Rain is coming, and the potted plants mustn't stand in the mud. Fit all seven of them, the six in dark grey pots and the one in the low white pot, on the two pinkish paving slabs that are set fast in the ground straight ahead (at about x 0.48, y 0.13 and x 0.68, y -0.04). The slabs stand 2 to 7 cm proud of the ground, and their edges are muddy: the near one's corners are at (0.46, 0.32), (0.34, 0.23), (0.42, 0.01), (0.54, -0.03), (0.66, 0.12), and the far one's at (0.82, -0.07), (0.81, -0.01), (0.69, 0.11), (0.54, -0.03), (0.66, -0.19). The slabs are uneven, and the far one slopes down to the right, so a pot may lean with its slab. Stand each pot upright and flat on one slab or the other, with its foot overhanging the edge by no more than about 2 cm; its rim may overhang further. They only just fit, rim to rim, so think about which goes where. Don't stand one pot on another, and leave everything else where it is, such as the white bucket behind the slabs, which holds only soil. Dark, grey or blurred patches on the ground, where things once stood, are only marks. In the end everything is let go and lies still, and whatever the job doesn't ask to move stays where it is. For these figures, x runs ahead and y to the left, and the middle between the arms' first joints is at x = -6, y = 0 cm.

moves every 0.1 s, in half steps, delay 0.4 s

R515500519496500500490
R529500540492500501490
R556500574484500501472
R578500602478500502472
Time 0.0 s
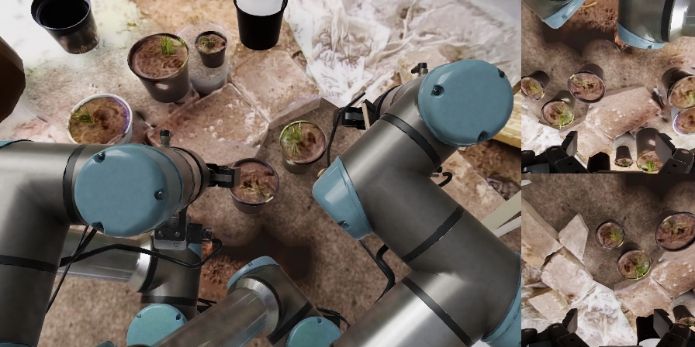C566 R549636335506587549400502507088 L474640313502588547400499507087

R596500623472502504461
R607502636470502504463
R622508629466502505460 L489512511500486496500
R635514616464502505460 L478522522498474494500
R650526575462500505474 L459542539497450488492
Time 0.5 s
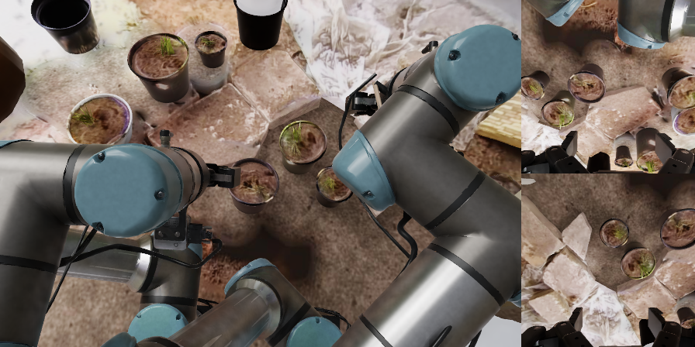C566 R555636342505590544400502507071 L474640313502588547400499507087

R663534536460500505479 L444558554497432484492
R666542492462500503492 L431570565495418480487
R667546455462500503500 L423576574494408478487
R663548434464500503500 L418580578494404476487
R660548420466500505500 L416582579494402476490
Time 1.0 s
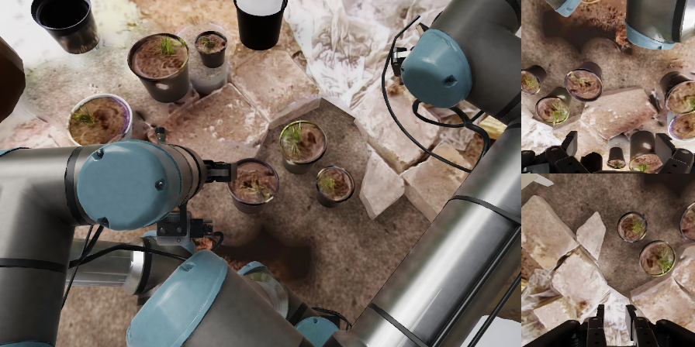C566 R573637359503596527400501507024 L471642315500589546400501497087

R639542425472500504500 L414584581494402476488
R617536433476502504500 L414586579494400476489
R581526454484502503500 L414586579494400476487
R550516470490500501500 L416586579496400476489
R527508484 L416586579496400476487
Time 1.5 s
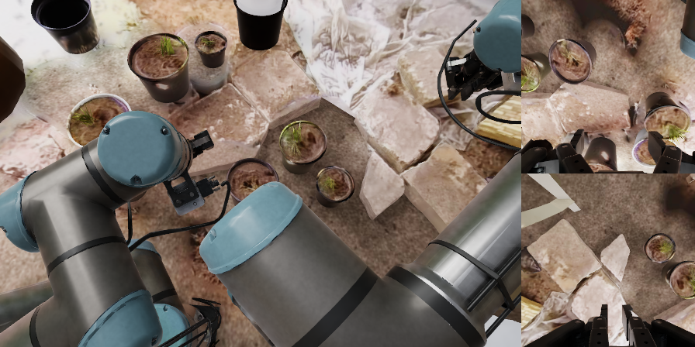C566 R598644354501600509400501507020 L460653325489591541413511452073

R514504493 L416586579496400476489
R508502495 L416586577494400476488
R504500498 L416586577494402476490
L416586577494402474488
L418582578494402474490
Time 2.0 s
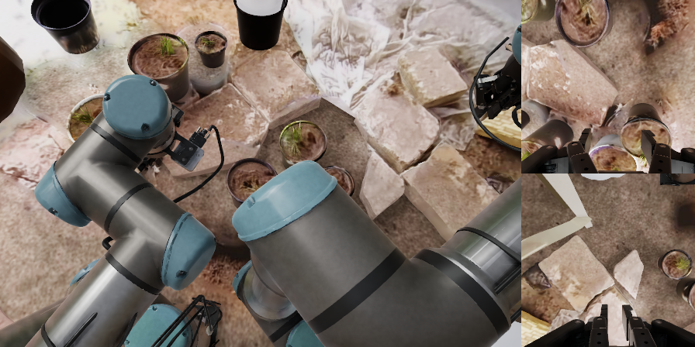C566 R610647347500600500400500508020 L448666337482593531451518415059

L418582578494400474488
L418582578494400476490
L418582578494400476488
L418584578494400476490
L418584580494400476487
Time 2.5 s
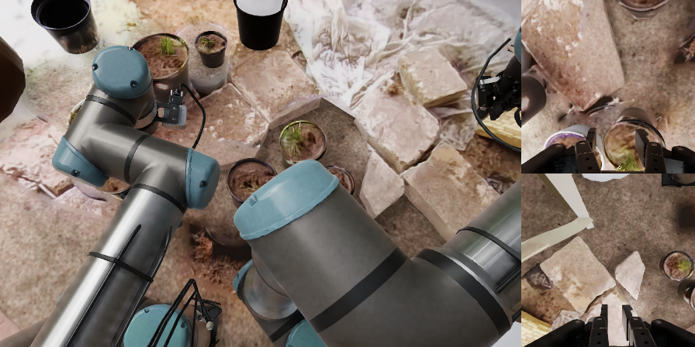C566 R610647347500600500400500507020 L436679349482597518502518402047

L418584580494400476489
L420584580496400476487
L420582578496402476489
L429572570496414478491
L438562559497426482493
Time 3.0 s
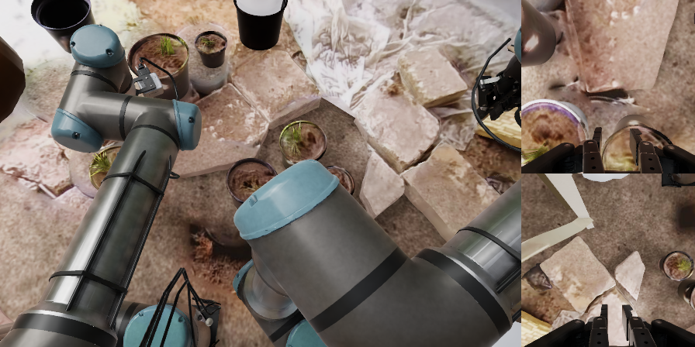C566 R610647347500600500400500507020 L424691360488599506553512416034

L457544541497448488500
L472528526497468492500
L485516515500482496500
L493508509500492498500
L496504506
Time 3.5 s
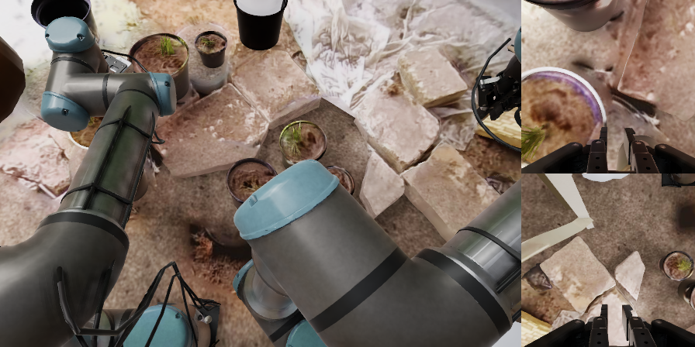C566 R610647347500600500400500507020 L413702371498600500586502449022

L498502504
hold
hold
hold
hold
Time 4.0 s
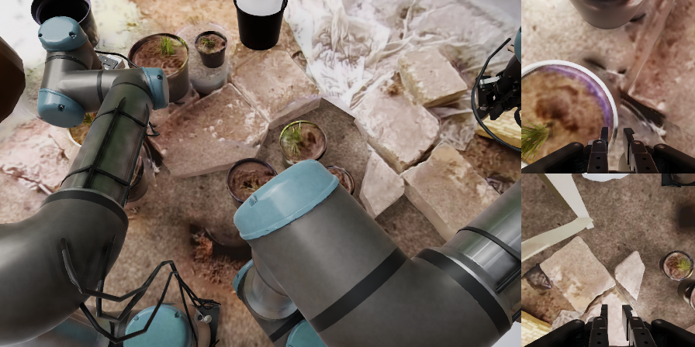C566 R610647347500600500400500507020 L410705373500600500591500459020

hold
L504520502
L506540504
L506554504
L506560502
L504552500
L504542500
L502528498
L502518498
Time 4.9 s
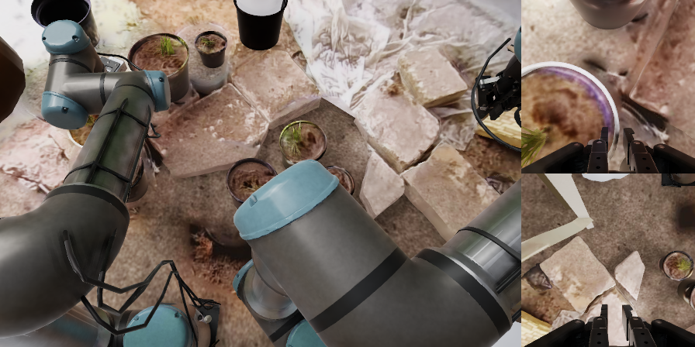C566 R610647347500600500400500507020 L410708374500600500591500459020

L502512498500500500480
L502508498500500500480
L502506498500500500480
L502504498
L500498496498500500490
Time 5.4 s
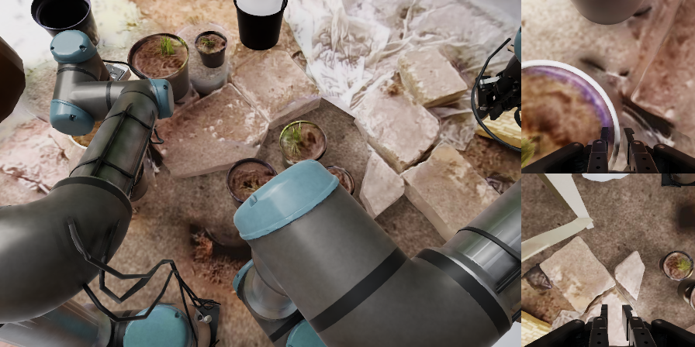C566 R610647347500600500400500507020 L411714375500600500591500459020

L498494494498500500495
L498494494498500500495
L498494496500500500495
L498494498
L498494498
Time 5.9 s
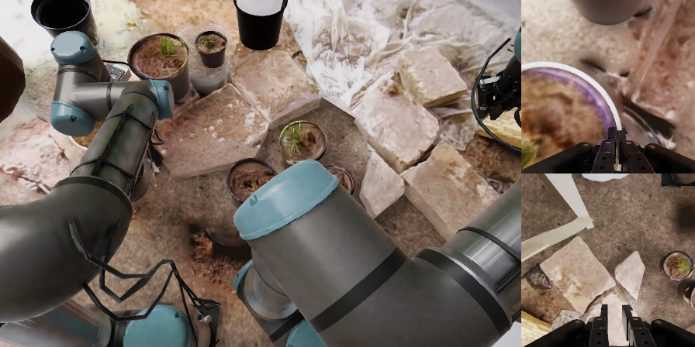C566 R610647347500600500400500507020 L411714375500600500591500459005

L498496500
L498496500
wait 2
L498494500498500496495
L496490502495500492495
L492484505491500485495
L488478507488500479495
L485472509486500473495
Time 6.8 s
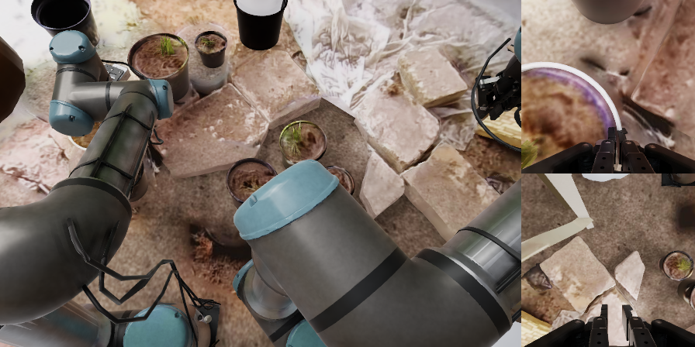C566 R610647347500600500400500507020 L410714374500600500591500459005

L483466509486500469495
L479464512485500467495
L477462512483500467495
L475462512483500465495
L473462514483500465495
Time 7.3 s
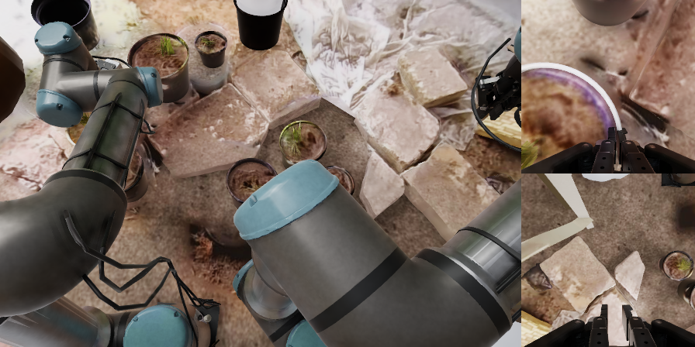C566 R610647347500600500400500507020 L409711375508600496591491459005

L473462514483500465495
L471464514483500465495
L469466516483500465495
L467466517483500465495
L467468517485498465495
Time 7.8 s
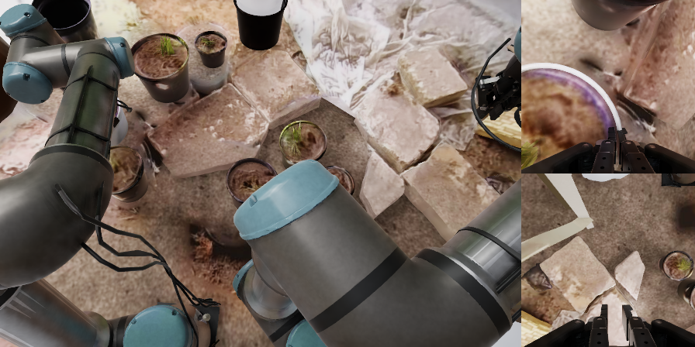C566 R610647347500600500400500507020 L405705377525596488587472460005

L465470517485498465495
L463472519485498463495
L463474519483500463495
L461476519483500463495
L461478519483500465495
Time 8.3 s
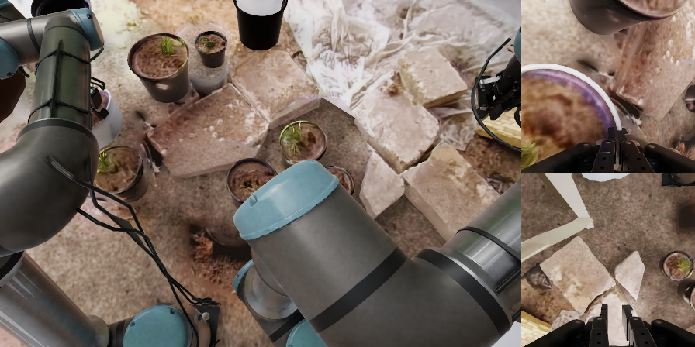C566 R610647347500600500400500507020 L400699379542589480581454464005

L459480521483500465495
L459482521483500465495
L461482519485500467495
L465480519486500469495
L475474514490500477495
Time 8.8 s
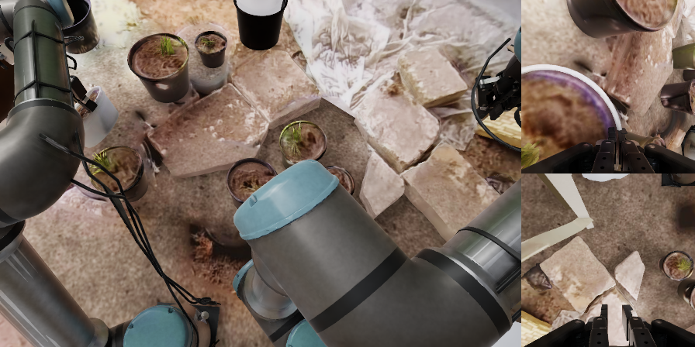C566 R610647347500600500400500507020 L395695381557578474571437468005

L483468509493500484495
L490462507497500490495
L496456504
L500466502
L502476502
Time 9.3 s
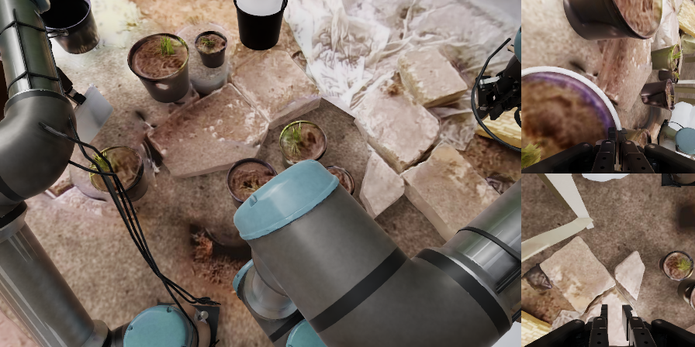C566 R610647347500600500400500507020 L389692384569565468560424473005

L502488502
L502494502
hold
hold
hold
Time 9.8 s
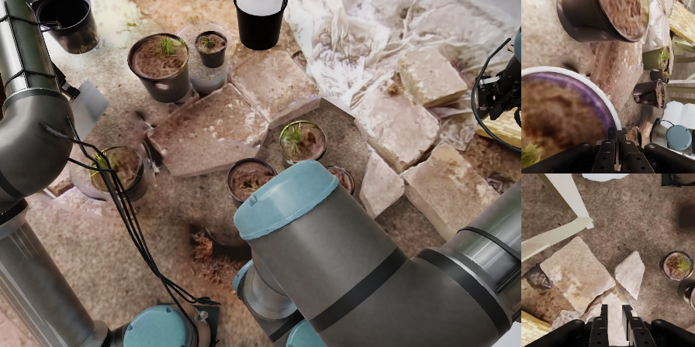C566 R610647347500600500400500507020 L388687384571563468558423474005

hold
L514496499500498500495
L526492496
L552484492500494500495
L571472489502490502495
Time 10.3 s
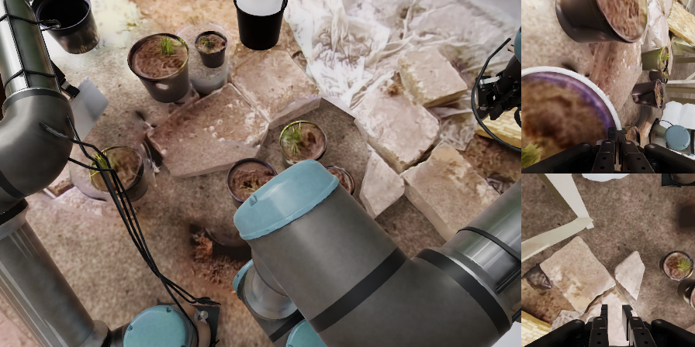C566 R610647347500600500400500507020 L388686385571563468557422474005

L591466485502488502495
L605462482502486502495
L613458481502486500495
L617458479502486500495
L619456479502486500495
L621456479504486500495
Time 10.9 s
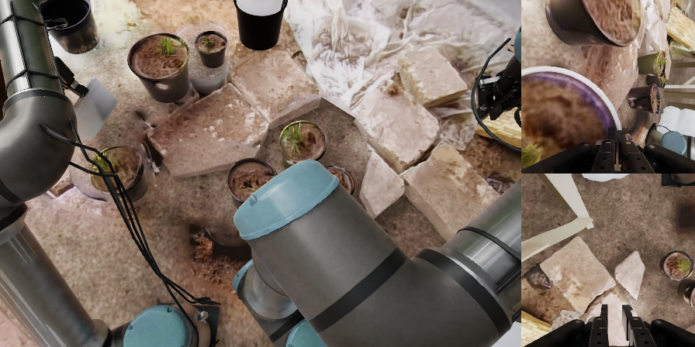C566 R610647347500600500400500507020 L396684384572563471558422476005

L621456479504484500495
L621456479504484500495
L621456479504484500495
L621456479504484500495
L621456479502486500495
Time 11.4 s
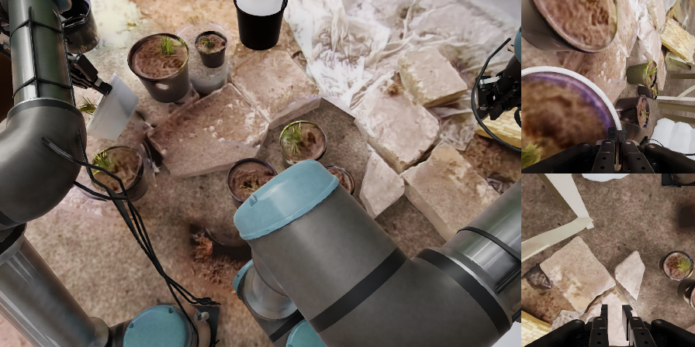C566 R610647347500600500400500507020 L413677381574563477560423480005

L621458479502486500495
L623458481502486500495
L623460483504484500495
L623464489504484500495
L624468495504484500495
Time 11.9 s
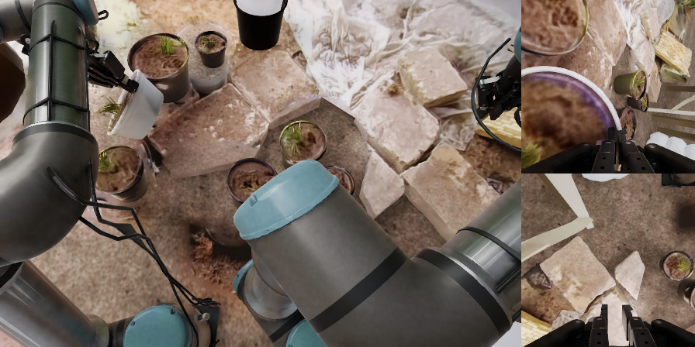C566 R610647347500600500400500507020 L431671378576563484561423483005

L625476507504484500495
L626484517504484500495
L623494531504484500495
L621502539504484500495
L616512551504484500495
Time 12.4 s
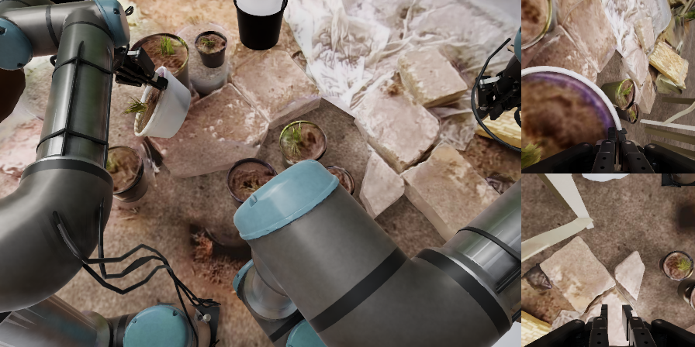C566 R610647347500600500400500507020 L450666376577564490563423488005

L611520558504484500495
L607524564504484500495
L605530568504484500495
L604532570504484500495
L604534570504484500495
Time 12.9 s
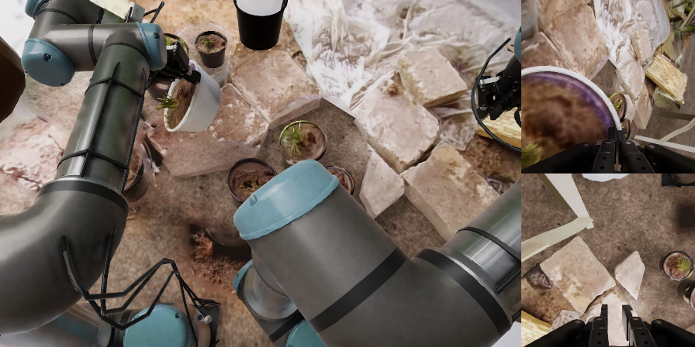C566 R610647347500600500400500507020 L468665381577564498564423492005

L602534573504484500495
L602534573504484500495
L602534573504484500495
L602534573504486500495
L602534573504486500495
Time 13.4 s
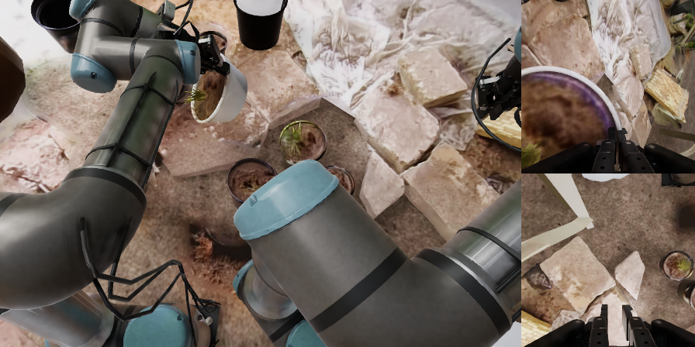C566 R610647347500600500400500507020 L484670392577564505564423496005

L602532573504486500495
L602530575504484500495
L602530575504484500495
L595536569504486500495
L589544563504486500495
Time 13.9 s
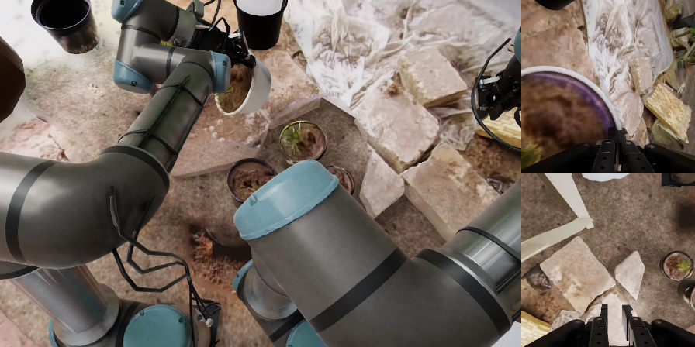C566 R610647347500600500400500507020 L499675402576564512565424500005

L566548547504490498495
L547550535504492498495
L528538520
L515524513
L506514506
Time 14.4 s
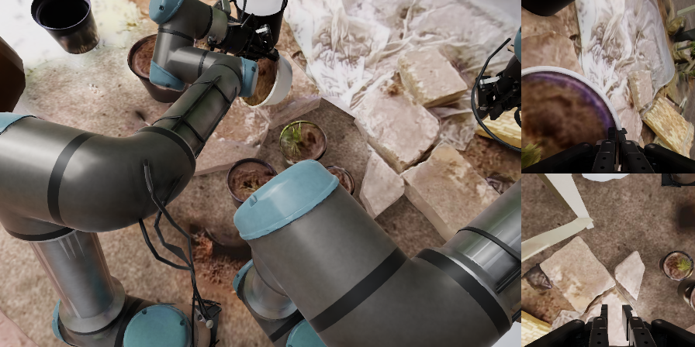C566 R610647347500600500400500507020 L513681413575564518565424504005

L502506502
hold
hold
hold
hold
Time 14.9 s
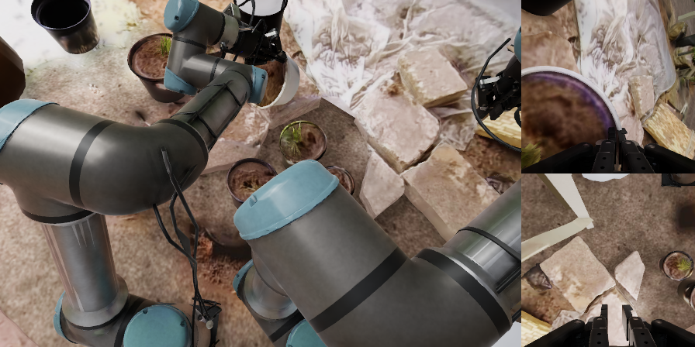C566 R610647347500600500400500507020 L518687416575563521564423505005

hold
hold
hold
L500504500
L500512498498502500495
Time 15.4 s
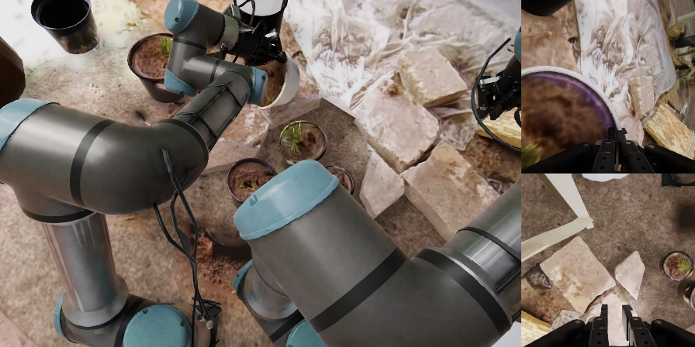C566 R610647347500600500400500507020 L518687416575563521564423505005

L500516498
L500520500
L504520502496502504495
L510518503497500508495
L521516506493500517495
L531514510492498525495
L539516511490498531495
L543518513489498535495
L545520513489498537495
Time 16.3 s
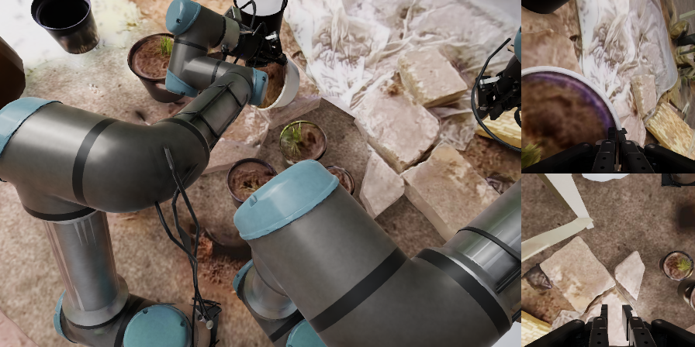C566 R610647347500600500400500507020 L518689416574564520565424505005

L547522514489498537495
L547524514489498537495
L547524514489498537495
L547526514489498539495
L547528514489498539495
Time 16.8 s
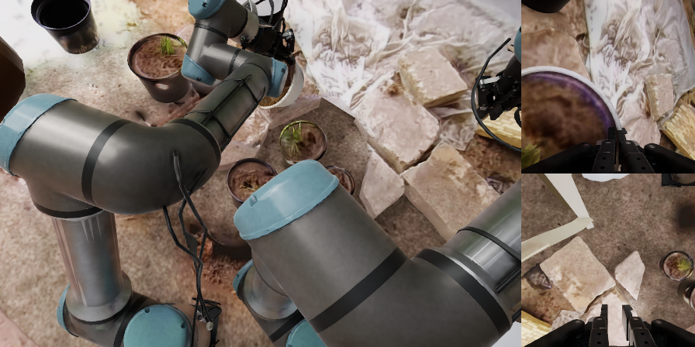C566 R610647347500600500400500507020 L524691418563575518575435509005

L545530515489498539495
L545532513489498539495
L543534513489498539495
L541536513489498539495
L539538513489498539495
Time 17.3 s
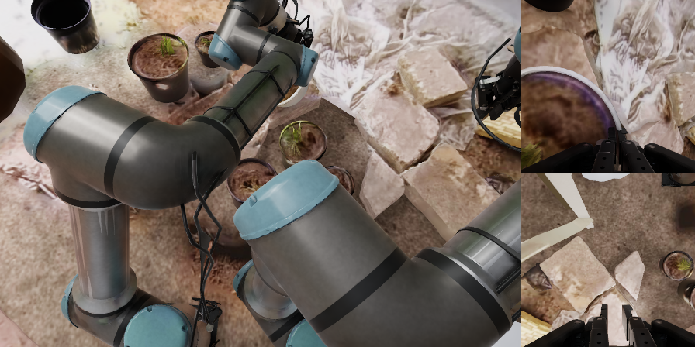C566 R610647347500600500400500507020 L531694420547587514586451513005

L539540513489498539495
L537542511489498539495
L537544511489498539495
L535544509489498539495
L533544510489498539495
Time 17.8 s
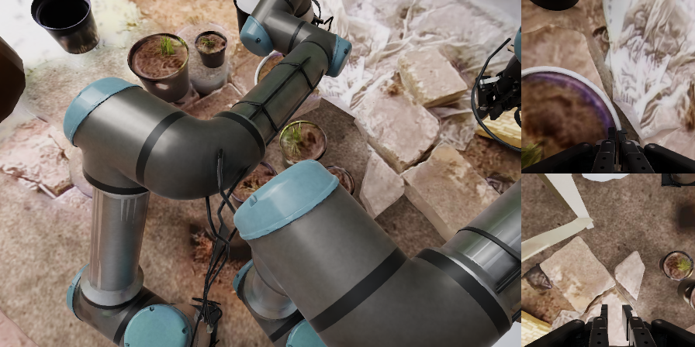C566 R610647347500600500400500507020 L538699422529595509594470516005

L531542510489498539495
L529538510489498539495
L525538508489498537495
L523538508489500537495
L519534507490500533495
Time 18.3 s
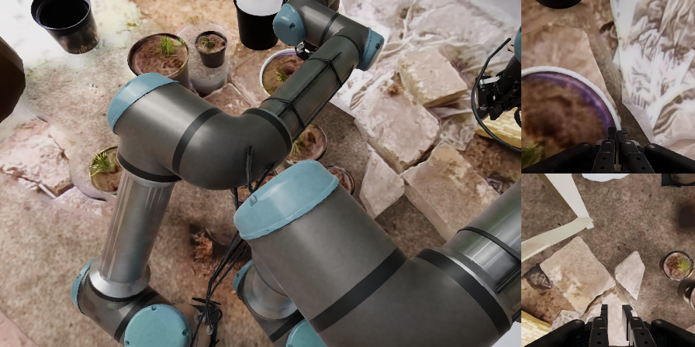C566 R610647347500600500400500507020 L543705424509599504598490518005

L514532505492500529495
L508524503496500520495
L504518502497500512495
L500512500497500508515
L498510498498500504515
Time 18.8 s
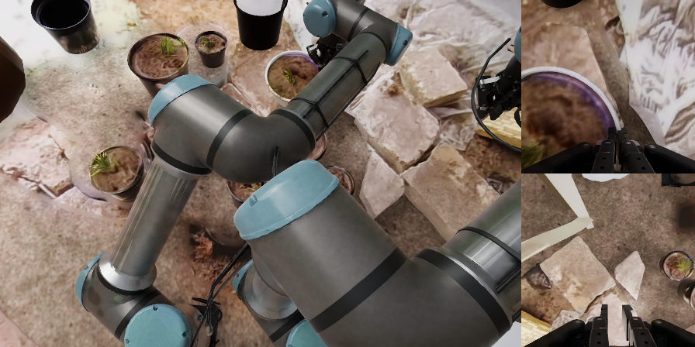C566 R610647347500600500400500507020 L547710426491600498598509519005

L498508498498500502515
L498508498498500502515
L498508498498500502509
L498506498
L498504498
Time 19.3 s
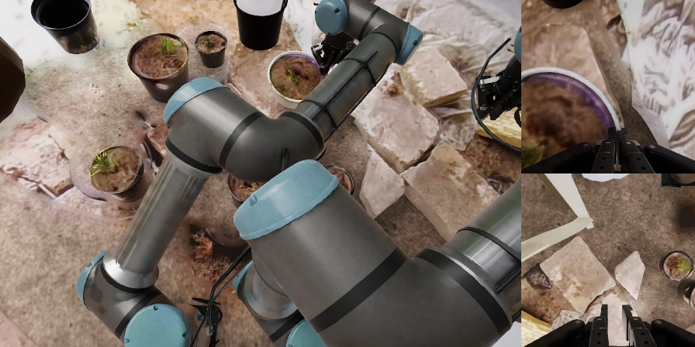C566 R610647347500600500400500507020 L549712426485599497597516519008

hold
hold
hold
hold
R486522497500502500500 L504478502
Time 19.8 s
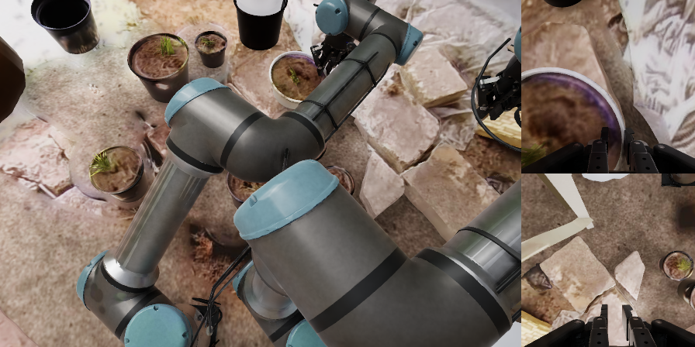C566 R610647347500600500400500507020 L548713426484599496597517519020

R471542494500504500500 L506458502
R445578490500508502500 L482422503
R423606486500510502500 L458396505500500496500
R406628483500510502500 L418384506502502496500
R396642482500512500500 L384374509502502494500
R390650480500512500500 L358380505502502494500
R388654478500512500500 L342390500502502494500
R388654478500512500500 L329406489502502494500
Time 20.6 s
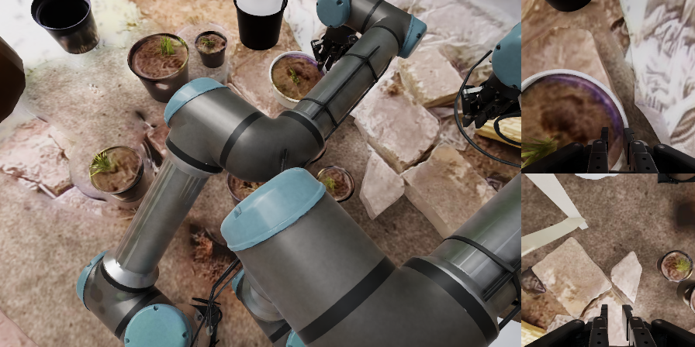C566 R605655346500600500400500510020 L547706426484599496597517519020

R386656477500512500500 L320418477502502494500
R386656477498512500500 L317440464502502494500
R386656477498512500500 L314456450502504494500
R388654476498512500500 L313474440502504494500
R388652476500512500500 L312484434500504494500
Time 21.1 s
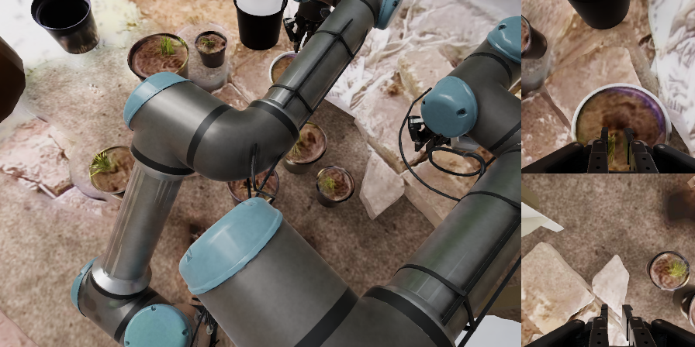C566 R589678343500600500401500516020 L526689426486599497597514518020

R402632479500510500500 L312492430500502494500
R416614482500508500500 L312494426500502494500
R441578488500506502500 L312496426502502494500
R463550493 L312496424502502494500
R480528496 L312498426502502494500
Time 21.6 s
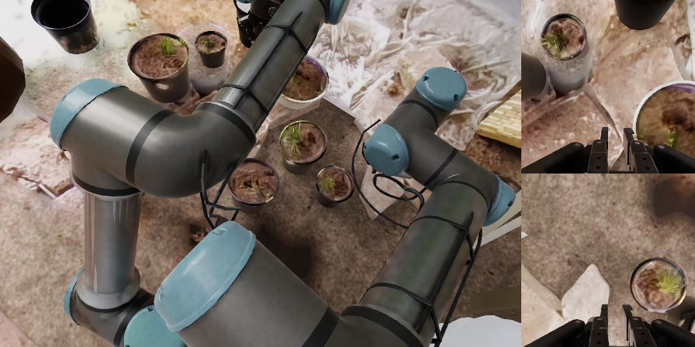C566 R572701340499600499402500522020 L498683419489599497598511516020

R490514497 L312498426502502494500
R494508498 L314498426502502494500
R496504498 L314498424502502494500
L314498424502502494500
L314498424502502494500
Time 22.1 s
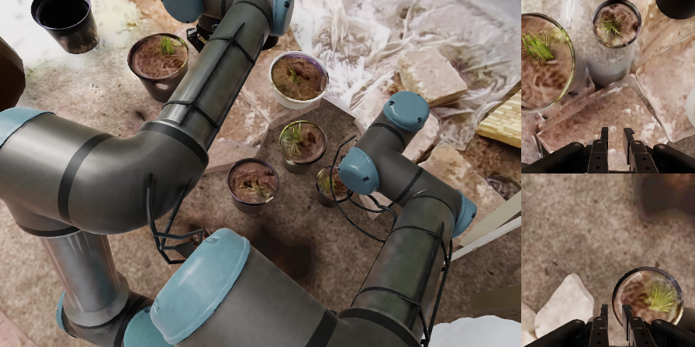C566 R564712338499600499403499525020 L470683409492600497599508515020

L314498426502502494500
L314496426502502494500
L314496424502504496500
L314496424502504496500
L317498418502504496500
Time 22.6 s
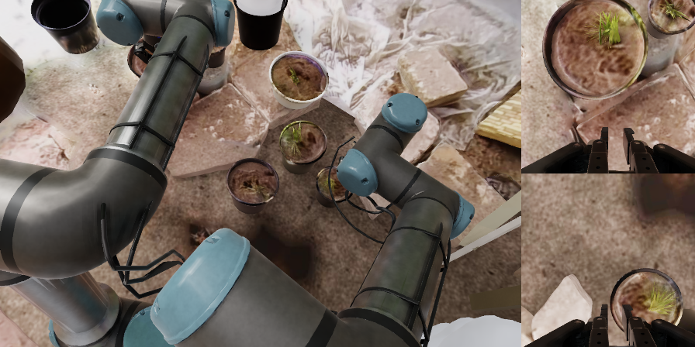C566 R563713338498600499403499525020 L442683397495600498599505514020

L319498411502502494500
L326498401502502494500
L331498390502502494500
L340498380502502494500
L348498371
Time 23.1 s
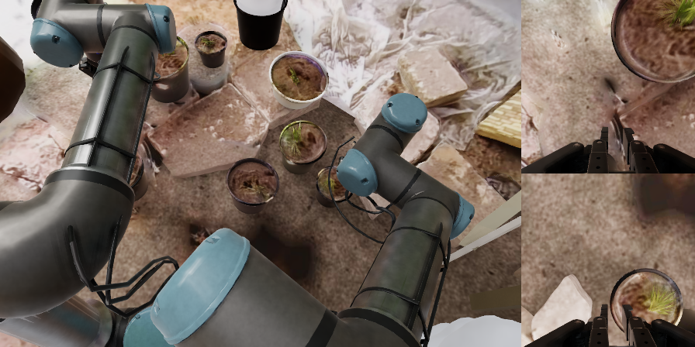C566 R563713338498600499403499525020 L414683386498600498599502512020

L373498381
L394498396502502496500
L428496427
L454496453
L476496474
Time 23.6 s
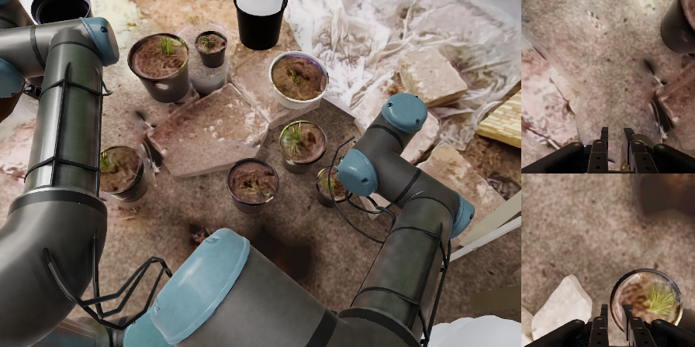C566 R563713338498600499403499525020 L389683370501600499599499511020

L487498487
L493498492
L498498496
hold
hold
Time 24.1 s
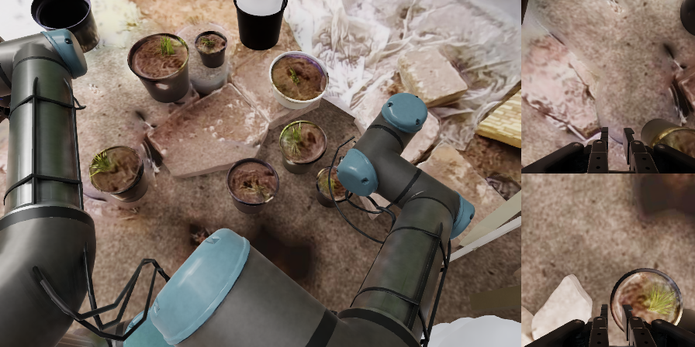C566 R563713338498600499403499525020 L378682359502600499599498511020

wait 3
R502522500
R502544500500500502500
R502558498
R500564498
R498554498
R498544498
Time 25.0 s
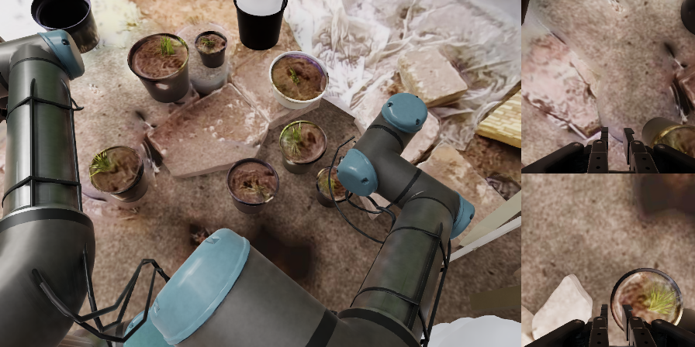C566 R563713338499600499403499525020 L377682359502600499599498511020

R498530498
R498520500
R498512500498500502480
R498508500498500502480
R498506500498500502480
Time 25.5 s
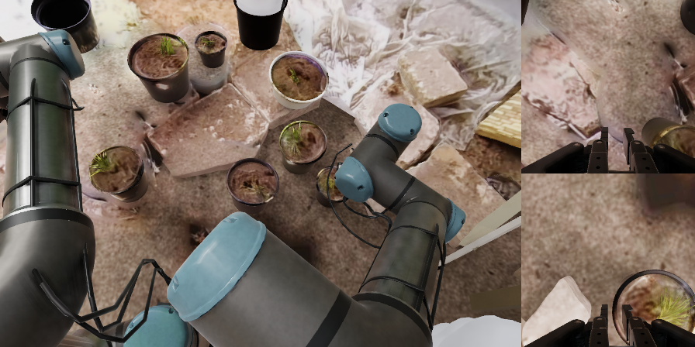C566 R564721338498600499403498525020 L377682359502600499599498511020

R498506498
R500500498500500500494
R500500498500500500494
R500492498500500500494
R500484498
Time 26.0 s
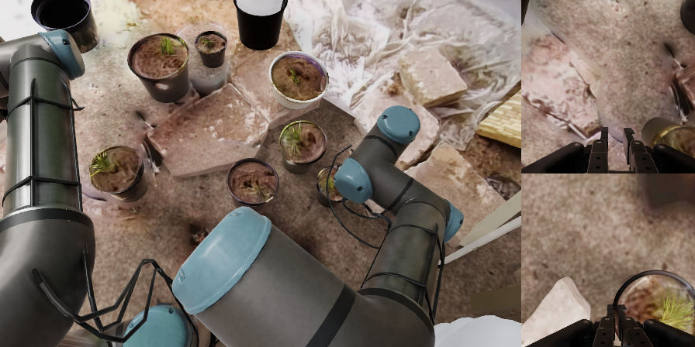C566 R564723338498600499403498525006 L377682359502600499599498511020

R500470498
R500460500
R500456502
R500456502
R500466502
R500478500
R500486500
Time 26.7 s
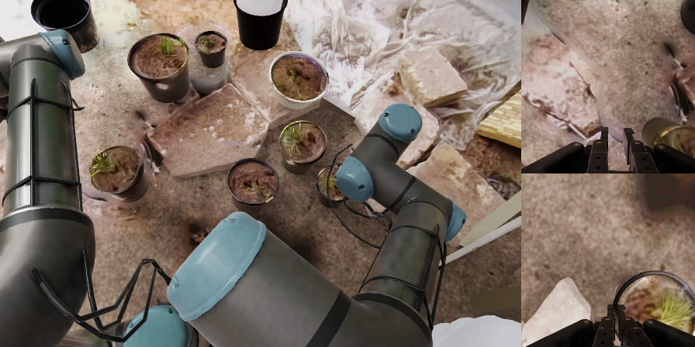C566 R563720337497600499403498525006 L377682359502600499599498511020

R500492500
R500496500
hold
hold
hold
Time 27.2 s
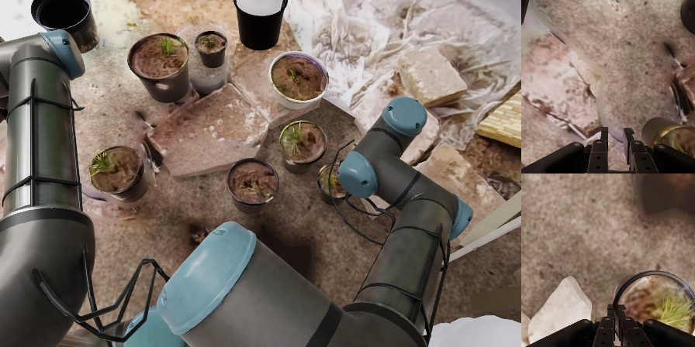C566 R563716337497600499403498525006 L377682359502600499599498511020

hold
R503478514
R506454526500500502495
R510416547502500504495
R513384563
R514362577502500506495
R516346585502500506495
R508348602502500506495
R500352612503500508495
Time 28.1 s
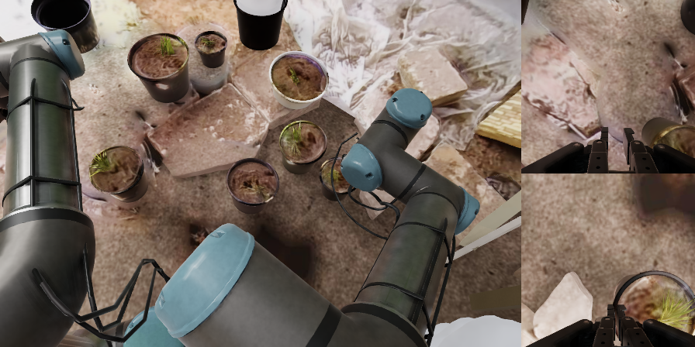C566 R564710340497600499403497525006 L377682359502600499599498511020

R482376632503500508495
R467398647503500508495
R448432660503500508495
R433458670502500506495
R423480674502502506495
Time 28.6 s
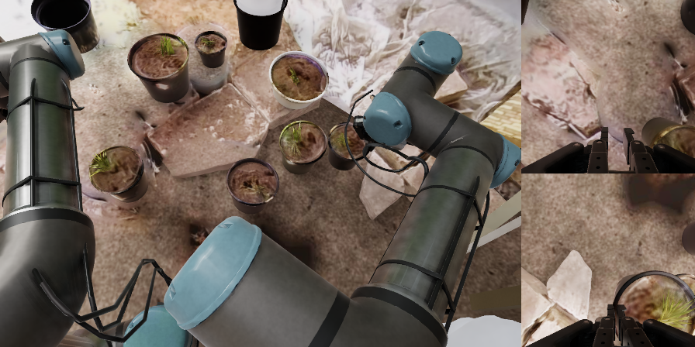C566 R566688354494600501403494525006 L377682359502600499599498511020

R417492675502502506495
R415498677502502506495
R413502677502500506495
R413504677502500506495
R411504677502500506495
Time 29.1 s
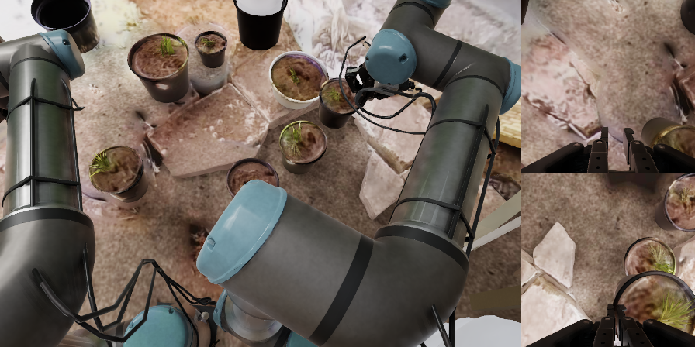C566 R559677378491600502404491525006 L377682359502600499599498511020

R411504675503500508495
R411504675503500508495
R411506675503500508495
R411506675502500506495
R413512675502500506495
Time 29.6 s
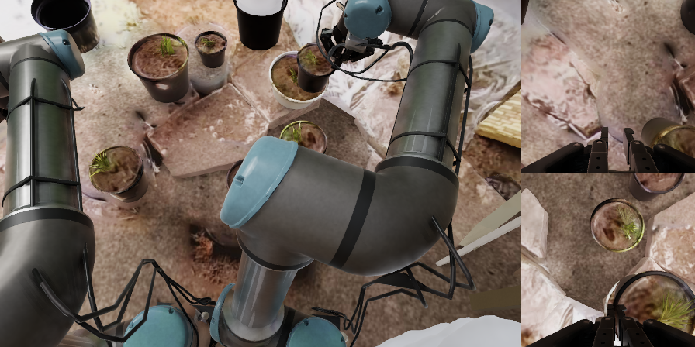C566 R547677404488599504404488525006 L377682359502600499599498511020

R413520675502500506495
R421554654502500506495
R430588636503500508495
R449626594503500508495
R466654559503500508495
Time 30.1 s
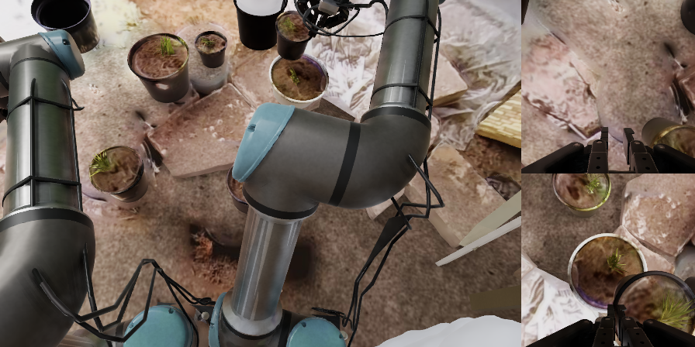C566 R534677431485599505404484525006 L377682359502600499599498511020

R480646534
R489634515
R492596507
R496564502
R496538500
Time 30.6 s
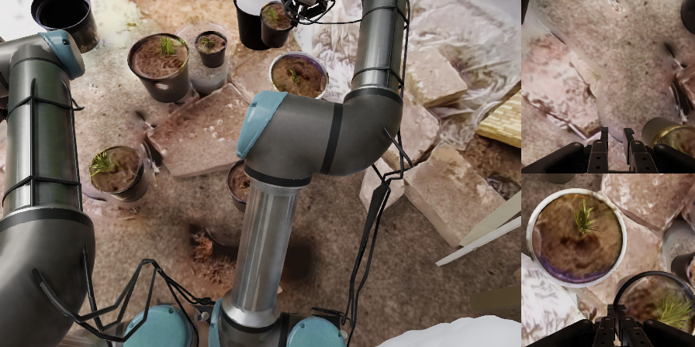C566 R525690449482598507405481525006 L377682359502600499599498511020

R498522500
R498514498
R498510500
R498508500
R498504500
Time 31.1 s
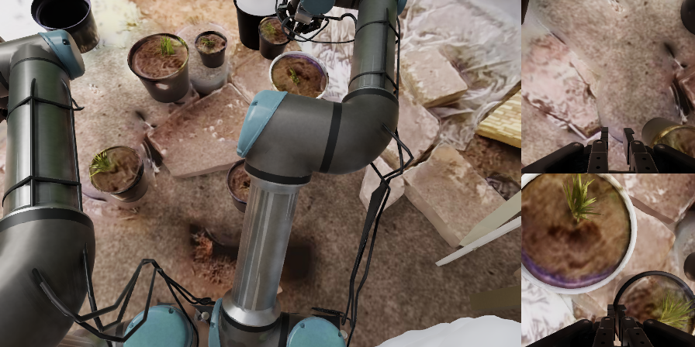C566 R524703450481598508405479525006 L377682359502600499599498511020

hold
hold
hold
hold
R498504500
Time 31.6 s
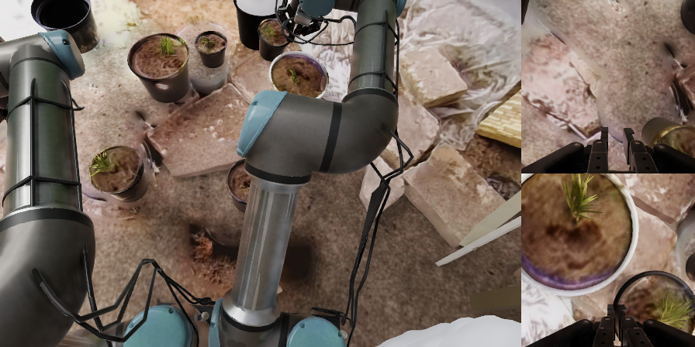C566 R524704450480598507405479525006 L377682359502600499599498511020

R496510500502500502495
R496514500
R498516500
R498512500
R500510500
R502506500
hold
R502500500500500500515
R502496500500500500515
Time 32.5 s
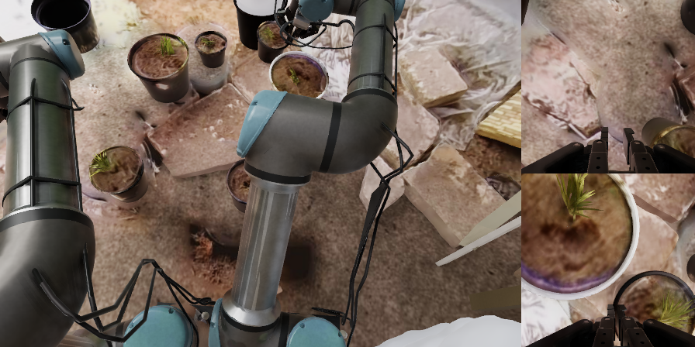C566 R523707450479598508406478525006 L377682359502600499599498511020

R502496500500500500515
R502496500500500500515
R502496500500500500505
hold
hold
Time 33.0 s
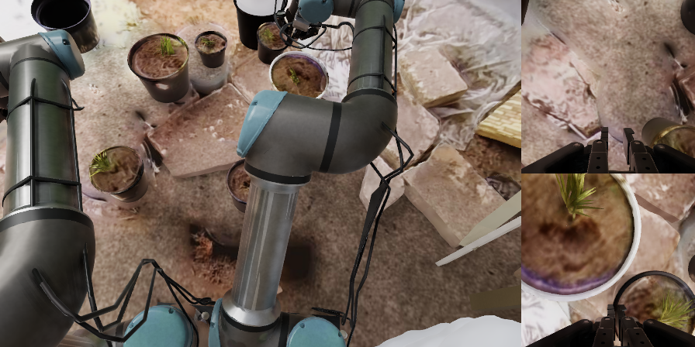C566 R523708450479598508406478525010 L377682359502600499599498511020

hold
hold
hold
R502482498
R506462498500502498500
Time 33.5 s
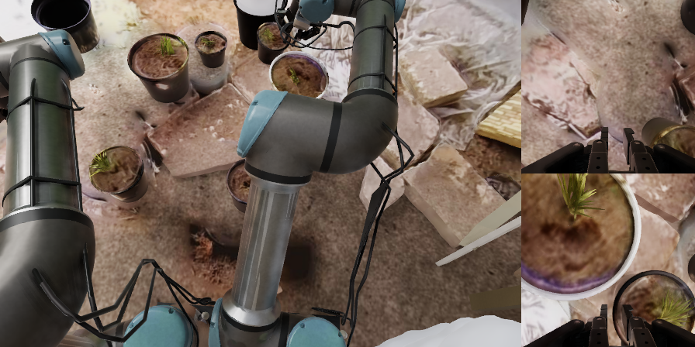C566 R524707450479598508406478525020 L377682359502600499599498511020

R500436470498510498500
R494416442496518496500
R477416403492526495500
R460424371490530495500
R444440348490534495500
R437452332489534493500
R433472325489534493500
R430486321489534493500
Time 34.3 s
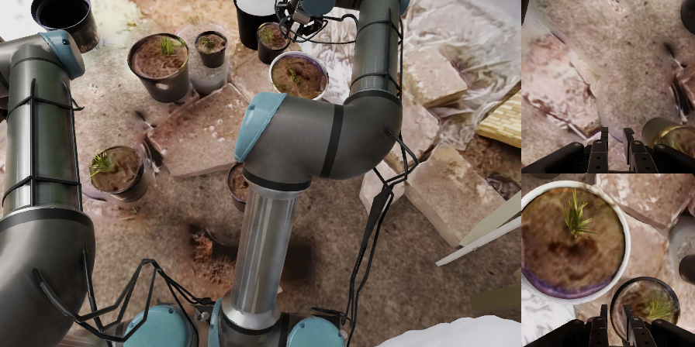C566 R523698444481598508407480531020 L377682359502600499599498511020

R430506319489534493500
R430522319489534493500
R430534321490534495500
R430542321490534495500
R430546321490534495500
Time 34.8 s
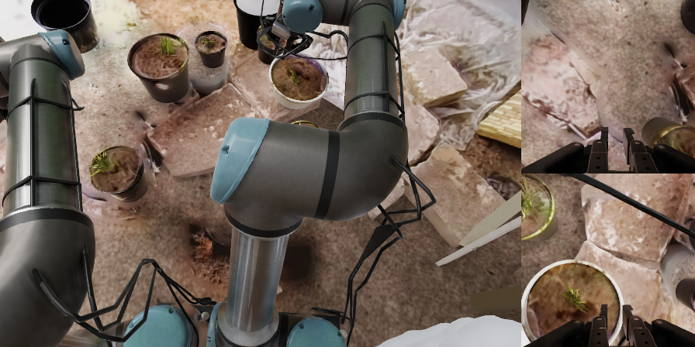C566 R514690420485599505413485547020 L377682359502600499599498511020

R430548321489534493500
R430548321489534493500
R430548321489534493500
R432548323489534493500
R432548323489534493500
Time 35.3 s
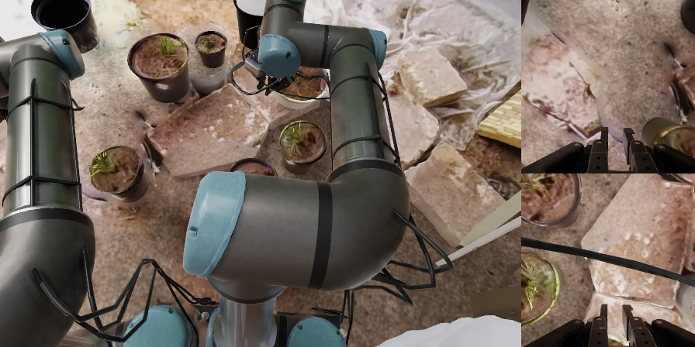C566 R503695393489599502423490563020 L377682359502600499599498511020

R442542346492530495500
R450536367494524494500
R467526408496516496500
R480518441498510498500
R490512469498506498500
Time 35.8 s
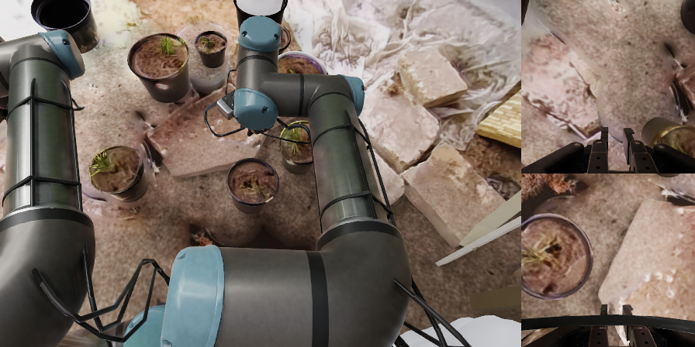C566 R493701367492600498435496576020 L377682359502600499599498511020

R495508484
R497504492
R498504496
hold
hold
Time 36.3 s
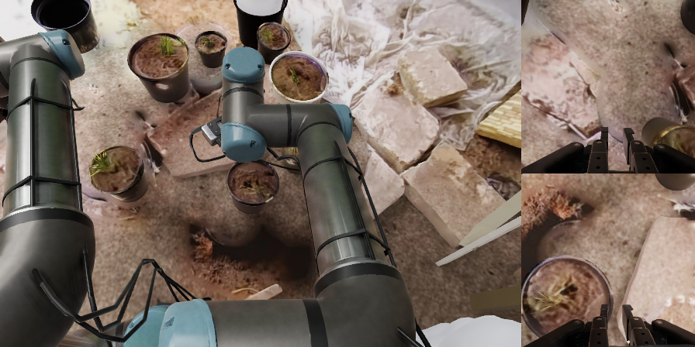C566 R488705354494600497442499581020 L377682359502600499599498511020

hold
hold
hold
R500522500
R500544498500500498500
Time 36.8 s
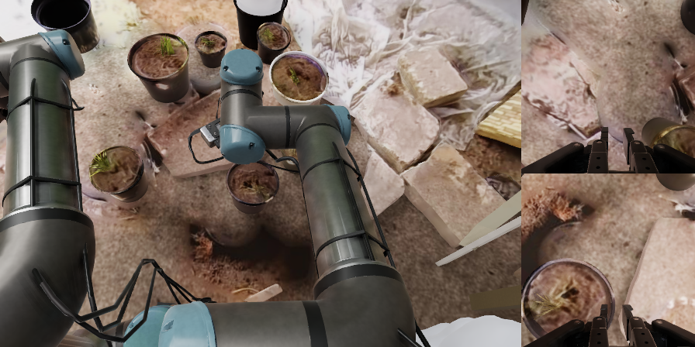C566 R488705353494600496442500582020 L377682359502600499599498511020

R500556496
R500562496
R500554496
R500542498
R500528498
R500518498
R500510498500500500480
R500506500500500500480
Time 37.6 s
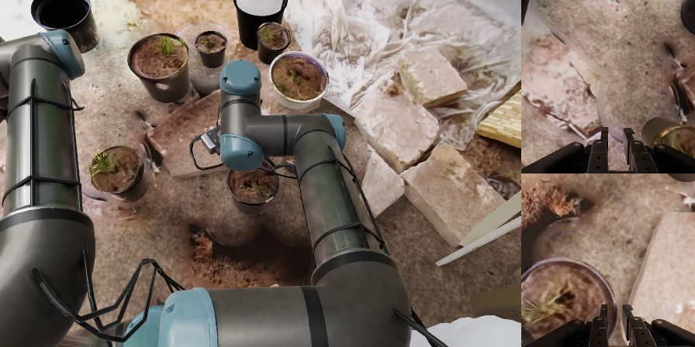C566 R487713352495600496442500582020 L377682359502600499599498511020

R500502500500500500480
hold
R500500500500500500493
R500500500500500500495
R500500500500500500495
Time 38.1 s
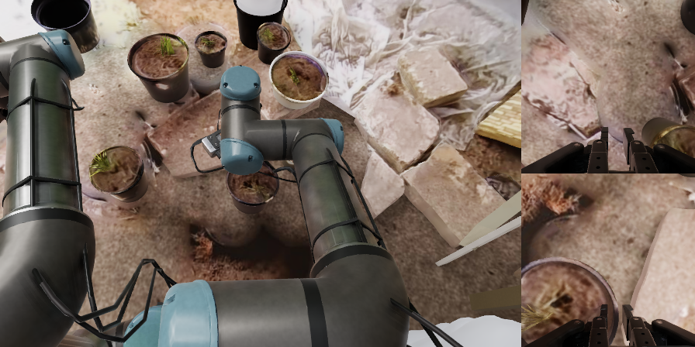C566 R487716352495600496442500582014 L377682359502600499599498511020

R502496498502500502495
R504492496506500506495
R507484489513500509495
R511478485519502515495
R515472481523502516495
R516468479528502520495
R518468479530502520495
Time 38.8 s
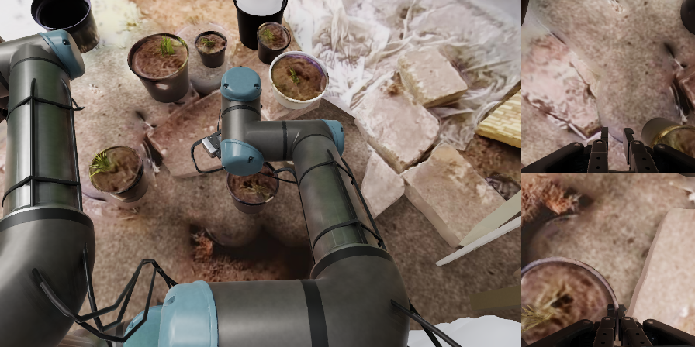C566 R488716352495600497442499582005 L377682359502600499599498511020

R520468476530502522495
R520468476532502522495
R520470474532502522495
R522472474532502522495
R522472472532502522495
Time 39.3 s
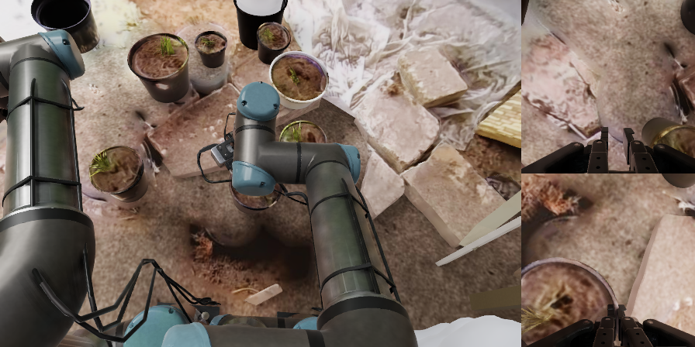C566 R490712349486599509444485581005 L377682359502600499599498511020

R520472474528502520495
R518472477525502518495
R513466485519500513495
R509462491513500507495
R506456496508500503495
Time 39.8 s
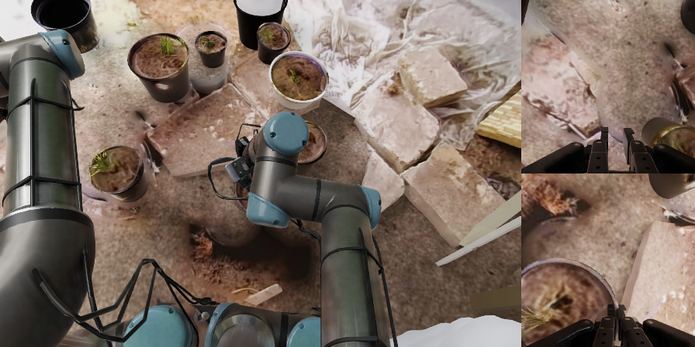C566 R493708345475594524448466578005 L377682359502600499599498511020

R502452498
R500460500
R500470502
R500480502
R500488502
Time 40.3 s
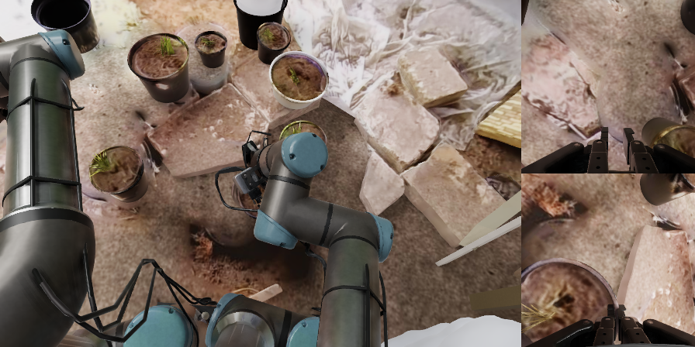C566 R495704342470590532450456575005 L377682359502600499599498511020

R500490502
R500492504
R500494504
R500496502
hold
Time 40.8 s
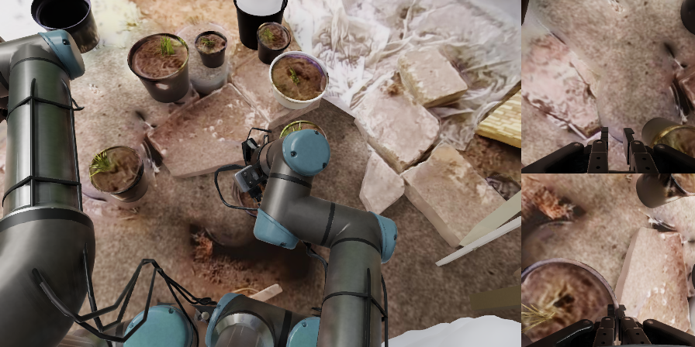C566 R495700342469589533450456575005 L377682359502600499599498511020

hold
hold
hold
hold
R497496510
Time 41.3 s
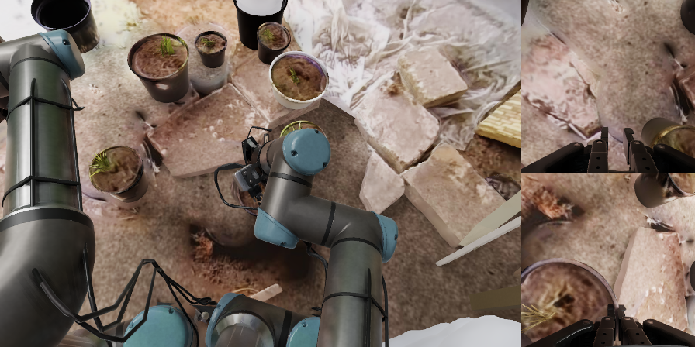C566 R495699342469589533450455574005 L377682359502600499599498511020

R492490521500504500495
R481478542500506500495
R472468558500510500495
R462456581500512500495
R453448598500516502495
R446446612500518502495
R443446623500520502495
R440452629500520502495
R438458633500520502495
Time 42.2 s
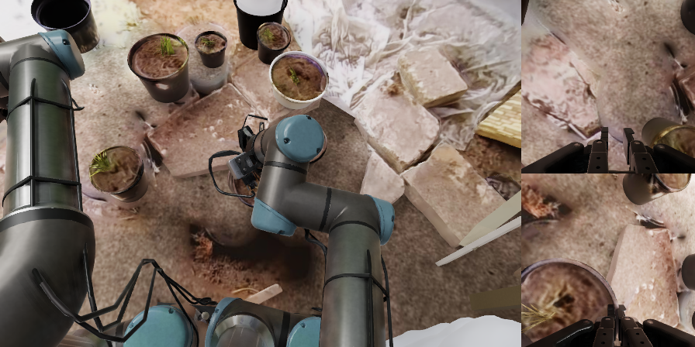C566 R492695349470589534453455576005 L377682359502600499599498511020

R434468637502520500495
R434476637502520500495
R432486639502520500495
R432492639500520502495
R432496639500520502495
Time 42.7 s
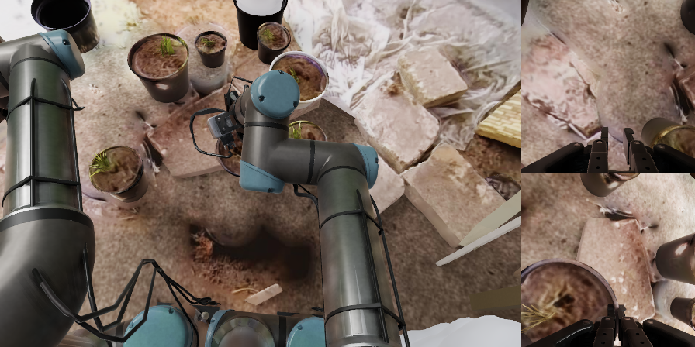C566 R484688367473589537461455580005 L377682359502600499599498511020

R432500639500520502495
R439510627500518500495
R446522612502516500495
R460534583502512500495
R472542556500508500495
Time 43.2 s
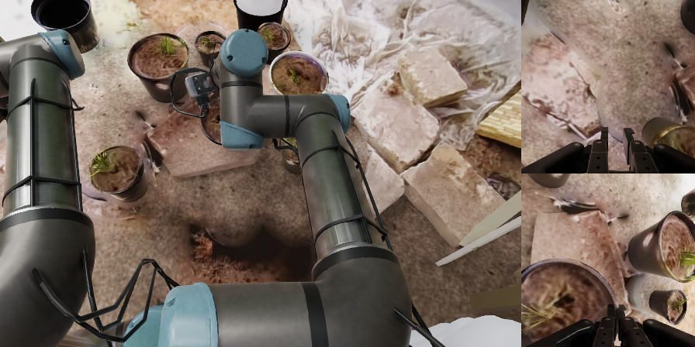C566 R474685388477589540470454584005 L377682359502600499599498511020

R482534533
R491524519
R495514510
R498508504
R498504502
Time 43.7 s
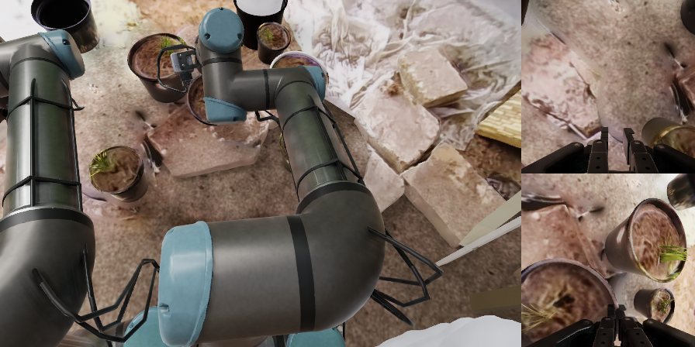C566 R467688403479588542476454585005 L377682359502600499599498511020

hold
hold
hold
hold
hold
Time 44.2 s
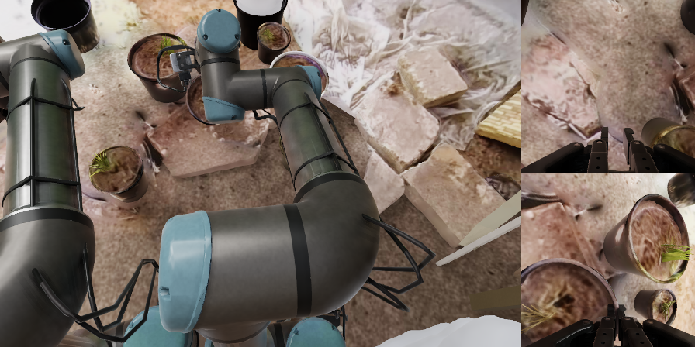C566 R466691405480588542477454586005 L377682359502600499599498511020

R500506500
R500514500
R500518500
R500522498
R500520500
R498516504496500498495
R495516512488500497495
R492516521481500493495
R490516529473498492495
R489518535469498490495
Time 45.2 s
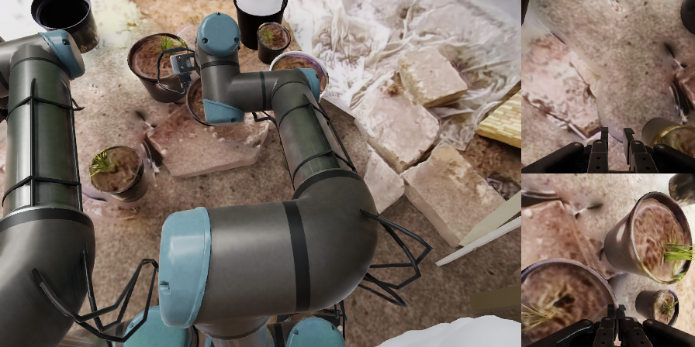C566 R466693405480588542477454586005 L377682359502600499599498511020

R487520537467498490495
R487522537465498489495
R485522539465498489495
R485522539465498489495
R485524537465498489495
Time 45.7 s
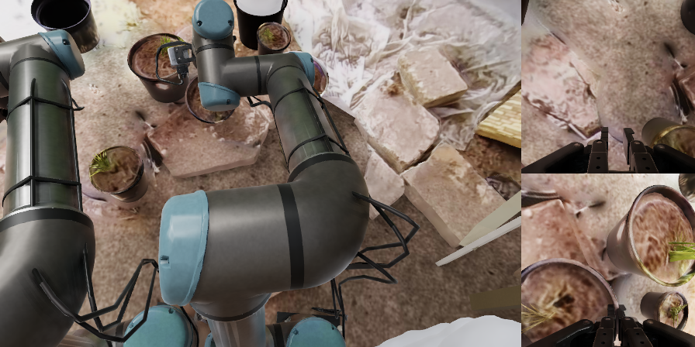C566 R465695409483593533476463590005 L377682359502600499599498511020

R487524537465498489495
R488522531469498490495
R490520525473498492495
R493514517482498495495
R497510508488498497495
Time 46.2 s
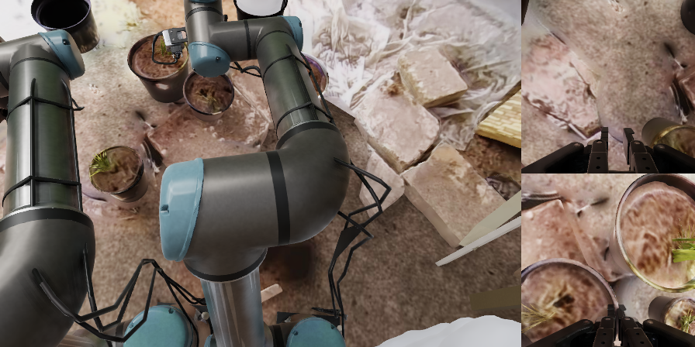C566 R462698415488598516473481594005 L377682359502600499599498511020

R498506504494498498515
R500504500496500500515
R500502500498500500515
R500502498498500500515
R502504498498500500505
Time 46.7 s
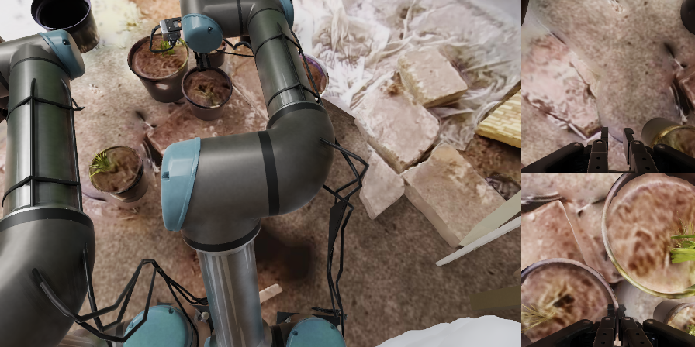C566 R461701419491600504472494596005 L377682359502600499599498511020

R502504498
hold
hold
hold
hold
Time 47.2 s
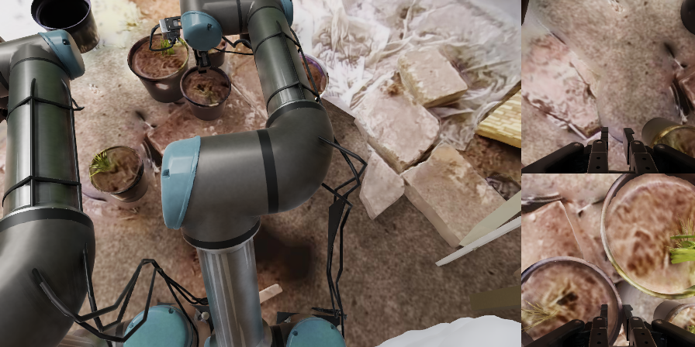C566 R461701419492600503472495596020 L377682359502600499599498511020

hold
R500482498
R502464498
R527448486500504498500
R554436474500506498500
R589454455500510496500
R618478439500512494500
R637500429500512494500
R649514423500512494500
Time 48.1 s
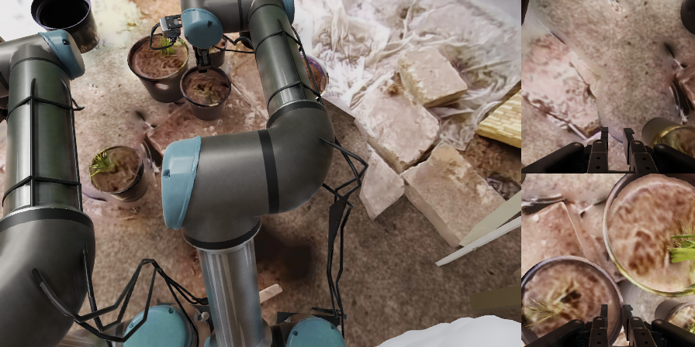C566 R462699418492600502472495596020 L377682359502600499599498511020

R654520420500512494500
R658524418498512496500
R658526418498512496500
R658528416498512496500
R658528416498512494500
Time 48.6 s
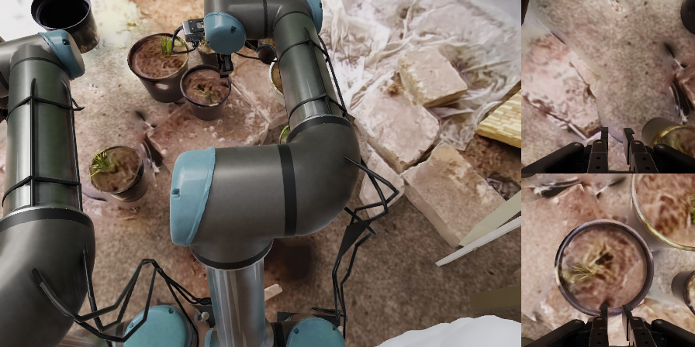C566 R479696410494600502477497597020 L377682359502600499599498511020

R658528416500512494500
R656528418500512494500
R656526418500512494500
R635524430500512496500
R614520439500510496500
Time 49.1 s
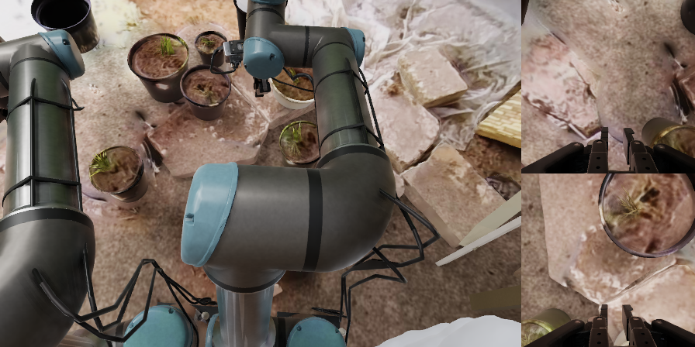C566 R503700397496600501483498599020 L377682359502600499599498511020

R577512458500506498500
R548506474
R527502486
R514500493
R506498498
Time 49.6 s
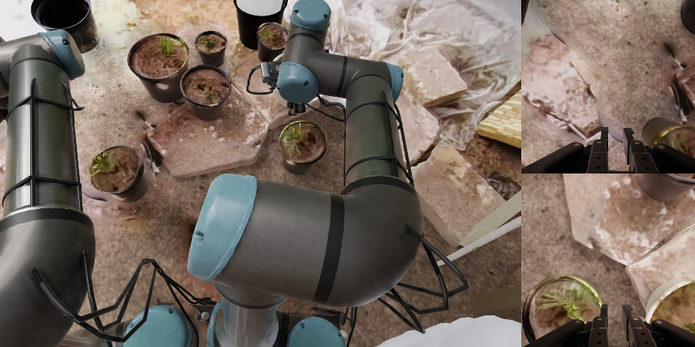C566 R524704386499600501489499599020 L377682359502600499599498511020

hold
hold
hold
hold
hold
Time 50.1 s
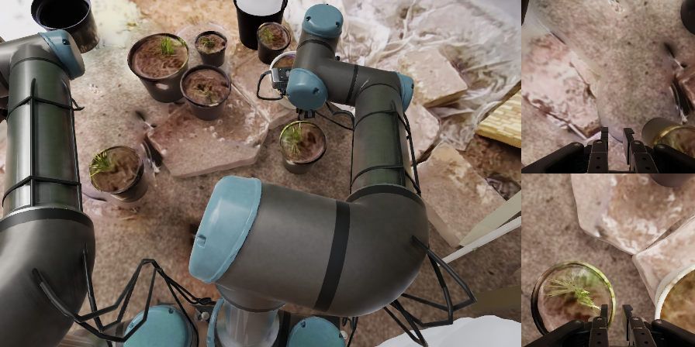C566 R529705384499600501490499600020 L377682359502600499599498511020

R504504500500510500500
R510510499500520500500
R518518499500536500500
R528526498498548500500
R530530496498554500500
R528534496498558502500
R524540496498544500500
R518548497500532500500
R512544499500518500500
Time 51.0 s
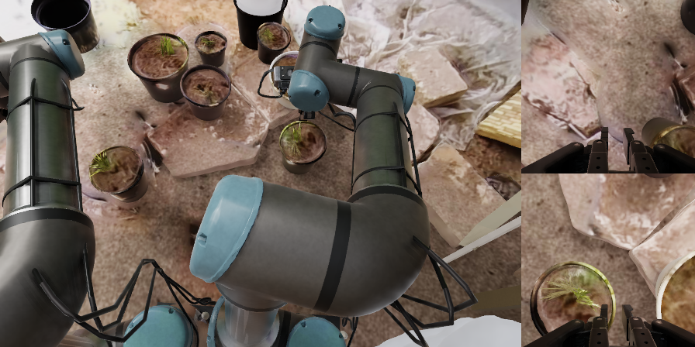C566 R531706384500600501503499600020 L377682359502600499599498511020

R508540499500510500500
R506530498
R504520498
R502514498498502500480
R502510498498500500480
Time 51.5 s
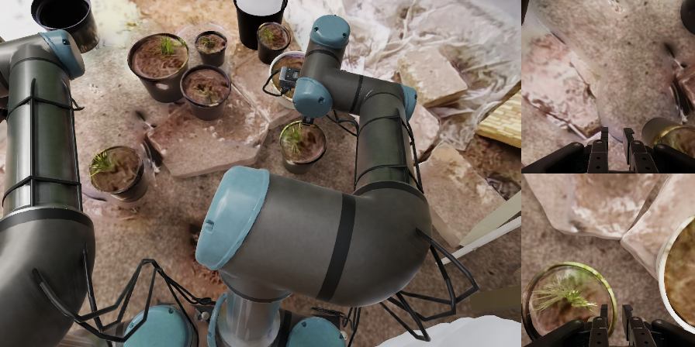C566 R534711383500600501524499597020 L377682359502600499599498511020

R502508498498500500480
R500506498
R500504500500500502494
R500504500500500502495
R500504498500500502495
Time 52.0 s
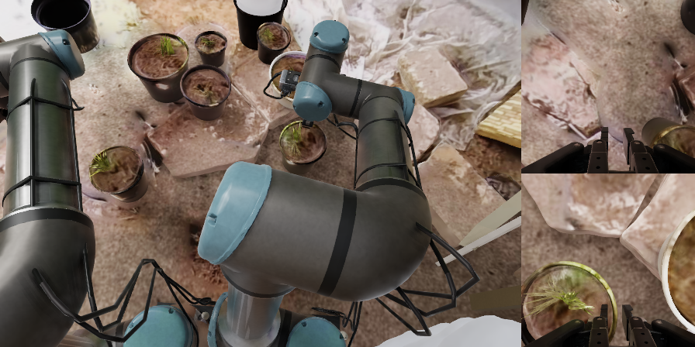C566 R534714383500600501525499597013 L377682359502600499599498511020

R500504498500500500495
hold
R500502498
R500502496
R500502496
R500502496
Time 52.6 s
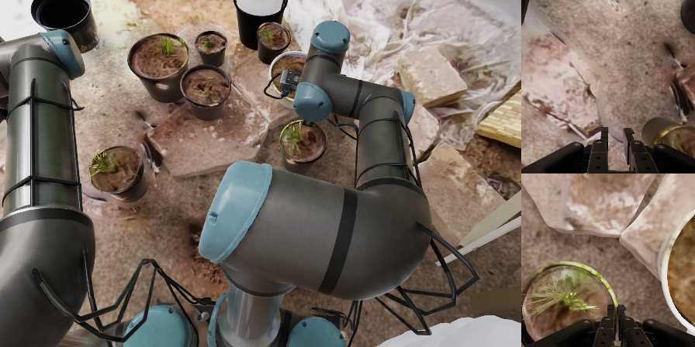C566 R535714384499600501525499597005 L377682359502600499599498511020

R500502496
R500502496
R499498492502500500495
R497494490508500497495
R497486482516500497495
R494480476524500494495
R494474470530500494495
R494472468533500491495
R491470465535500491495
R491470463537500491495
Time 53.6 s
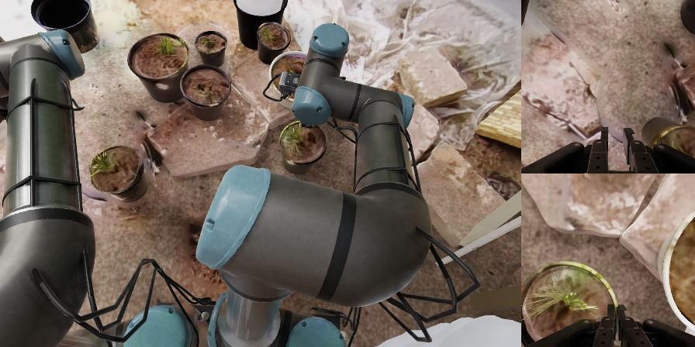C566 R534714383500600504525496597005 L377682359502600499599498511020

R491472463537500491495
R489472461537500491495
R489474461537500491495
R489476461537500491495
R489476463535500491495
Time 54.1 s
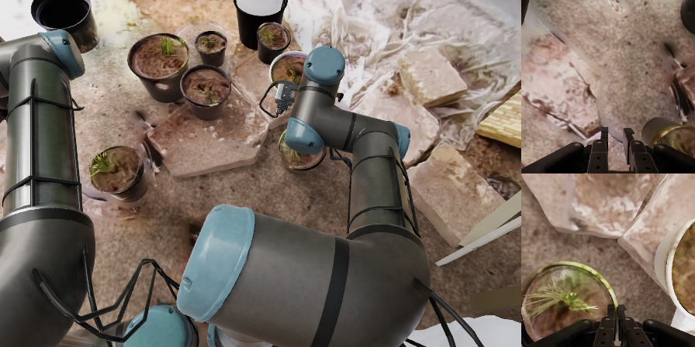C566 R533710378505598521525479595005 L377682359502600499599498511020

R491476465533500491495
R492470475526500494495
R495462482518500495495
R497454490512500497495
R498450496506500498495
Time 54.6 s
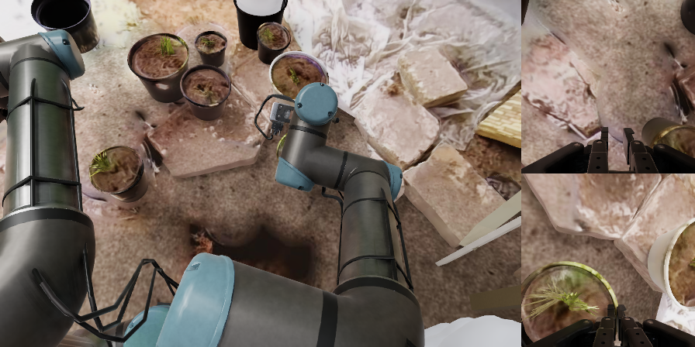C566 R532707372509592539523460589005 L377682359502600499599498511020

R500458498
R500470500
R500478502
R500486502
R500490502
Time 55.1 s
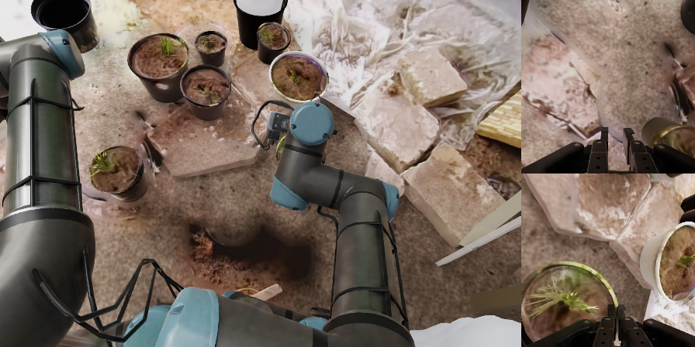C566 R531702369511588547522452585005 L377682359502600499599498511020

R500492502
R500494502
R500496502
hold
hold
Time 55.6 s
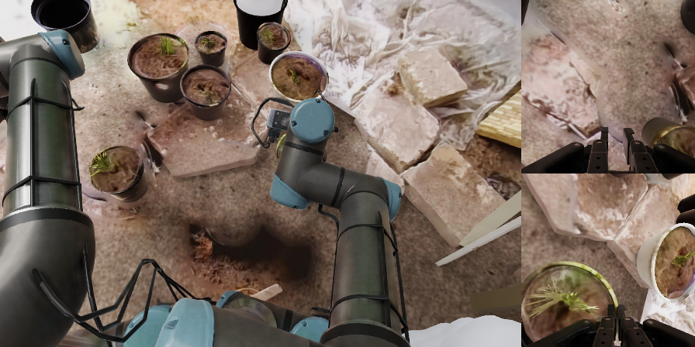C566 R531699369511588547522452585005 L377682359502600499599498511020

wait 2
R488496505502498500495
R477490512
R451480522504494502495
R430470533504492502495
R405460543506488504495
R387452551508486503495
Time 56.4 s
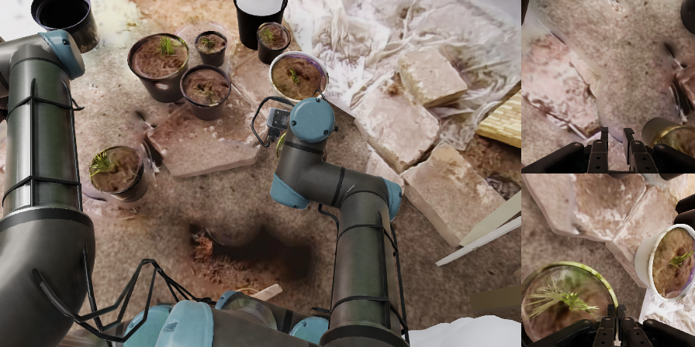C566 R531699369511587547522451585005 L377682359502600499599498511020

R374446558508484503495
R366444560508484503495
R370452558508484501495
R376464555508484501495
R407490541506488502495
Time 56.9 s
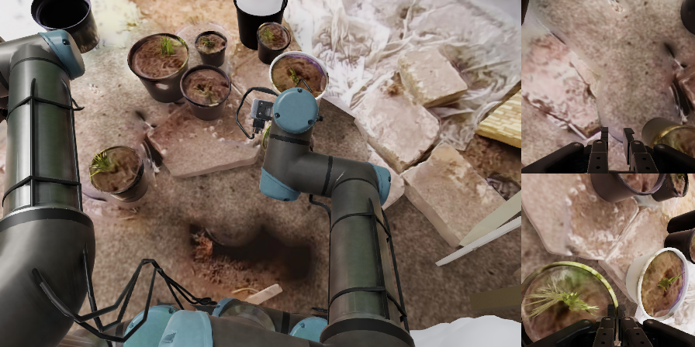C566 R520693375508586551518449584005 L377682359502600499599498511020

R434514529504492502495
R461520517
R479518510
R490512505
R496508502
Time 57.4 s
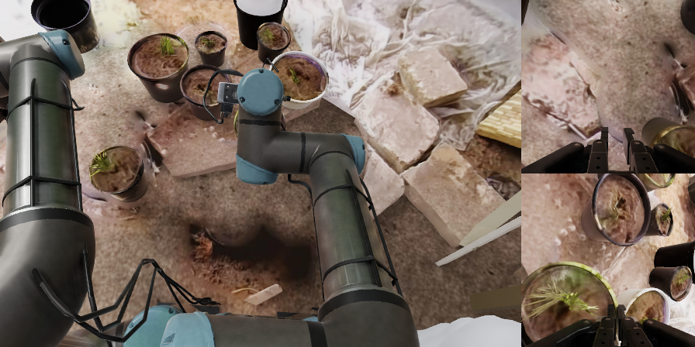C566 R501687383503584555512445583005 L377682359502600499599498511020

R498506500
R500506500
R500504500
hold
hold
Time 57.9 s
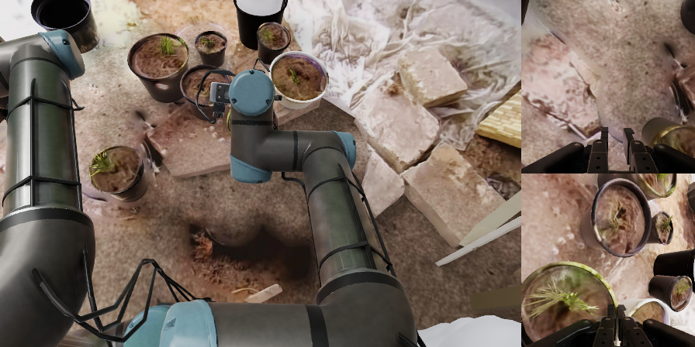C566 R498689385502583556511444582005 L377682359502600499599498511020

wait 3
R500506496
R500514494502500502495
R500518494
R500518496
R500516500500500500495
R500514506496500500495
R501512514490500501495
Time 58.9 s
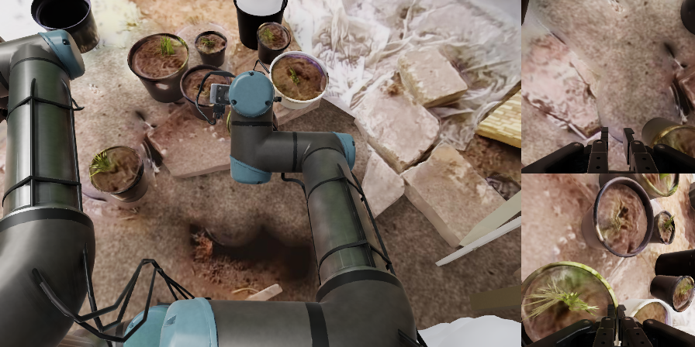C566 R498690384502583556511445582005 L377682359502600499599498511020

R502510524482500501495
R502512532474500502495
R503514538470500502495
R503516542466498503495
R503518544464498503495
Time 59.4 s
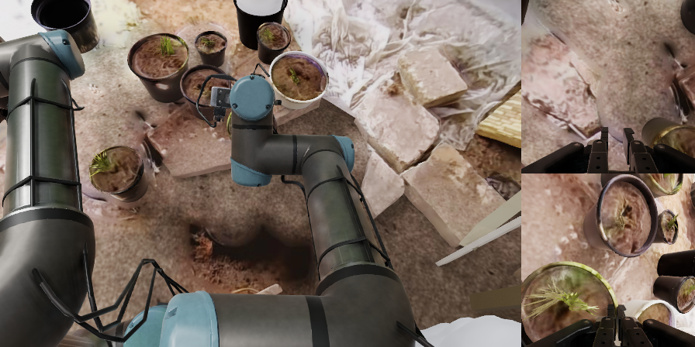C566 R498692385501584555511445583005 L377682359502600499599498511020

R503520544464498503495
R503522544462498503495
R503522544462498503495
R503524544462498503495
R503526544462498503495
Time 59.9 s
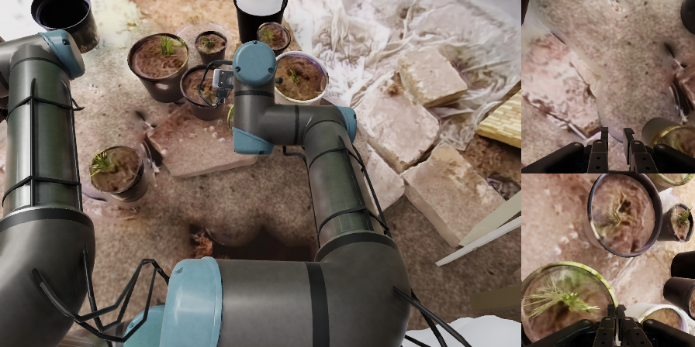C566 R498694390500591542512459590005 L377682359502600499599498511020

R503526544464500503495
R503528542464500503495
R503528540466500503495
R503524534470500502495
R502522528474498504495
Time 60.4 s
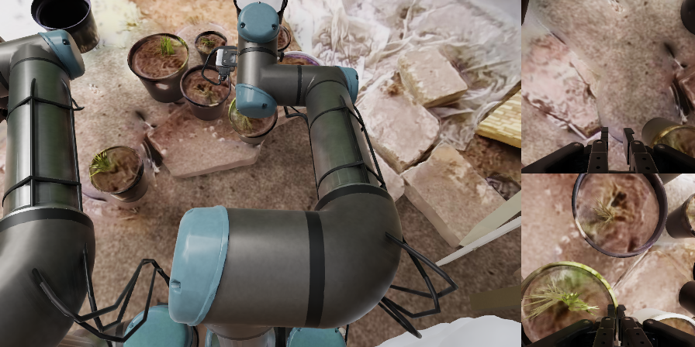C566 R498698397499597523511477597005 L377682359502600499599498511020

R502514520482498503495
R501510512488498503495
R500504506494500500515
R500502504496500500515
R500502502498500500515
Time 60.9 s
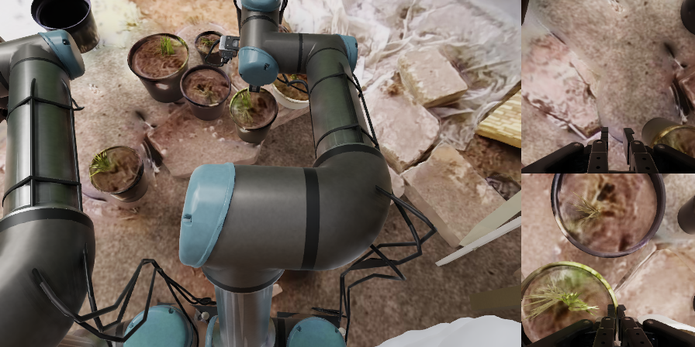C566 R499702402498600507511494599005 L377682359502600499599498511020

R500500502500500500515
R500502500500500500505
hold
hold
R502480498 L522502494
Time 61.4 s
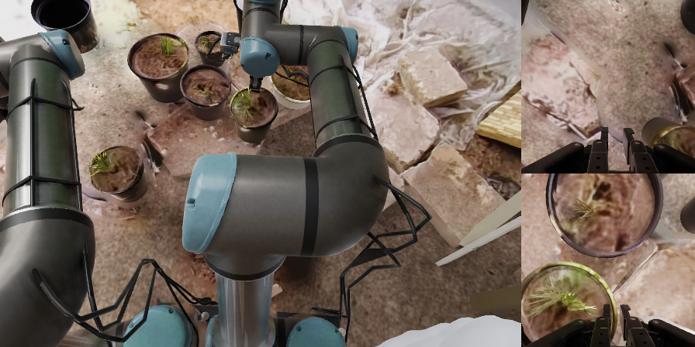C566 R499702404497600503511497599017 L377682359502600499599498511020

R502462498500502500500 L545502487
R531440490500510500500 L586508475
R563420485500520500500 L620514465
R604428476500526500500 L645524459500500502500
R638440470500530500500 L659534454
R662454464500532500500 L665544451
R675464459500532500500 L665552449
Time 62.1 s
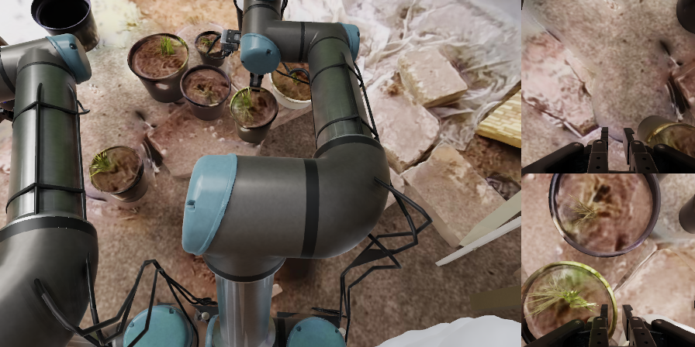C566 R500700403497600503512498599020 L382683357502600499599498511020

R683470456500534500500 L665558449500502502500
R685472456502534500500 L663562450
R687474456502534500500 L639556457
R687474456502532500500 L618548463
R687474456500532500500 L580534474
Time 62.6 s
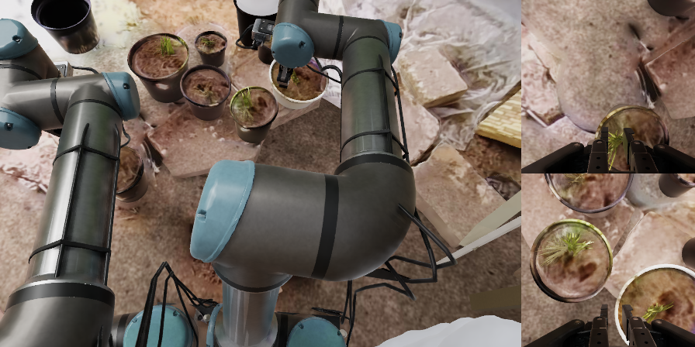C566 R520691399497600503527498596020 L406688351502600499599498511020

R685474456500532500500 L551522484
R685474454500532500500 L527512490
R685472456500534500500 L514506495
R687472456502534500500 L506502498
R687472456502534500500
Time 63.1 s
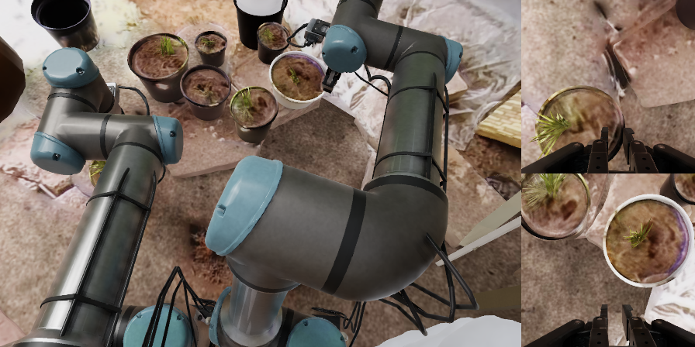C566 R548688393498600504544497590020 L426695345501600499600499510020

R687472458502532500500
R685474458500532500500
R662478464500528500500
R638482468500524500500
R595486477500516500500
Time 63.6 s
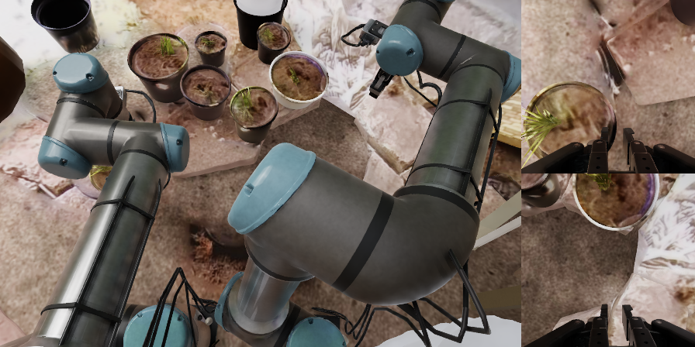C566 R576684387499600504559497581020 L428696344501600499600499510020

R559492486500510500500
R533494491
R516496495
R508498497
R504498498
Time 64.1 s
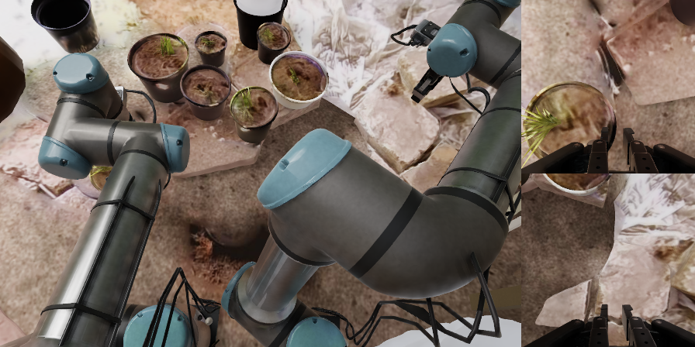C566 R599681382499600505569497572020 L428696344501600499600499510020

hold
hold
hold
hold
hold
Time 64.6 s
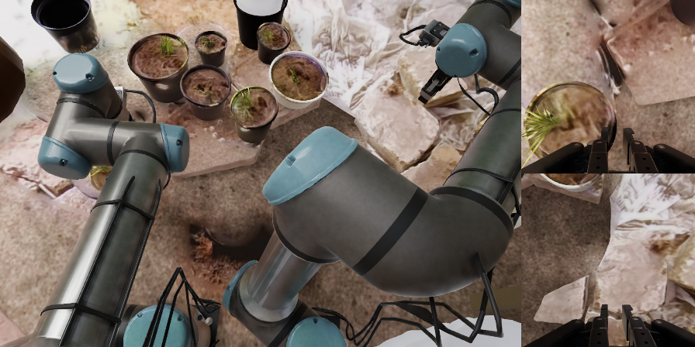C566 R602680381499600504570497571020 L428696344501600499600499510020

L500522500500500502500
L500544500
L500556500
L500562498
L500552498
L500542498
L500528498
L500518498
L500512498500500500480
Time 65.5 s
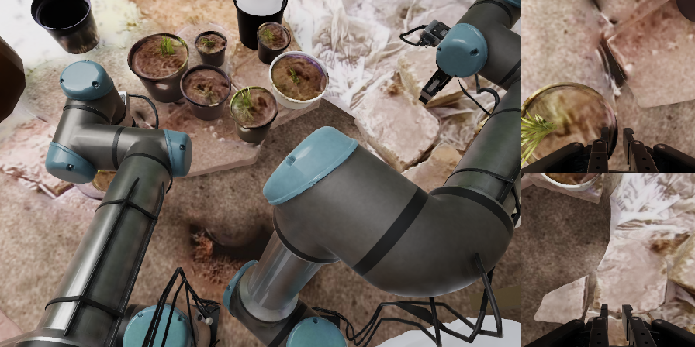C566 R602680381499600504570497571020 L428702344500600499600500510020

L500508500500500500480
L500504500500500500480
L500504498
L502498494500500500490
L502494494500500500492
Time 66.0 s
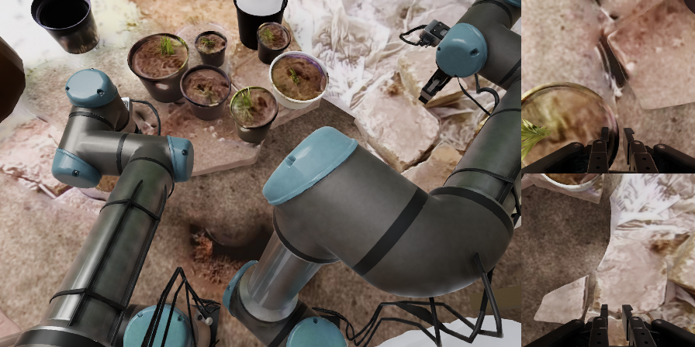C566 R602680381499600504570497571020 L428706344500600500600500510020

L502494496500500500493
L502494498500500500493
L502496498
hold
hold
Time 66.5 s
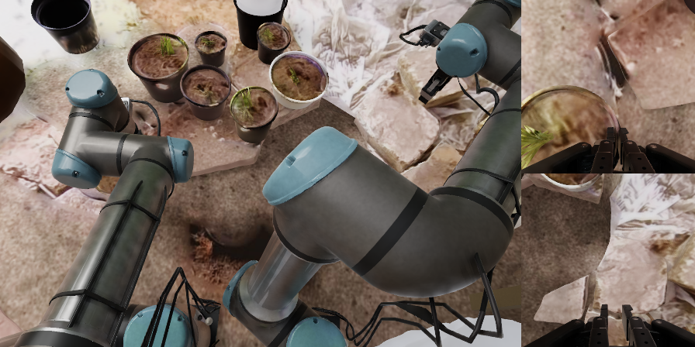C566 R602680381499600505570497571020 L428706344500600500600500510007

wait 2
L496496500500500496493
L494494502501498492493
L486490501503498482493
L480486502502498476493
L474480502504500470493
L470476500503500466493
L468476498503500464493
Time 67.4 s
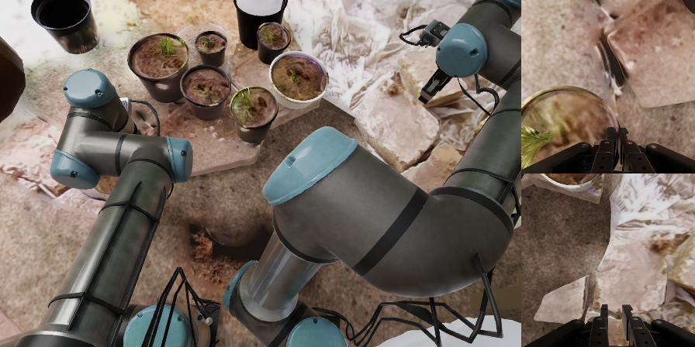C566 R602680381499600505570497571020 L428705343501600500599499510007

L466474499503500464493
L466476499503500462493
L464476499505500462493
L462478497505500462493
L462478497505500462493
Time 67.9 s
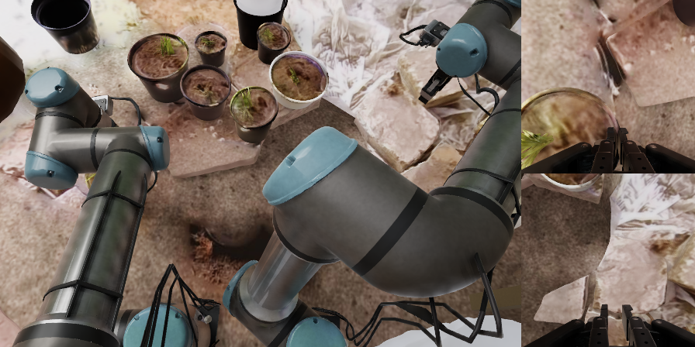C566 R602680381499600505570497571020 L424702343517599501598483510007

L464478497505500465493
L466478499504500468493
L474472500502500476493
L482466501503500484493
L488460501501500492493
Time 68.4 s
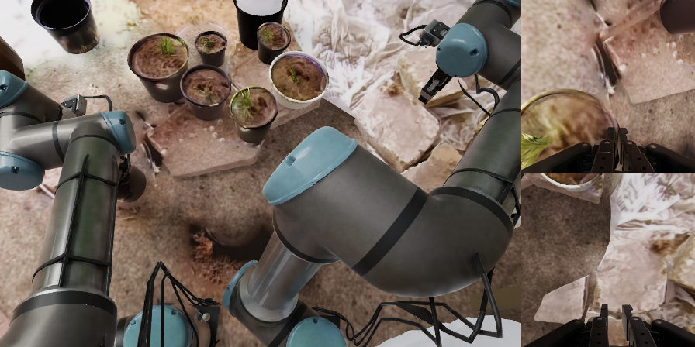C566 R602680381499600505570497571020 L419698343536593503593464510007

L494456502
L496464502
L498474502
L498484502
L498492500
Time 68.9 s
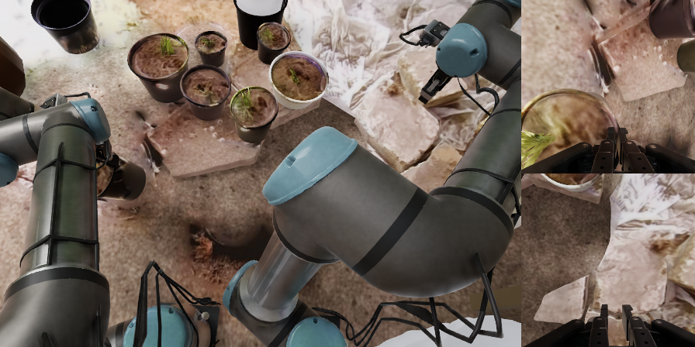C566 R602680381499600505570497571020 L415694342546589504588454509006

L498496500
hold
hold
hold
hold
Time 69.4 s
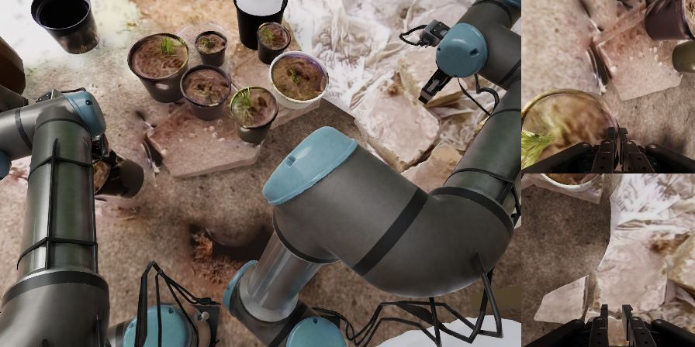C566 R602680381499600505570497571020 L415691342547588504588453509006

L513498507
L525496512500502500494
L550494524502504500494
L573492535502508500494
L600490545502510500494
L618488553502512500494
L633486558502514500494
L641486562502514500494
L645486563502516500494
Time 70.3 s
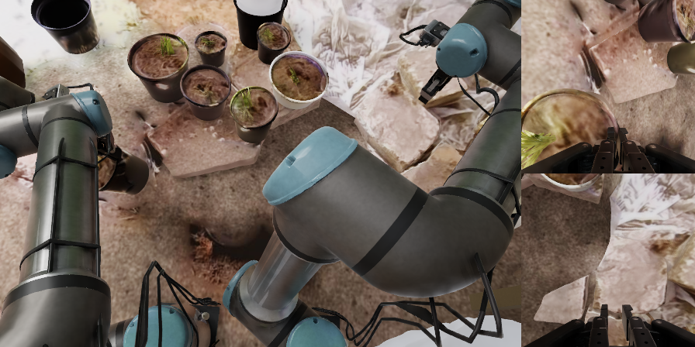C566 R602680381499600505570497571020 L420689345547588504588453507006

L647484565502516500494
L647484567504516500494
L647484567504514500494
L637494562504514500494
L627504557502512502494
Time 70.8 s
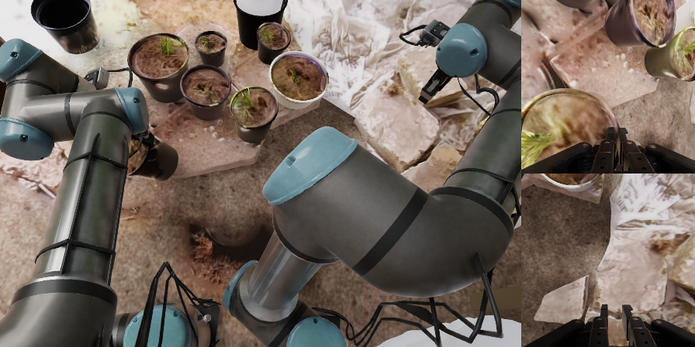C566 R602680381499600504570497571020 L439687354547588502588453501006

L594522543502510502494
L566534529500506502494
L539532517
L521526508
L510520503
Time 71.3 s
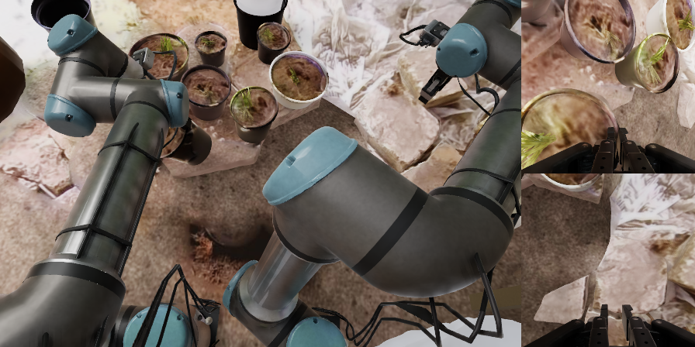C566 R602680381499600504570497571020 L460685364547588500588453493006

L504512502
L502508500
L502506500
L502506498
L502504498
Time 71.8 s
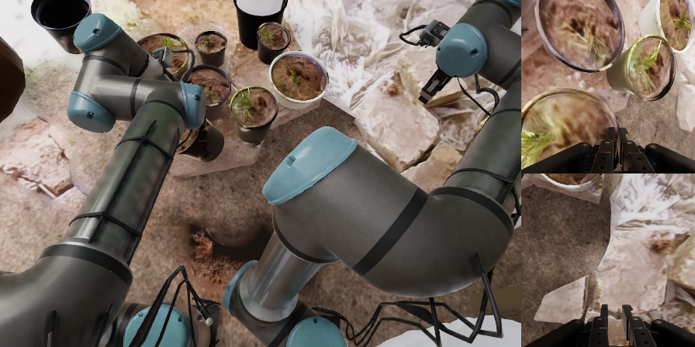C566 R602680381499600504570497571020 L466688367547589500588454491006

hold
hold
hold
hold
hold
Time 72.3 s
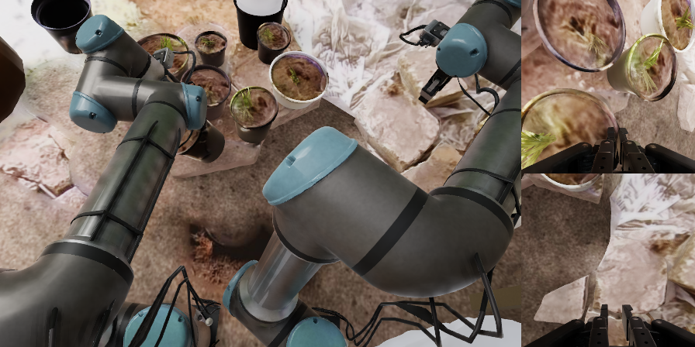C566 R602680381499600504570497571020 L466689366546589499588454491006

L498506500
L498512500
L498516500
L498520500
L502518502500500502494
L506514502498500506494
L516512501499500514494
L526512502498500520494
L534512501498500528494
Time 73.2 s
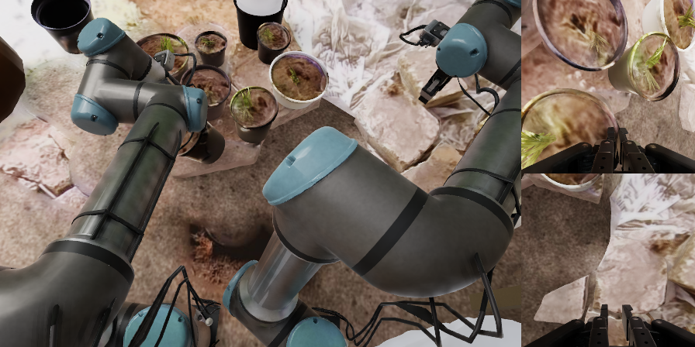C566 R602680381499600504570497571020 L466691366546589499588454491006

L538512503498500532494
L540514503499502534494
L542514501499502536494
L542516501499502536494
L544518501499500538494
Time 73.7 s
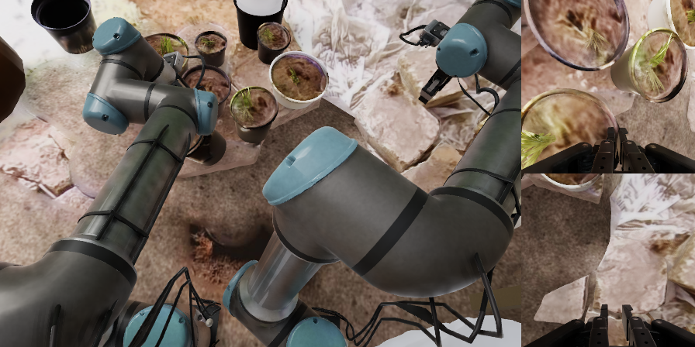C566 R602680381499600504570497571020 L469693367539592498592461491006

L544520503499500538494
L544522503499500538494
L542524503499500538494
L542526503499500536494
L540526503499500536494
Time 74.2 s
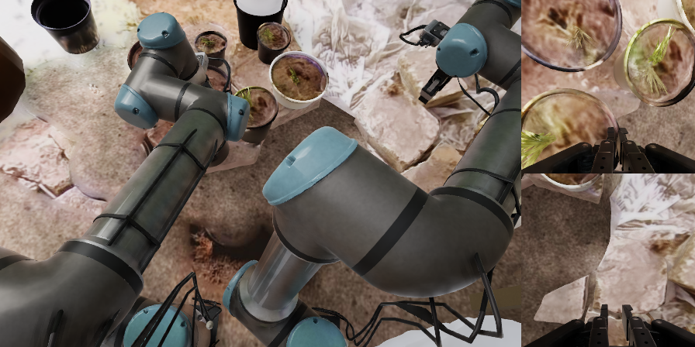C566 R602680381499600504570497571020 L475696367521598497597478491006

L538528503499502536494
L532524502498502530494
L526522502498502526494
L518516501499500518494
L512510501499500512494
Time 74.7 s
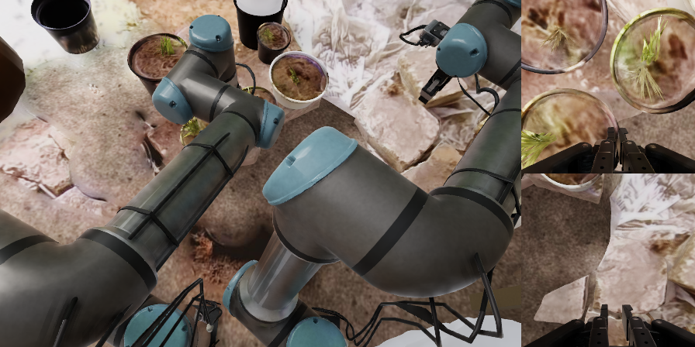C566 R602680381499600504570497571020 L482700367502600497600498491006

L506506502500500506514
L504502502500500504514
L502500502500500502514
L500500502500500502514
L500500500500500500509
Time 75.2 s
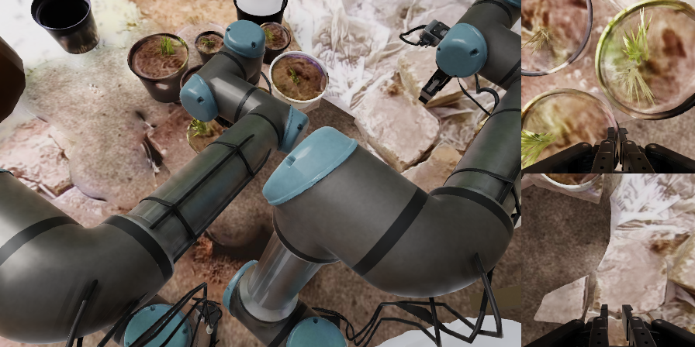C566 R602680381499600504570497571020 L486703367490599496599510491006

hold
hold
hold
L500482500500498500500
L502462502500496500500
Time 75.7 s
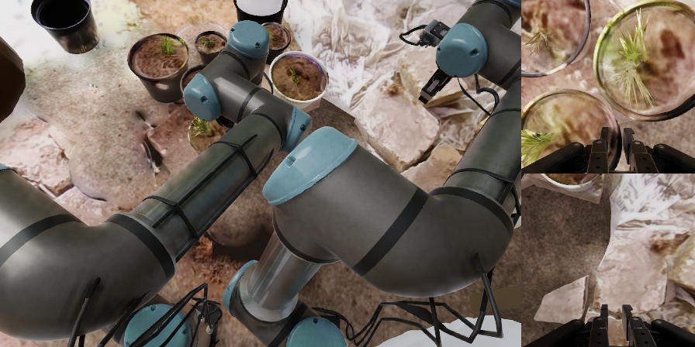C566 R602680381499600504570497571020 L486703367489599496599511491020

L492430523502480500500
L481404544504464498500
L458404579506446496500
L438412607506434496500
L422436632506430496500
L411454647506432496500
L403472656506434496500
L400484660506436496500
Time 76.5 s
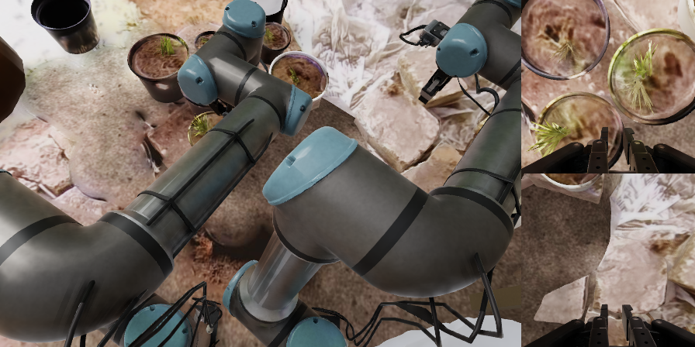C566 R602680381499600504570497571020 L484693372490599496599510504020

L398492662506434496500
L396496662506434496500
L396500664506434496500
L396500664506432496500
L396506664506432496500
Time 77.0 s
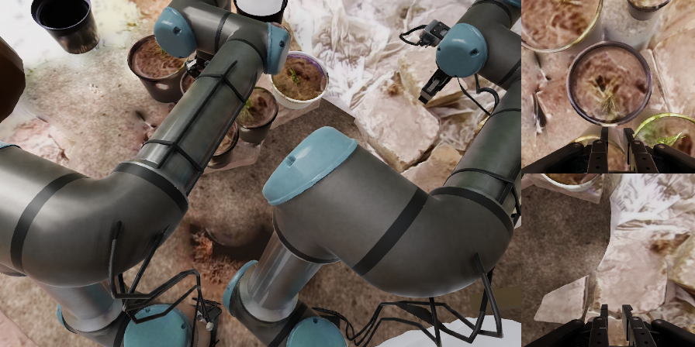C566 R602680381499600504570497571020 L471686394494600496592507538020

L396508664506432496500
L398518662506432496500
L398526660506432496500
L412530637504440498500
L425532616504448498500
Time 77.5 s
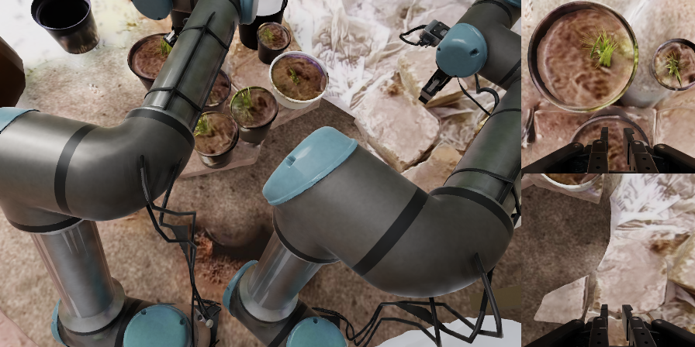C566 R602680381499600504570497571020 L456686419497600497574504567020

L448524578502464498500
L468516549502478498500
L482510525500488500500
L491506513500494500500
L494502506
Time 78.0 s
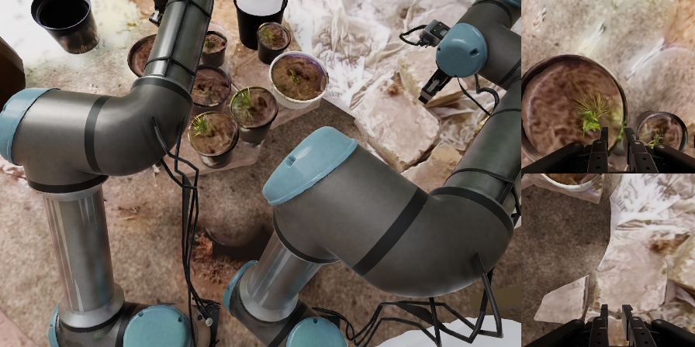C566 R602680381499600504570497571020 L442689441500600500548501588020

L498502502
L498500502
hold
hold
hold
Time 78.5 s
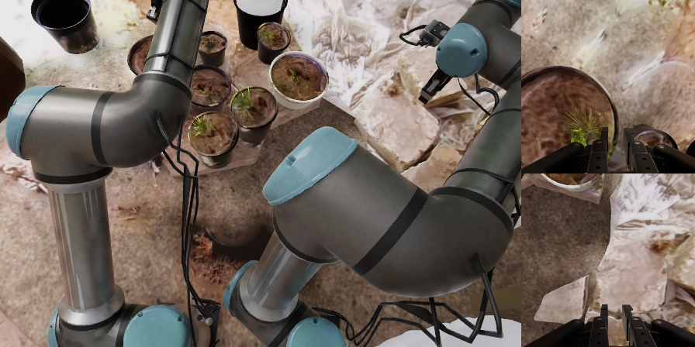C566 R602680381499600504570497571020 L439691445500600500542500591020

hold
L500522500
L500542500
L500554500
L500560500
L500552500
L500542500
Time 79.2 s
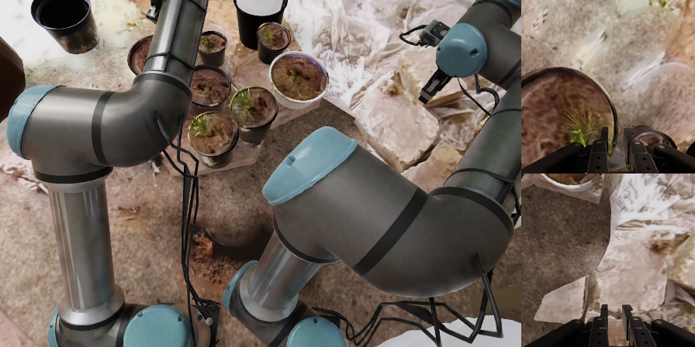C566 R602680381499600504570497571020 L439691446500600500541500591020

L500528500
L502518500
L500512500500500500480
L500508500500500500480
L500506500500500500480
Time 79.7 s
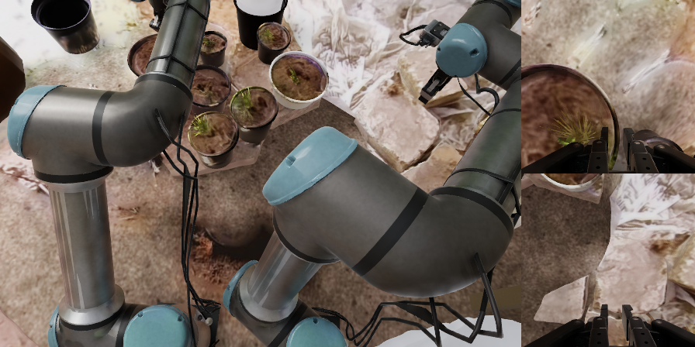C566 R602680381499600504570497571020 L439699446500600500541500591020

L500504500
L502502500500500500490
L502502500500500500494
L502502500500500500494
L500496496504500498494
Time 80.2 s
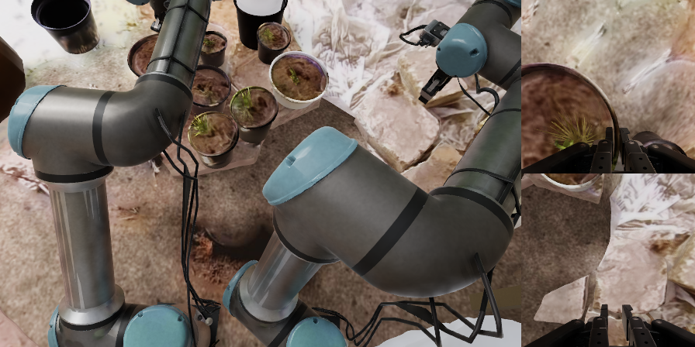C566 R602680381499600504570497571020 L439700446500600500541500591008

L497492492508500495494
L495482484516500493494
L492474479519500491493
L492474477519500491493
L490470475521500490493
L488468471523500490493
L490472475521500490493
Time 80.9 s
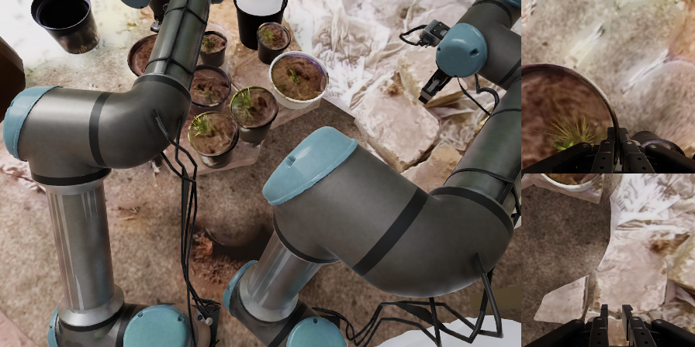C566 R602680381499600505570497571020 L439700445501600503541496591007

L488470471523500490493
L488468471523500488493
L488472473521500490493
L488470471523500488493
L488470469525500488493
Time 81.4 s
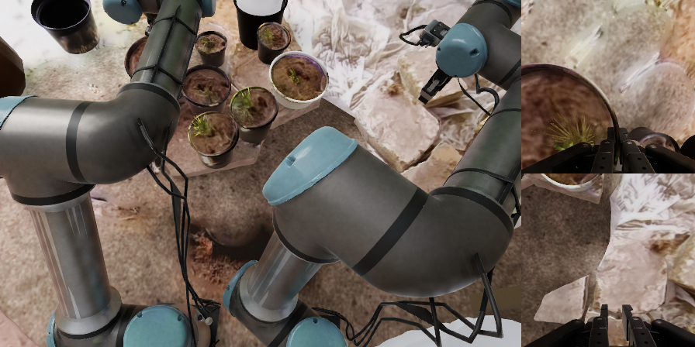C566 R602680381499600505570497571020 L437696442506599514541484590007

L488472471523500490493
L488472469523500488493
L487472467525500488493
L488474471523500490493
L488474469523500488493
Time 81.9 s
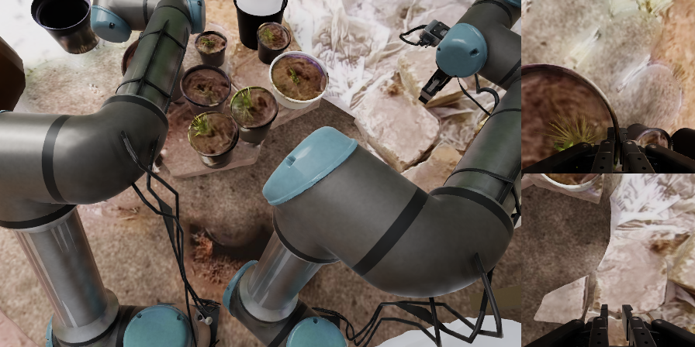C566 R602680381499600505570497571020 L435693438511596526540472587007

L487474467525502488493
L488476469523502490493
L487476467525502490493
L487474465525500488493
L488476469523500490493
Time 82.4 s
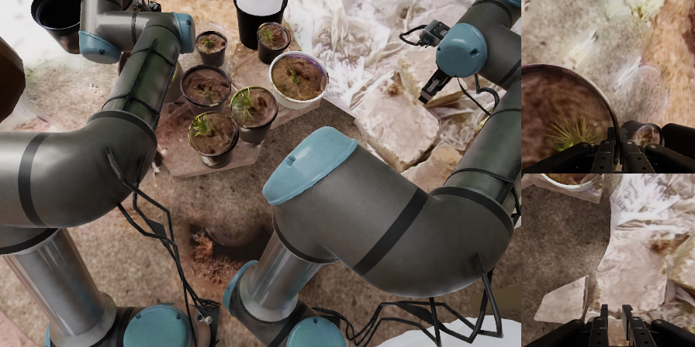C566 R602680381499600505570497571020 L433690433516591537537459583007

L488476469523500490493
L488476469523500490493
L488478471523500490493
L490480477519500491493
L492480479517500493493
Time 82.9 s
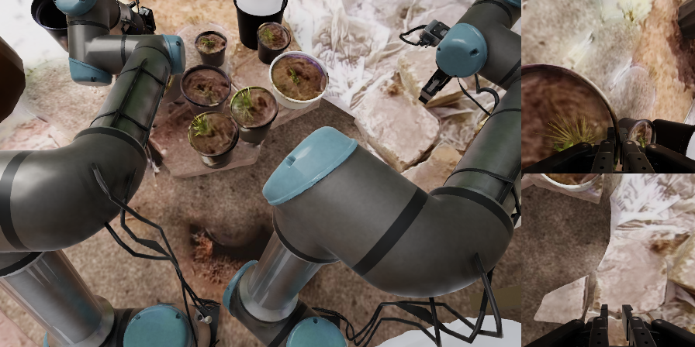C566 R602680381499600505570497571020 L431687428521585548535448578007

L492480479517502493493
L492478479516502493493
L495478480516502493493
L495478482516500493493
L497480488514500495493
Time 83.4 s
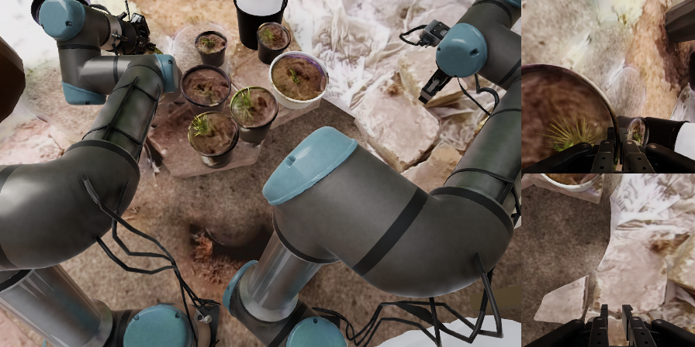C566 R602680381499600505570497571020 L429686424525579556532439572007

L495472486514500495493
L495462484516500495493
L495454486514500495493
L497446492512500497494
L500500500500500500494
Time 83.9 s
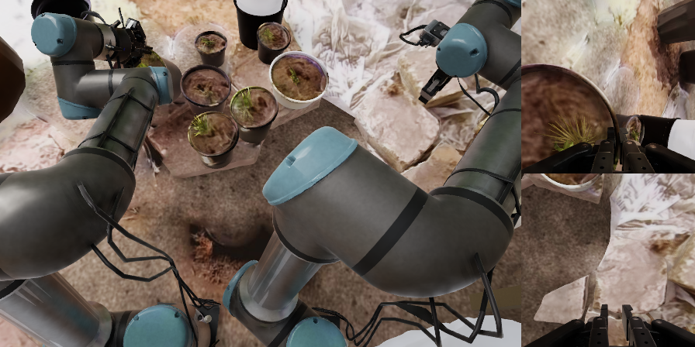C566 R602680381499600505570497571020 L428685421528575560531434568007

hold
L500510502
L500520502
L500520502
L500512500502500500494
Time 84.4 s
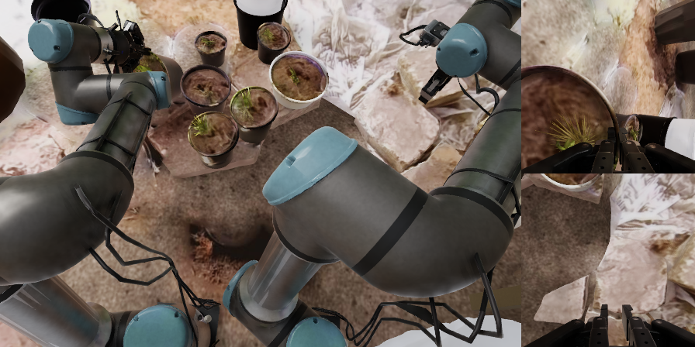C566 R602680381499600505570497571020 L427684419528573562530432567006

L502504496504500498494
L502492494506500498494
L502480494506500498494
L502472496
L502464498
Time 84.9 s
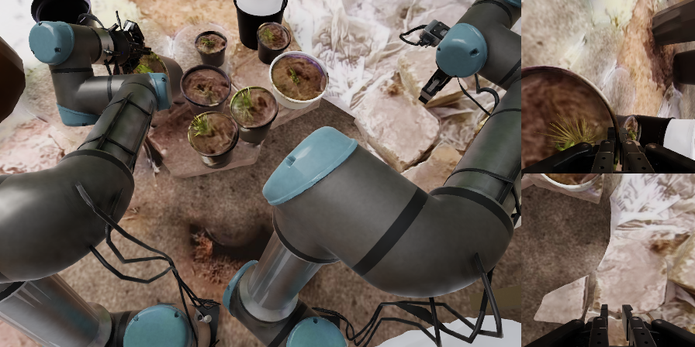C566 R602680381499600505570497571020 L427684420528572563530431566006

L500466500
L500466502
L500500500500500500494
hold
L500510500
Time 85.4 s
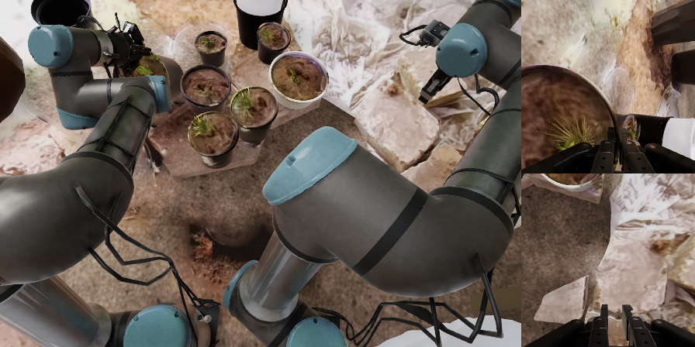C566 R602680381499600505570497571020 L427684419529572564529430565006

L500510500
L500500500
L500492500
L500482500502500500494
L500472500
L500464500
L500456502506500500494
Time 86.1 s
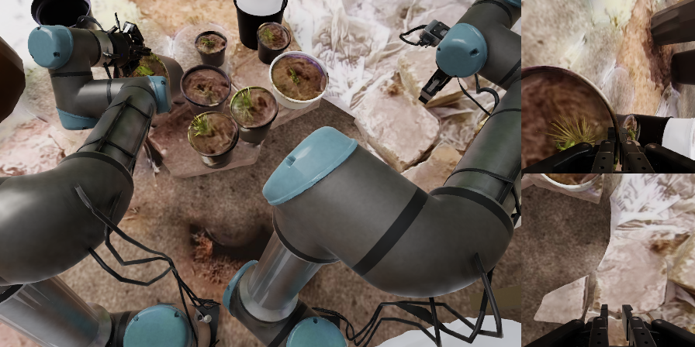C566 R602680381499600505570497571020 L427684419529571564529430565006

L500456502506502500494
L500460504508502499494
L500468504
L500474504
L500476504
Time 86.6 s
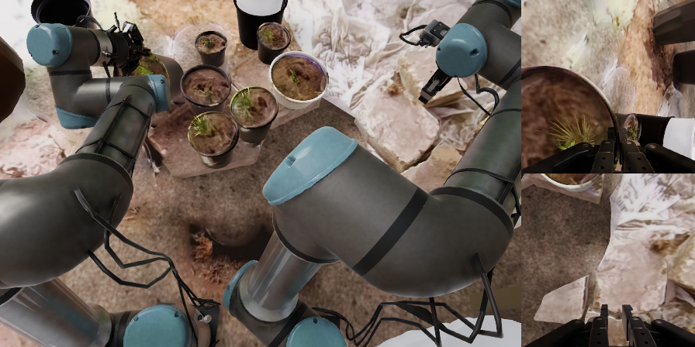C566 R602680381499600505570497571020 L427683419529572563529431566006

L500476504
L502478504
L502478504
L502478504
L502478504
L502478504
L502478504
L502478504
L502478504
L502480504
L502480504
L497476492504498500494
L495472480
L489466457504496502494
L483462435504494502494
L478458415504494502494
L477456403504492502494
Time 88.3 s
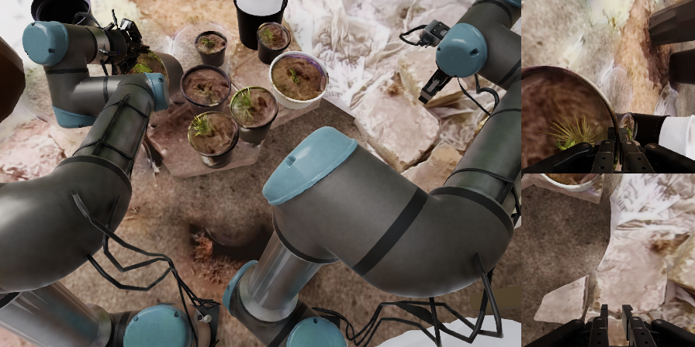C566 R602680381499600505570497571020 L427681418529571564529430565006

L478456395504492502494
L480456391504492502494
L488458389504492502494
L495462386504490502494
L505466385504490502494
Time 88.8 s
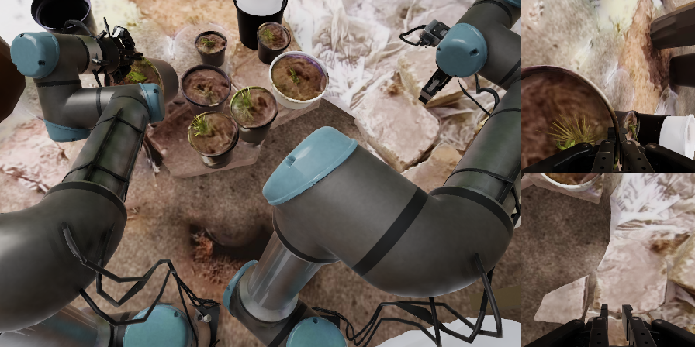C566 R602680381499600504570497571020 L424678408527571565528430565006

L516468387504490504494
L528474390504490504494
L538478391504490504494
L546482394504492502494
L552484396504492502494
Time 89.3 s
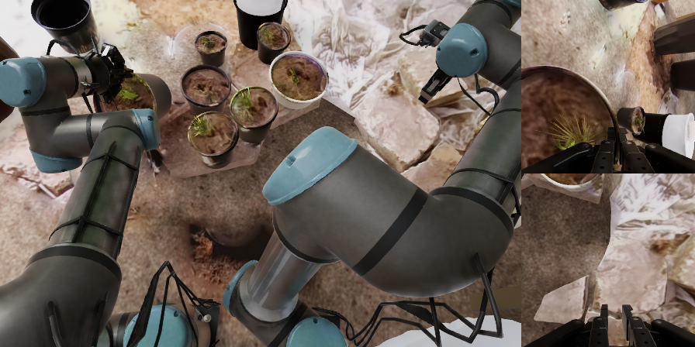C566 R602680381499600504570497571020 L423674391523571567525430567006

L553494402504492502494
L551506408504492502494
L541518429504494502494
L528528452
L518520473
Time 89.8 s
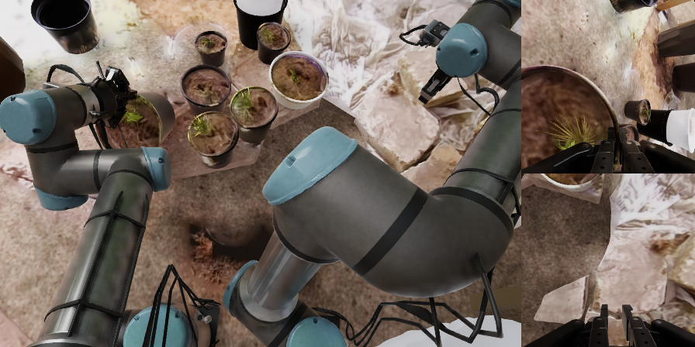C566 R602680381499600504570497571020 L428672375518571568523430567006

L509510487
L506500496
L502492500
L502488502
L502488502
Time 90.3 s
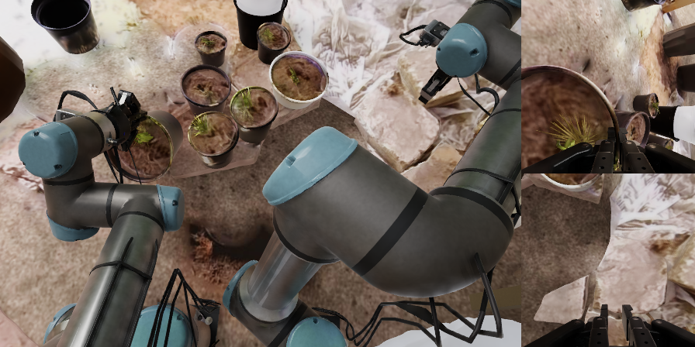C566 R602680381499600504570497571020 L434677364516571568522430568006

L502486502
L502486504
L502486504
L500486504
L500486504
L500486504
L500486504
L500496500502500498494
L500504496500502496494
L500510496
L500512496
L500510498
L500510500
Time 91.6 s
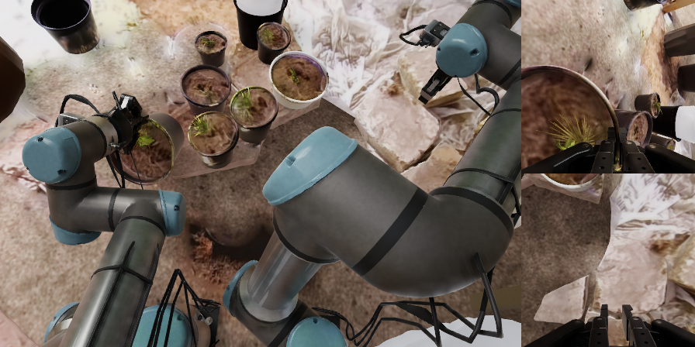C566 R602680381499600504570497571020 L434678363516571568521430568006

L500508502
L500508504
L500508504
L500512504
L503512512494500502494
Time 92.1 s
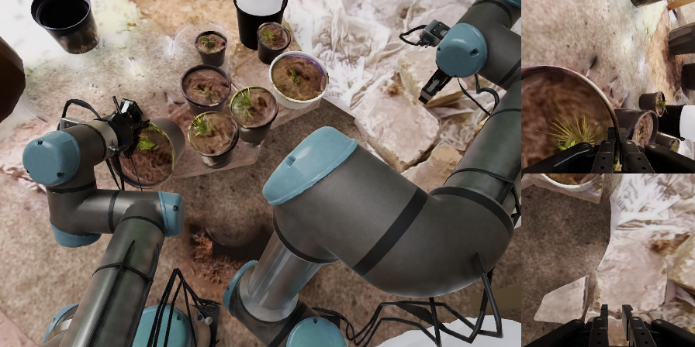C566 R602680381499600504570497571020 L434681362517572567521431569006

L505512520486500503494
L509512533476500506494
L511514543468500506494
L512516551464500507494
L514518555460498507494
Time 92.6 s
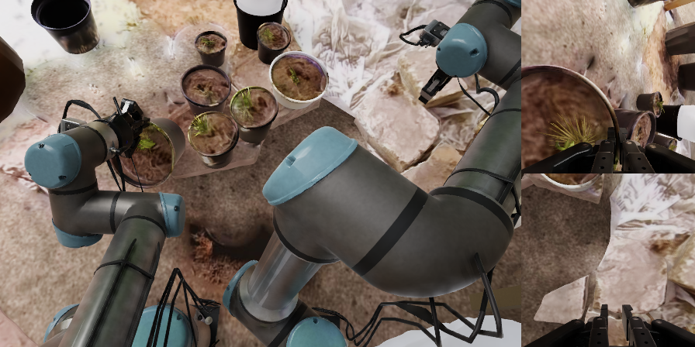C566 R602680381499600504570497571020 L434681364517571569521429568006

L514520557459498509494
L514520557459498509494
L514522557459500509494
L514524557459500509494
L514526557459500509494
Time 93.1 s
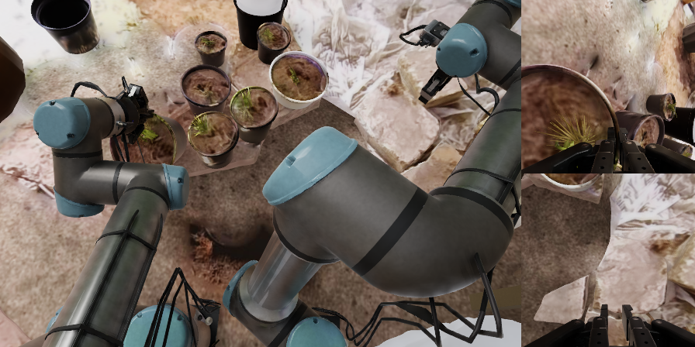C566 R602680381499600504570497571020 L435682371515580558523440577006

L514528557461500509494
L514530557461500509494
L514530557460500507494
L512532557460500507494
L512532555460500507494
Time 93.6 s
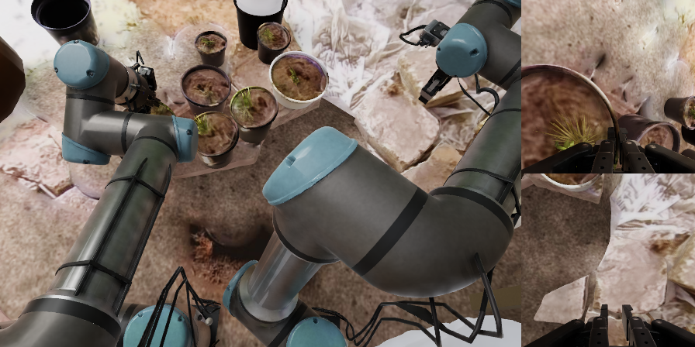C566 R602680381499600504570497571020 L437686380510591540525459588006

L512532553462500507494
L512532551463500509494
L511528545468500506494
L511524539472500506494
L506516528482500505494
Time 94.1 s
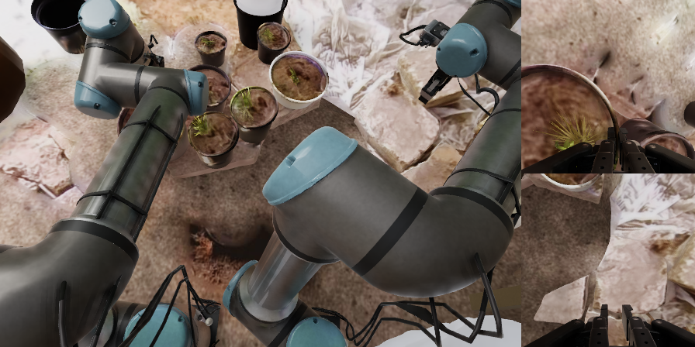C566 R602680381499600504570497571020 L439691388506598520526479594006

L503510518488500503494
L501508510494500502514
L500506504496500502514
L500506502498500500514
L500506500498500500514
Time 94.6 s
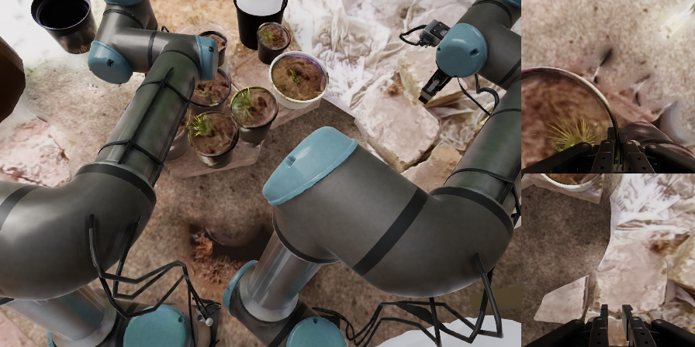C566 R602680381499600504570497571020 L441695395503600504526495596006

L500502500500500500509
hold
hold
hold
hold
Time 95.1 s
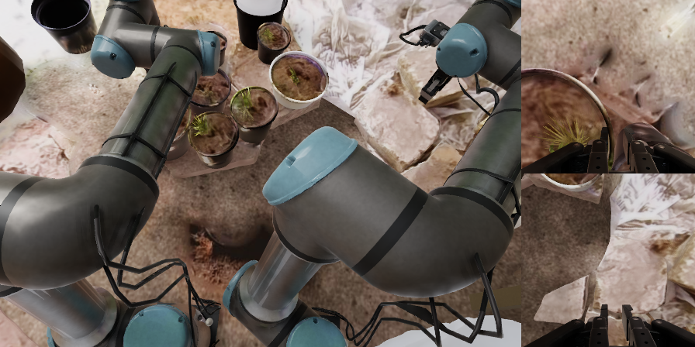C566 R602680381499600504570497571020 L441695395502600502526497596020

L500484496
L498468494
L505440512
L512414531
L532432574500498502500
L549456613
L561498638498498502500
L568528653
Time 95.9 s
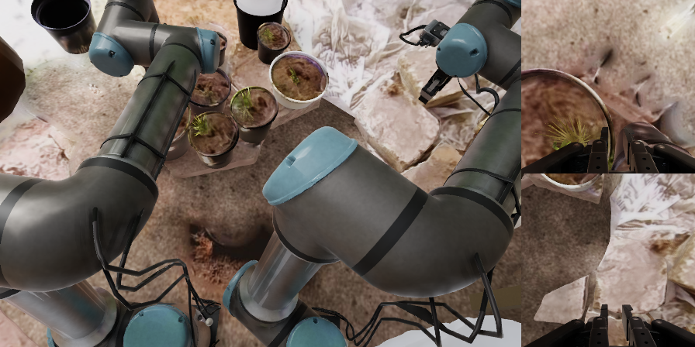C566 R602680381499600504570497571020 L441693395502600502526498596020

L570554659
L570570661498498502500
L570580659
L568584657
L560576636498498502500
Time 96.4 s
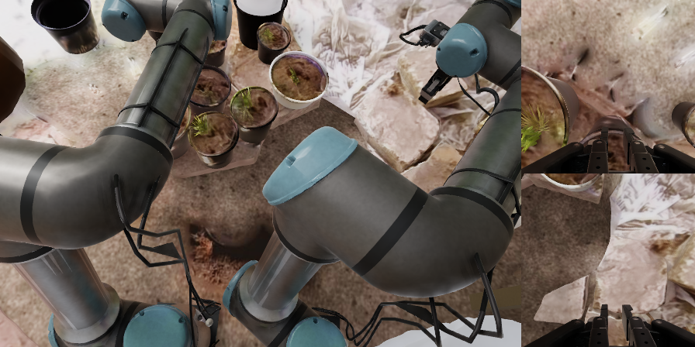C566 R602680381499600504570497571020 L448688412501600502526498597020

L551564617
L536544580
L524528550
L512514527
L507506514
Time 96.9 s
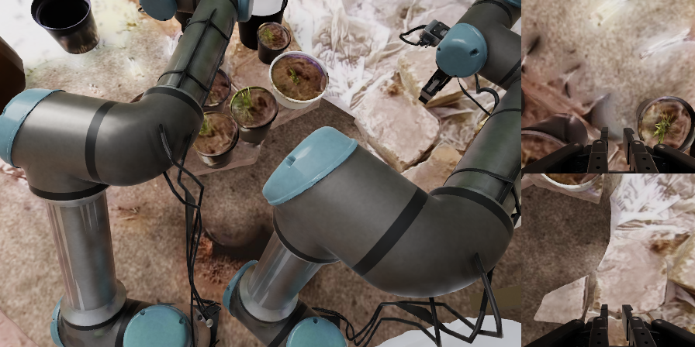C566 R602680381499600504570497571020 L458699435500600501525499597020

L504502506
L502500504
hold
hold
hold
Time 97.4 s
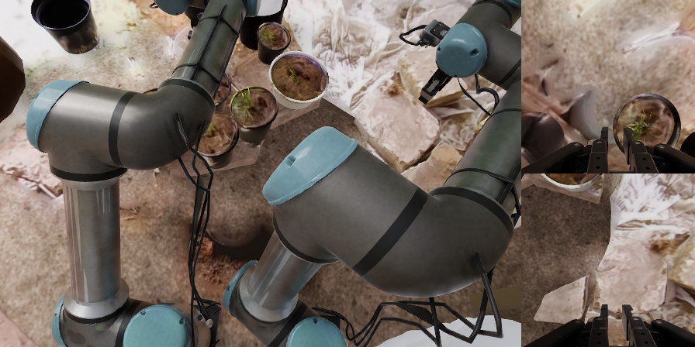C566 R602680381499600504570497571020 L461704443500600501524499597020

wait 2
L504506498500490500500
L508514497500480500500
L514526497500466500500
L516534497500456500500
L516544497500462500500
L514552497500470500500
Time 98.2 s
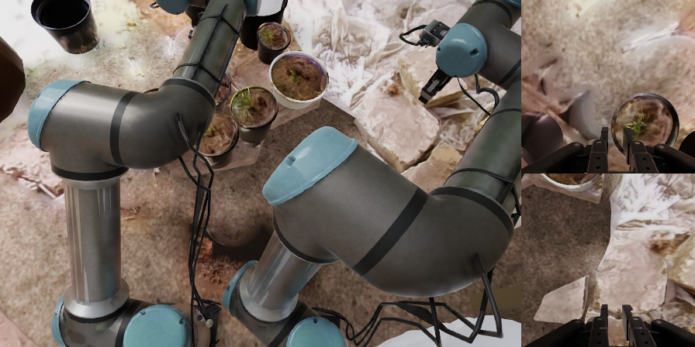C566 R602680381499600504570497571020 L461704443500600501523499597020

L510548497500482500500
L506542498500490500500
L502530500
L500520500
L500512500498498500480
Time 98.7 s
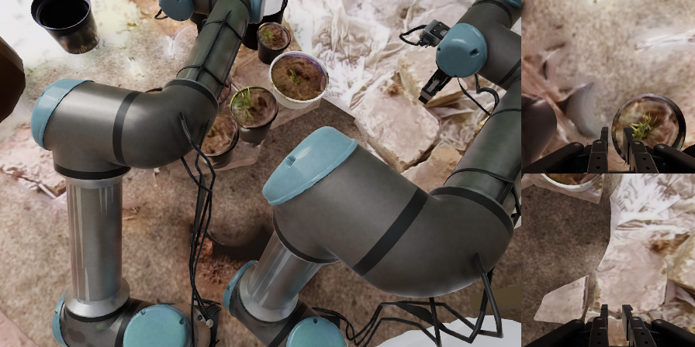C566 R602680381499600504570497571020 L463709443500600501506499600020

L500508500498500500480
L500506500500500500480
hold
L500502498500500500490
L500502498500500500493
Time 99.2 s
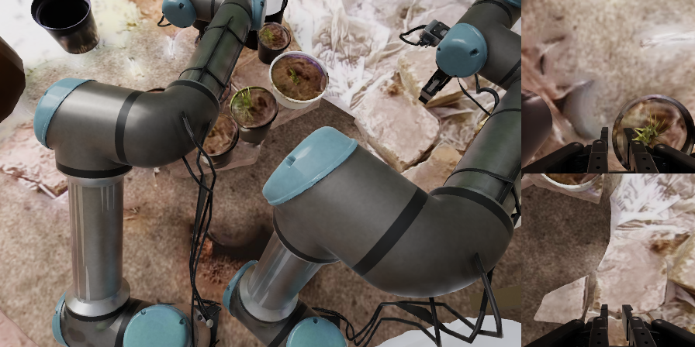C566 R602680381499600504570497571020 L464713443500600500502500600020

L500500498500500500493
L500500498500500500493
L500492498
L500484498
L500472498
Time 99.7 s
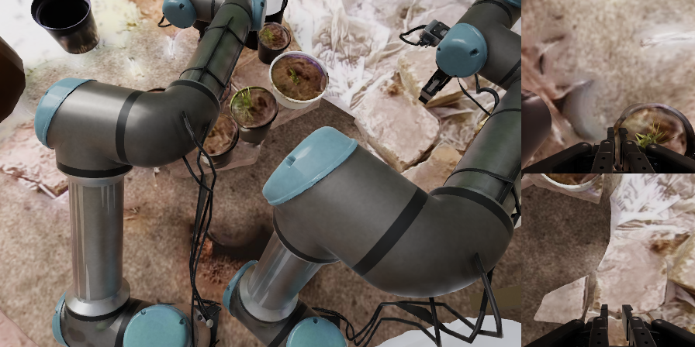C566 R602680381499600504570497571020 L464713443500600500502500600007

L500458498
L500450502
L500446502
L500458502
L500468502
L500478502
L500484502
L500486502
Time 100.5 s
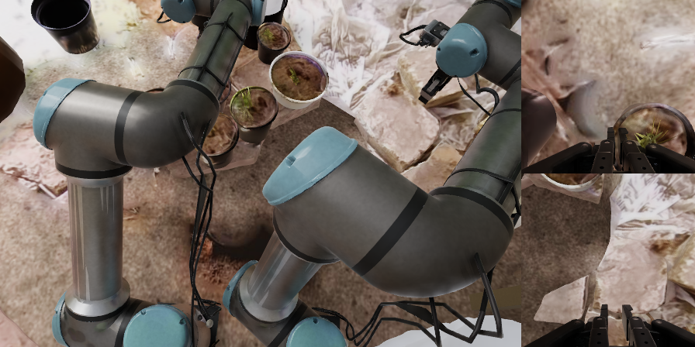C566 R602680381499600504570497571020 L464709443500600500502500600007

L500488502
L500488502
L500492500
L500496500
hold
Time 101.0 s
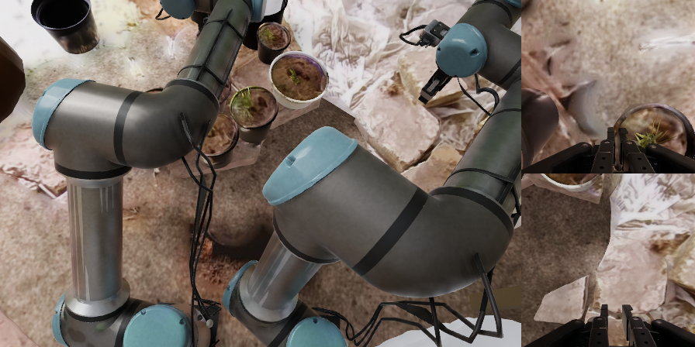C566 R602680381499600504570497571020 L464707443500600500502500600007

hold
hold
hold
hold
hold
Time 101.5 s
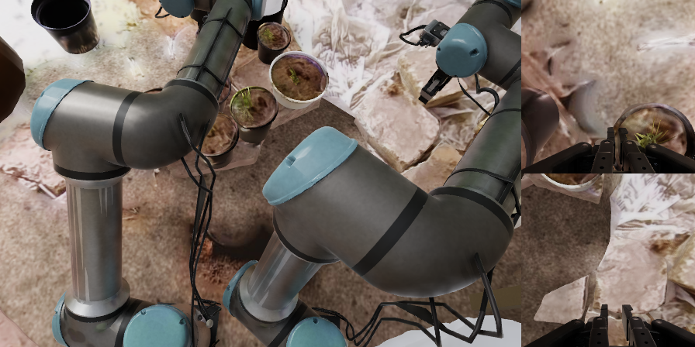C566 R602680381499600504570497571020 L464706443500600501502499600007

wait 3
L521494484498496502493
L542488469496492504493
L580476440495486508493
L608464418493482513493
L629458402491478515493
L640458393489476517493
L617484409491480513493
L591512429495484510493
L557518454496490506493
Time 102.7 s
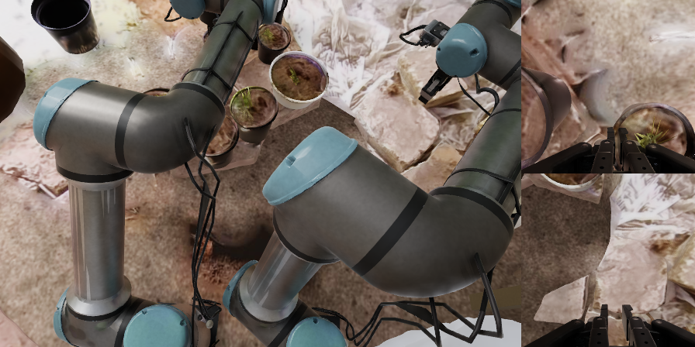C566 R602680381499600504570497571020 L472704437497600498497502600007

L532518474498494504493
L517510487
L508504493
L504500498
hold
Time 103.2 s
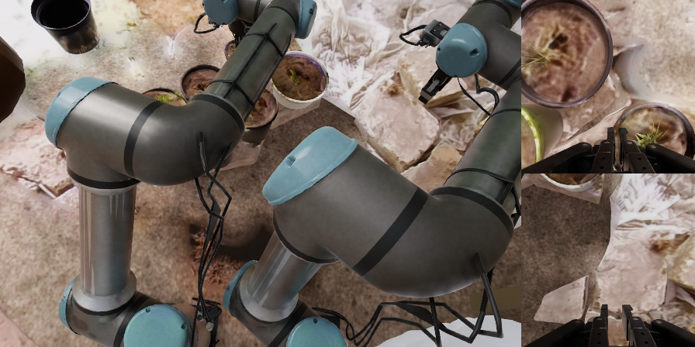C566 R602680381499600504570497571020 L488703425491599493488505599007

hold
hold
hold
hold
hold
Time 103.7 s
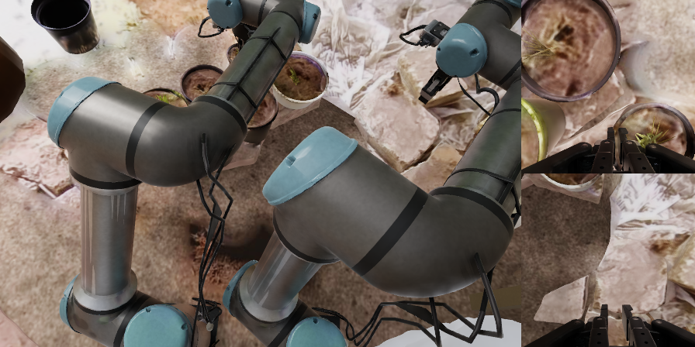C566 R602680381499600504570497571020 L490704423490599493487506599007

hold
L500504500
L500510500
L500514500
L500518500
L500518500
L500516500
L500512498500500500514
L500510498500500500513
L500508498500500500513
L500506500500500500513
L500502500500500500509
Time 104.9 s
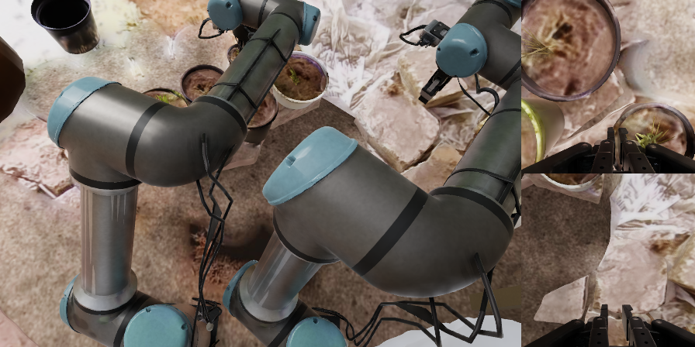C566 R602680381499600504570497571020 L490705424490599494487505599007

hold
hold
hold
L502482500
L504464502
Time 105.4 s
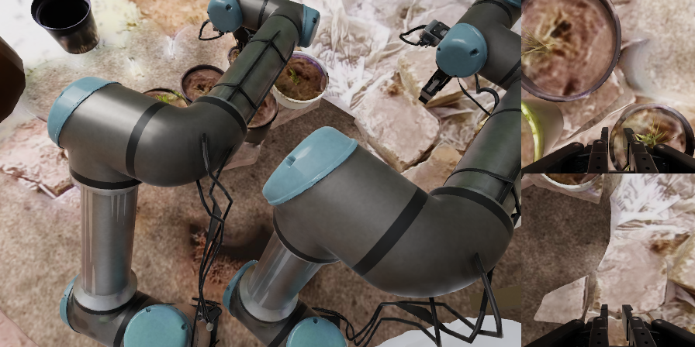C566 R602680381499600504570497571020 L490706424490599494487505599020

L502426500
L502390498
L493360484504500496500
L482342473506500494500
L473332462507500489500
L464328455507500487500
L460326449507500487500
L460326447507500487500
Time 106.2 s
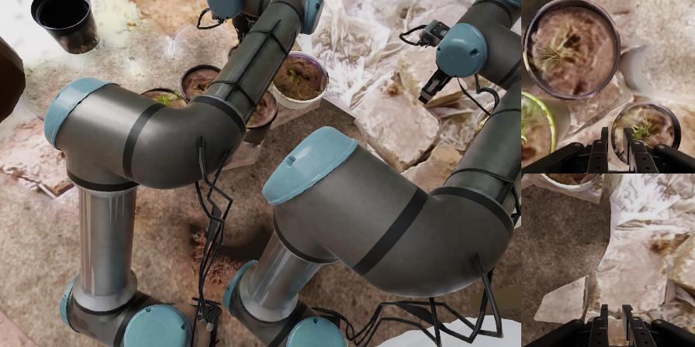C566 R602680381499600504570497571020 L490695423491599494487505599020

L464348453507500489500
L469370460505500492500
L478410472506500494500
L485442481
L491466489
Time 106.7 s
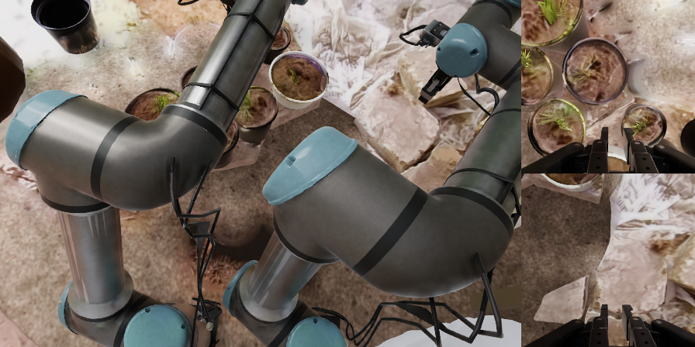C566 R602680381499600504570497571020 L485670417496600497487502599020

L496482494
L498488498
L498492498
L498494500
hold
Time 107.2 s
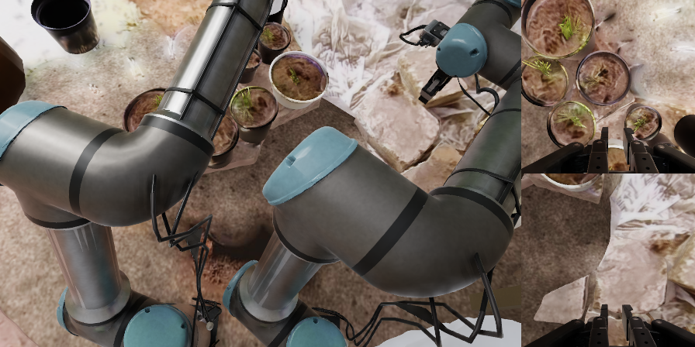C566 R602680381499600504570497571020 L482657412499600499487500599020

hold
hold
hold
hold
hold
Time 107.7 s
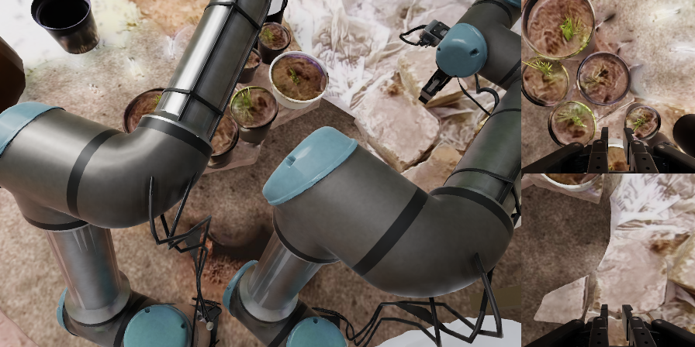C566 R602680381499600504570497571020 L482656412500600500487500599020

hold
hold
hold
hold
hold
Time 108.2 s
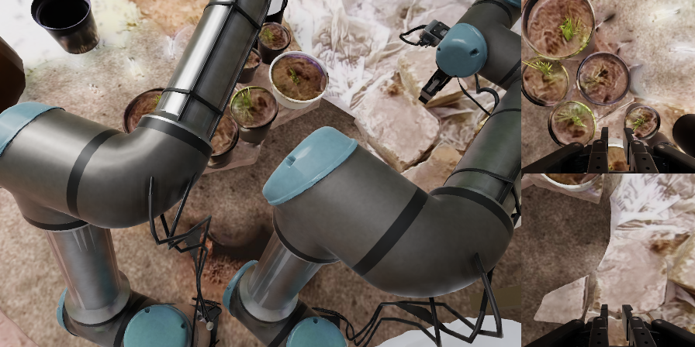C566 R602680381499600504570497571020 L482656412500600500487500599020

hold
hold
hold
hold
hold
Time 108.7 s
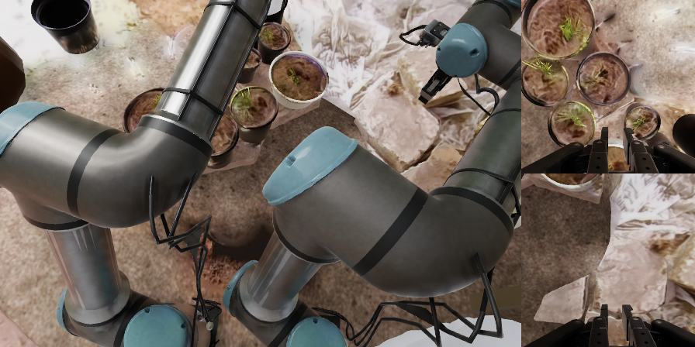C566 R602680381499600504570497571020 L482656412500600500487500599020

done
